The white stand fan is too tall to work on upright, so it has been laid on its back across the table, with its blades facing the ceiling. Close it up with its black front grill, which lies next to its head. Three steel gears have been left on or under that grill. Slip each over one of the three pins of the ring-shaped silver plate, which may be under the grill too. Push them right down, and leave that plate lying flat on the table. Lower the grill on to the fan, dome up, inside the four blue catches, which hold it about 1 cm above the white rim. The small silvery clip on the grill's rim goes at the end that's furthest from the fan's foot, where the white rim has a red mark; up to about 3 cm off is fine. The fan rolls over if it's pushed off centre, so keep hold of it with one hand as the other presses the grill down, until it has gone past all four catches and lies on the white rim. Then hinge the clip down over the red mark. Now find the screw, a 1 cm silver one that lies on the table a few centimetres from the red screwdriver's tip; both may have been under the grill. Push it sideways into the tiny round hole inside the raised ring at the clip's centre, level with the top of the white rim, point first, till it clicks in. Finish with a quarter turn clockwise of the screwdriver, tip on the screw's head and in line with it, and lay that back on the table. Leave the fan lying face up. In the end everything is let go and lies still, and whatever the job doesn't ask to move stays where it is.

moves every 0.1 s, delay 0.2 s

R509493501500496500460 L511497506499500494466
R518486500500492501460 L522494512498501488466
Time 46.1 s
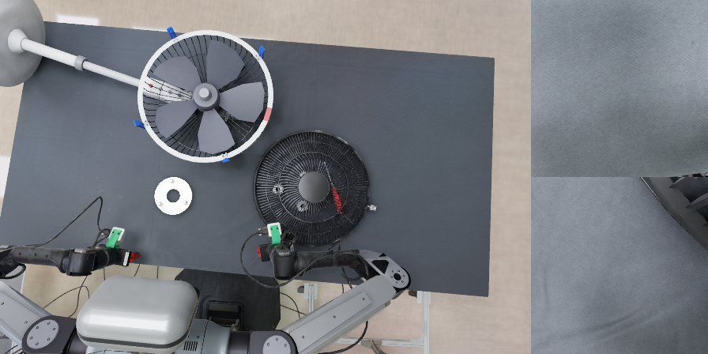C585 R507772212489599510599510514085 L380779206509600498598491481085

R539478507501489501469 L539489525496501478478
R555475512502487500488 L552485533494501470495
R569481519503490499500 L557482540495500467500
R571488519503490501500 L558482539495499466500
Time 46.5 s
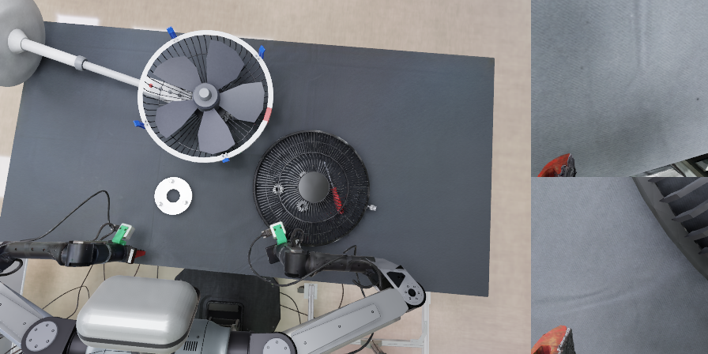C585 R515766213485599508593512534043 L394775209533594489592465480051

R572494518503490502500 L561483536495497466500
R572497518503490503500 L562485533495496467500
R570498517504489505500 L563487531496495468500
R570498516506489505500 L565489530496493470500
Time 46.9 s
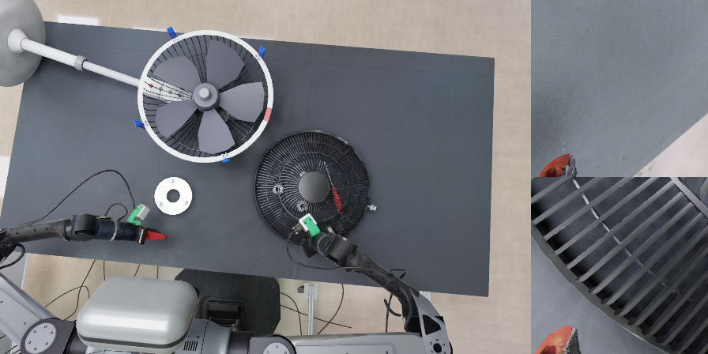C585 R541762221480598508582512556041 L417766224574566485564425485050

R570500514507490505500 L566489529497491473500
R569501513507489506500 L568489527498490476500
R567505514508488506500 L569496525499486480500
R566508515509488506500 L571503524499483483500
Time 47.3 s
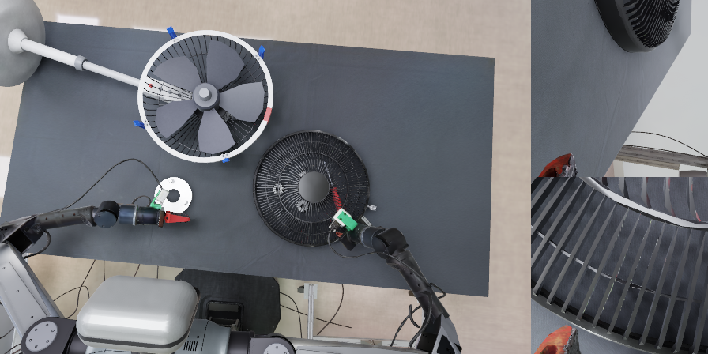C585 R567761228470595510566512574041 L441759238595530495529405491050

R558520517509487506500 L565514519498480491500
R531518512504493503500 L543517507496486499500
R526523512503492503500 L542529510492481504500
R519528517506487505500 L537534511489477507500
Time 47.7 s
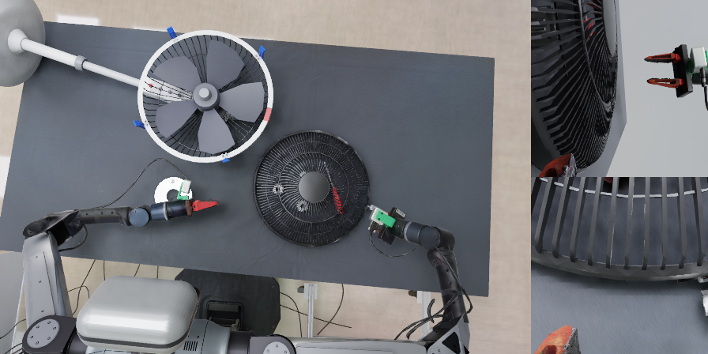C585 R593765234461590517549505587041 L463760250598511519512401493050

R516536520505490504500 L534534504489479508500
R500529517503492504500 L523525499491486507500
R494521513501495503500 L515518498494491506500
R495511505500497502500 L508509498497495503500
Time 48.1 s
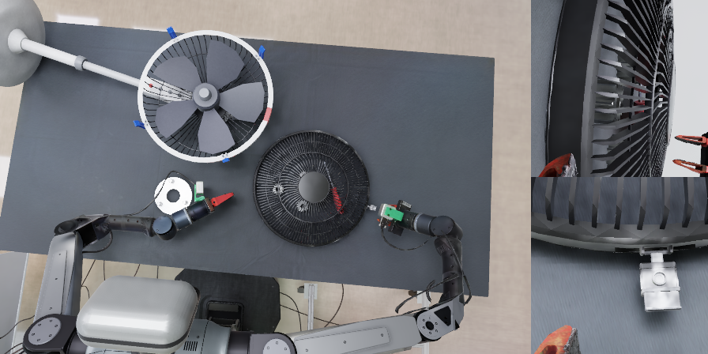C585 R600774241454587518535499594041 L473772256586525545523403511050

R498505501 L505504498
R500502498 L502503498
R500502497 L502502499
R499502498 L501503499
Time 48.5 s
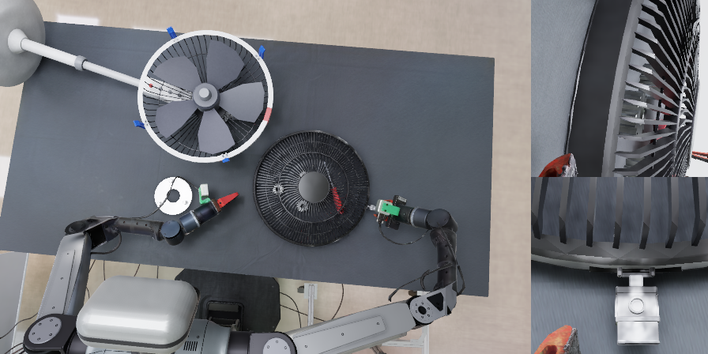C585 R599778244451585517532499595041 L476775255582530549526405516050

R499502498 L501503499
R500501498 L501502500
hold
hold
hold
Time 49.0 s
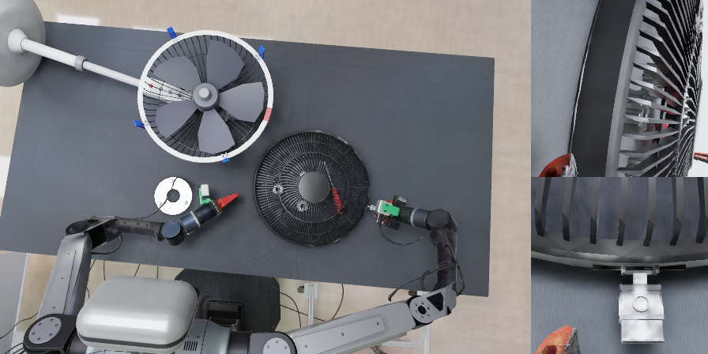C585 R599778243451586517532500595041 L476776255581530549526405516050

hold
R499507501
R498514502
R497518503500500500494
R496519505500500500494
R495516505
R494513504
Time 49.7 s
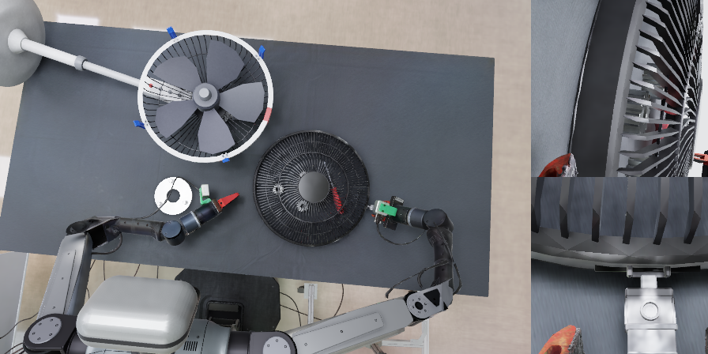C585 R598783243450585516531500595037 L476776255581531549526405516050

R494510504
R495510503
R496506503501500500465
R498503502501500500465
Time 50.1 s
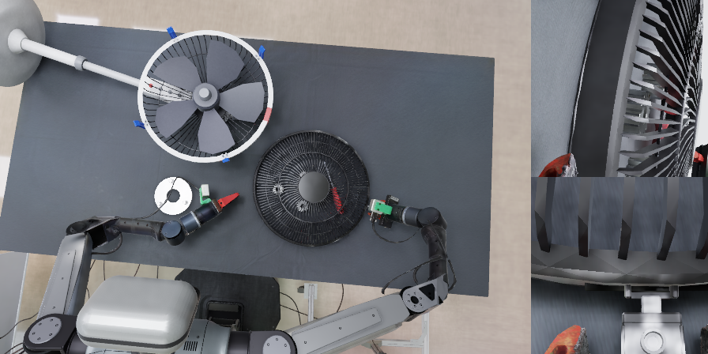C585 R596787244451585516531500595035 L476776255581531549526405516050

R500501502500500500480
R501500501500501499483
R500501501500501499483
R500500501500500500483
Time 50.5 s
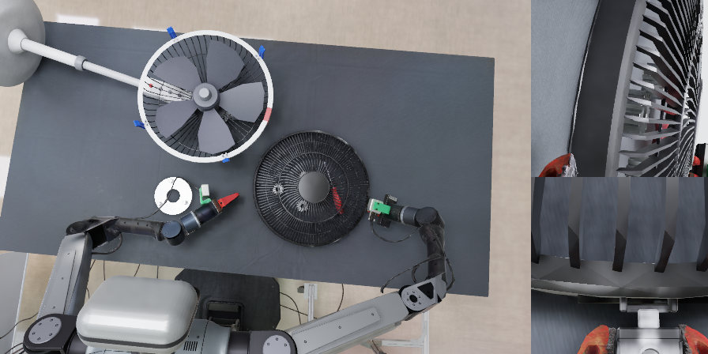C585 R596788244450585516531500595018 L476776255581531549526405516050

R501500501
hold
hold
hold
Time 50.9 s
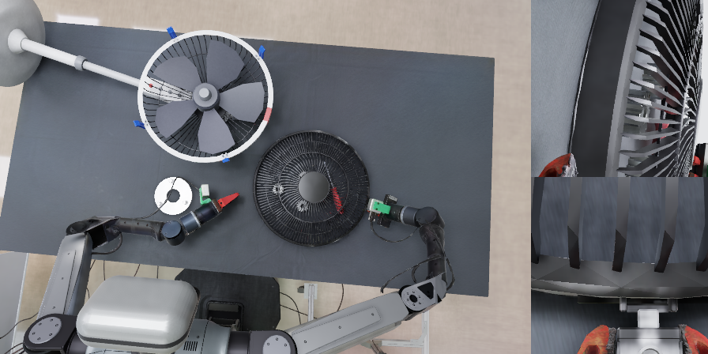C585 R596788244450585517532500595018 L476776255581531549526405516050

R500496501500500499490
R501491501
R501483500498500497490
R500476501497500496490
R500467501497500496490
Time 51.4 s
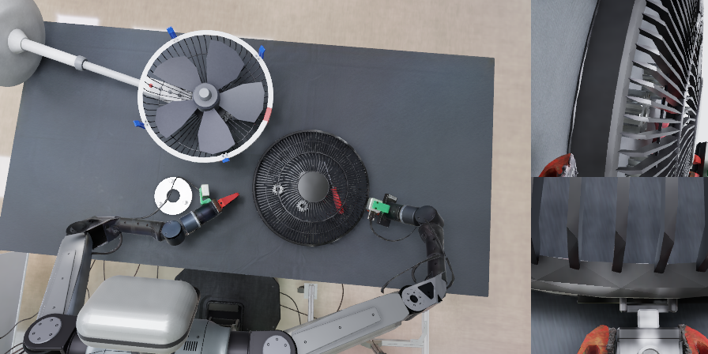C585 R595788245452587515531500595018 L476776255581531549526405516050

R499463500496500495490
R498459501496500494490
R497457502496500494490
R496457504496500494490
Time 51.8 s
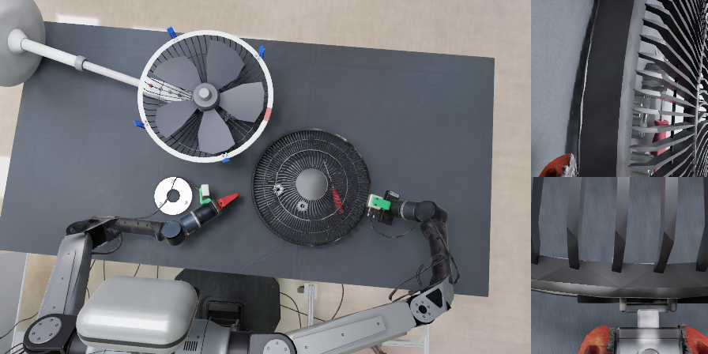C585 R594778246458590510531504595018 L476776255581531549526405516050

R495457505495500494490
R493459506496500494490
R492461508496499494490
R491465508496499494490
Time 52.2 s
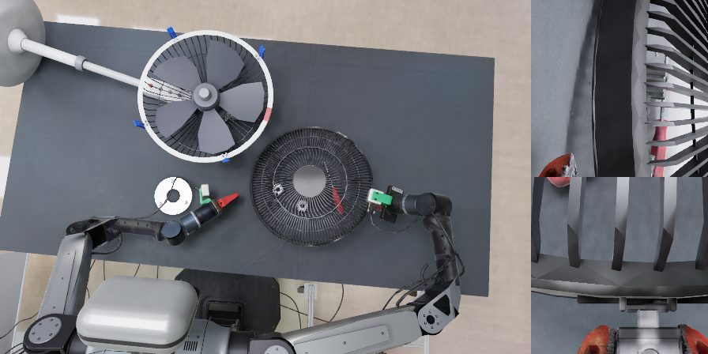C585 R592763247466594503533509594018 L476776255581531549526405516050

R492468508496499494490
R491474508498499496490
R491479507498499497490
R495488503
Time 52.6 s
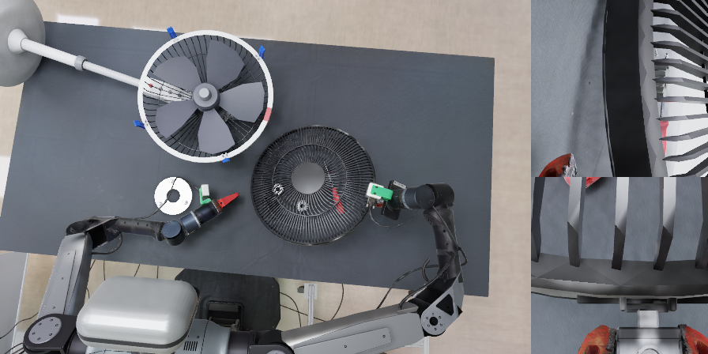C585 R589748250475597496534513593018 L476776255581531549526405516050

R497495502
hold
hold
hold
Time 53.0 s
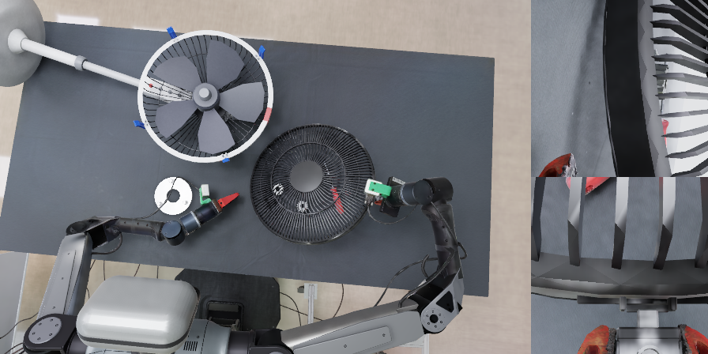C585 R588744251477597495534513593018 L476776255581531549526405516050

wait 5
L507500505500500499534
L514500510500499498534
L521500511500498497521
L524499512500498496500
L525499511500499496500
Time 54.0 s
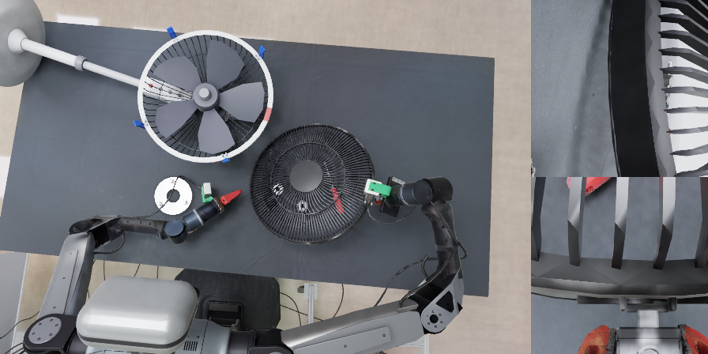C585 R588744251477597495534513593018 L479777258581530551525405517082

L523499511500499497500
L521499510
L519499509
L517499509
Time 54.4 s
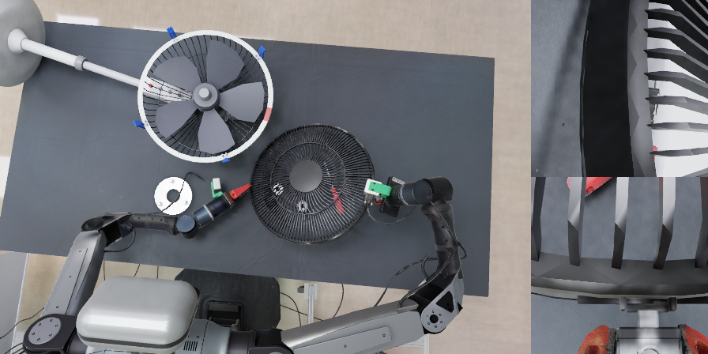C585 R588744251477597495534513593018 L487778262580527553521404518083

L516500510
L515500509
L514500508
L509500505
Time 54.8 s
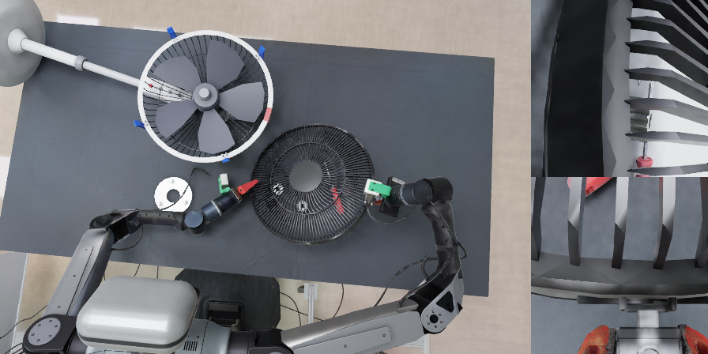C585 R588744251477597495534513593018 L492778266581527553520404517083

L504500502
hold
hold
hold
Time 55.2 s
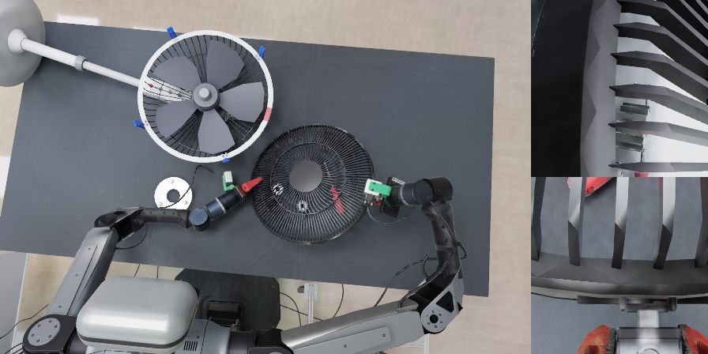C585 R588744251477597495534513593018 L496778268581527553520404517083

R502503498501500501490 L498498500
R503505495501500502490 L497495500
R505509493503500503490 L497491498502501500500
R508512492504501504490 L497486498504501499500
R510515489505501505490 L497481497506501498500
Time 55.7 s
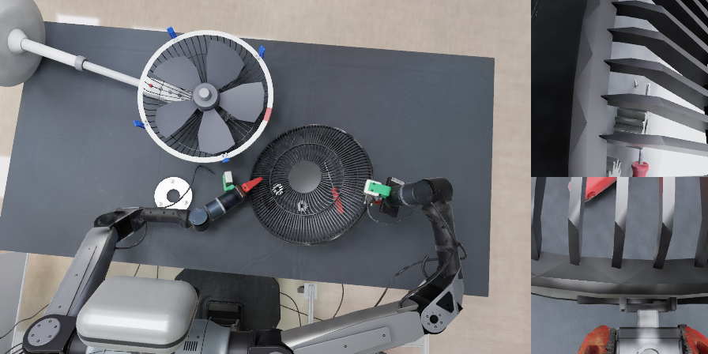C585 R587744251476597495533513593018 L496778267581527552520404519083

R511517488506501506490 L497478496507501498500
R512519485506501507490 L498478493507501498490
R513520485506502507490 L498480492506501498490
R512521486506502507490 L499480491506501498486
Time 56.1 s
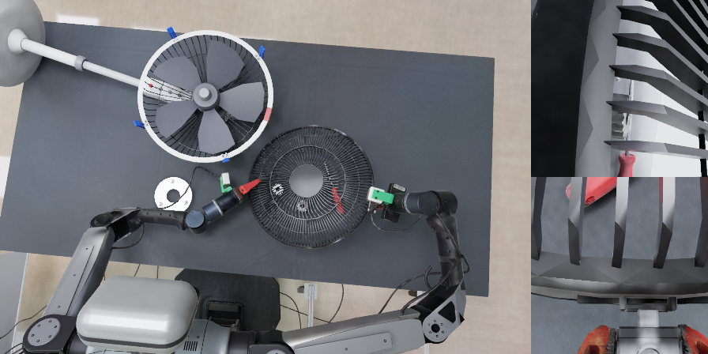C585 R589750247467594503531508595018 L494773266582523553519403514082

R511522487506501507490 L499481491506501498491
R510521488505501507490 L500481491506501497488
R509519489505502506490 L501483491506501498492
R507516492504502504490 L501486492505501498492
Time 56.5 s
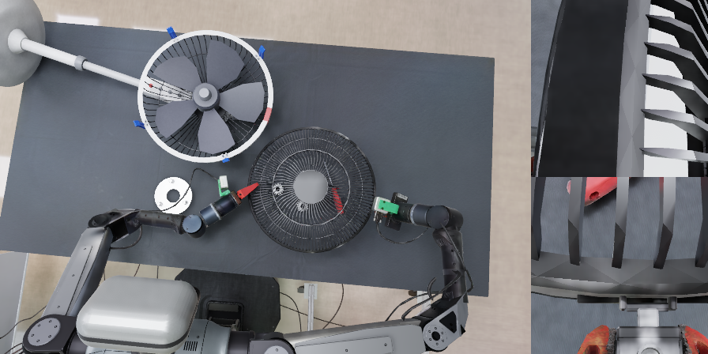C585 R592758243456589511530503595018 L494767263582518554517402507066

R507513493503502503490 L501487493504501498495
R505507497 L501491495503501499460
R505503499 L501494497502501499460
R504501501 L501495498502500499460
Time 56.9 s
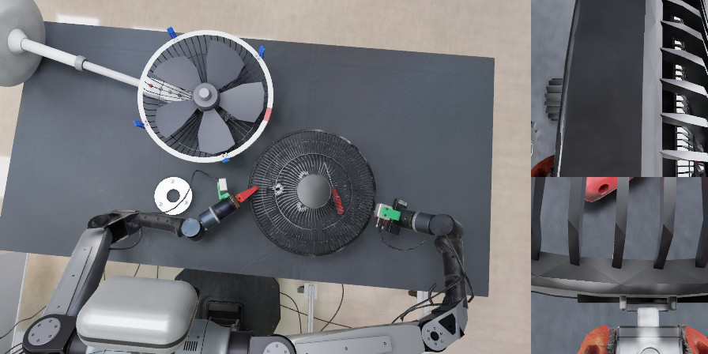C585 R593763240450585516531500595018 L494763261583514554515401503054

R504501501 L501495498502500500460
R504501501 L501496498501501500460
R504500501 L501496498
R503500501 L500497500
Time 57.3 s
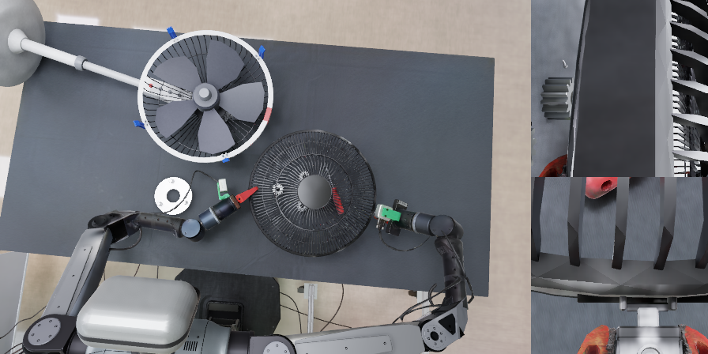C585 R593764240450585516531500595018 L494762261583514555515401503050

R502500501 L500497499
L500498500
hold
hold
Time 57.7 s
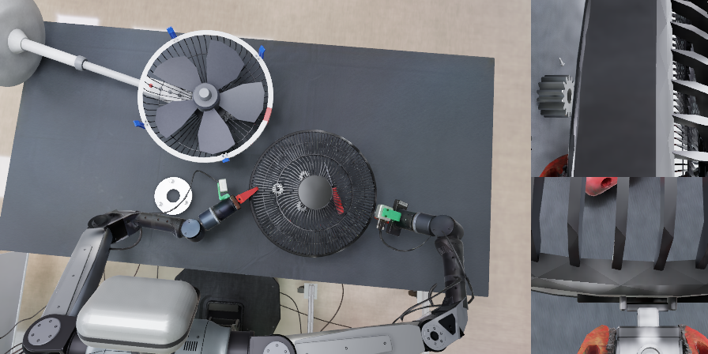C585 R594764240450585516531500595018 L494762260583513554515401502050

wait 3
R501488500500499499490 L501487498501499500490
R502476500 L503475496
R501459500501498500490 L501459495501498499490
R500450501 L499450494
R495446506501497500490 L494446498501497500490
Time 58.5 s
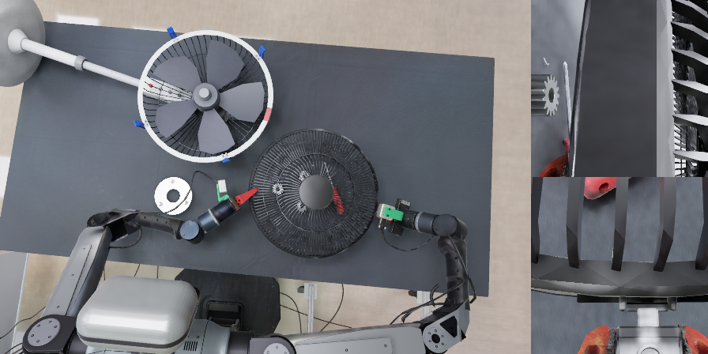C585 R594758240451586515530500596018 L494755259582513555514401502050

R491447510501497500490 L490446502501497500490
R484449515501497500490 L484449507
R480452519501497500490 L479451511501498500490
R474456524501497500490 L472455518
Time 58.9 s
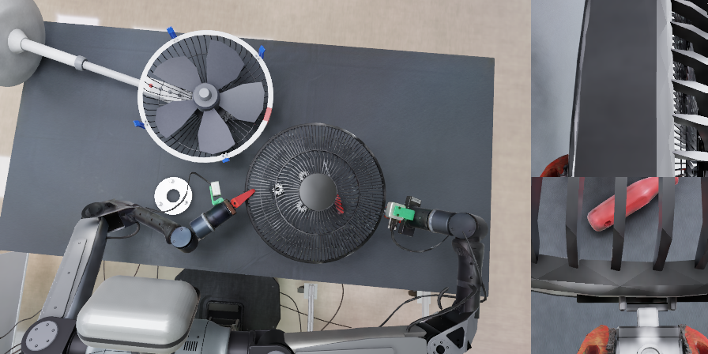C585 R593740241450586514527500596018 L492738258581513557514401502050

R470460527501497499490 L468459522501498500490
R465466529 L464464529
R462470530 L462468532
R459474531501499499490 L459473537501500501490
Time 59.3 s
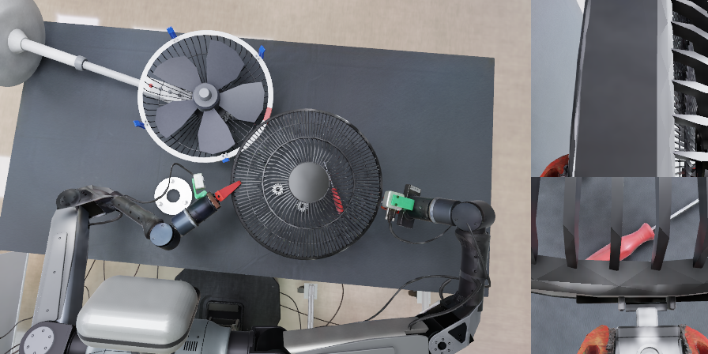C585 R583721250449585513526500596018 L482719264580512559513401502050

R457477532501500500490 L457476539
R456481533501501500490 L454481543501500501490
R455483533 L454484545
R454486532501501499490 L453487546500500501490
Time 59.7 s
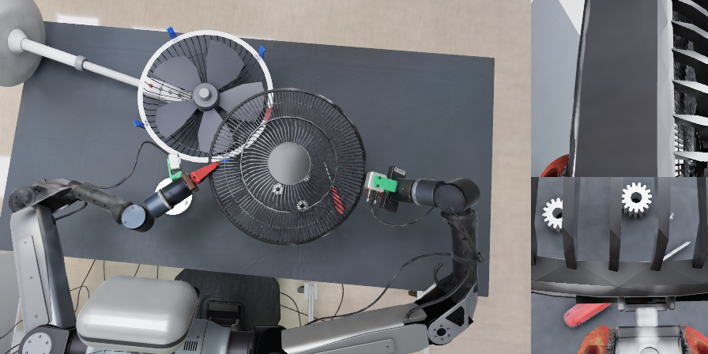C585 R568711260450586514528501596018 L468709276581512557513401502049

R454488532 L453489547500500501490
R453492532502501500490 L452491548501500500490
R453494532501501499490 L453494548501500500490
R454497530500502499490 L453497548500501500490
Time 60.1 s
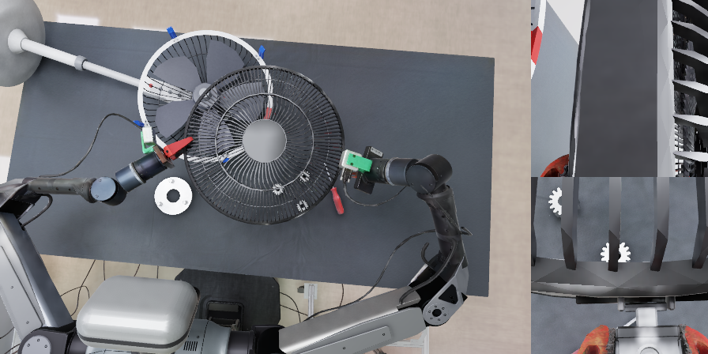C585 R552706272450585516532501595018 L452704292584512554513401501049

R454500531500502499490 L454497549501501499490
R454503531501502500490 L456502548501500498490
R455506531500502500490 L458507547501500498490
R456511531500502500490 L460513545500501499490
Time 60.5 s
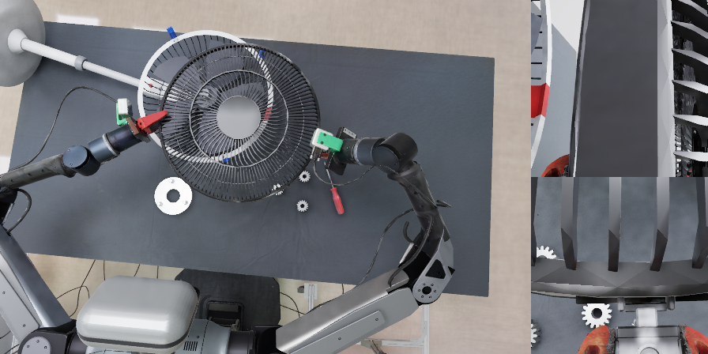C585 R535705284452585519536500593018 L436702308586510549512401499049

R456515532 L460518545499502501490
R459521531500500499490 L463523542498501503490
R461524531 L465527539498499504490
R466525528 L470529533498498503490
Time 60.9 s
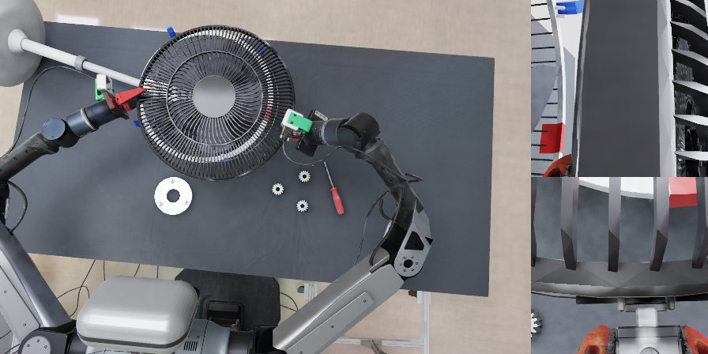C585 R519710296452585520540501592018 L421706324589509545511401498048

R471525526 L473532529499497502490
R478518519 L480527521499497501490
R484513513 L486523515499497501490
R490505507 L493514509499497501490
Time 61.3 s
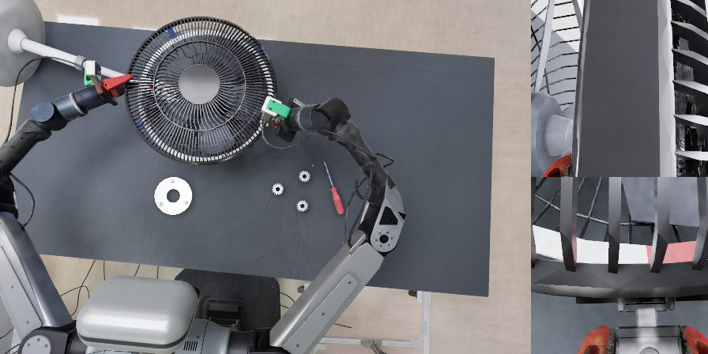C585 R509718306452586520540501591018 L411712334589511545513401498048

R495500504 L497509506
R497498503 L497507504
R497497503 L497506504
R497497503 L497506504
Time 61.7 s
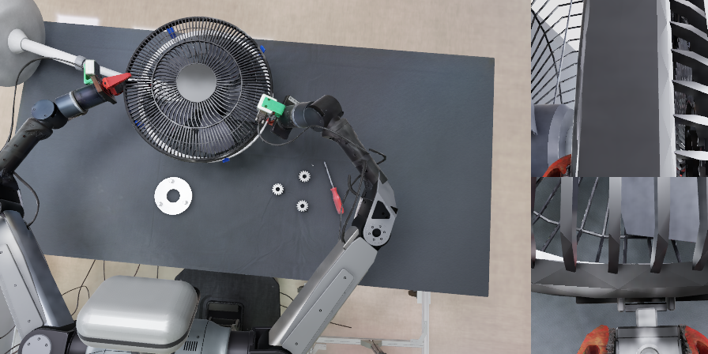C585 R506722308452586519540502591018 L408716337588511545513401499048

R498497502 L497506504
R498497502 L498506503
R498498502 L498505502
R498498501 L498504501
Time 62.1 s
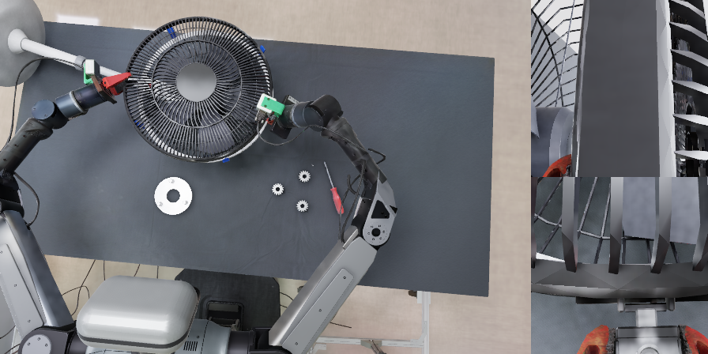C585 R506722309453586519540501592018 L408717337588511546513401499048

R499498501 L499503500
R500498501 L499502500
R500498501
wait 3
R502501501 L502504500
R504502501 L504506501
R506505502 L505510502
R508509502 L506513502
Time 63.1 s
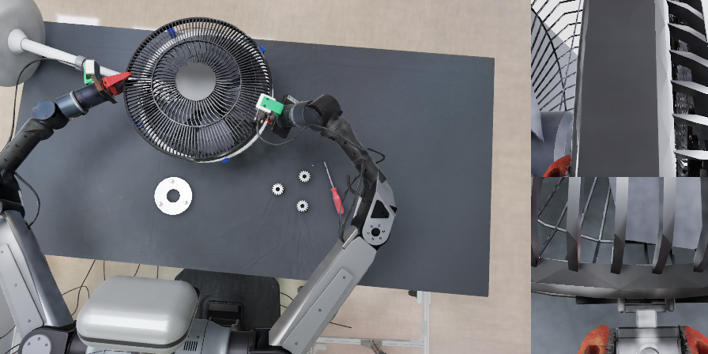C585 R505722309453586520539500592018 L408718338587512547513401500048

R506512501 L505515500
R503512499 L503517499
R501510499 L502515499
R501508499 L502512499
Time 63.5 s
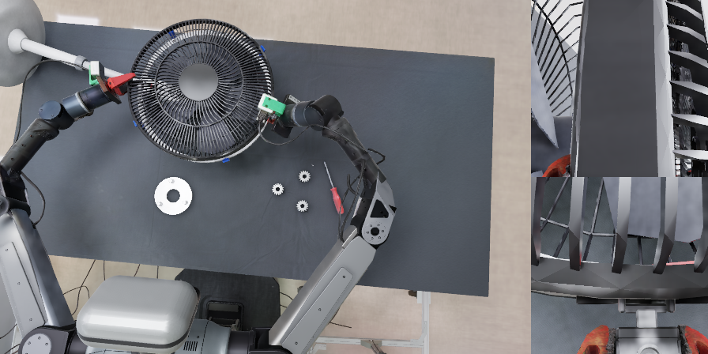C585 R506724310453586520539500592018 L409722339587512548513401500048

R501505500 L502507498
R501503500 L502503498
R501502499 L502501498
R501502499 L502501498
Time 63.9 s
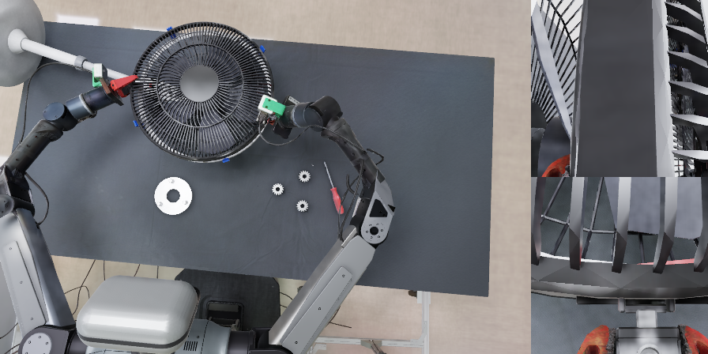C585 R506727310453586520539500592018 L409726339587512548513401501049

L502501499
L501501499
L502501498
L502500499
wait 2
R500503500 L501502500
R500507500 L501504500
R500509499 L502505499
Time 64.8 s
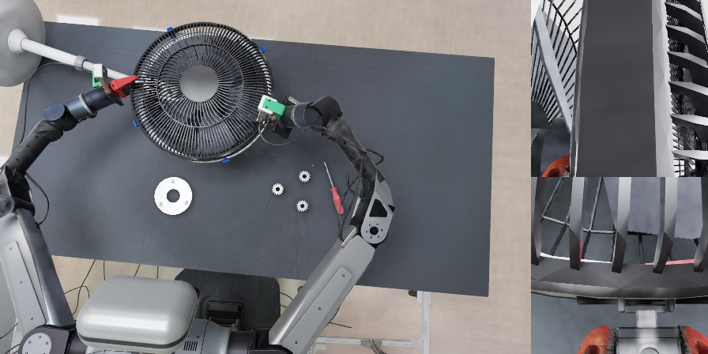C585 R506727310453586520539500592018 L409726339587512548513401500049

R500509499 L501505499
R500505499 L502502499500501499514
R500502499 L502500499
R501501499 L502497499498500497500
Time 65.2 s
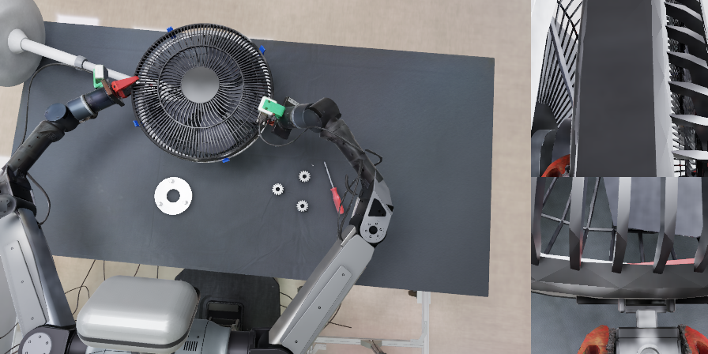C585 R506730310453586520539499592018 L408728339587513548515401499049

R502504497 L502499500495499496493
R502505497 L501499501495499496492
R502505497 L501498500497499497495
R501505497 L502496500498500497500
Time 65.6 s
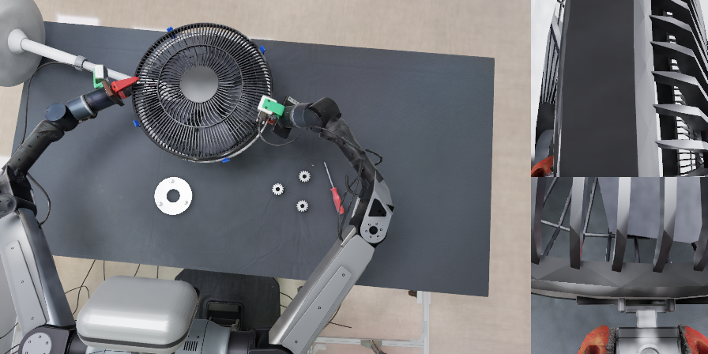C585 R506729311452585521539499592018 L408728339587513547517402496058

R501503498 L501496500
R501503498 L501497500
R501502498 L495497499
R501502499 L490497498
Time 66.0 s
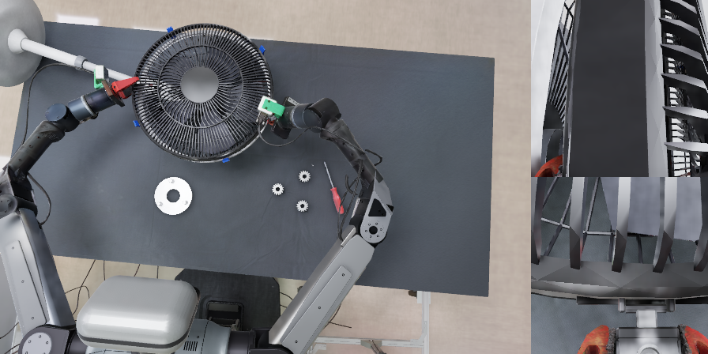C585 R506729311452585521539499592018 L408729339587513548515401499053

L484497497
L480497498
L475497498
L474496499
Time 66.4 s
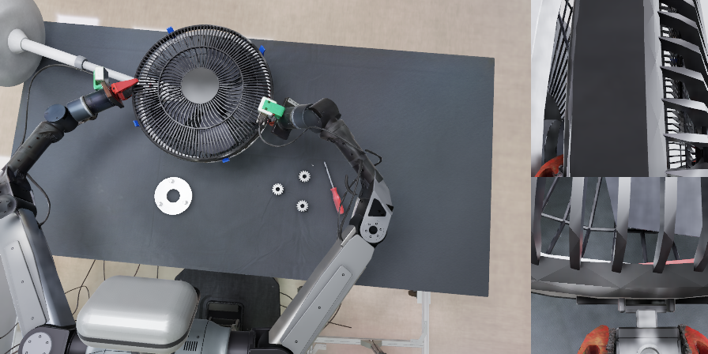C585 R506730310452586520539500592018 L407729337588512546514401499053

R500500500500499500514 L475495500
R500500500500499500513 L477495501
R500500500500500500510 L484496502
L489496503
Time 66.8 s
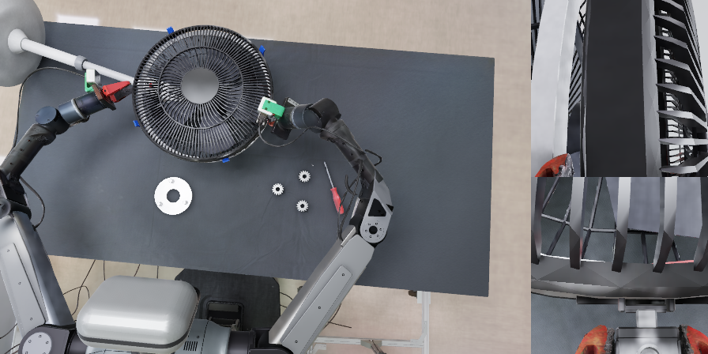C585 R506730310452586520539500592024 L401729336588512546514401499053

L492496503
L493496503
L492496503
L493496503
L494497502
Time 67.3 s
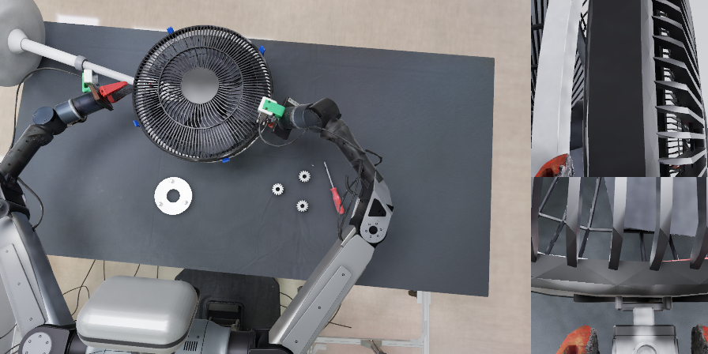C585 R506730310452586520539500592029 L400729336588512546514401499053

L496498501
L498499501
hold
hold
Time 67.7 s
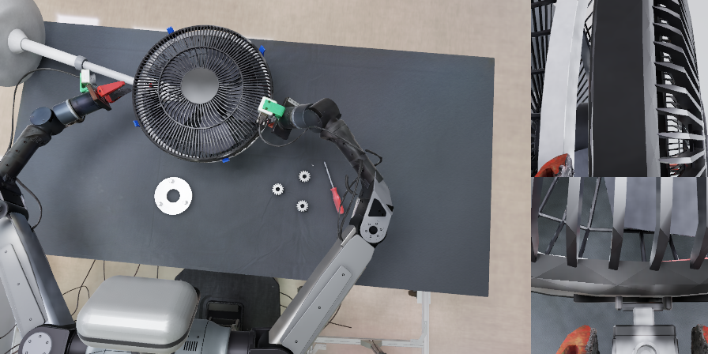C585 R506730310452586520539500592029 L398729336588512546514401499053

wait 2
R505488498 L495504503496497504507
R511477496 L488508506491494508507
R499460499501503502471 L484510508489492512505
R484452502502506503471 L481512510487489515500
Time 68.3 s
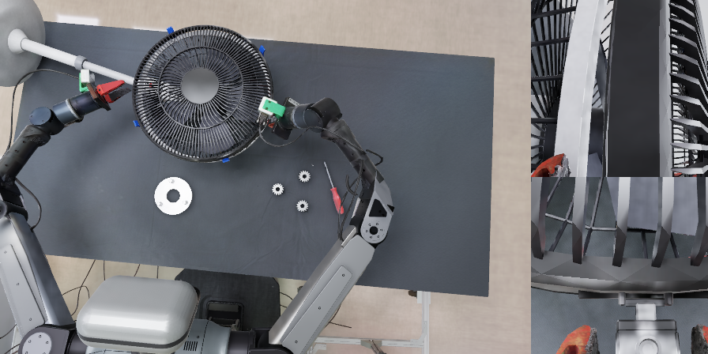C585 R507728310452586520539500592029 L397731337586518548517402506057

R460457508503508503484 L483515511488487515500
R443466512503509503500 L485515511490486514500
R430476513503507503500 L489519509490486514500
R427481512503506503500 L492520508491486515500
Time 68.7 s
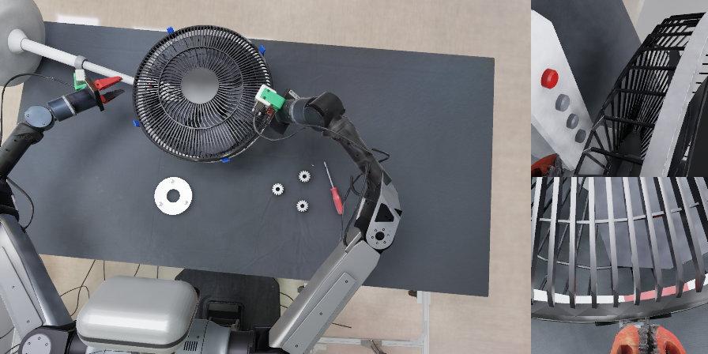C585 R501711312452583528551501586000 L389738341570544556532410531059

R427486513504507503500 L494520507493484514500
R425490513505507502500 L498521506494484513500
R430496511504506502500 L499522504496483513500
R435500510503505502500 L500524503498482513500
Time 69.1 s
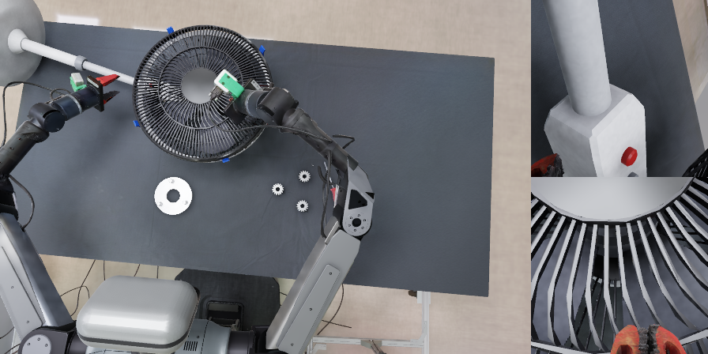C585 R479704317452580536562501579000 L383746345547562563535422551059

R456513510502503501500 L505527508500486510500
R472524508 L507532514500489508500
R485527505 L510533519500494504500
R493521505 L513531521
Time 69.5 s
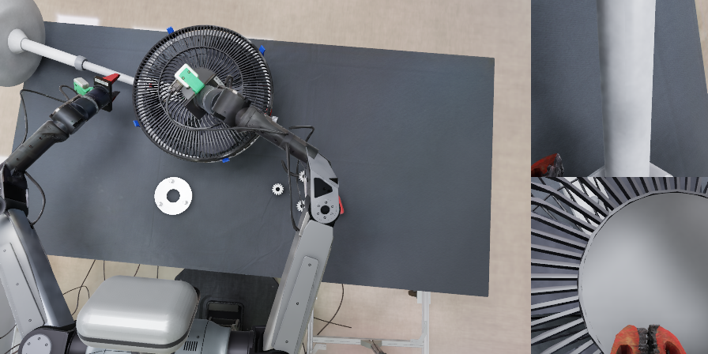C585 R454705322453577544568499574000 L379755349516570570531429563059

R496511504 L513524517
R498504502 L511519511
R498501501 L510511505499501500460
R498501500 L507506501499501500460
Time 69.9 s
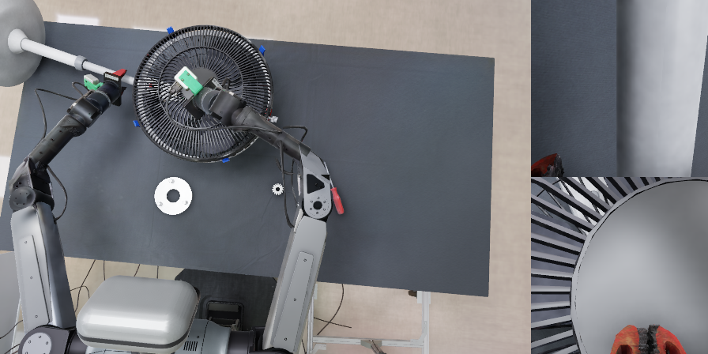C585 R453712324454577544568500573000 L380764357512570571530430565059

R498501500 L504502500500501500460
R498501500 L502501500500500500473
R498501500 L501502499500500501475
L501502499500501501474
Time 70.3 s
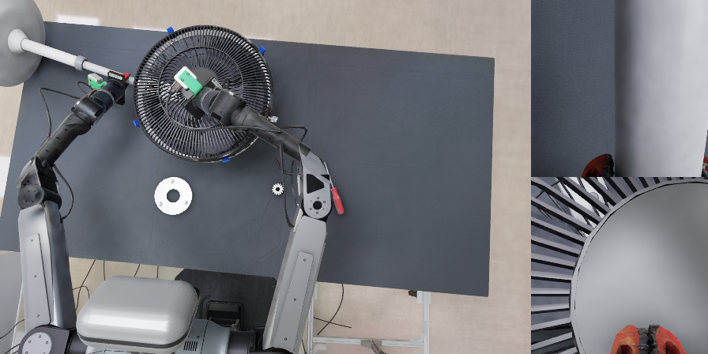C585 R453712324454577544568499573000 L382766358512570570530430565026

L502501500500501500474
L501502499
L501502499
L501502499
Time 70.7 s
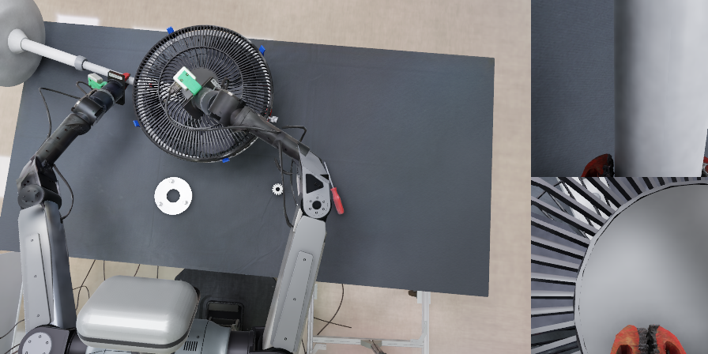C585 R452712324453577544568499573000 L382766358512570570530430565026

L501501499
L501501499
L501502499
R501504500
R502509500
R502513500
R501514500
R502530491495500499500
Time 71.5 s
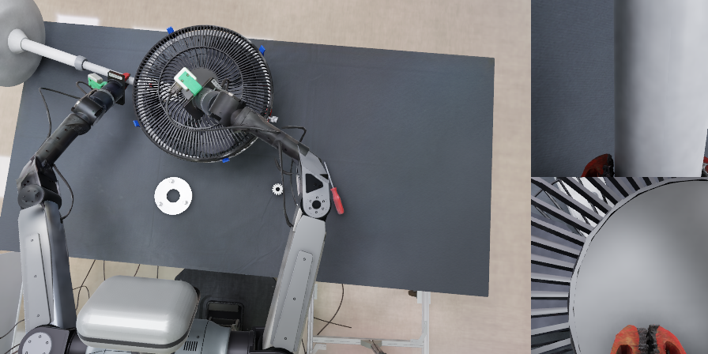C585 R452714324453577544568499573000 L382766358512570570530430565026

R504549481489500497500
R506563472485500495500
R508575465481500493500
R510585458478499492500
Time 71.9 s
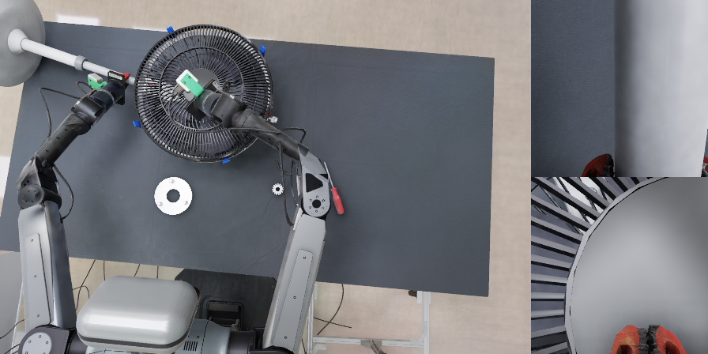C585 R452718324453576544568500573000 L382766358512570570530430565026

R512601449473499490500
R512599449474499490500
R512599449474499490500
R512599449474499490500
R512599449474499490500
R512599449474499490500
R511599449474499490500
R512599449474499490500
R512599449474499490500
R512599449474499490500
R512599449474499490500
R512599449474499490500
R511599449474499490500
R512599449474499490500
R500500500500500500500
hold
R500504499
R500504499
R499505498
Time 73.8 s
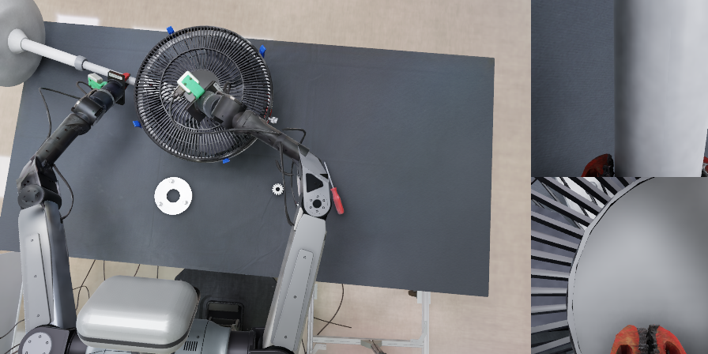C585 R452719324453576544568500573000 L382766358512570570530430565026

R500505497
R501505497
R500505497
R509494495
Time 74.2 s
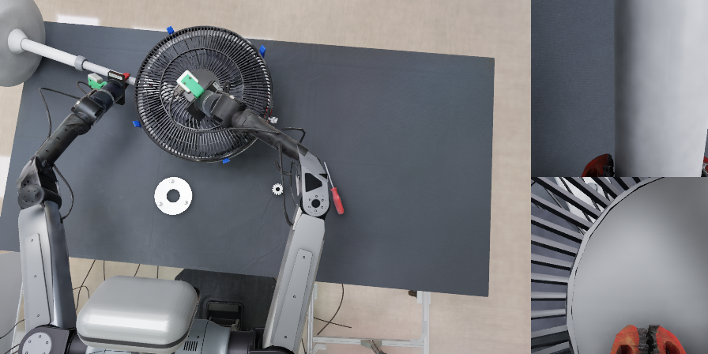C585 R452719324453577544568500573000 L382766358512570570530430565026

R517482493
R537471491502495502500
R556462492505491505500
R573474491505491509500
R578487489504491511500
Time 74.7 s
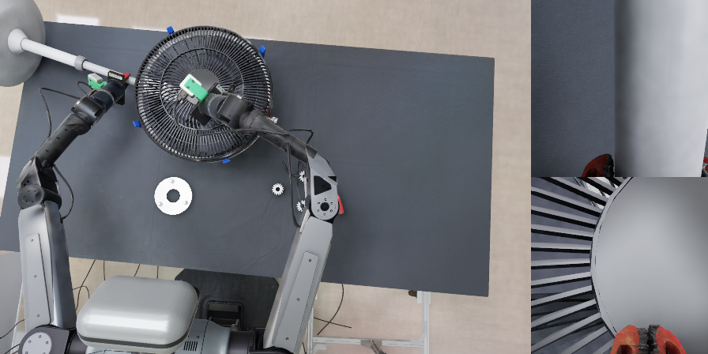C585 R458714319449577539562501579000 L382766358512570570530430565026

R579503486503492511500
R578512486504494511500
R573518485505495511500
R571521485504497510500
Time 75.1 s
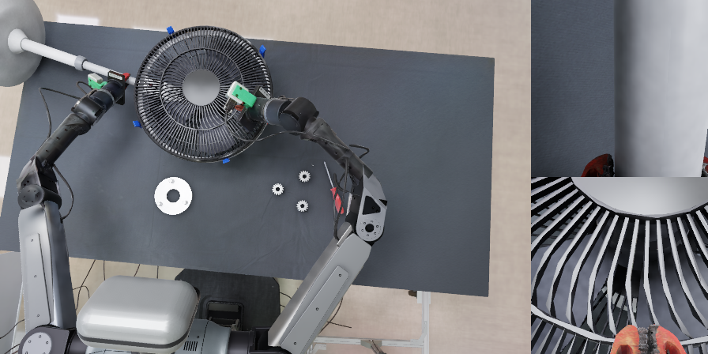C585 R481710315435568533548503588000 L382766358512570570530430565026

R558524489504499509500
R546526492504500508500
R531522494502500505500
R522515496501501503500
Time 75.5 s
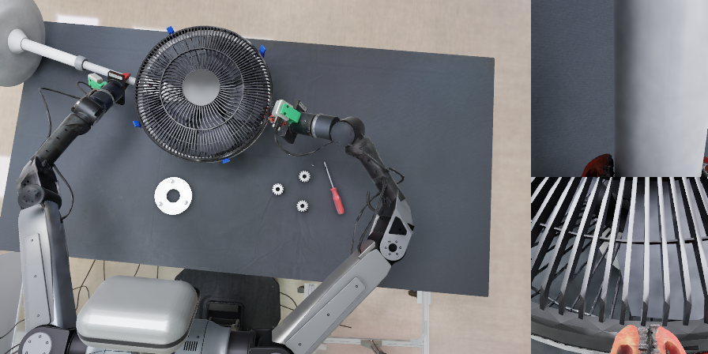C585 R507720308422555530537502593000 L382766358512570570530430565026

R511504499
R505499500
R503497501
R503497501
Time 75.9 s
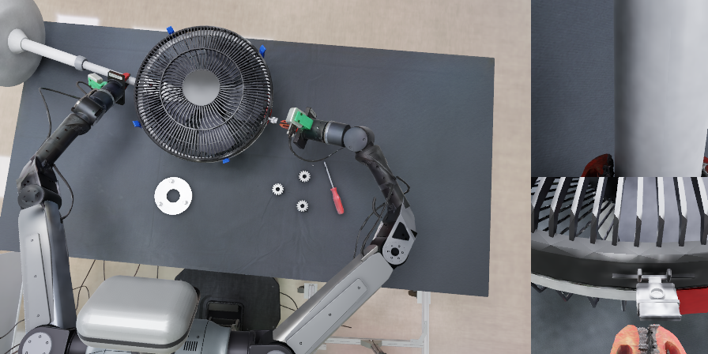C585 R513725306420551531537502593000 L382766358512570570530430565026

R503497501
R503497501
R503498501
R502499501
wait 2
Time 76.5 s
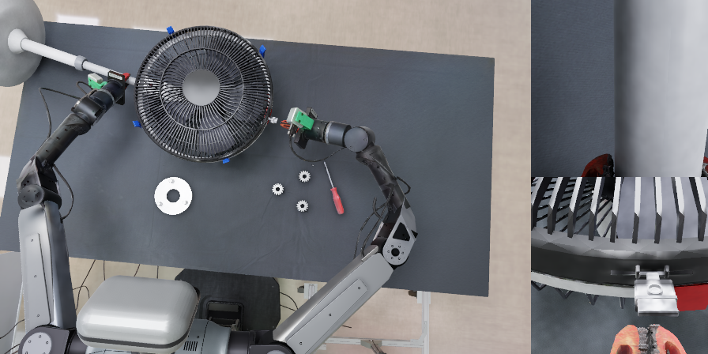C585 R513725306420551531537502593000 L382766358512570570530430565026

hold
R493503505501500501500
R486508510
R483512511502499501500
R479515509
R486514506
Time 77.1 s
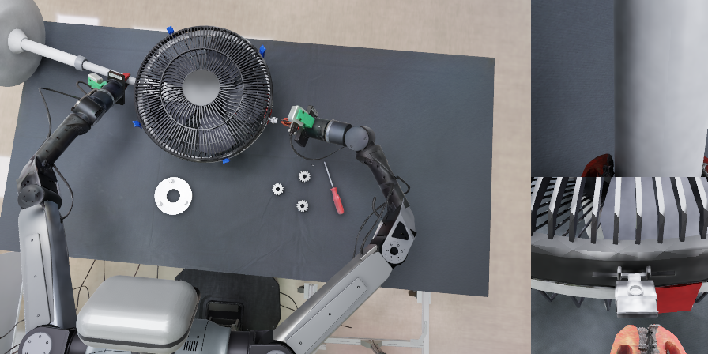C585 R513726308420550533538500592000 L382766358512570570530430565026

R493512503
R492513500
R490512500
R487510501
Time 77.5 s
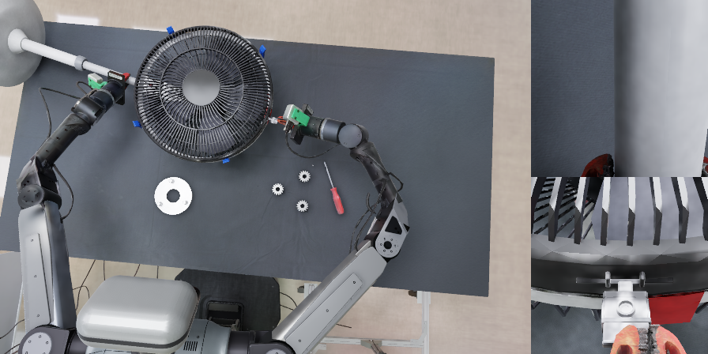C585 R511731311420550533538499593000 L382766358512570570530430565026

R488509502
R490506503
R488505503
R491503502
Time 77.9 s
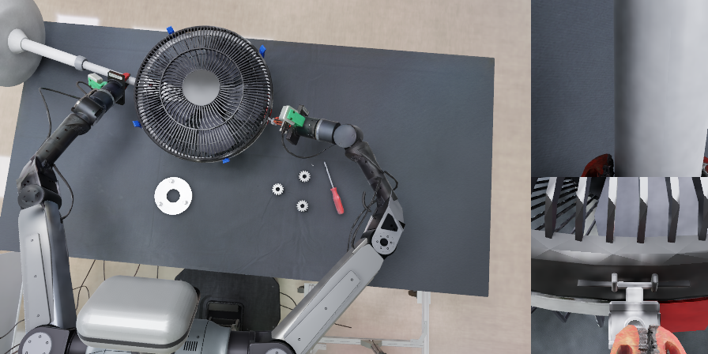C585 R508734311419549532537500593000 L382766358512570570530430565026

R494503501
R497502501
R497502501
R497502500
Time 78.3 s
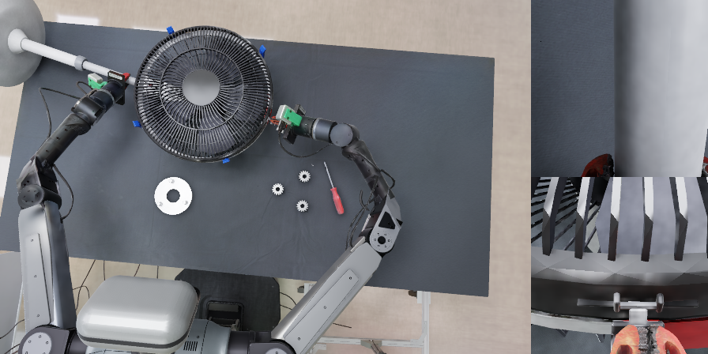C585 R506734312419549532537500593000 L382766358512570570530430565026

R497502500
R497502500
R498501500
hold
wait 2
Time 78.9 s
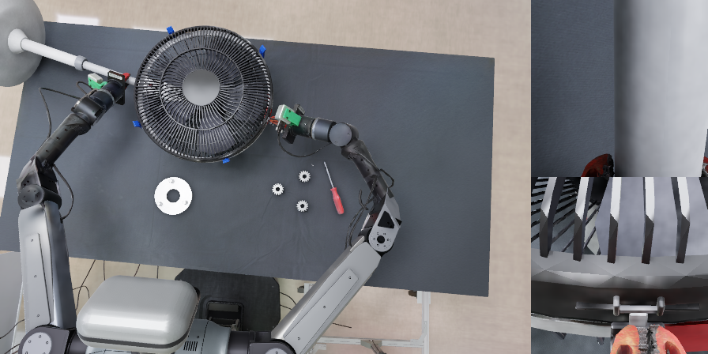C585 R505735312419549532537500593000 L382766358512570570530430565026

hold
R499503499
R498506499
R496506500
R494504502
R495501502
R496499501
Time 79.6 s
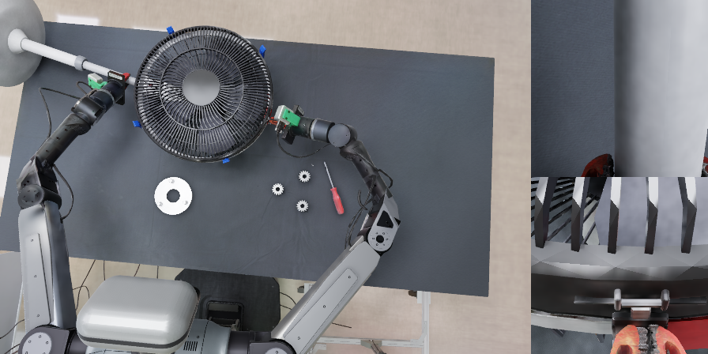C585 R505736312419549532537500593000 L382766358512570570530430565026

R496499500
R496499500
R496499501
R496499501
R496499500
R497499500
R497499500
R497499500
R497499500
R498499500
R498499500
R498500500
R498500500
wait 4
R508497496
R517494492
R530504481499501499540
R544515474499503497540
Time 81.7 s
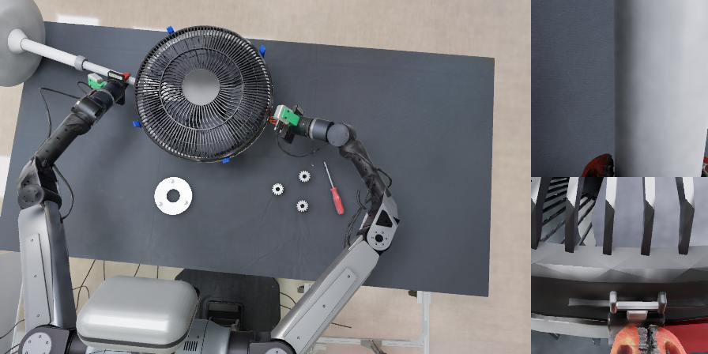C585 R504736312419549532537500593000 L382766358512570570530430565026

R552531466498506496540
R555542461497508494530
R552546456496507493517
R550544456497507493506
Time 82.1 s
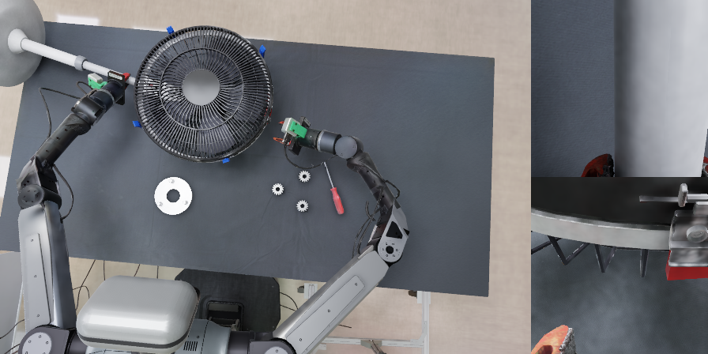C585 R512742302420550532538501593048 L382766358512570570530430565026

R550544456497508493500
R550544455497508492500
R548541456497508492500
R546539457497508492500
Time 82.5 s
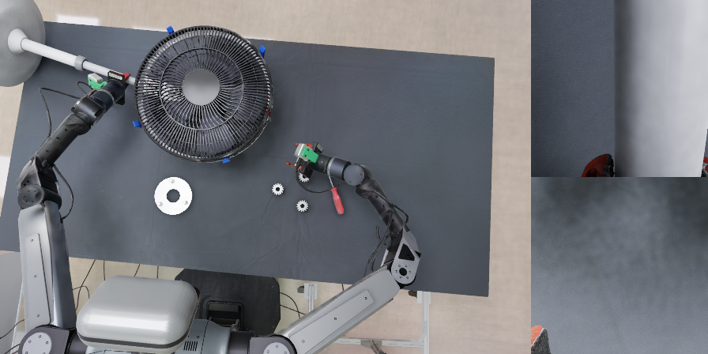C585 R524759287426556536544501590059 L382766358512570570530430565026

R541532463497507493500
R537527468497506493500
R530518477498504494500
R525513481499503495500
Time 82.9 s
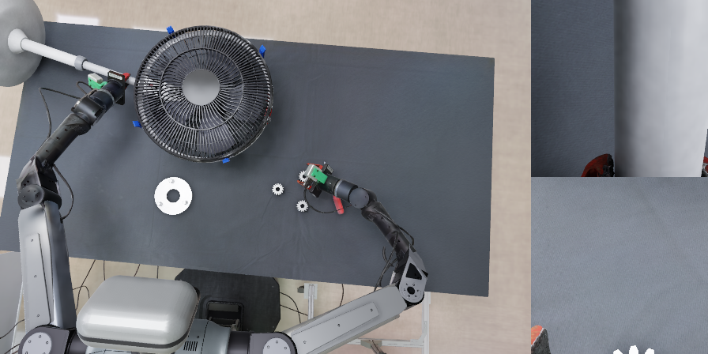C585 R534773273433562540551501586059 L382766358512570570530430565026

R520507489499502496500
R518504492499501497500
R516501495500501497500
R515501495500502497500
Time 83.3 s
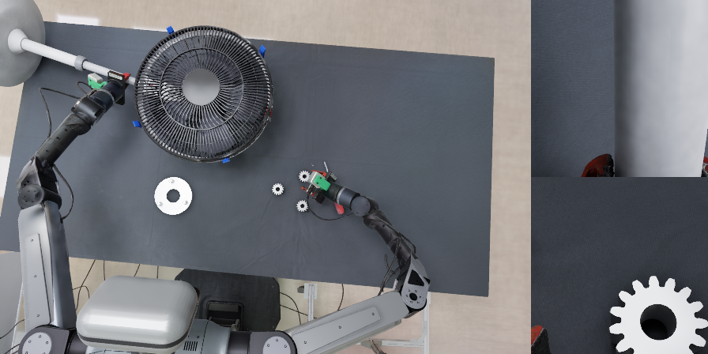C585 R538777269435565540553501585059 L382766358512570570530430565026

R516501495499502497500
R516501495
R512501496
R506500498
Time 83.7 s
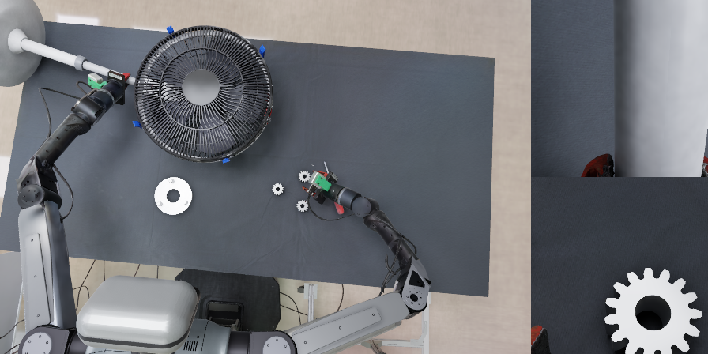C585 R539777269436565541554500584059 L382766358512570570530430565026

R504500499
hold
hold
hold
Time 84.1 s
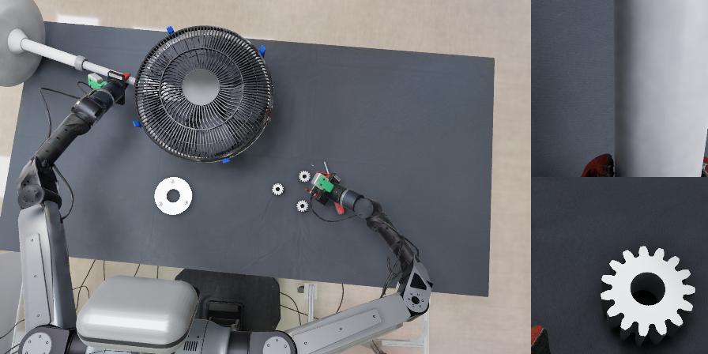C585 R541777268437566541554500584059 L382766358512570570530430565026

R497507504
R494514509
R489519511
R481519512
R482516510
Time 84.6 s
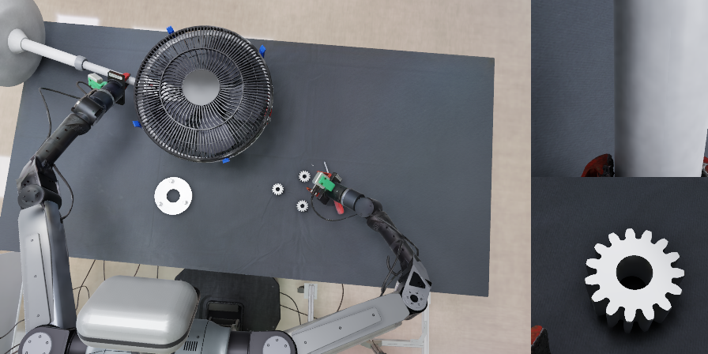C585 R542780269438567541556500583059 L382766358512570570530430565026

R484513509
R489508507
R492505505
R496501504501500501460
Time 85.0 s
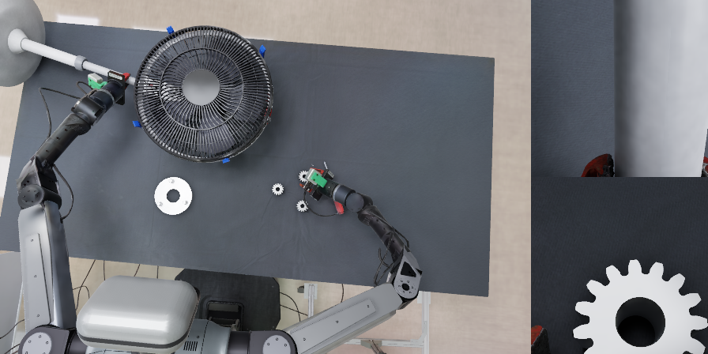C585 R537786272438567541555500584059 L382766358512570570530430565026

R498499504501500501460
R499488502500500500460
R499477502500500500460
R487459499502498500460
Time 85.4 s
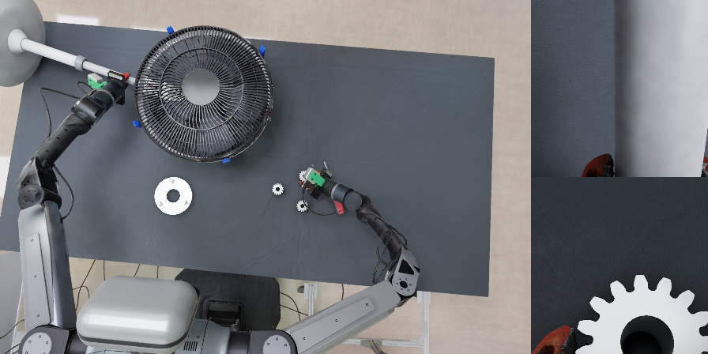C585 R536786273437567541555500584042 L382766358512570570530430565026

R480447499503498501460
R458461493503495501490
R440482488503493501490
R429494483503491501490
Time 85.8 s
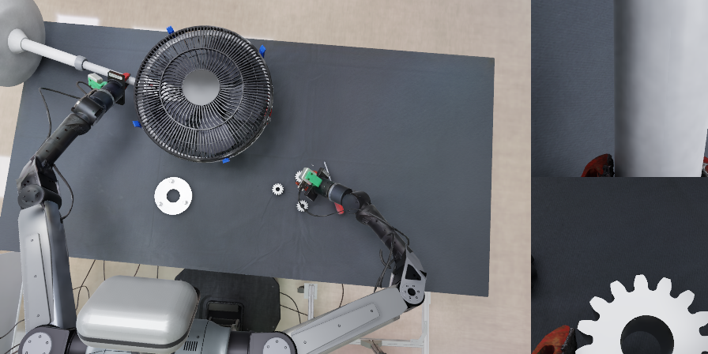C585 R530774271437568538553501585042 L382766358512570570530430565026

R423494483502491502490
R423493482502490503490
R424493481502489503490
R424494481502490502490
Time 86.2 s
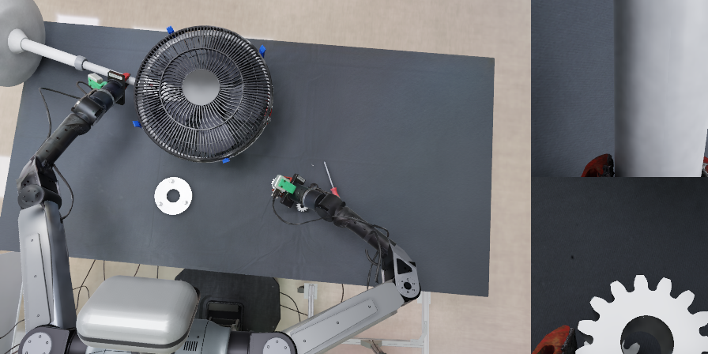C585 R507773264436569534547500588042 L382766358512570570530430565026

R422494480502490503490
R421493479502489503490
R421493478502489503490
R420492478502489504490
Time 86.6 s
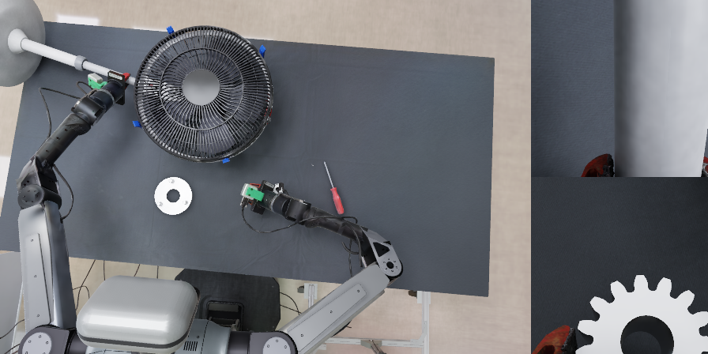C585 R482773257434569528538500592042 L382766358512570570530430565026

R420492476501489504490
R420492476501489503490
R420491476501489503490
R421492480501490504490
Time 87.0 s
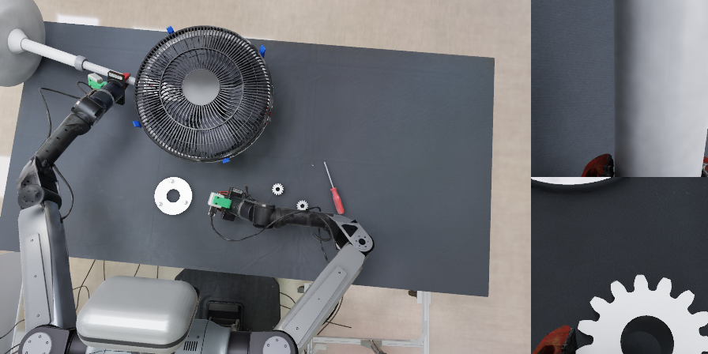C585 R459774252432569522530499595042 L382766358512570570530430565026

R424495485501492504490
R434498492501495503490
R444499497501496503490
R459498499501497503490
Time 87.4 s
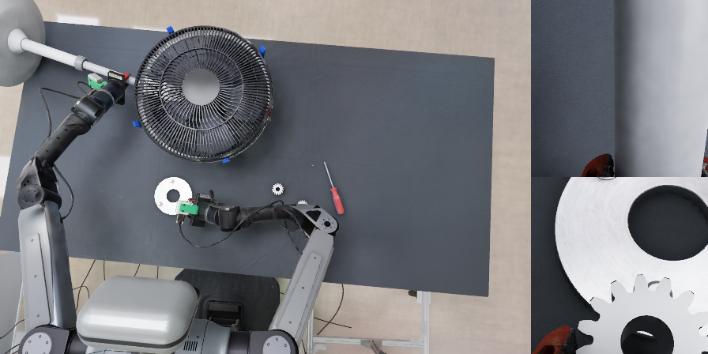C585 R433774245429569516521499598042 L382766358512570570530430565026

R469496500501498503490
R481495499501498502490
R489494498501498502490
R493494497501498502490
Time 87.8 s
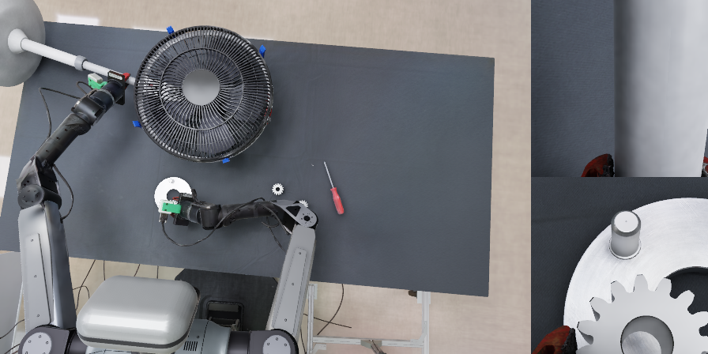C585 R418776246429569514520500598042 L382766358512570570530430565026

R494494498
R494494498
R494494498
R494494498
R495495498
R498497499
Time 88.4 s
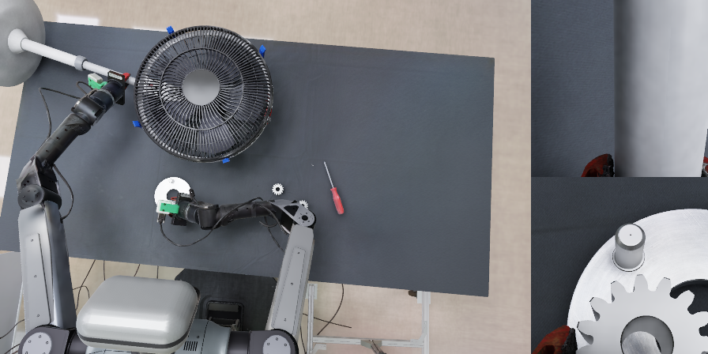C585 R417776246428568514519499598042 L382766358512570570530430565026

R499498499
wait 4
R491500502
R482501503
R474501504
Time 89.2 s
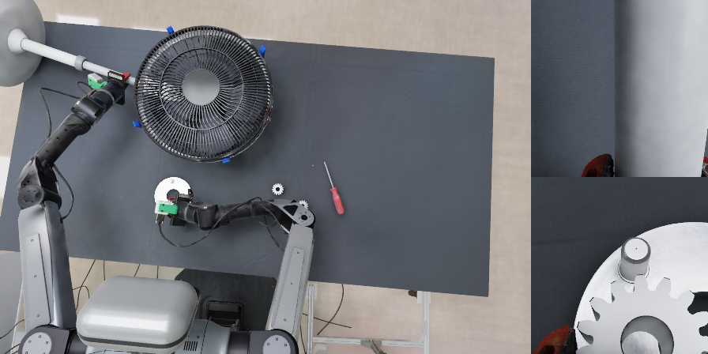C585 R416775246427567514518499598042 L382766358512570570530430565026

R472501503
R478503503
R484505503
R493505502
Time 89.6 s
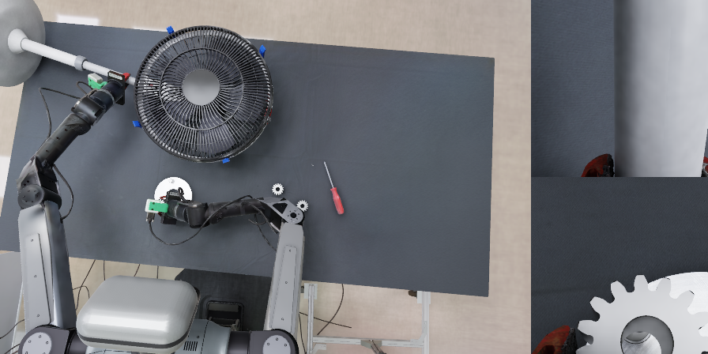C585 R407775247427567514518499598042 L382766358512570570530430565026

R497504500
R499502500
R500502500
R500502500
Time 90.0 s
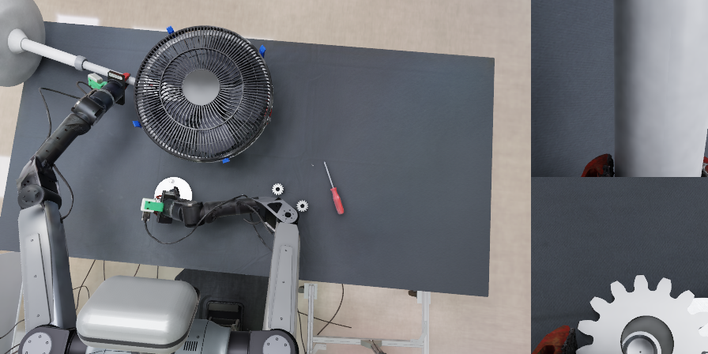C585 R404776248427567514518499598042 L382766358512570570530430565026

R500502500
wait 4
R500502500
R500504500
R500507500
R500508499
R500511499
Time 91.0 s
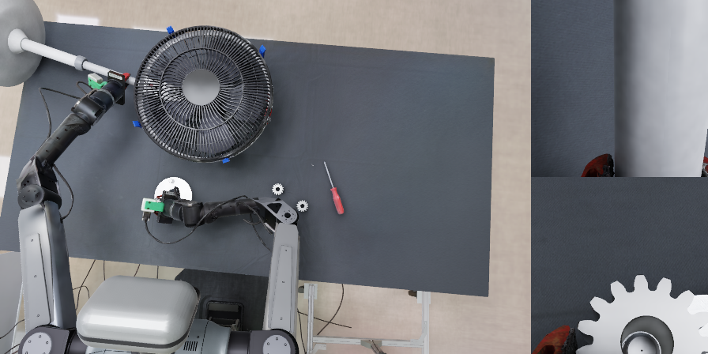C585 R404777248428568514518499598042 L382766358512570570530430565026

R500514500
R500515500
R500513500
R500508499
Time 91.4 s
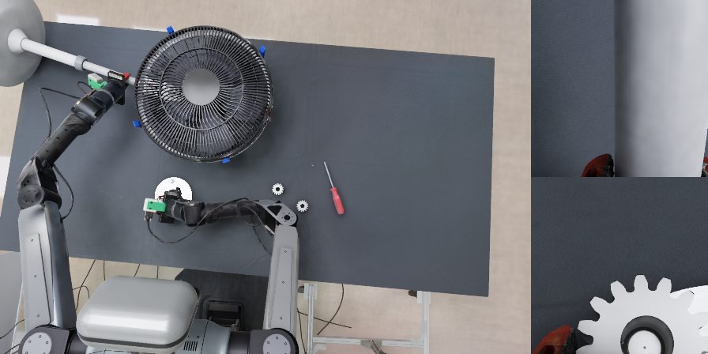C585 R404782248428568514518499598042 L382766358512570570530430565026

R499502499
hold
R501502500
R501502500
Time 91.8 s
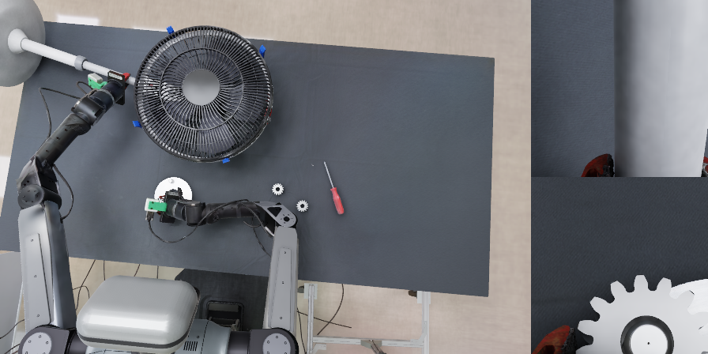C585 R404784248427567514518499598042 L382766358512570570530430565026

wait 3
R501501499500500500514
R500501499500500500511
R501501500500500500509
R502502501
R502502501
R502502501
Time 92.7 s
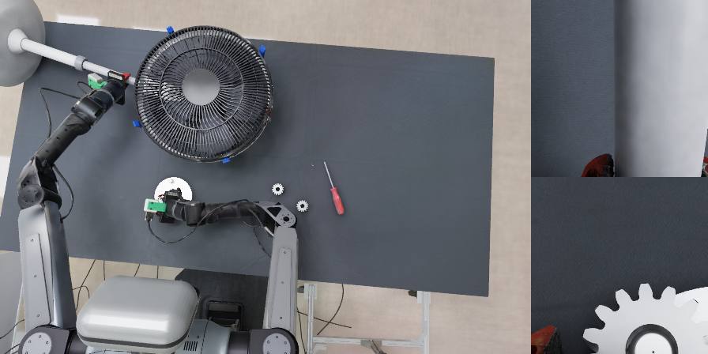C585 R403784247427566514517499598052 L382766358512570570530430565026

R507490500
R512479499499501500500
R530470500499499500508
R550469502499498500508
R568481506499500500505
R576492507498501500500
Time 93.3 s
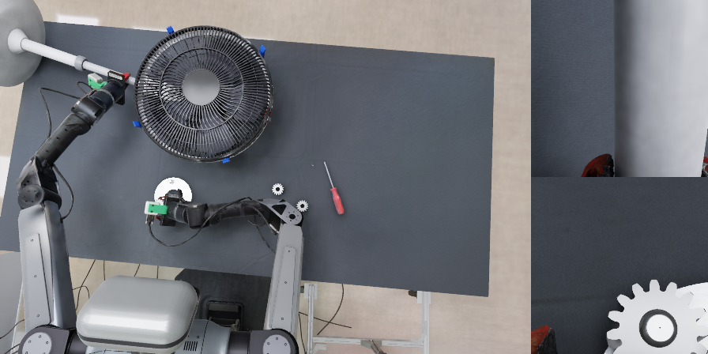C585 R409775245425566511515501599057 L382766358512570570530430565026

R579502505496503498500
R580504505496504498500
R578505502497505499500
R579507501497506498500
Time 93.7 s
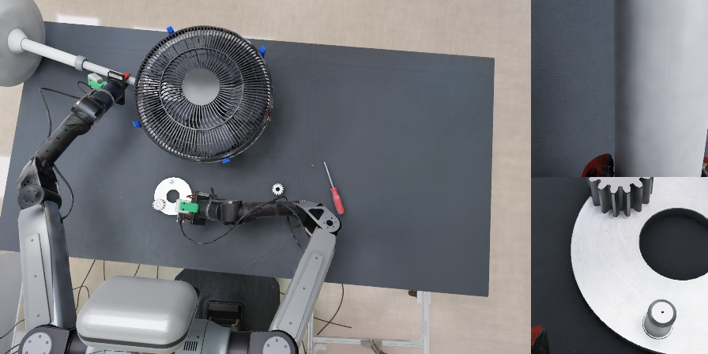C585 R435771245425566508514504599060 L382766358512570570530430565026

R578506500497507498500
R578504500497508498500
R578503499498509497500
R578503498498510497500
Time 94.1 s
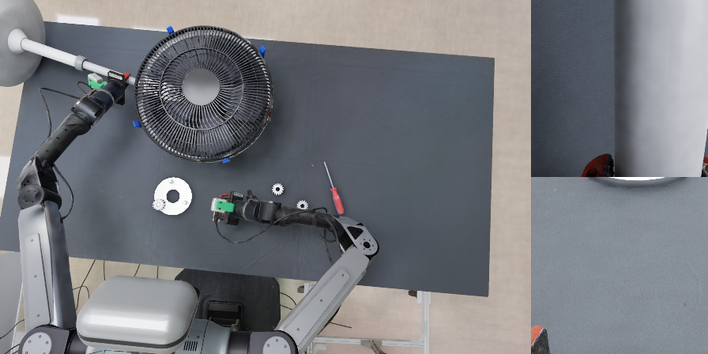C585 R464773245426567510519506598060 L382766358512570570530430565026

R578503497499511497500
R579504498499512496500
R579504498500513495500
R579503498500513495500
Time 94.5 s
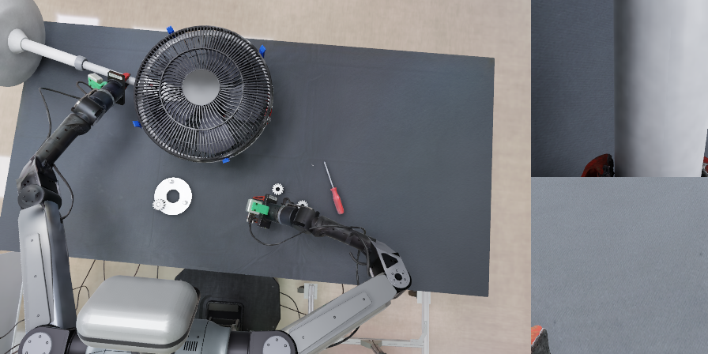C585 R492774244429569517529506596060 L382766358512570570530430565026

R577502496501513495500
R576502496501514495500
R565504495500512495500
R555505496500511496500
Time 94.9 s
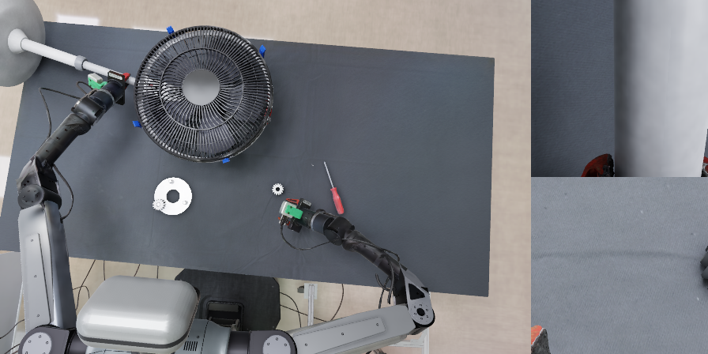C585 R516774243435571526541503591060 L382766358512570570530430565026

R538504497500508497500
R527505498499506498500
R514502499499503499500
R507501500
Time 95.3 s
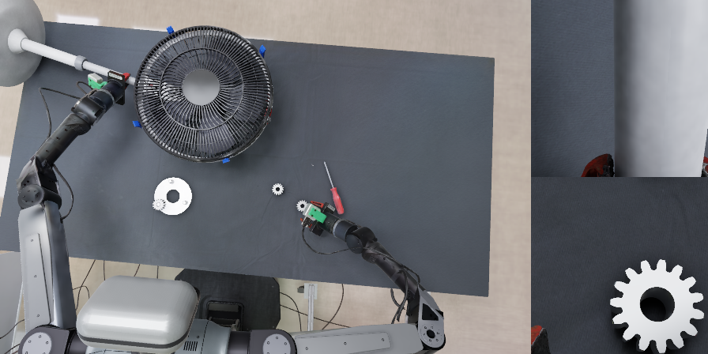C585 R537776241443575535552500585060 L382766358512570570530430565026

R503500500
R502500501
R502500501
R502500501
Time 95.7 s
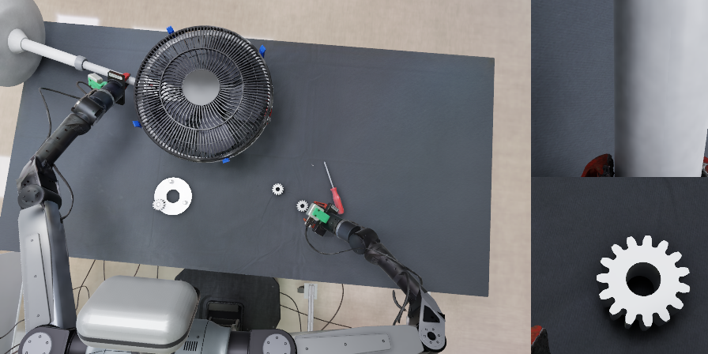C585 R539777241444575535554500584060 L382766358512570570530430565026

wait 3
R494506504
R488513508
R484518509
R480520510
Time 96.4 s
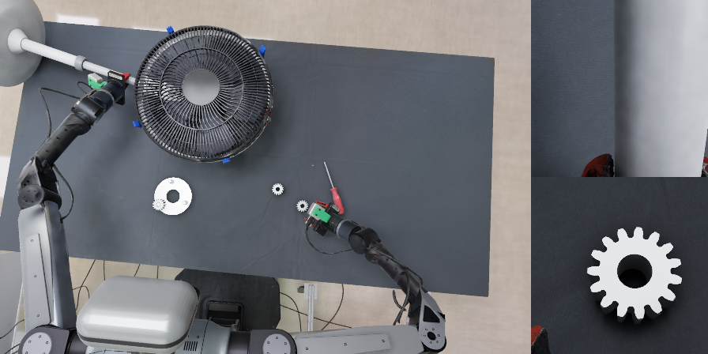C585 R540778242446576536555500583060 L382766358512570570530430565026

R483518508
R484515507
R489510505
R492506503
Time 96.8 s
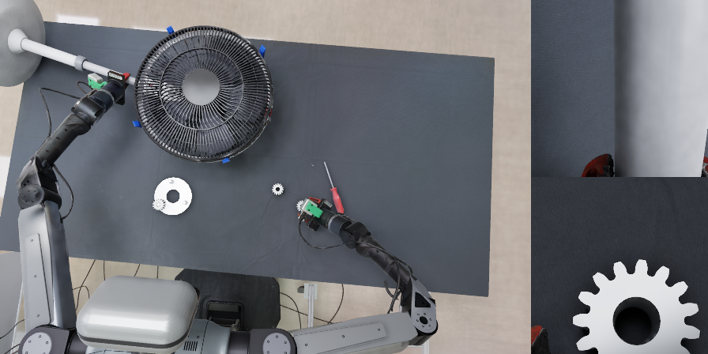C585 R535785246446576536555500583060 L382766358512570570530430565026

R496502503501499500460
R497499503501499500460
R498487502501500500460
R499476500501500500460
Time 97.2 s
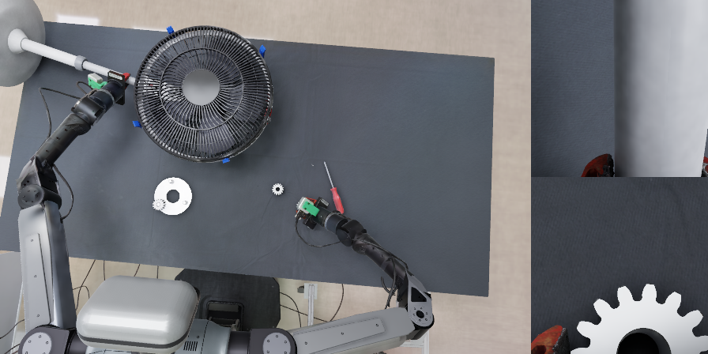C585 R533787246445576536555500584044 L382766358512570570530430565026

R486459503502499501460
R479450504501499500460
R454465508503497500490
R436485510503496501490
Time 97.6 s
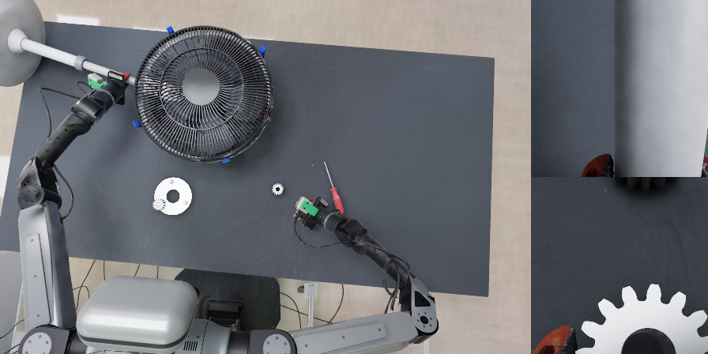C585 R531780246445576535555501583042 L382766358512570570530430565026

R422496507502494501490
R416495507502493502490
R418494507503493502490
R419494507503493502490
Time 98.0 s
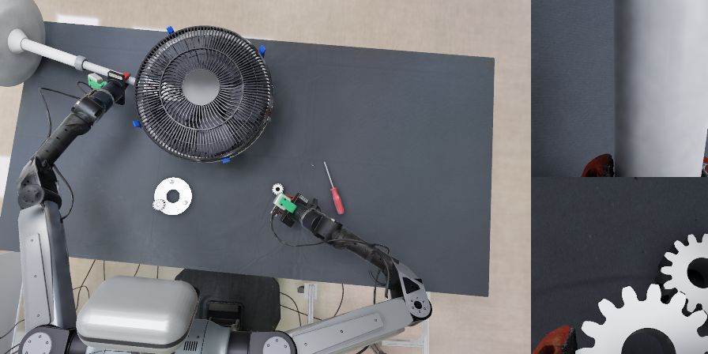C585 R510772250447577535556500583042 L382766358512570570530430565026

R418494507502493502490
R418495507502494502490
R417494507502494503490
R418494506502494503490
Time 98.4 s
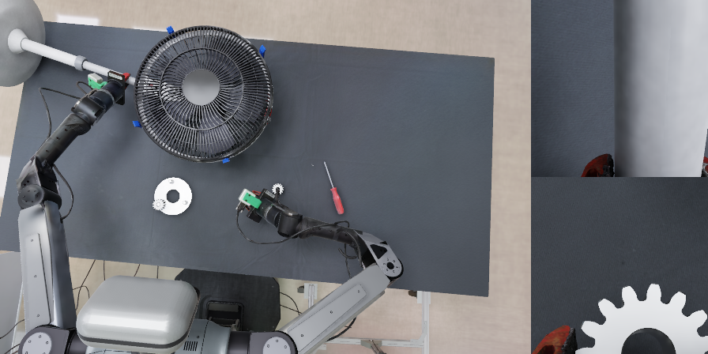C585 R483773253446577534553500585042 L382766358512570570530430565026

R419494507502494502490
R419494506502495502490
R421495508502495502490
R424496510502495502490
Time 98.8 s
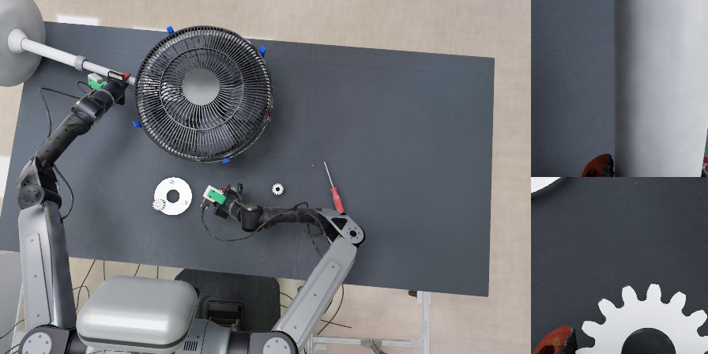C585 R455773256444577532549500587042 L382766358512570570530430565026

R437498513502497502490
R447500513501497502490
R463500511
R472498508
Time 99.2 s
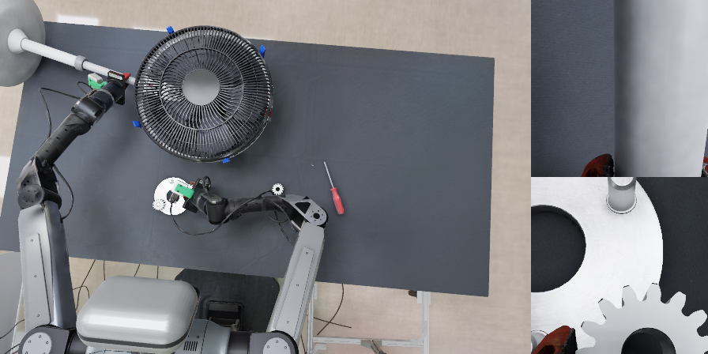C585 R431774261443576531547500588042 L382766358512570570530430565026

R484496503
R490495500
R494495500
R495495500
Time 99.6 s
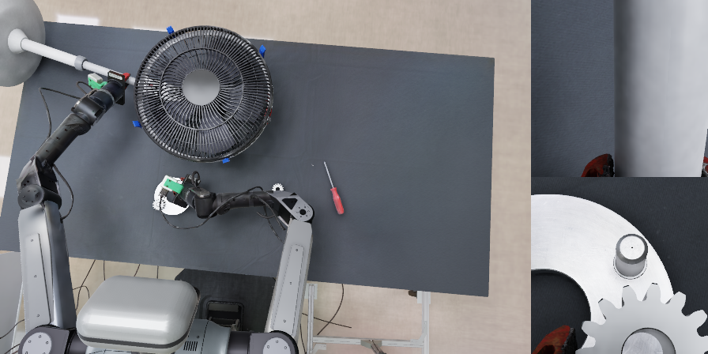C585 R424775264443576530546500589042 L382766358512570570530430565026

R495495500
R495495500
R496496500
R497497499
hold
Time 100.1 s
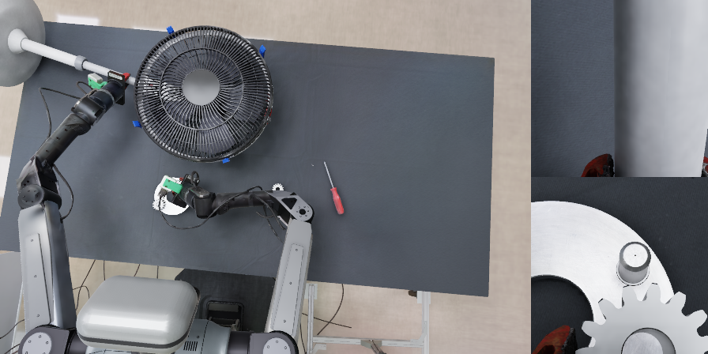C585 R423775264442576530546500589042 L382766358512570570530430565026

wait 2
R493501504
R486502507
R481503509
R479504508
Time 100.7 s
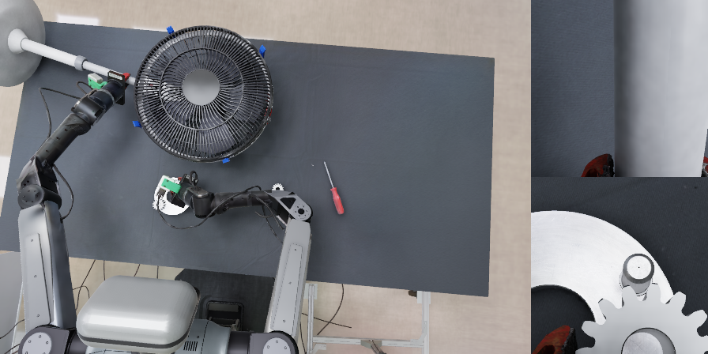C585 R421775265442575530546500589042 L382766358512570570530430565026

R484504506
R488505503
R494504501
R498503499
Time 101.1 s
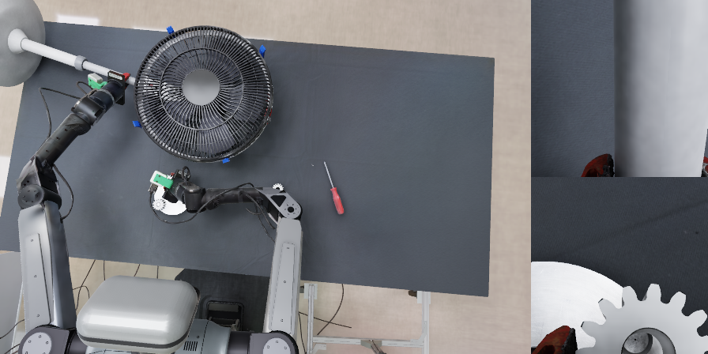C585 R414776268441575531545499589042 L382766358512570570530430565026

R500502498
R501502498
R500502498
R500502498
R500501499
R500501499
hold
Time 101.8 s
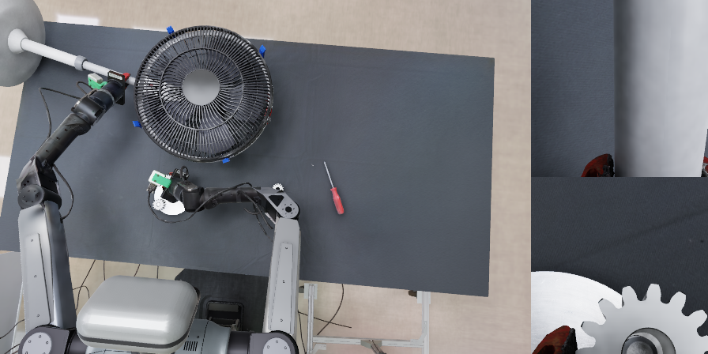C585 R413776269441575530545499589042 L382766358512570570530430565026

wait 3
R501502500
R501504500501501499490
R501507500
R501509500
R500512500
R500515500
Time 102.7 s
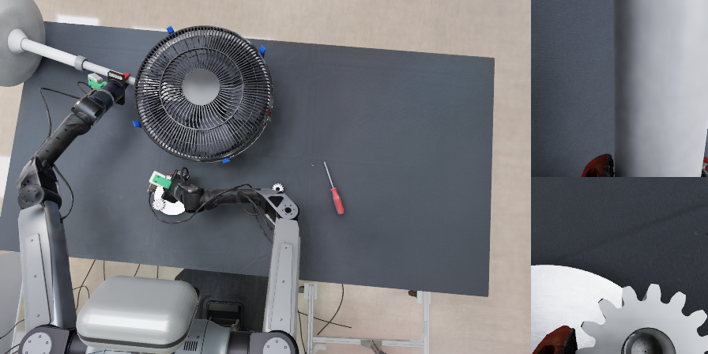C585 R414778268442575531546499589042 L382766358512570570530430565026

R500516500
R500514500
R499507500
R500503500
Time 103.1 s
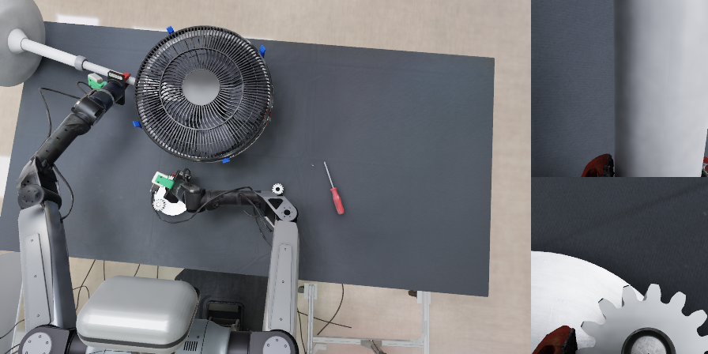C585 R414784268442576531546499589042 L382766358512570570530430565026

R501502501
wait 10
R502504500
R504507500499500499490
R504507499
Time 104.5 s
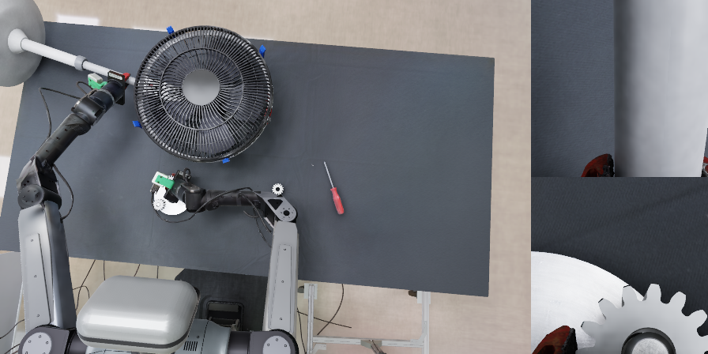C585 R413784269442575531546498589042 L382766358512570570530430565026

R504506499
R503506498
R503506498
R503505497
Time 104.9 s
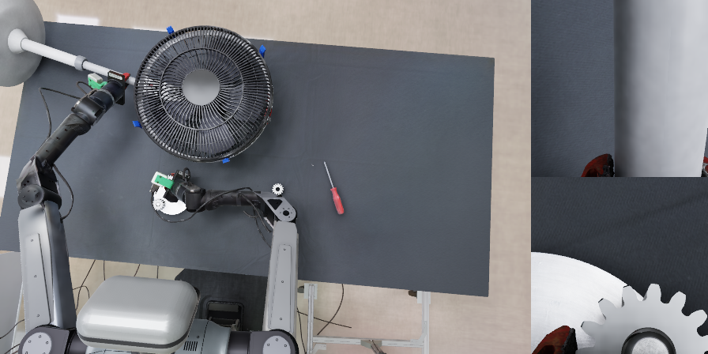C585 R413784269441574531545498589042 L382766358512570570530430565026

R503505497
R503505497
R503505497
R502505497
R502505497
R502504497
R502505497
R502505497
R501502498498501500514
R499499499498500500511
R499498499499500500509
R497493502
R503483501
R507473499
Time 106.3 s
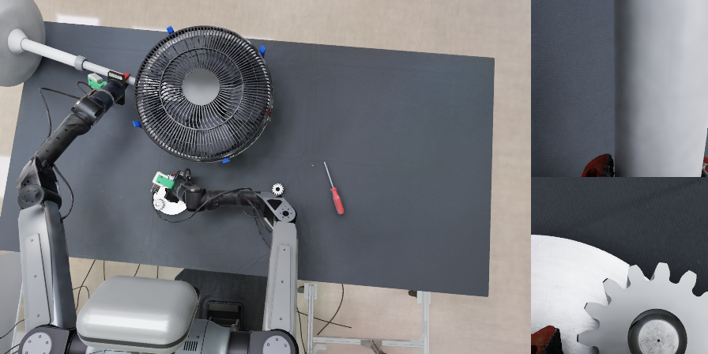C585 R413786268442576530546500589052 L382766358512570570530430565026

R526464494502498501508
R544461490502497500508
R560470489502497498505
R566477490502497497500
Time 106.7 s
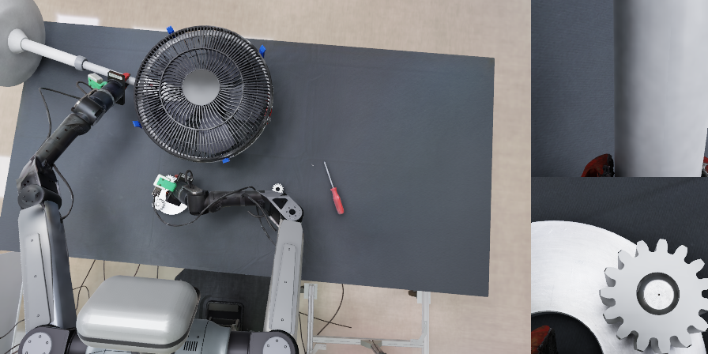C585 R419779264442576528544500590057 L382766358512570570530430565026

R570488493501499496500
R571496496500501496500
R572497500499502496500
R571496502497503496500
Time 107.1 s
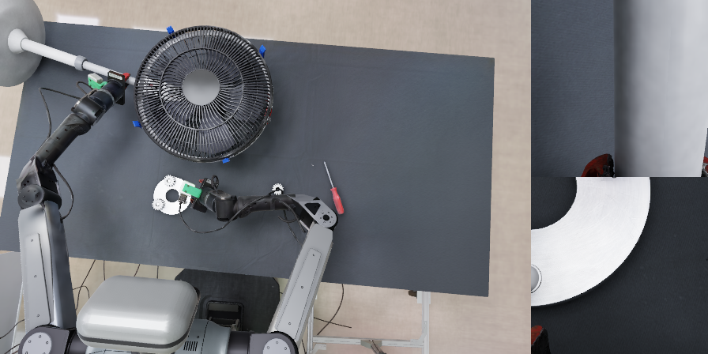C585 R444774259445579526541499591059 L382766358512570570530430565026

R571494504498504496500
R570494503498505496500
R570495502498505496500
R570495503499505496500
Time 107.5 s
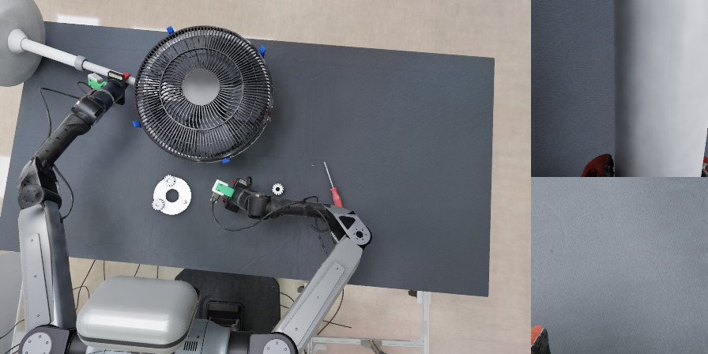C585 R471775259452585523544501590059 L382766358512570570530430565026

R568494503500506496500
R565494503500506496500
R555494503500506497500
R546493503501505498500
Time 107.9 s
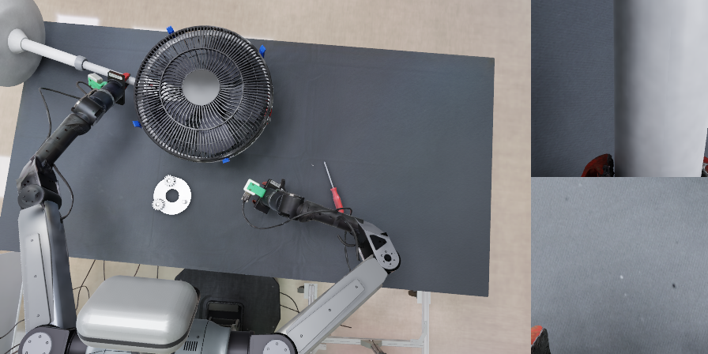C585 R498776257460589521549501587059 L382766358512570570530430565026

R530493503501503499500
R521493504502503499500
R509493505
R501492505
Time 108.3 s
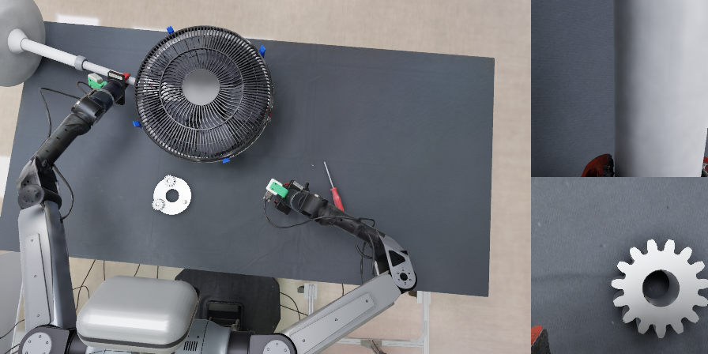C585 R515776257465591522554501584059 L382766358512570570530430565026

R498492505
R497493505
R497493505
R497493505
R497495503
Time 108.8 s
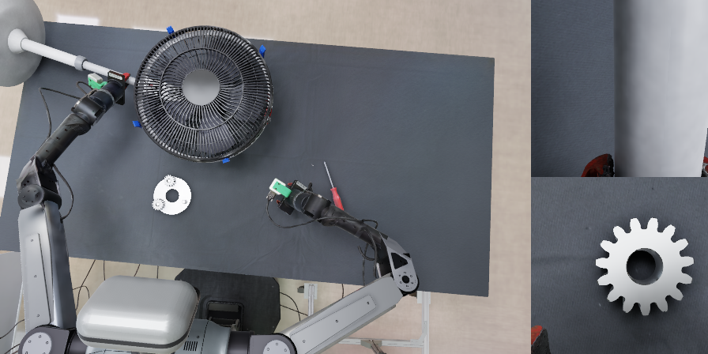C585 R516776257466591522555500584059 L382766358512570570530430565026

R498497502
R499498501
hold
hold
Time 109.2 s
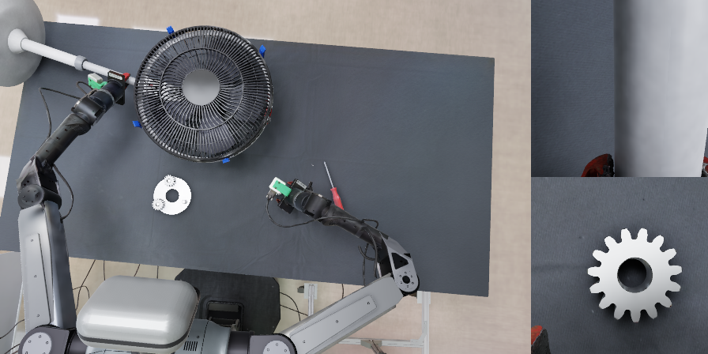C585 R516775258465591524555499584059 L382766358512570570530430565026

hold
R494509502
R490517503499500500500
R488524502
R486525505
R488522504
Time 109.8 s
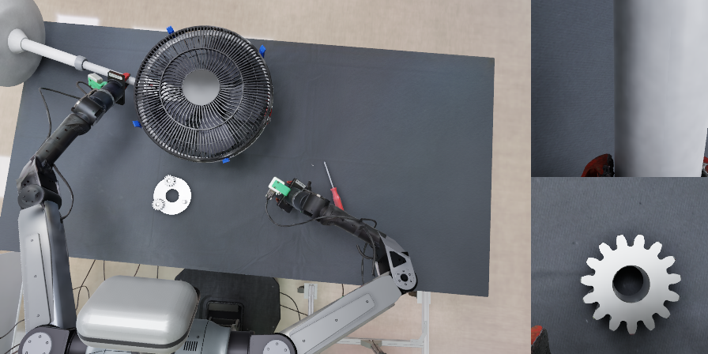C585 R515778259466591524555498584059 L382766358512570570530430565026

R490520504
R493514502
R495509501
R497503501500500501460
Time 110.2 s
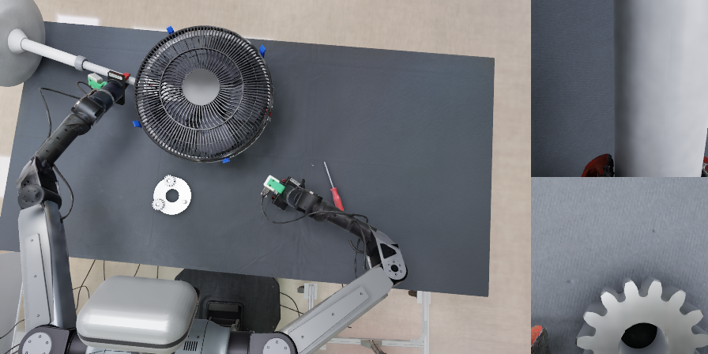C585 R512785261465591524555499584059 L382766358512570570530430565026

R499501502500500501460
R501490501500500500460
R502480500499501500460
R492462498500499500460
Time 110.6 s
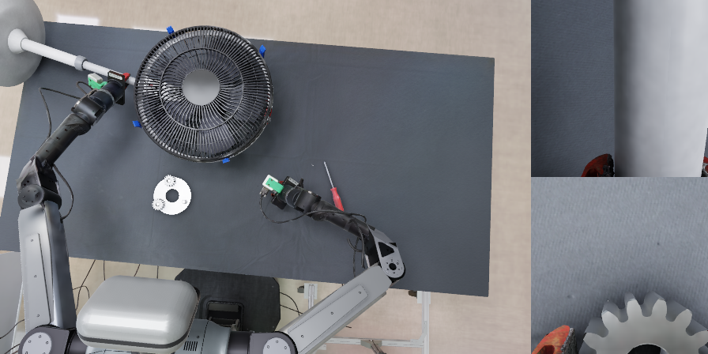C585 R511786261465590524554499584042 L382766358512570570530430565026

R484450497501498500460
R460465491501495501490
R443486486501492500490
R431499480500489500490
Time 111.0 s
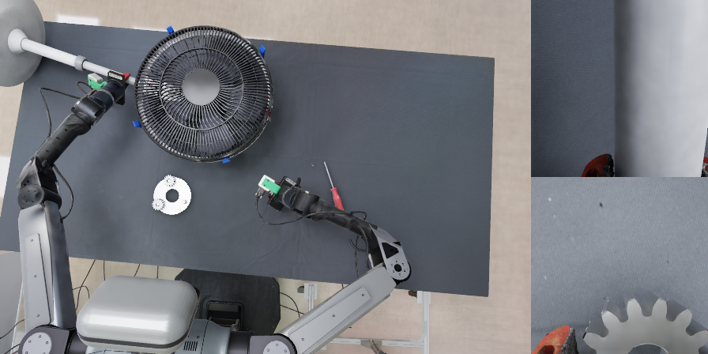C585 R507773260465591523554499584042 L382766358512570570530430565026

R425500478500488502490
R428499479500489501490
R428499478500489501490
R427499479500489501490
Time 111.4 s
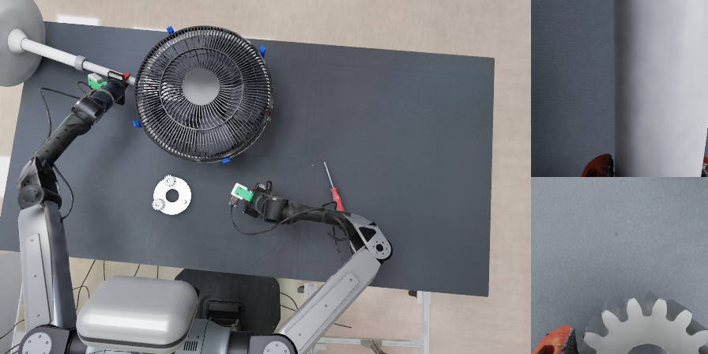C585 R484772253464591520545499589042 L382766358512570570530430565026

R427499478500489501490
R430501485500491501490
R432503491500493501490
R443505500501496501490
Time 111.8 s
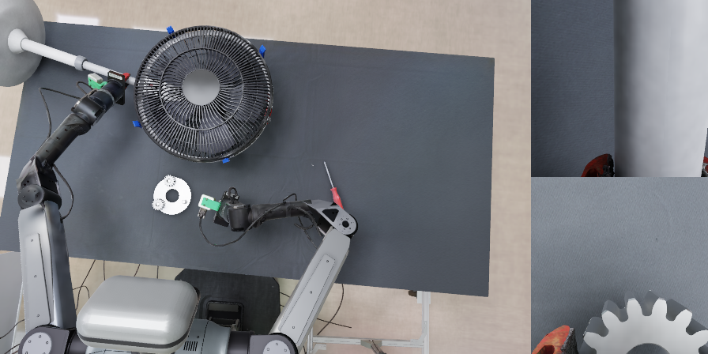C585 R459772246461591515534499594042 L382766358512570570530430565026

R452505504501497501490
R467504505
R476502504
R487501502
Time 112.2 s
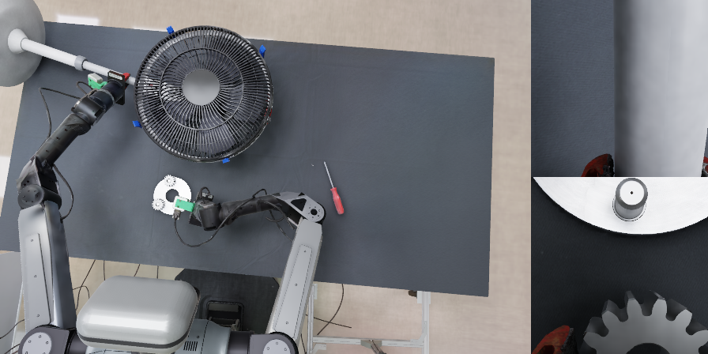C585 R439774246460591514530499595042 L382766358512570570530430565026

R493500501
R497500500
R498500500
R498500500
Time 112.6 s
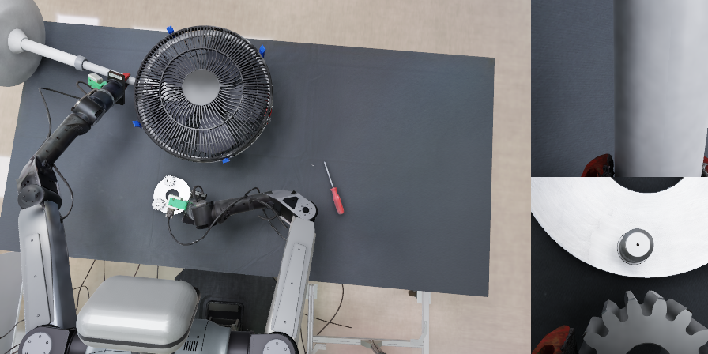C585 R435774247460591513530499596042 L382766358512570570530430565026

R498500500
R498500500
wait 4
R493501502
R486502504
R480502504
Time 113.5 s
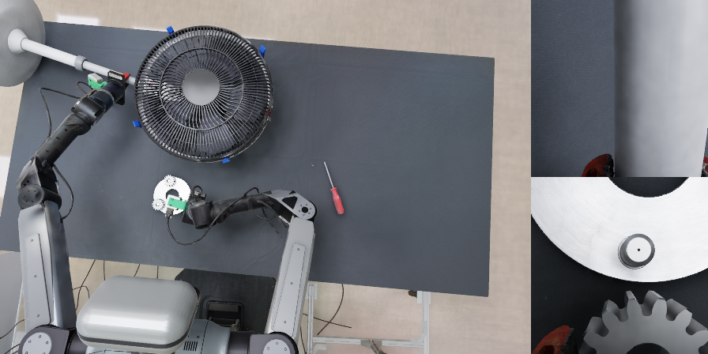C585 R435774247460591514529499596042 L382766358512570570530430565026

R479503504
R483503503
R487503503
R492502501
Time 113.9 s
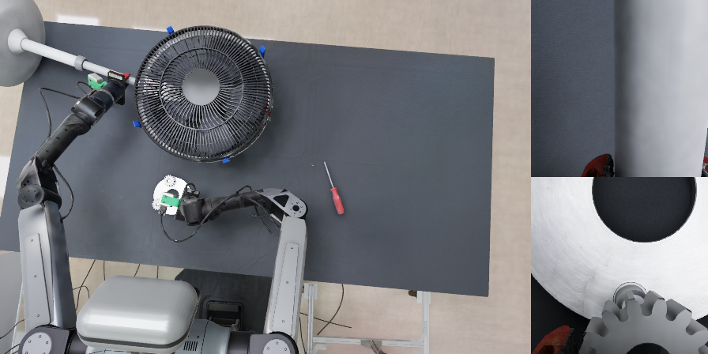C585 R428776249461591514530498595042 L382766358512570570530430565026

R496501500
R498500499
hold
hold
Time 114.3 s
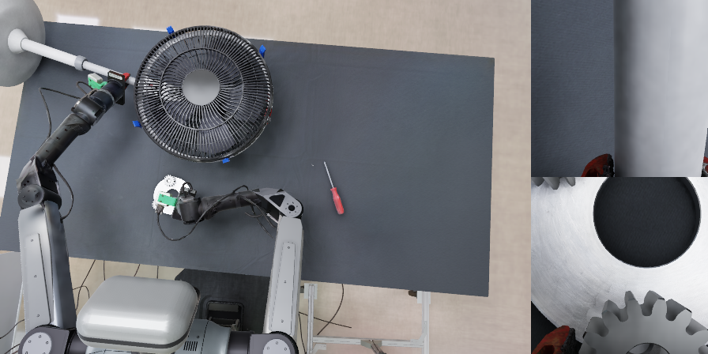C585 R426777250461591514530498596042 L382766358512570570530430565026

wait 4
R500501499
R500503499
R500507499
R500510499
R501513499
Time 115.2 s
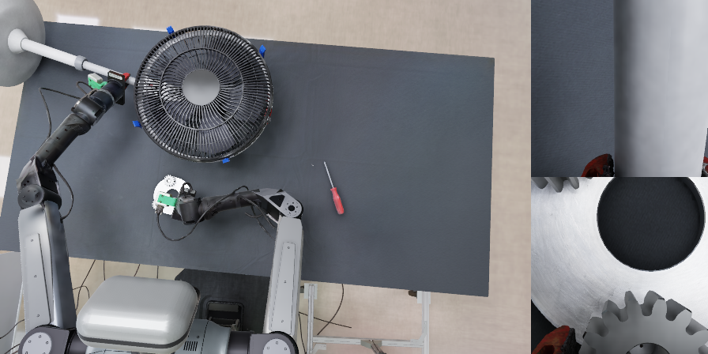C585 R426777250460591514529499596042 L382766358512570570530430565026

R501515500
R500515500
R500514500
R500508500
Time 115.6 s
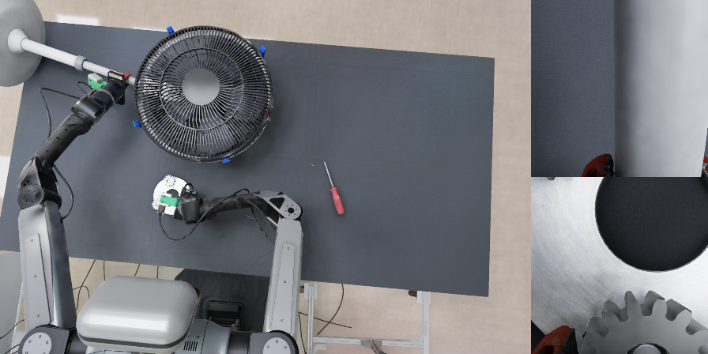C585 R426782250460591514529498596042 L382766358512570570530430565026

R501503500
R501503500
R501503500
R501503500
R501503500
R501503500
R501503500
R502503500
R502503500
R502503500
R502503499
R502502499
R501501499499500500514
R500499499498501500511
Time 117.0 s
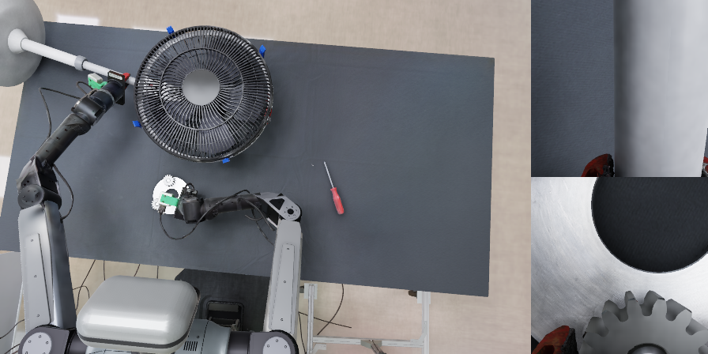C585 R425784250459590514529498596042 L382766358512570570530430565026

R500499499499501499508
R500497499
R504487498
R510477497
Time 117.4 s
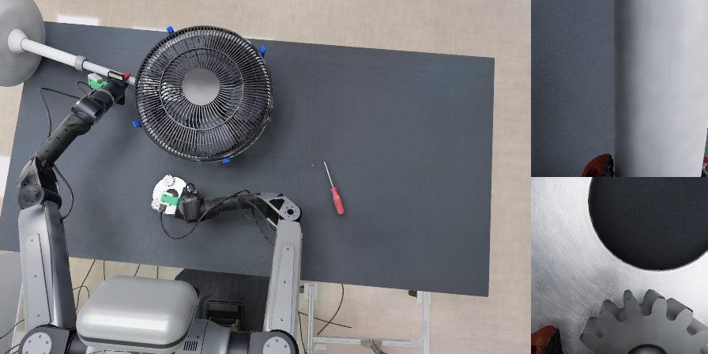C585 R425785250460590514530499595052 L382766358512570570530430565026

R530472502502502504468
R551476509503505508468
R568490517505509510481
R574499520506511511500
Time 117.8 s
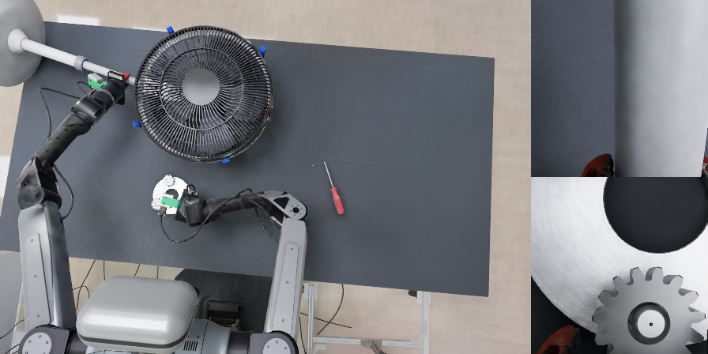C585 R430777249455588515530499595031 L382766358512570570530430565026

R576503518506512511500
R576503517506513510500
R576501517506513509500
R576500515506513509500
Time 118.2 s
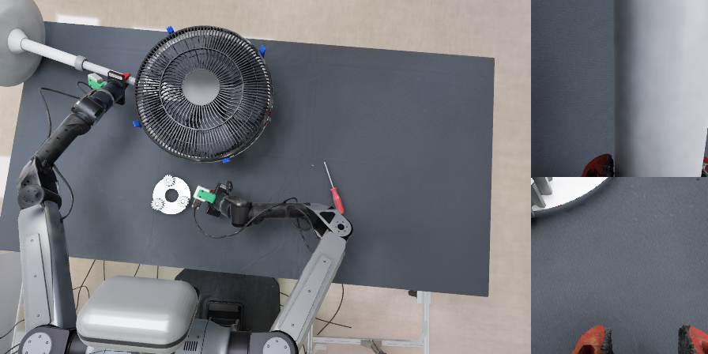C585 R454776257444577530543497590021 L382766358512570570530430565026

R576500515507513509500
R576500514507512508500
R576501514506511507500
R575500515506511507500
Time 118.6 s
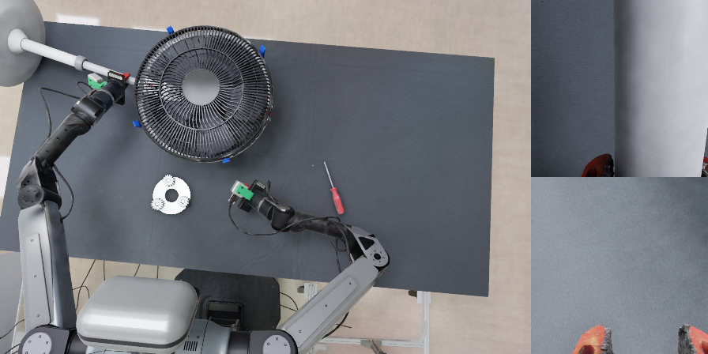C585 R480776263438564546556496582021 L382766358512570570530430565026

R574500514505510506500
R573499513505507505500
R572499514503506504500
R572499514502505504500
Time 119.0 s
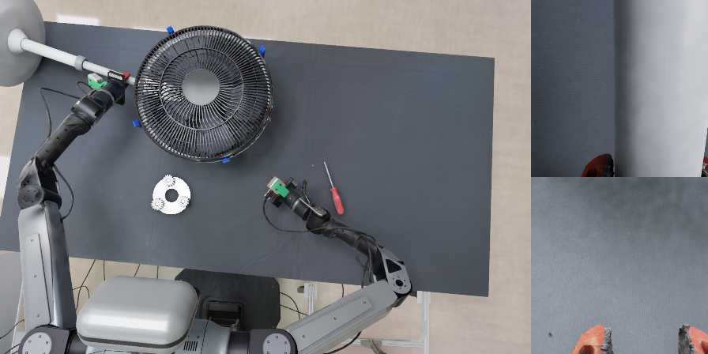C585 R507776269438552558566496575021 L382766358512570570530430565026

R567500515500504503500
R564503516500502501500
R551507513500500500500
R541509512498501500500
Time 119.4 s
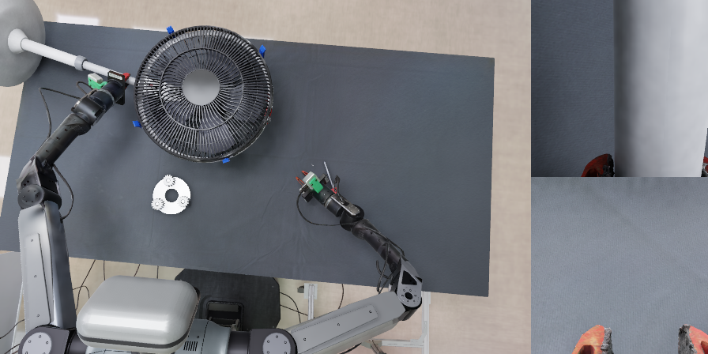C585 R534778274438548562570499571021 L382766358512570570530430565026

R525508508
R512505506499500500500
R503501504
R499498504
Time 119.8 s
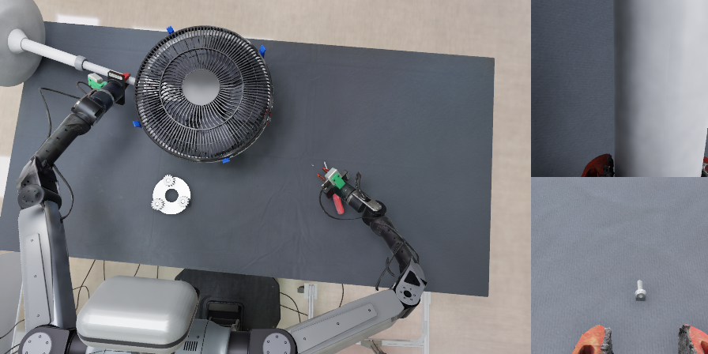C585 R551782277439550562571499571021 L382766358512570570530430565026

R496496503
R496496503
R497495502
R497495502
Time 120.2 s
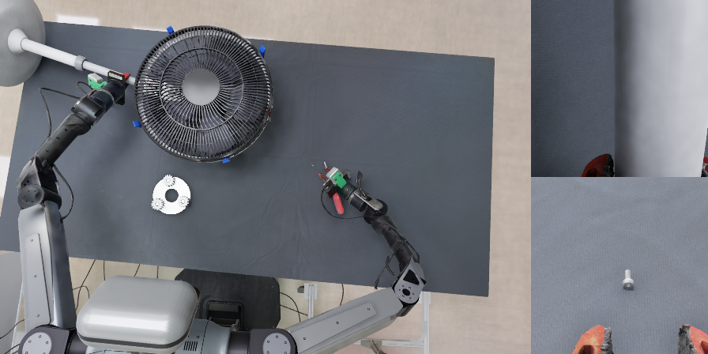C585 R552783277440551561571499571021 L382766358512570570530430565026

R497496502
R499497502
R498498501
R498499500
R499499500
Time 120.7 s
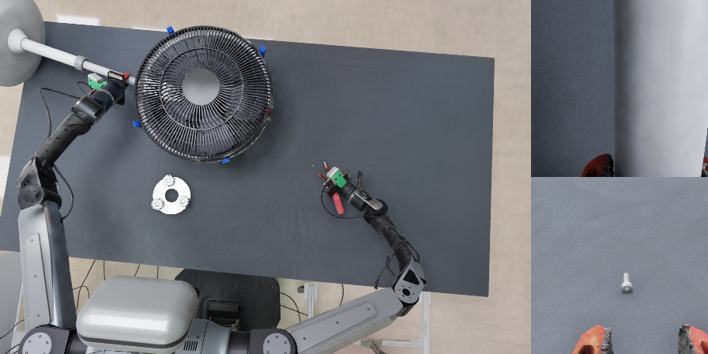C585 R552783277439551561571499570021 L382766358512570570530430565026

hold
hold
R495504505
R490508509
R484511512
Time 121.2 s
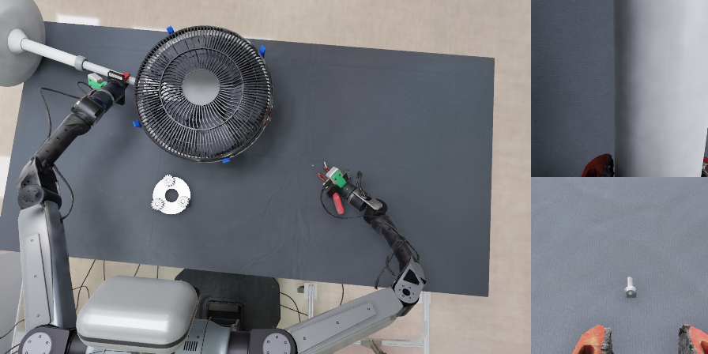C585 R551783278439550561571500571021 L382766358512570570530430565026

R484513512
R489513508
R494512505
R499509502
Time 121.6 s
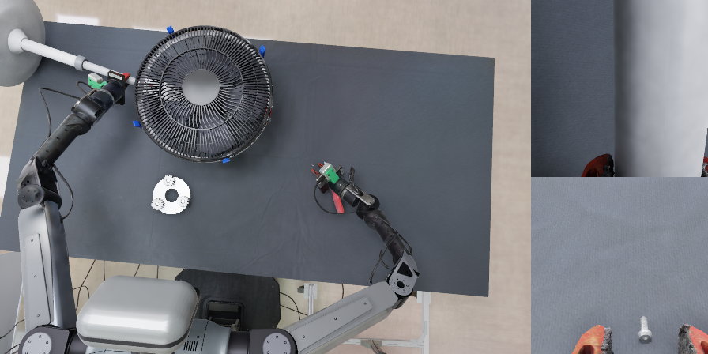C585 R545785282438549561570500571021 L382766358512570570530430565026

R501505500
R502503500
R502503499
R502503499
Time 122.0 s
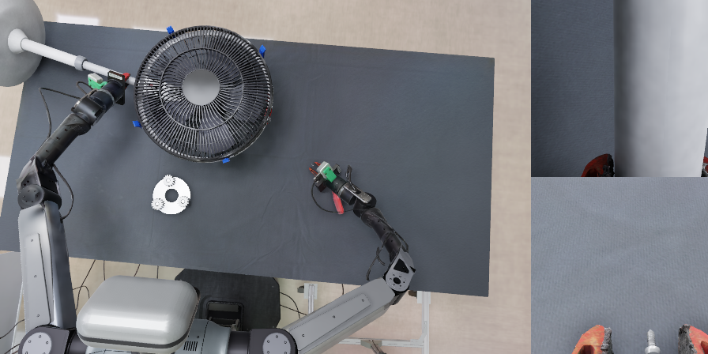C585 R544787282438549561570500571021 L382766358512570570530430565026

R501503499
R501502500
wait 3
R500500500500500500480
R500500500500500500480
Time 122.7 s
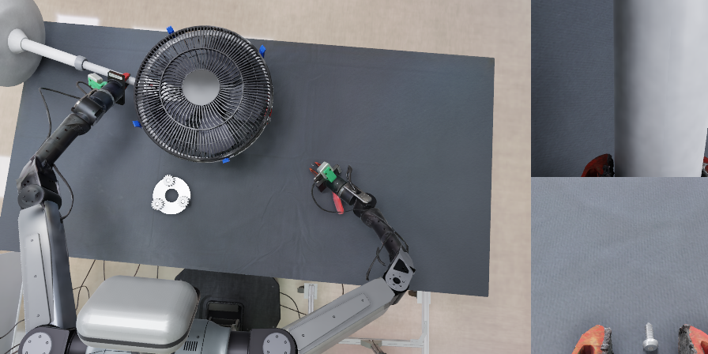C585 R544788282439550561571500571021 L382766358512570570530430565026

R501500500500500500492
hold
hold
hold
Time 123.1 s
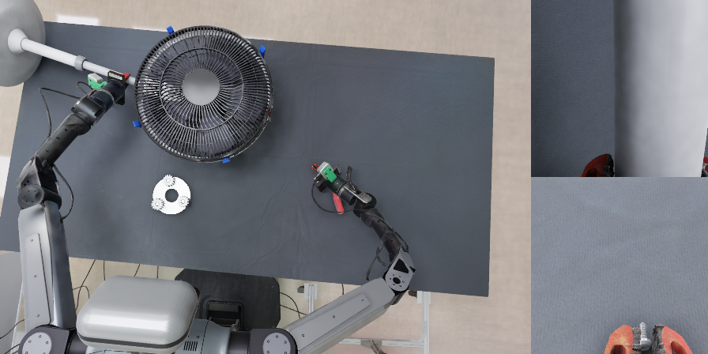C585 R544788282439550561571500571004 L382766358512570570530430565026

R501489501
R502478502501500500497
R492462508506495498497
R488451514510492497497
R477445522514489497497
R471445525516487497497
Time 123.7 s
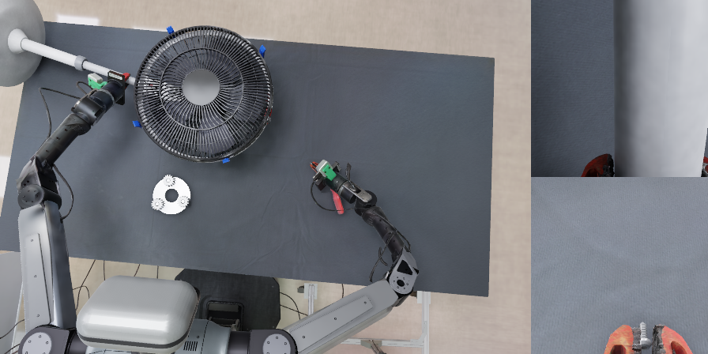C585 R542779285437548561568497574004 L382766358512570570530430565026

R467444525517485496497
R467444525517485496497
R465444525517485496497
R466445525517486496497
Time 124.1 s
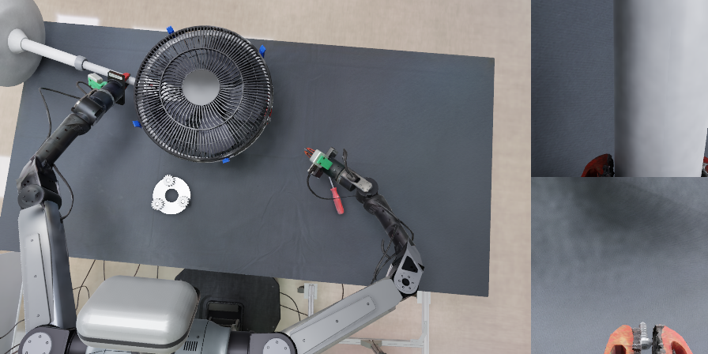C585 R534758294430539559555476580004 L382766358512570570530430565026

R469449522515488495497
R472454520513490495497
R474471516509493497497
R474485514505496499497
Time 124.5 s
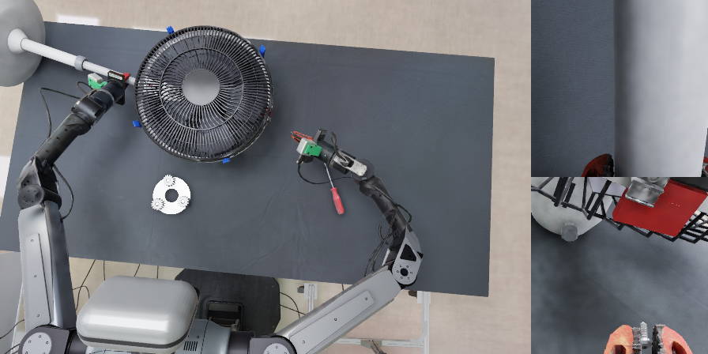C585 R521738303422532554538456581004 L382766358512570570530430565026

R477500508502497499497
R481505505
R490504503
R496502501
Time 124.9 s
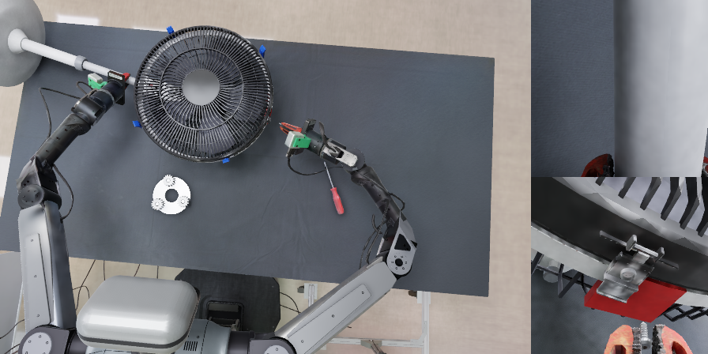C585 R512733308420530552533450580004 L382766358512570570530430565026

hold
hold
hold
R498502501
R495504503
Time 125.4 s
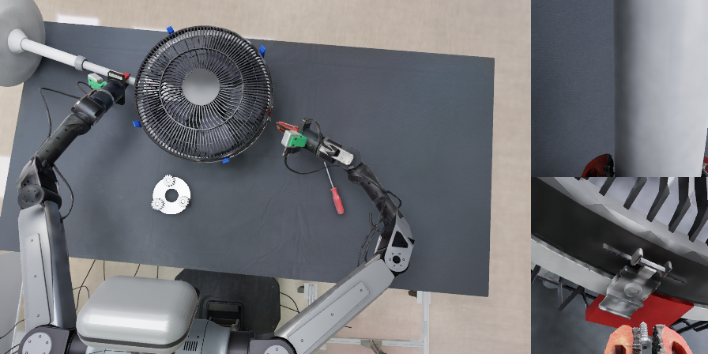C585 R511734308420530551532449580004 L382766358512570570530430565026

R493505504
R493504504
R495502502
R498501501
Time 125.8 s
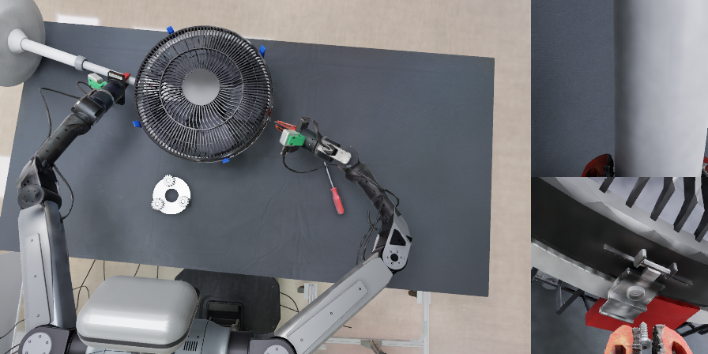C585 R510735309420530551532450580004 L382766358512570570530430565026

hold
hold
R497501500
R494502500
R493501500
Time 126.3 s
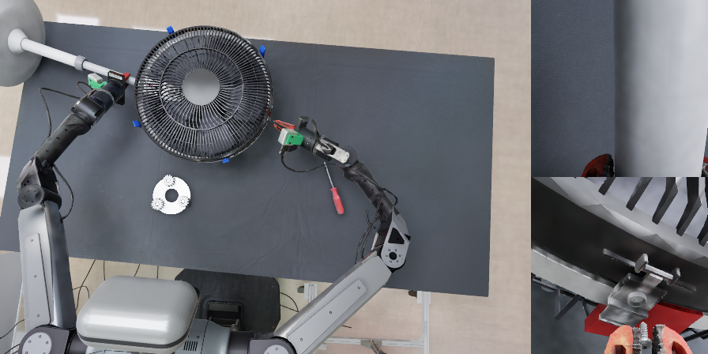C585 R509735310420530551532450580004 L382766358512570570530430565026

R492500500
R492499501
R491498501
R492498501
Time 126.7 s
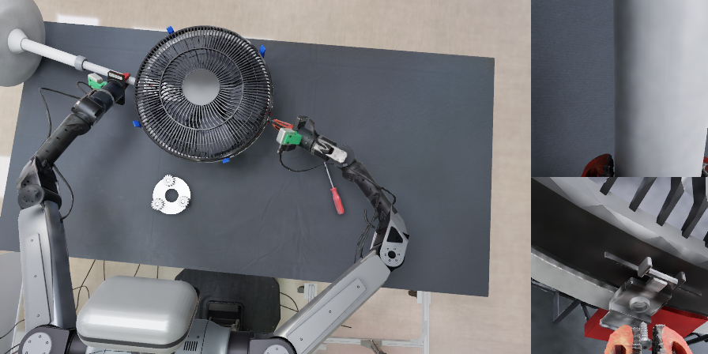C585 R508736311420531552533449580004 L382766358512570570530430565026

R492498501
R492499500
R492499500
R492498500
R492498500
R494499500
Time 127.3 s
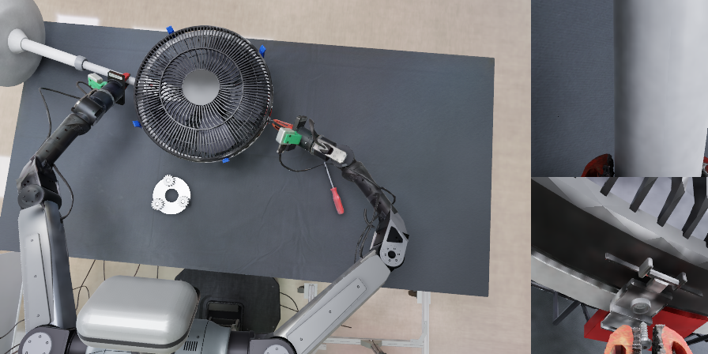C585 R507736311420531552533450580004 L382766358512570570530430565026

R496499500
R496499499
R496500499
R496500499
R497500499
R497500499
R497500499
R497500499
R498500499
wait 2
R494498499500498501497
R490497497500497501497
R486497496499497501497
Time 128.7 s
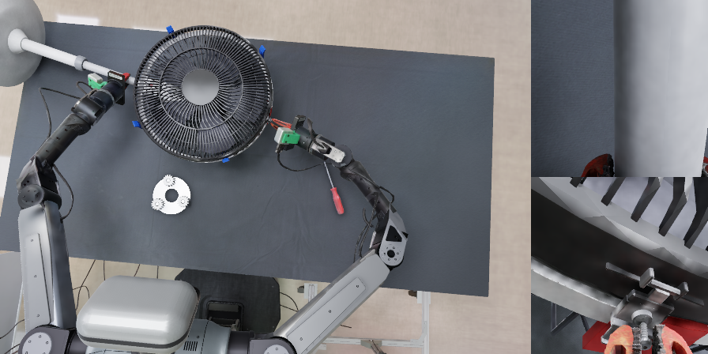C585 R506736311420531552533449580004 L382766358512570570530430565026

R483496495500496501497
R484496496501496501497
R485497496500496501497
R489497495499496501497
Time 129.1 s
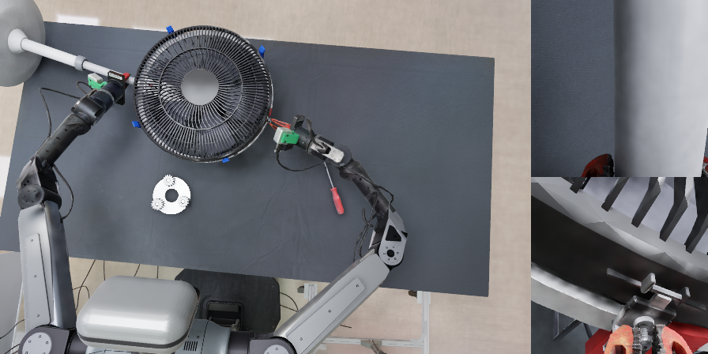C585 R505736311420530552533450580004 L382766358512570570530430565026

R490497495499496501497
R489497495500496501497
R490497495500496501497
R490497495499497501497
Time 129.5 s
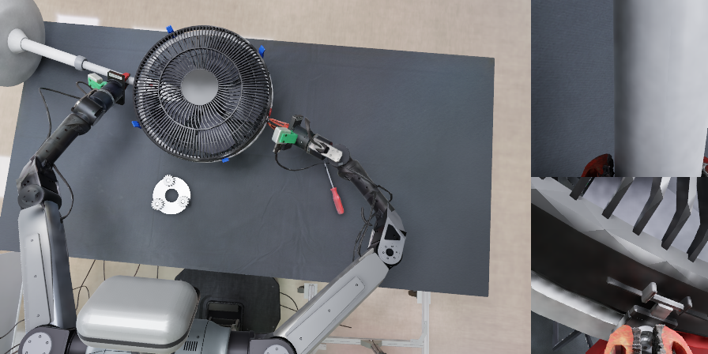C585 R504736311420530552532449580004 L382766358512570570530430565026

R489497495499497501497
R490497495500496501497
R490497495500496501497
R490497495499497501497
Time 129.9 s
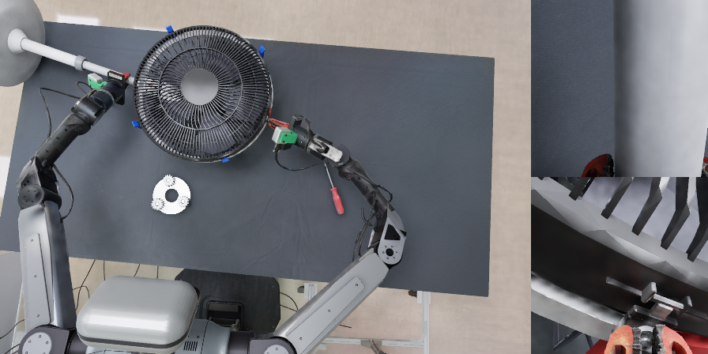C585 R504736311420530552533449580004 L382766358512570570531430565026

R489497495499497501497
R489497495500496500497
R497500497500499500497
R505504499500501499497
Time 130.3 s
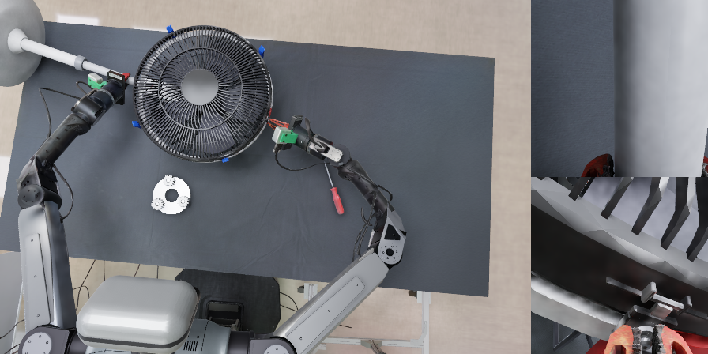C585 R504736311420530552533450580004 L382766358512570570531430565026

R504503499500501499517
R503501499500500499517
R503502498500500499513
R502504497
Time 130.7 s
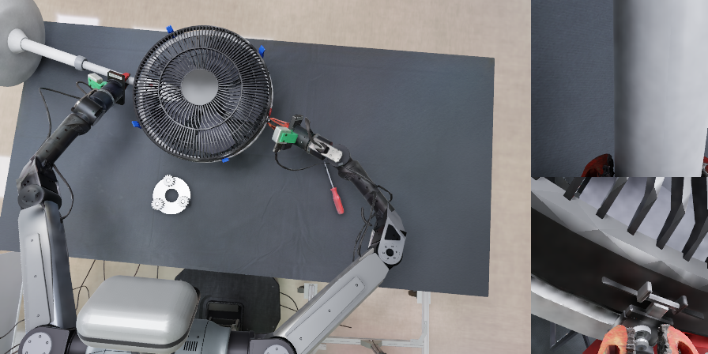C585 R504735312420530553534449580012 L382766358512570570531430565026

R502504497
R502504497
R502504497
R512504495
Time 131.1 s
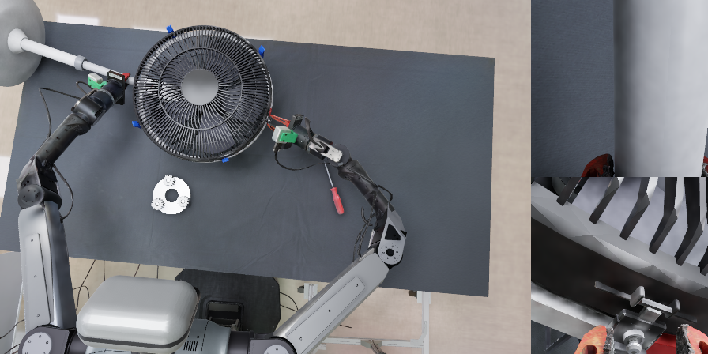C585 R504735312420530553533449579019 L382766358512570570531430565026

R522503493
R539503491499503501515
R552503489499505501515
R561512476497509505522
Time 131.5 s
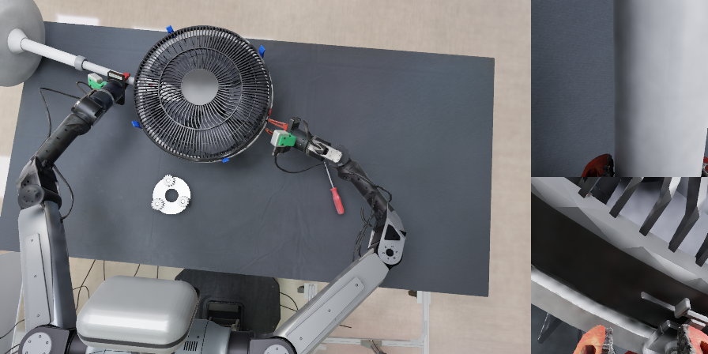C585 R503736308417530548529450582023 L382766358512570570531430565026

R561519465496511509515
R561527456493513510507
R561526456493514510500
R560525455494515509500
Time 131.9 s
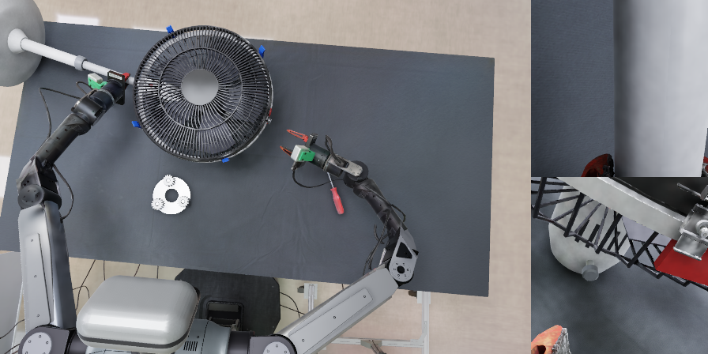C585 R516740299417524550536455582047 L382766358512570570531430565026

R559526454493515508500
R557526452492516508500
R557525452493517507500
R556525451493518506500
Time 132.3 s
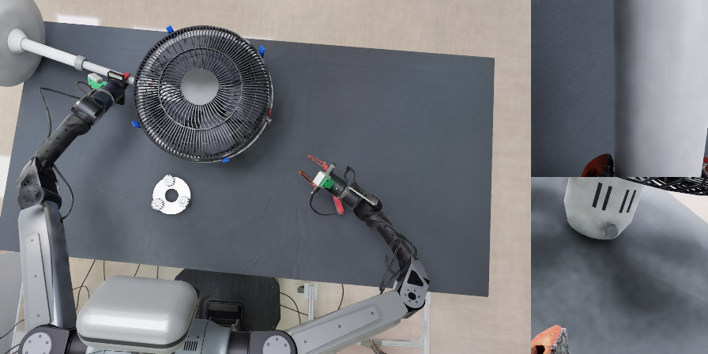C585 R531751280421515560554470579048 L382766358512570570531430565026

R555525451493519505500
R553525449492520504500
R552525448492521504500
R550524450492521503500
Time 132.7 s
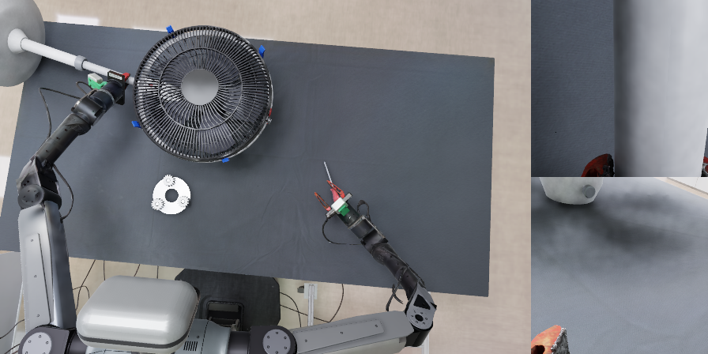C585 R549762259436510576575486565048 L382766358512570570531430565026

R546524452492521501500
R536526465494518500500
R527530476495515500500
R520524486496510500500
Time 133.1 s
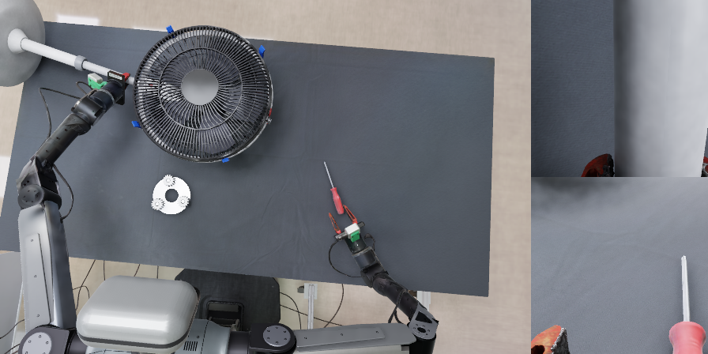C585 R563772241458513590590498543048 L382766358512570570531430565026

R514519491497507500500
R514508497499504498500
R513502499499502497500
R513498501499501496500
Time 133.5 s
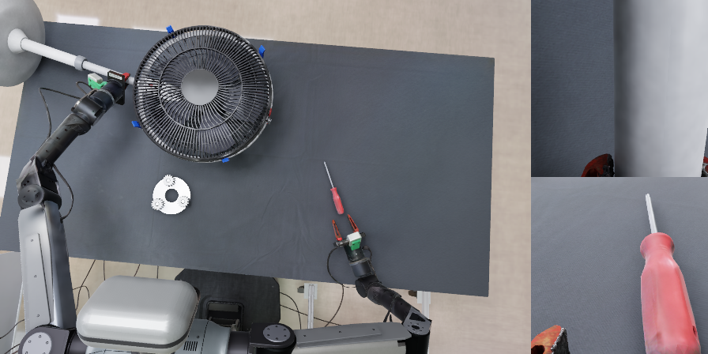C585 R567781235469516594595503531048 L382766358512570570531430565026

R513498501499501496500
R513498501500501496500
R513498501500501496500
R510498501
R506499500
R504499500
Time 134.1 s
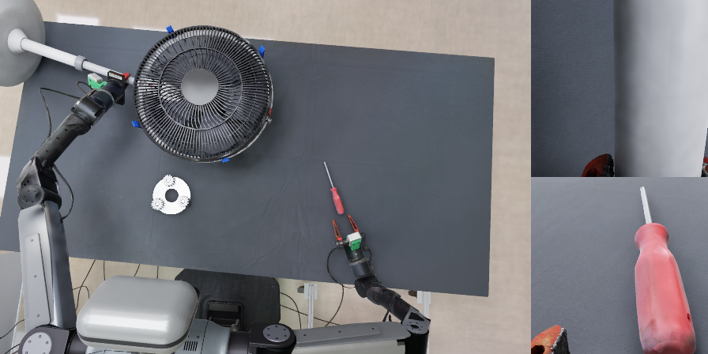C585 R568781235470516594595502530048 L382766358512570570531430565026

R502500500
hold
hold
hold
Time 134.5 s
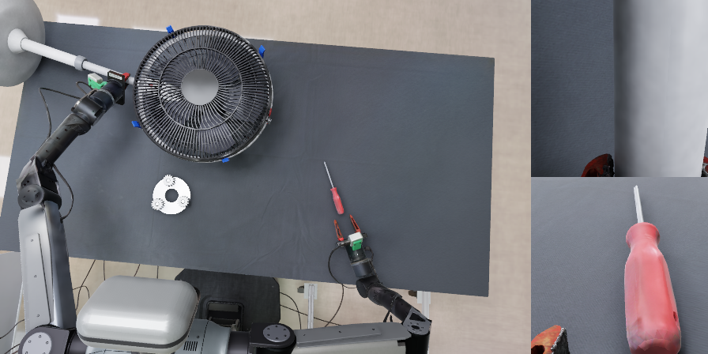C585 R569781235470517594595501530048 L382766358512570570531430565026

hold
R499502510
R498505519
R495508526501501500494
R491511528500501501494
R489510527500500502493
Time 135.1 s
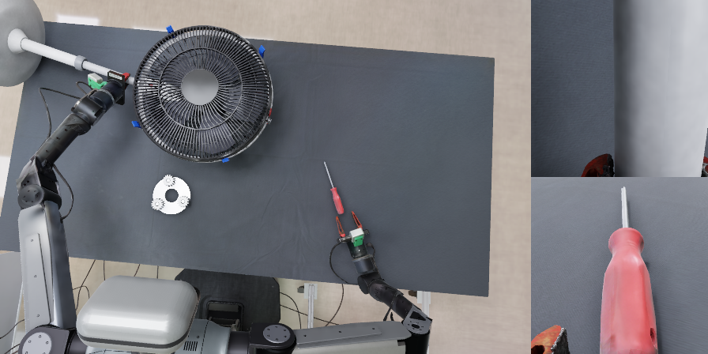C585 R571782240472518594596499529047 L382766358512570570531430565026

R490507525
R491505520
R491504516
R494503508
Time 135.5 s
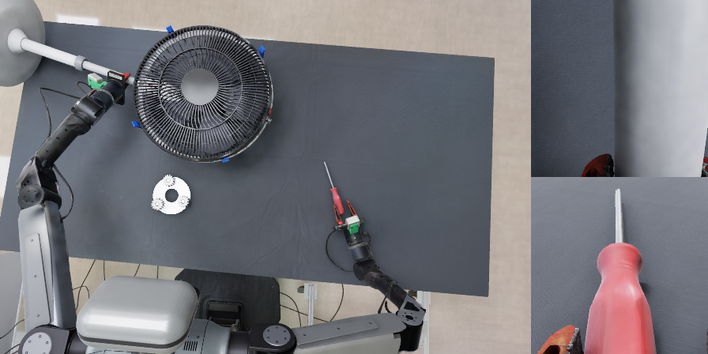C585 R568785250472518594596499529039 L382766358512570570531430565026

R496502503
R497502501
R497501500
R497501500
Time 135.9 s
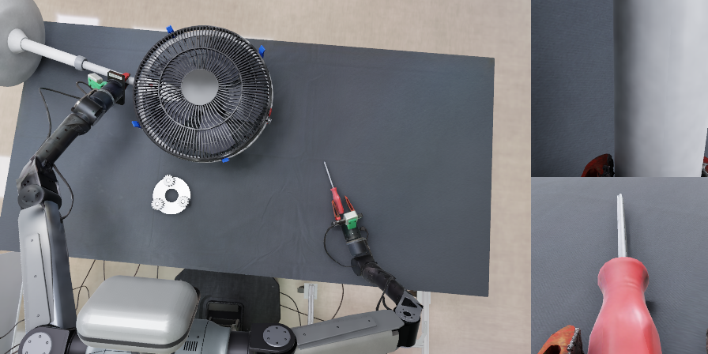C585 R567786252472517594596500529039 L382766358512570570531430565026

R498501500
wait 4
R498501498500500500492
R496501497500500500492
R497500499500500500465
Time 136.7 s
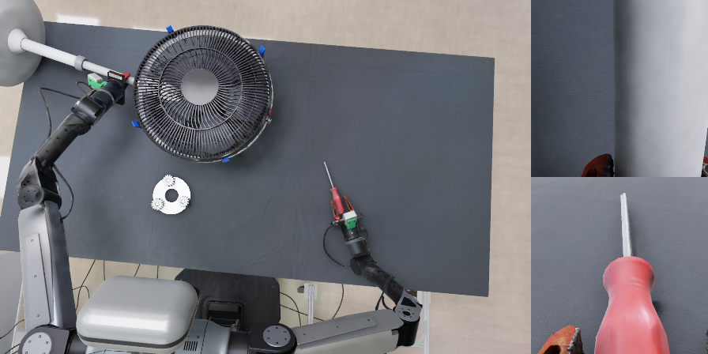C585 R566786253472517594596500529037 L382766358512570570531430565026

R498498500500500500468
R499487501501500500477
R499476500501500500477
R497460512503493502477
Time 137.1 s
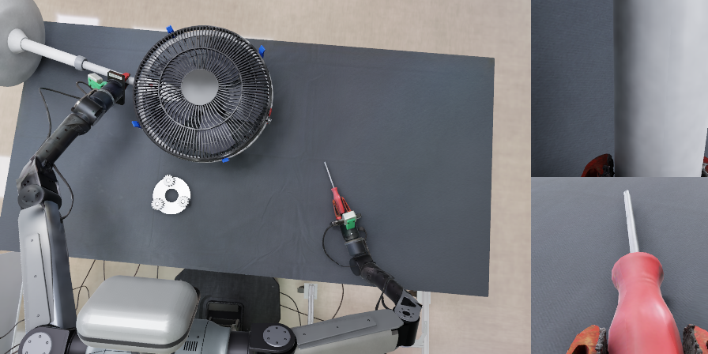C585 R565786252472518594596500529024 L382766358512570570531430565026

R498448523506486504490
R493442538510477504490
R490446546510472504490
R488447551509471503490
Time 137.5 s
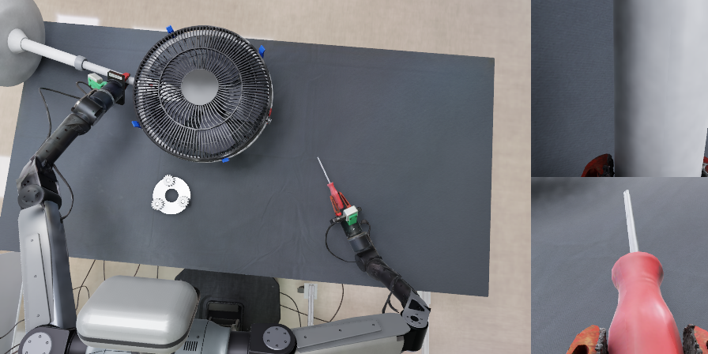C585 R561772258456512589590506544024 L382766358512570570531430565026

R481446552507470503490
R478447551504471501490
R478447550501473499490
R478456542499479497490
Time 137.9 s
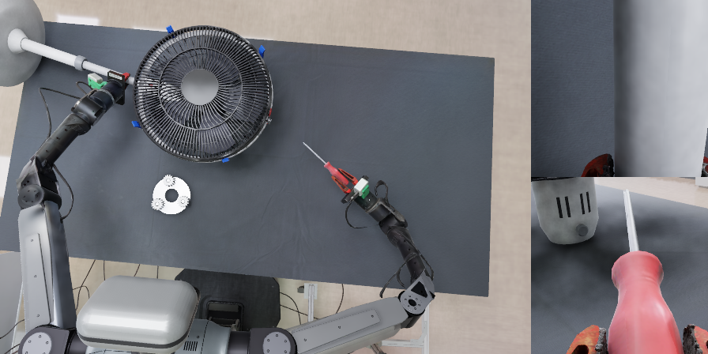C585 R557752275424503565565508576024 L382766358512570570531430565026

R477464536499484497490
R477481523500490499490
R477492518501496500490
R481500510
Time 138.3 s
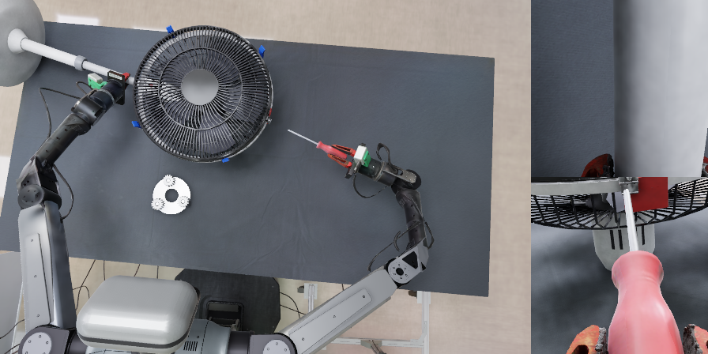C585 R549737290410507542543509590024 L382766358512570570531430565026

R484501508
R490498504
R495497502
R498497501
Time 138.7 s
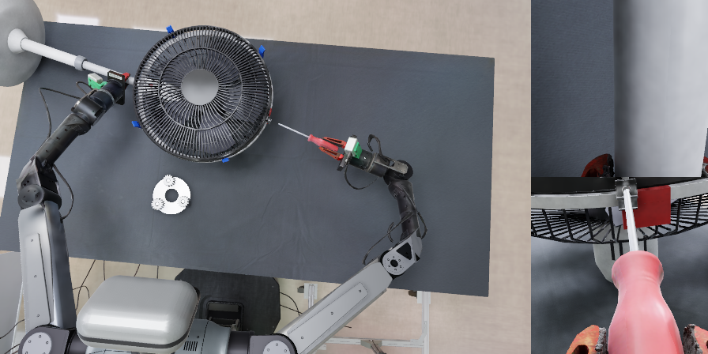C585 R543737294409508541541509591024 L382766358512570570531430565026

R499497501
R499497500
R499497500
hold
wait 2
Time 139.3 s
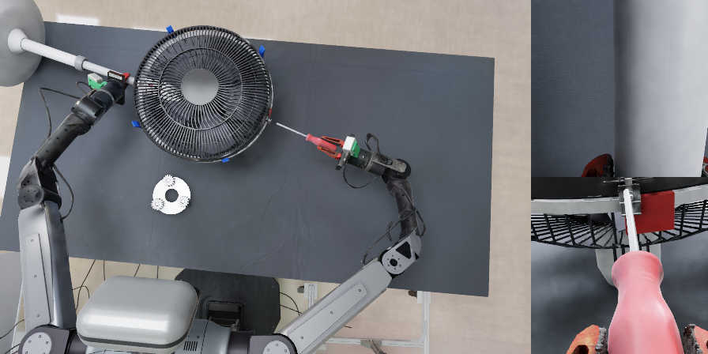C585 R542736294409507540541508591024 L382766358512570570531430565026

hold
R501500502511500495490
R502500503522499491490
R502499504530499487490
R503498505535500485490
R503495506540500484490
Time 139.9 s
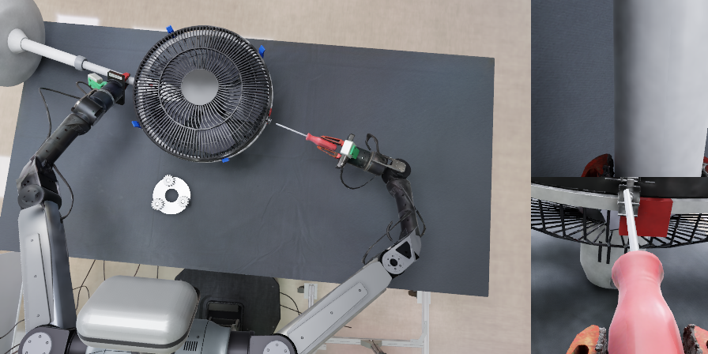C585 R542736295409507541539484591024 L382766358512570570531430565026

R502494505543499483490
R502494504543499482490
R502494504544499482490
R501493503541499484490
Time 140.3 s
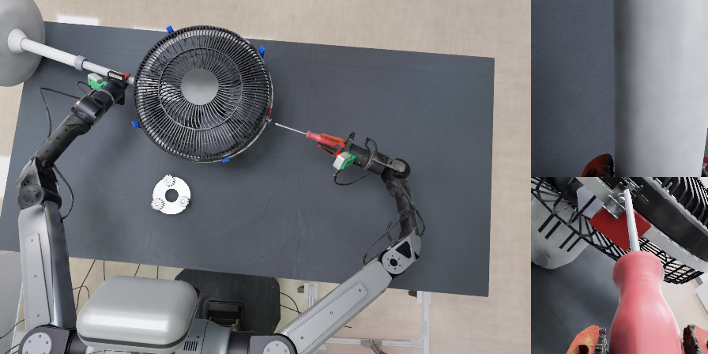C585 R542735297410506543528433568024 L382766358512570570531430565026

R501493502537499485490
R501494500531499488490
R501494499526499490490
R502497499514500495490
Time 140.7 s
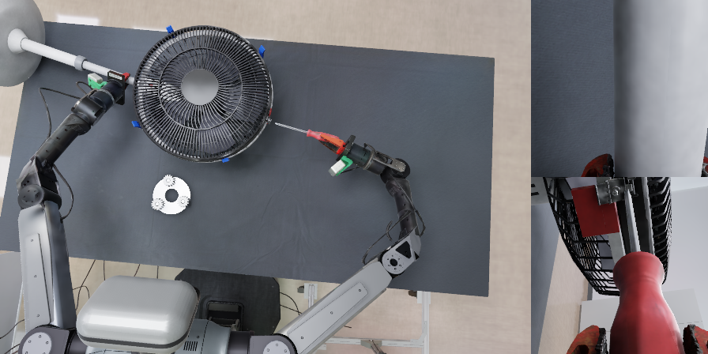C585 R542733298410503544504401515024 L382766358512570570531430565026

R502499499503500499490
R501499500
hold
hold
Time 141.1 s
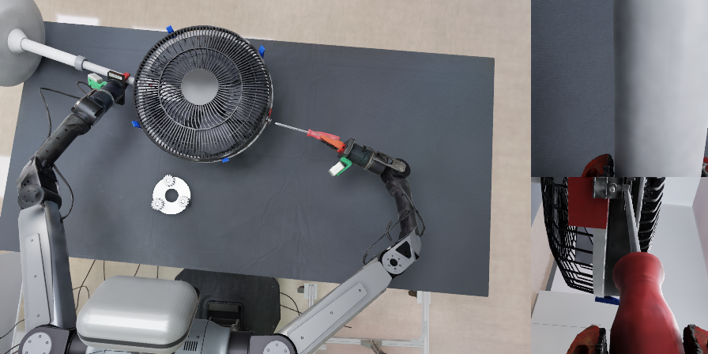C585 R543732298410501544495400492024 L382766358512570570531430565026

hold
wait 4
R497502502500501499490
R494505504499502498490
R492506505
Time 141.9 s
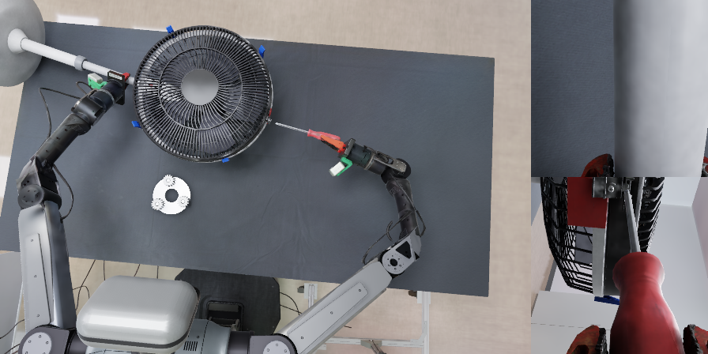C585 R543731298410501544495400492024 L382766358512570570531430565026

R492505503
R494504502
R497503501
R497502500
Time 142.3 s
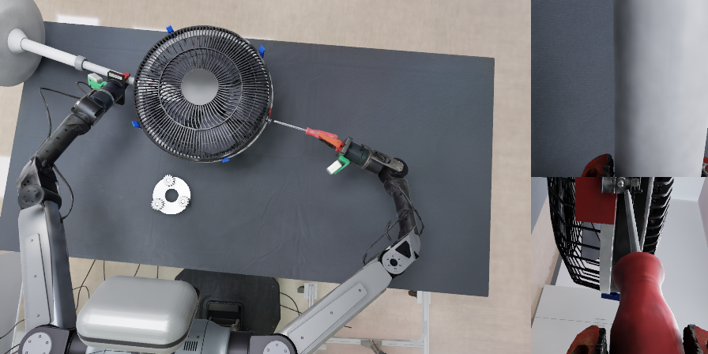C585 R542733300411503545493400493024 L382766358512570570531430565026

R497502500
R498503500
R498503500
R499502500
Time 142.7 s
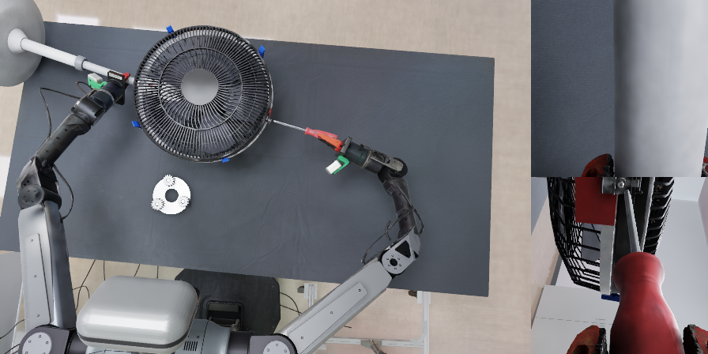C585 R541733300411503545493400493024 L382766358512570570531430565026

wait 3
R498502500
R496502500
R496502501
R496501501
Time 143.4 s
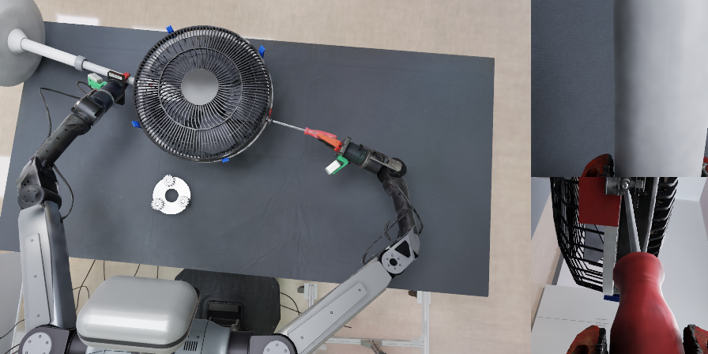C585 R541733300411503545493400493024 L382766358512570570531430565026

R497500501
R497500501
R497499500
R497499500
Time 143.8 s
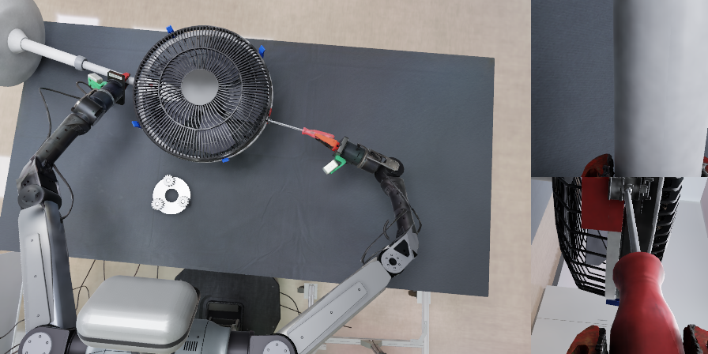C585 R539734300411504545493400493024 L382766358512570570531430565026

R497499500
R498499501
R498499501
R498499501
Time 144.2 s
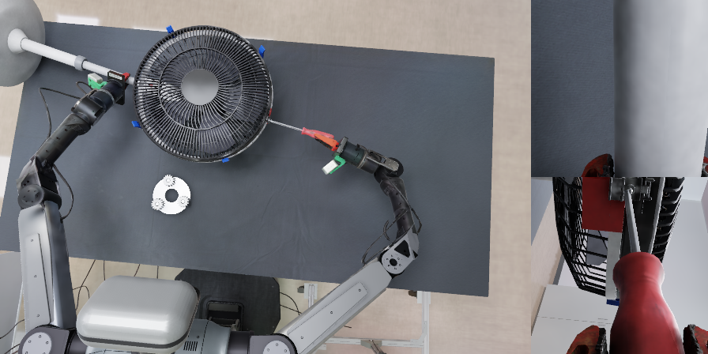C585 R539734300411504546492401493024 L382766358512570570531430565026

R498499501
R498499501
R498499500
R498499500
R498499500
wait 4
R500498501
R501497501
R500497501
R499498501
R499498501
R499497501
R499497501
R499497501
R499497501
R499498501
hold
hold
R499500500494500503490
R499501500488500506490
R499502500483500508490
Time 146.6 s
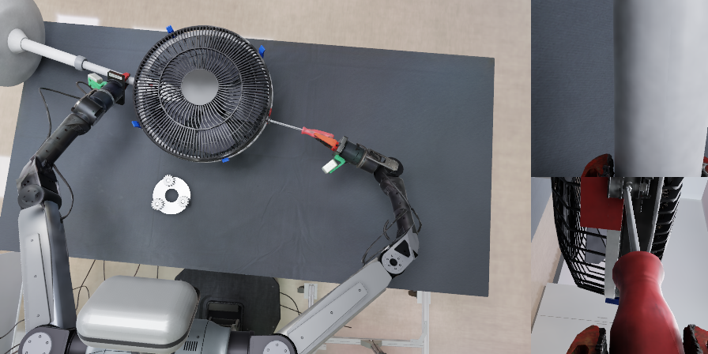C585 R539734301411504546493400495024 L382766358512570570531430565026

R499503500481500509490
R499503499479500510490
R498504498477501510490
R498505498474501511490
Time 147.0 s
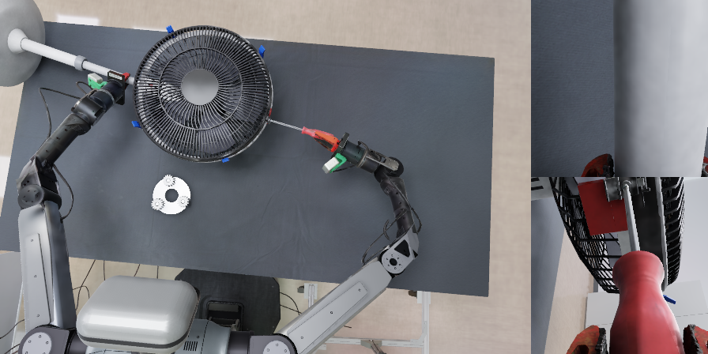C585 R539735301411505546505402521024 L382766358512570570531430565026

R498505497473500512490
R498505497472500512490
R502508496471501511490
R507510493471502510490
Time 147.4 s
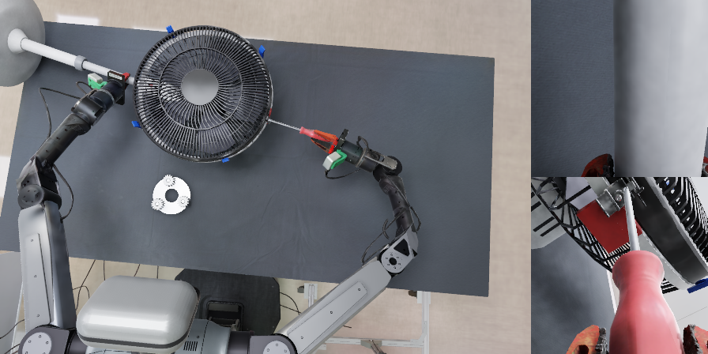C585 R537735301411505545523421556024 L382766358512570570531430565026

R507510493470502510490
R506509492471502510490
R506508492472502510490
R506508492473502509490
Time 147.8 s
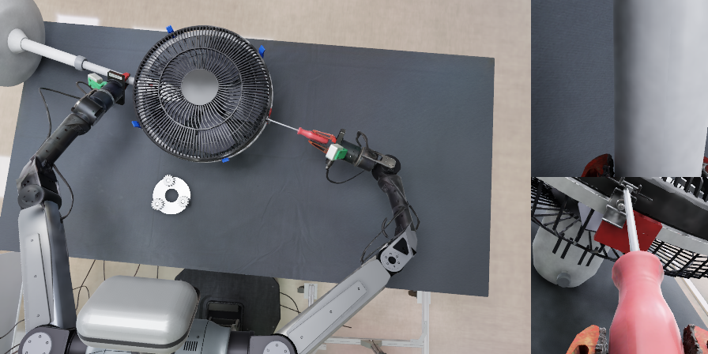C585 R536736300410507543535453581024 L382766358512570570531430565026

R506508492475501509490
R507507493478501508490
R507507493479501507490
R507507493482501505490
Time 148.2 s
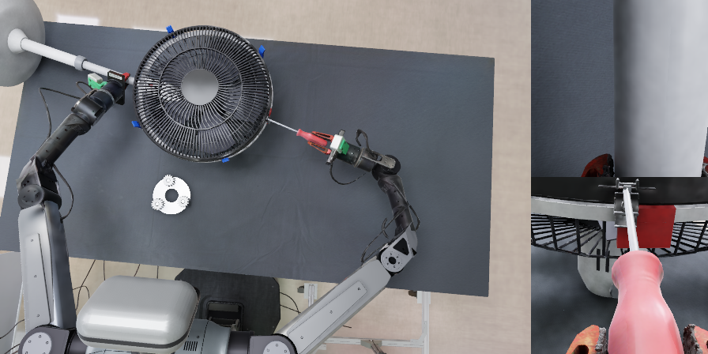C585 R535736298409508541541498591024 L382766358512570570531430565026

R507507493484501504490
R507507494491501501490
R508507495
R508507496
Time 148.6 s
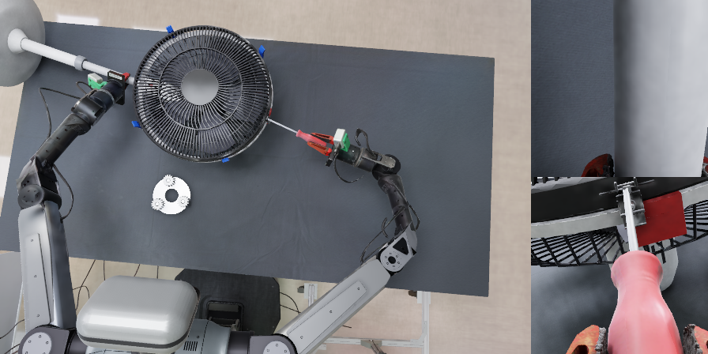C585 R534736297409508540541525588024 L382766358512570570531430565026

R508507496
R508507496
R508507496
R507506496
R506504497
R503503498
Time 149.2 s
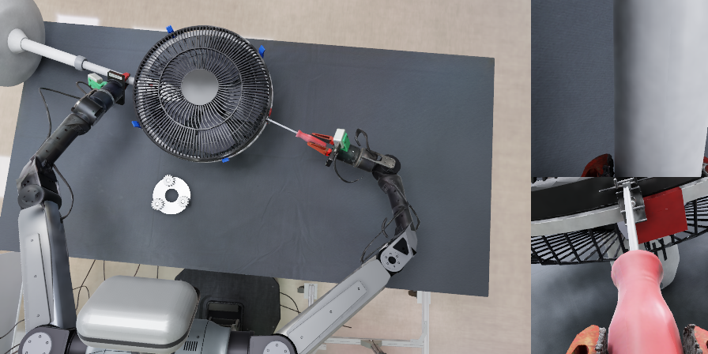C585 R534737297409509540541525588024 L382766358512570570531430565026

R502503498
R502501499
hold
hold
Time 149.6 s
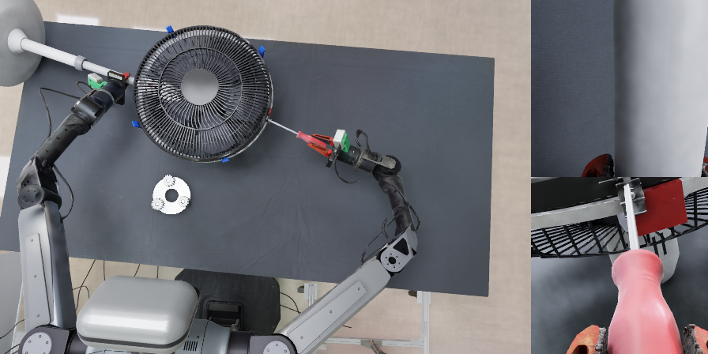C585 R535738297409510540541525588024 L382766358512570570531430565026

hold
R504499498
R508499497
R511499495
R514500498
R515498503516501492490
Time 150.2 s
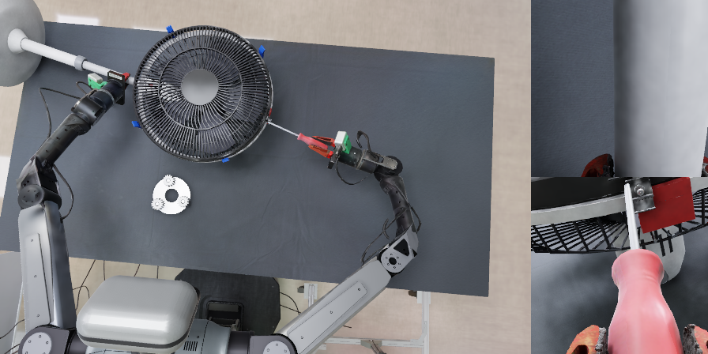C585 R536738295408510538539525589024 L382766358512570570531430565026

R514497507532500484490
R510495510543499480490
R509495513549499479490
R508495513550499479490
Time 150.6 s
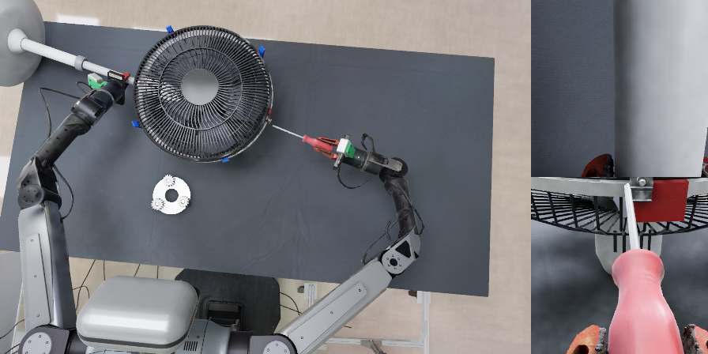C585 R540738294408511539538490592024 L382766358512570570531430565026

R506493512550499479490
R504492510550499480490
R503491509550498480490
R501492507545499482490
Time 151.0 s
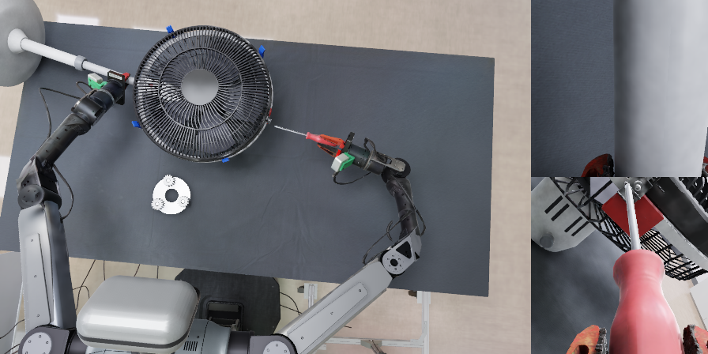C585 R542736297410509542518419556024 L382766358512570570531430565026

R500491505541499484490
R497493504527500489490
R496495504515500494490
R495497506502501500490
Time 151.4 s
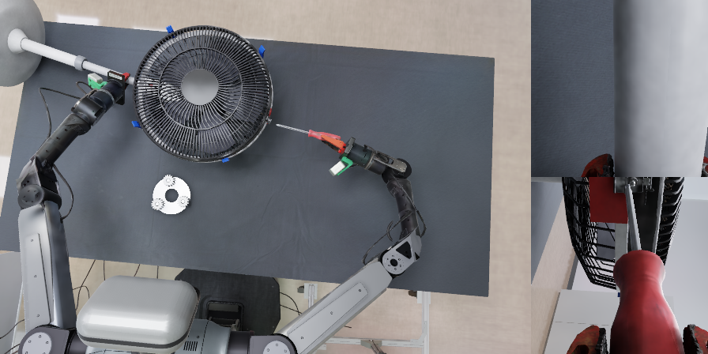C585 R543734299410506544491400496024 L382766358512570570531430565026

R496499507491502505490
R496500507488503506490
R495500507488503506490
R495499505491502505490
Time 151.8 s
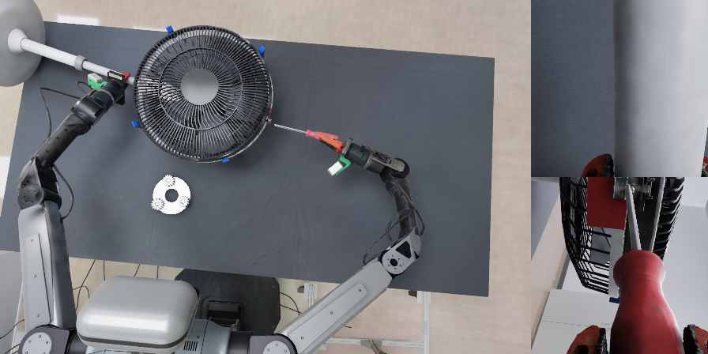C585 R542734299410506544492400496024 L382766358512570570531430565026

R497499505495501503490
R498499505497501501490
R498499505
R500498504
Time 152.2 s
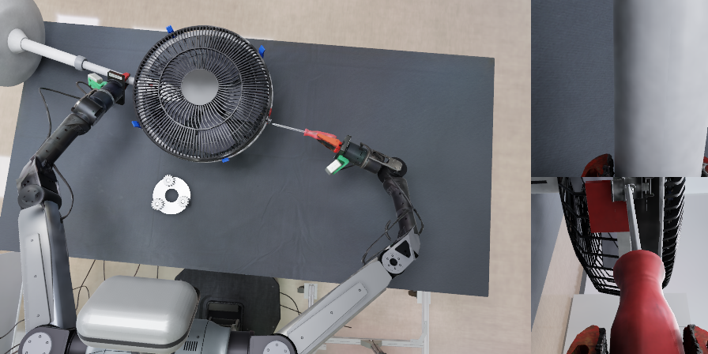C585 R540734300410506544497400508024 L382766358512570570531430565026

R500497504
R501497504
R501497505
R500498503
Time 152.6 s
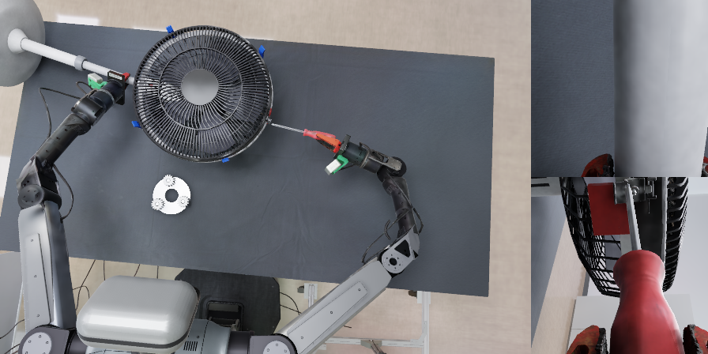C585 R540735300410506544497400508024 L382766358512570570531430565026

R500499502
hold
hold
hold
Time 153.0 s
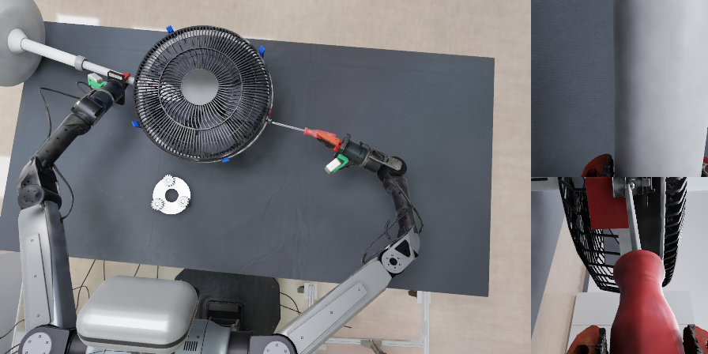C585 R540734301411507545497400508024 L382766358512570570531430565026

R499499501
R499499502499500501490
R498499502498500502490
R497499502
R498500501
R498500501499500500490
hold
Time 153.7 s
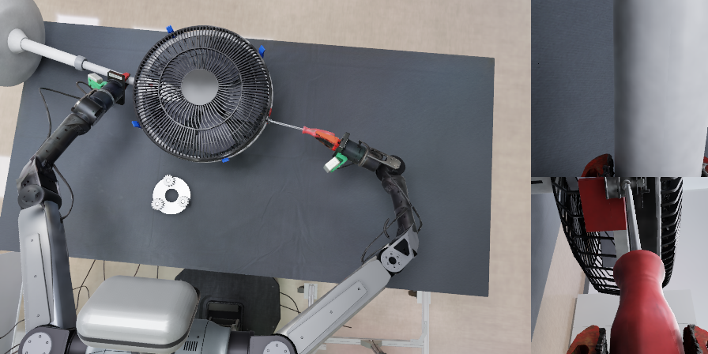C585 R539734301411506545499400510024 L382766358512570570531430565026

hold
hold
hold
hold
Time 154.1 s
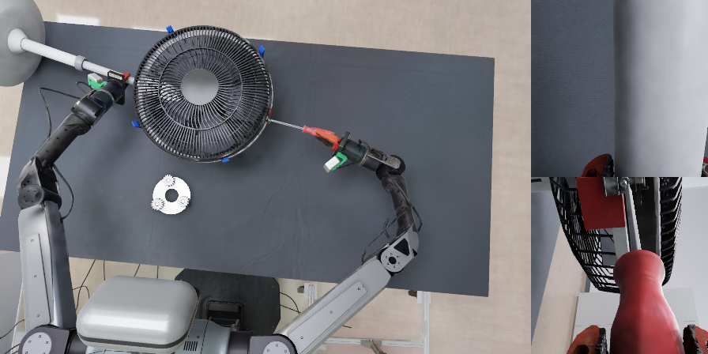C585 R539734302411506545499401511024 L382766358512570570531430565026

hold
R499501499
R498502499
R498502499
R497502500
R497502500
R497502499
R497502499
R497502499
R497502500
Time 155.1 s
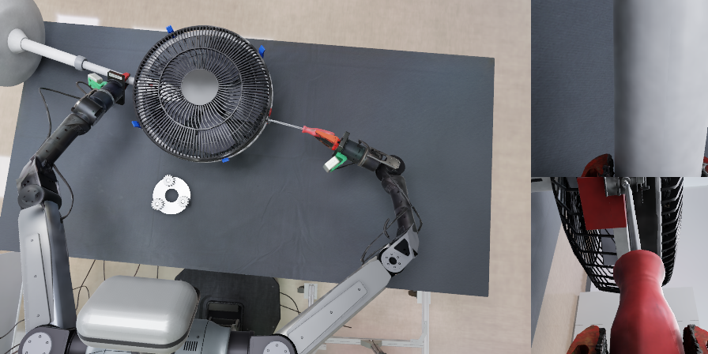C585 R539734302411506545499401511024 L382766358512570570531430565026

R498501500
R498501500
R498501500
R498501500
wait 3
R498501500494500503490
R498502500488500505490
R498502500484500507490
R498503500482500507490
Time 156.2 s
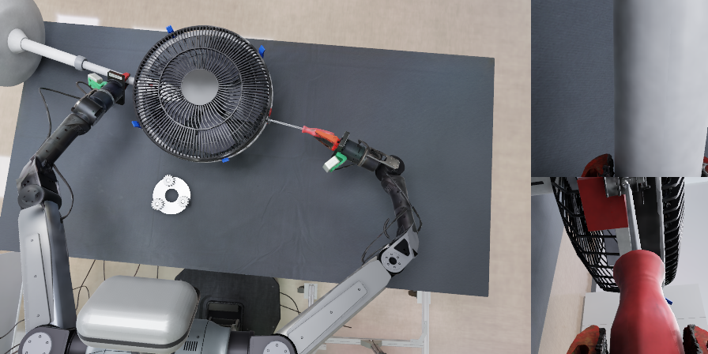C585 R539734302411506546502401517024 L382766358512570570531430565026

R497503499482501508490
R497503499482501508490
R497502498484500507490
R497501499487500505490
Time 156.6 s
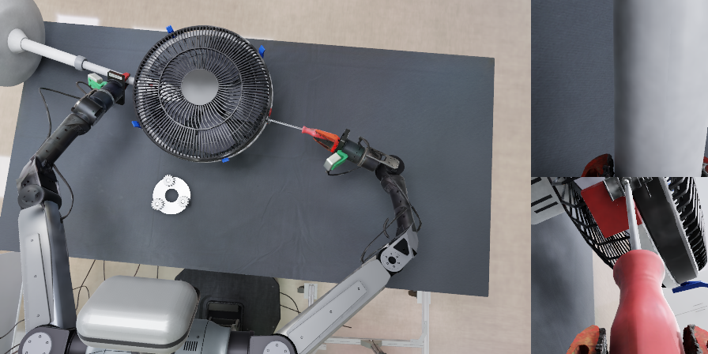C585 R539736301411508545514410542024 L382766358512570570531430565026

R498500500493500503490
R498499500
R498499500
R498498500
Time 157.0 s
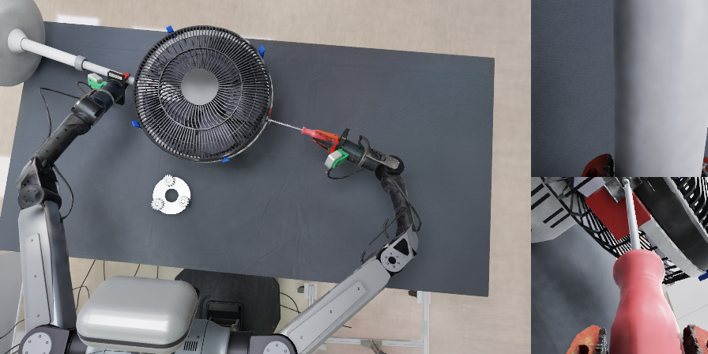C585 R539737301411509545520419555024 L382766358512570570531430565026

R498499500
R498499500
R498498500
R498499500
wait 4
R498500499494500502490
R497501498488500505490
R496501498484500507490
R495502497480500509490
R495502497478500510490
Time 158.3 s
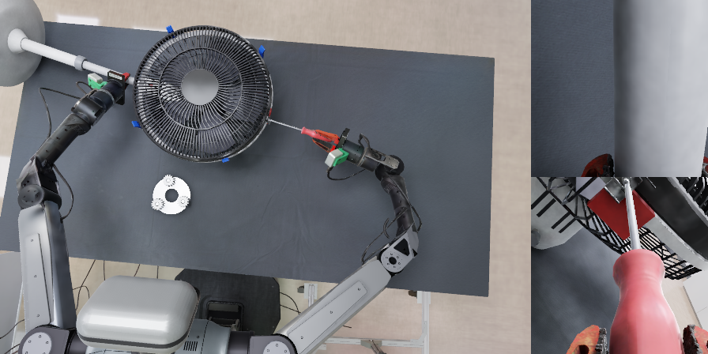C585 R539737301411510545524428565024 L382766358512570570531430565026

R494501496477500511490
R494501496477500511490
R494501496478500510490
R494500497482500509490
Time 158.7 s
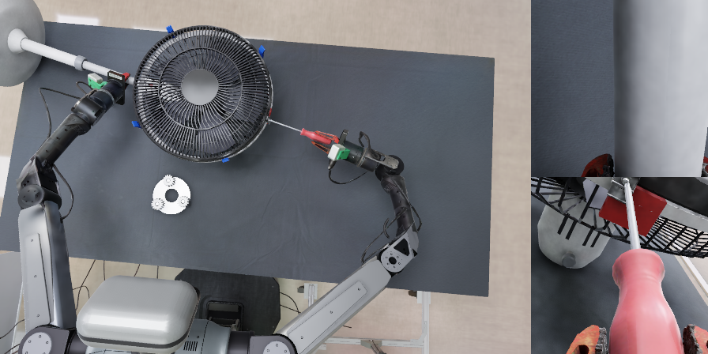C585 R538738300411512543535457584024 L382766358512570570531430565026

R495499498486500507490
R495499499492499504490
R496499500
R496498500
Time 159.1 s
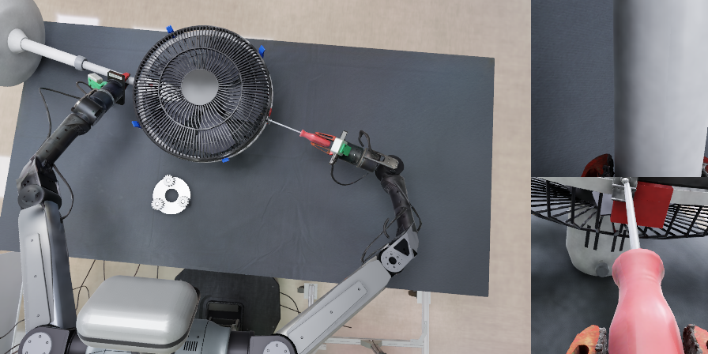C585 R538739298410513542540483590024 L382766358512570570531430565026

R496498500
R495499500
R496499500
R496499500
R496499500
R496499500
R496499500
R496499500
R496499500
R496499500
R495499499494500504490
R495499498488500506490
R495499497483500508490
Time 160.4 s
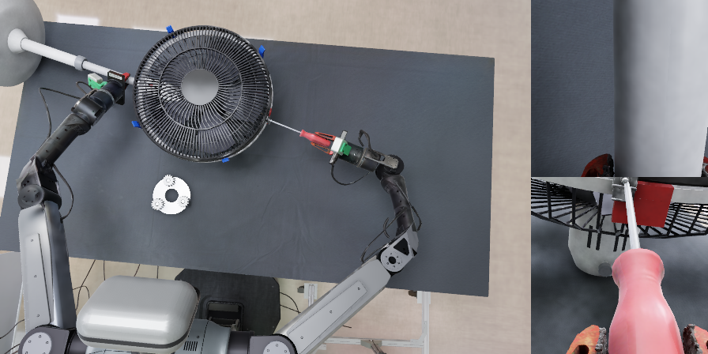C585 R538739298410513541540486591024 L382766358512570570531430565026

R495499497480501510490
R495499496478501511490
R494498496476501511490
R495498497477501511490
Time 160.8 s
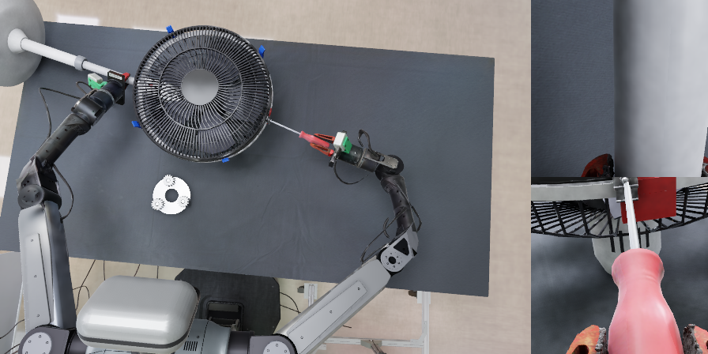C585 R537739297409513540541510590024 L382766358512570570531430565026

R495498497479501510490
R495498498482501509490
R496498499485501507490
R496498500492500504490
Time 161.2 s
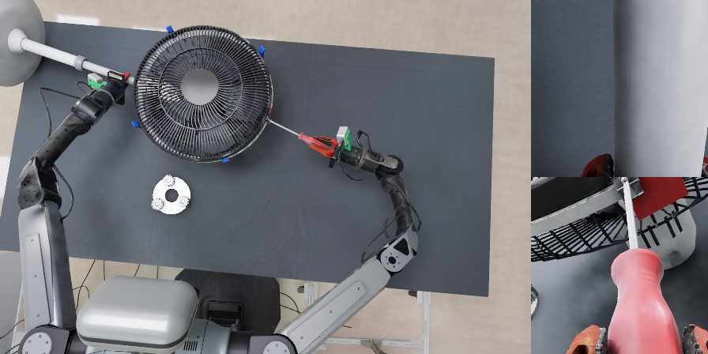C585 R536739295408513538539549578024 L382766358512570570531430565026

R497499501
R497499501
R497499501
R497498501
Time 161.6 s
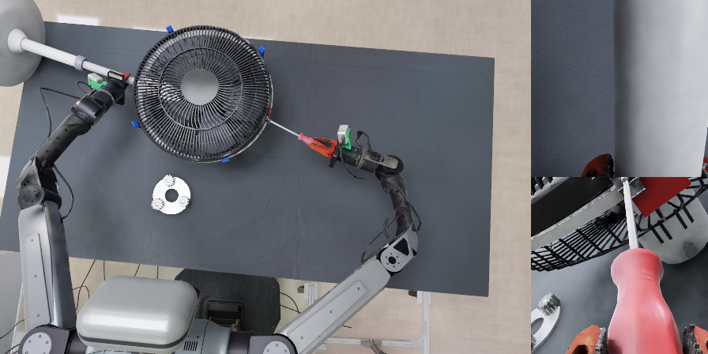C585 R536739295408513537537558573024 L382766358512570570531430565026

R497498501
R497499501
R497498501
R497498501
R497498501
R497498501
R497498501
R497498501
R506498499
R515498496
R526502490502502501490
R539508487504507500490
R547526474510518497490 L500500500500500500534
R552541461516527494490 L500500500500500500535
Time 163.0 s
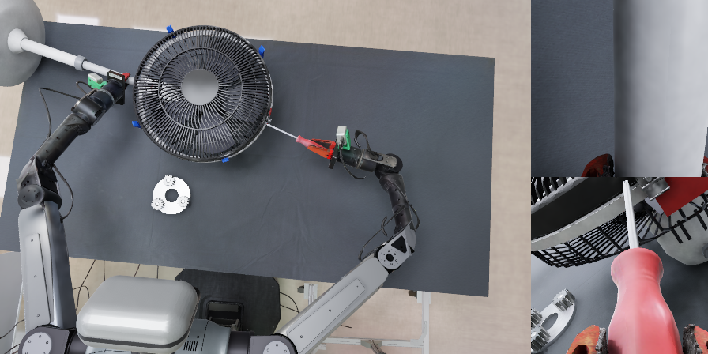C585 R535738293406509533532557576024 L382766358512570570531430565026

R552549449512530490490 L500498501500500500528
R552549447509532487490 L496488506502499500509
R549544446506532484490 L493477499
R547546444502531482490 L491470491
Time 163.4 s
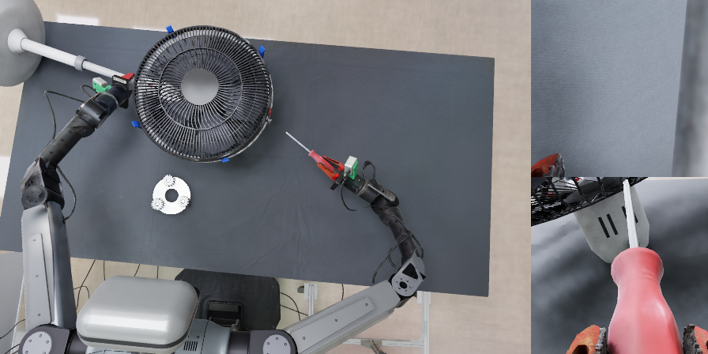C585 R546754280422504562560534573024 L384770356513572568531431566059

R544542446499528481490 L486464480
R541539449497527480490 L480460474
R533532461496520484490 L481455475
R526528471496514490490 L483452479
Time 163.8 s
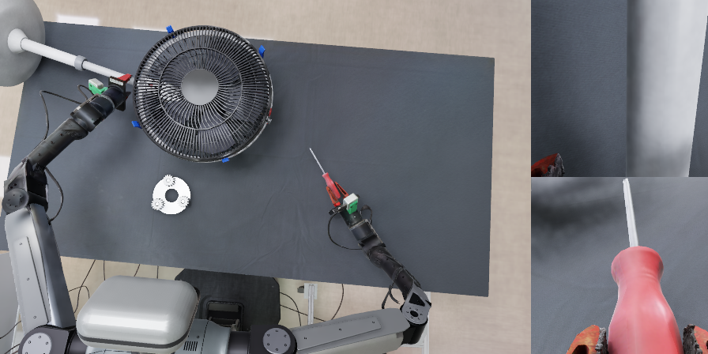C585 R558771262454513588589511545024 L385761350514571569531431566059

R521520485498508493490 L486453483
R516518492498504496490 L489455485
R514516497499502497490 L490465489
R517515497500502496490 L492473493
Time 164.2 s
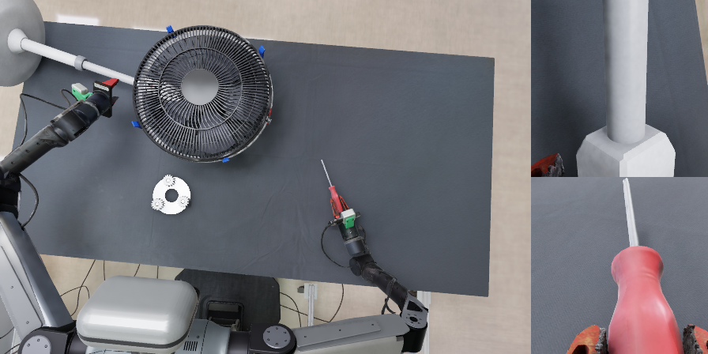C585 R562781253470520593595503530024 L381745341513571569532431565059

R516508496500501496490 L493486497
R515503496500501497490 L495493500
R517500496500501496490 L496497501
R518499496499502496490 L497497501
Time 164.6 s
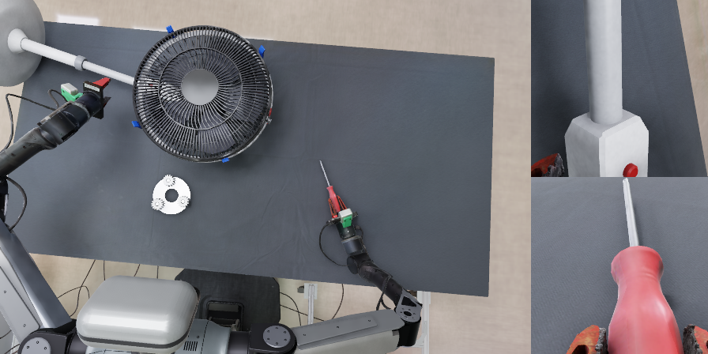C585 R562786253470520593595503530024 L380738338513571570532431565059

R517499496499502496490 L497497501
R518499496499502496490 L497497501
R513500497499501497490 L498497501
R510499498 L498498500
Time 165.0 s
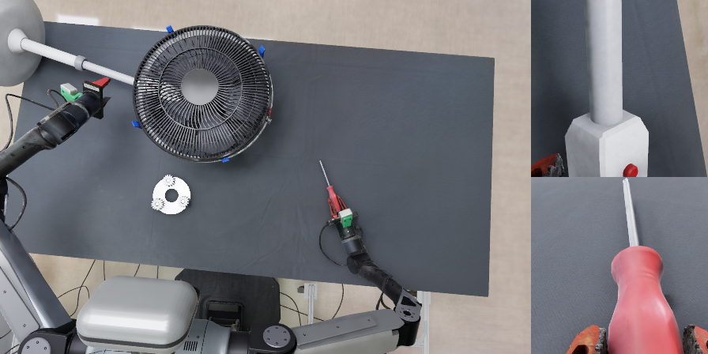C585 R562786253470520593595503530024 L380738338513571570532431565059

R505500499
R502500500
hold
hold
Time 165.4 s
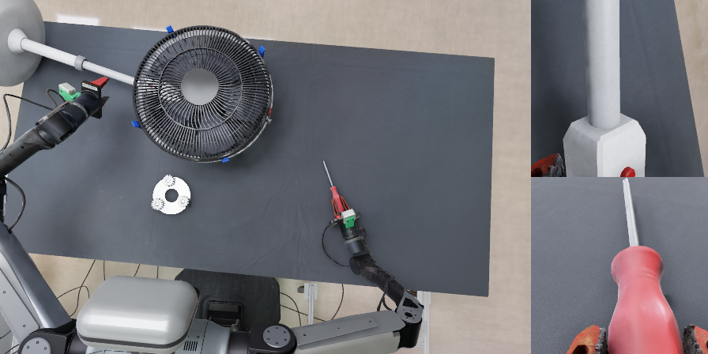C585 R565786253472521594596501529024 L379737338512570570531430565059

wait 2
R500500500500500500523
R500500500500500500523
R500500500500500500519
hold
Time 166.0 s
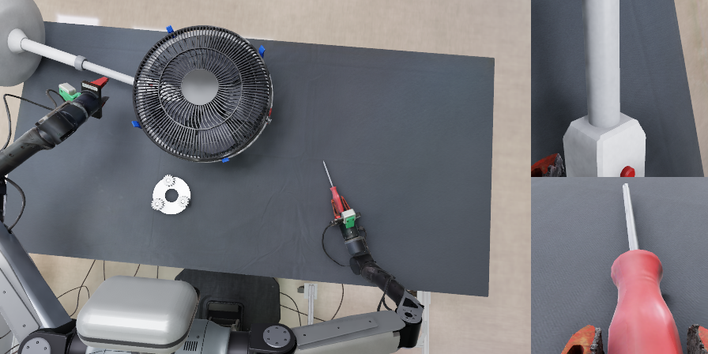C585 R565786253472521593596501529026 L379737338512570570531430565059

hold
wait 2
R500489499
R500478499
R504462490
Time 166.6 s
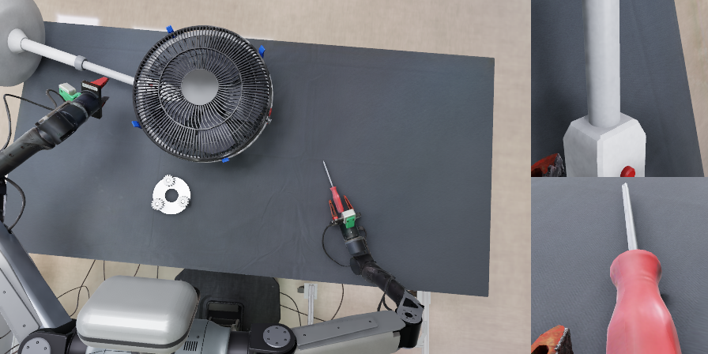C585 R565786253472521594596501529045 L379737338512570570531430565059

R508454480
R512455474
R512460473
R507472479
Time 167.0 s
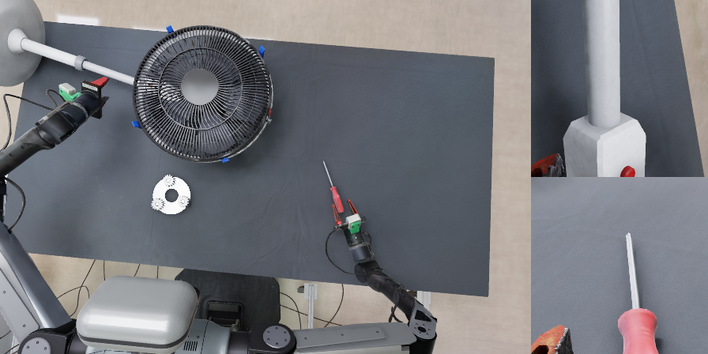C585 R566772248471521594596501529045 L379737338512570570531430565059

R505480485
R502490492
R499496497
R498499499
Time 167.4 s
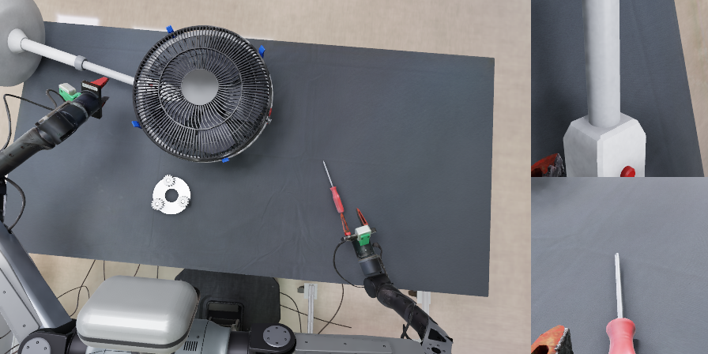C585 R570762241472521594596499529045 L379737338512570570531430565059

R497499499
R498499499
R498500500
hold
hold
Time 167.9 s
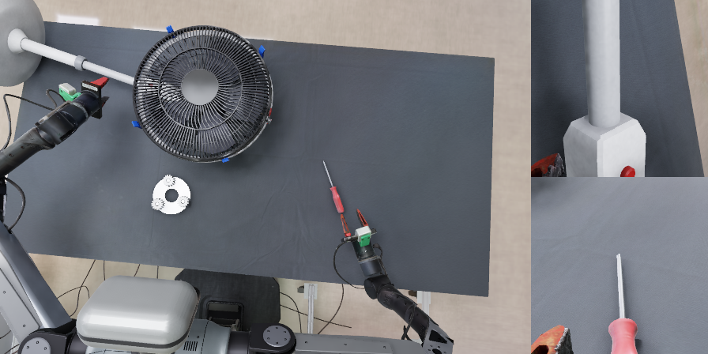C585 R570761241472521594596499529045 L379737338512570570531430565059

hold
hold
hold
hold
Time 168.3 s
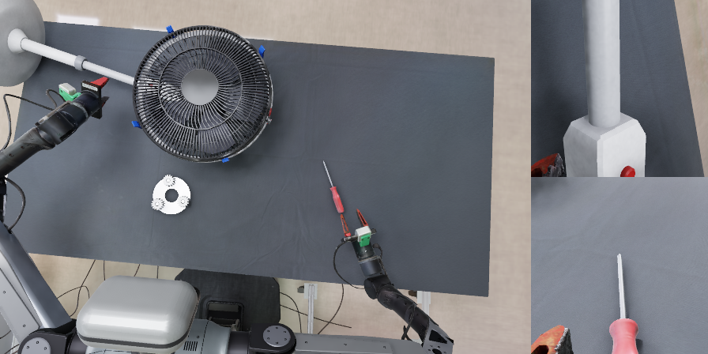C585 R570761241472521594596500529045 L379737338512570570531430565059

hold
hold
hold
hold
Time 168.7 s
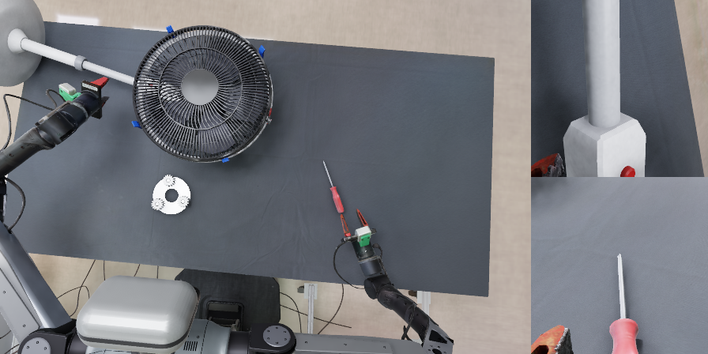C585 R570761241472521594596500529045 L379737338512570570531430565059

hold
hold
hold
hold
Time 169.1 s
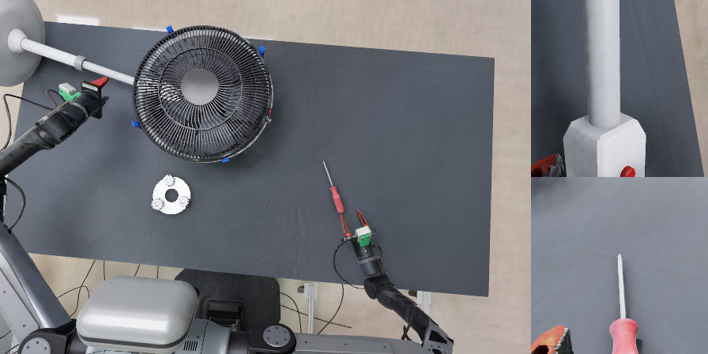C585 R570761241472521594596500529045 L379737338512570570531430565059

done
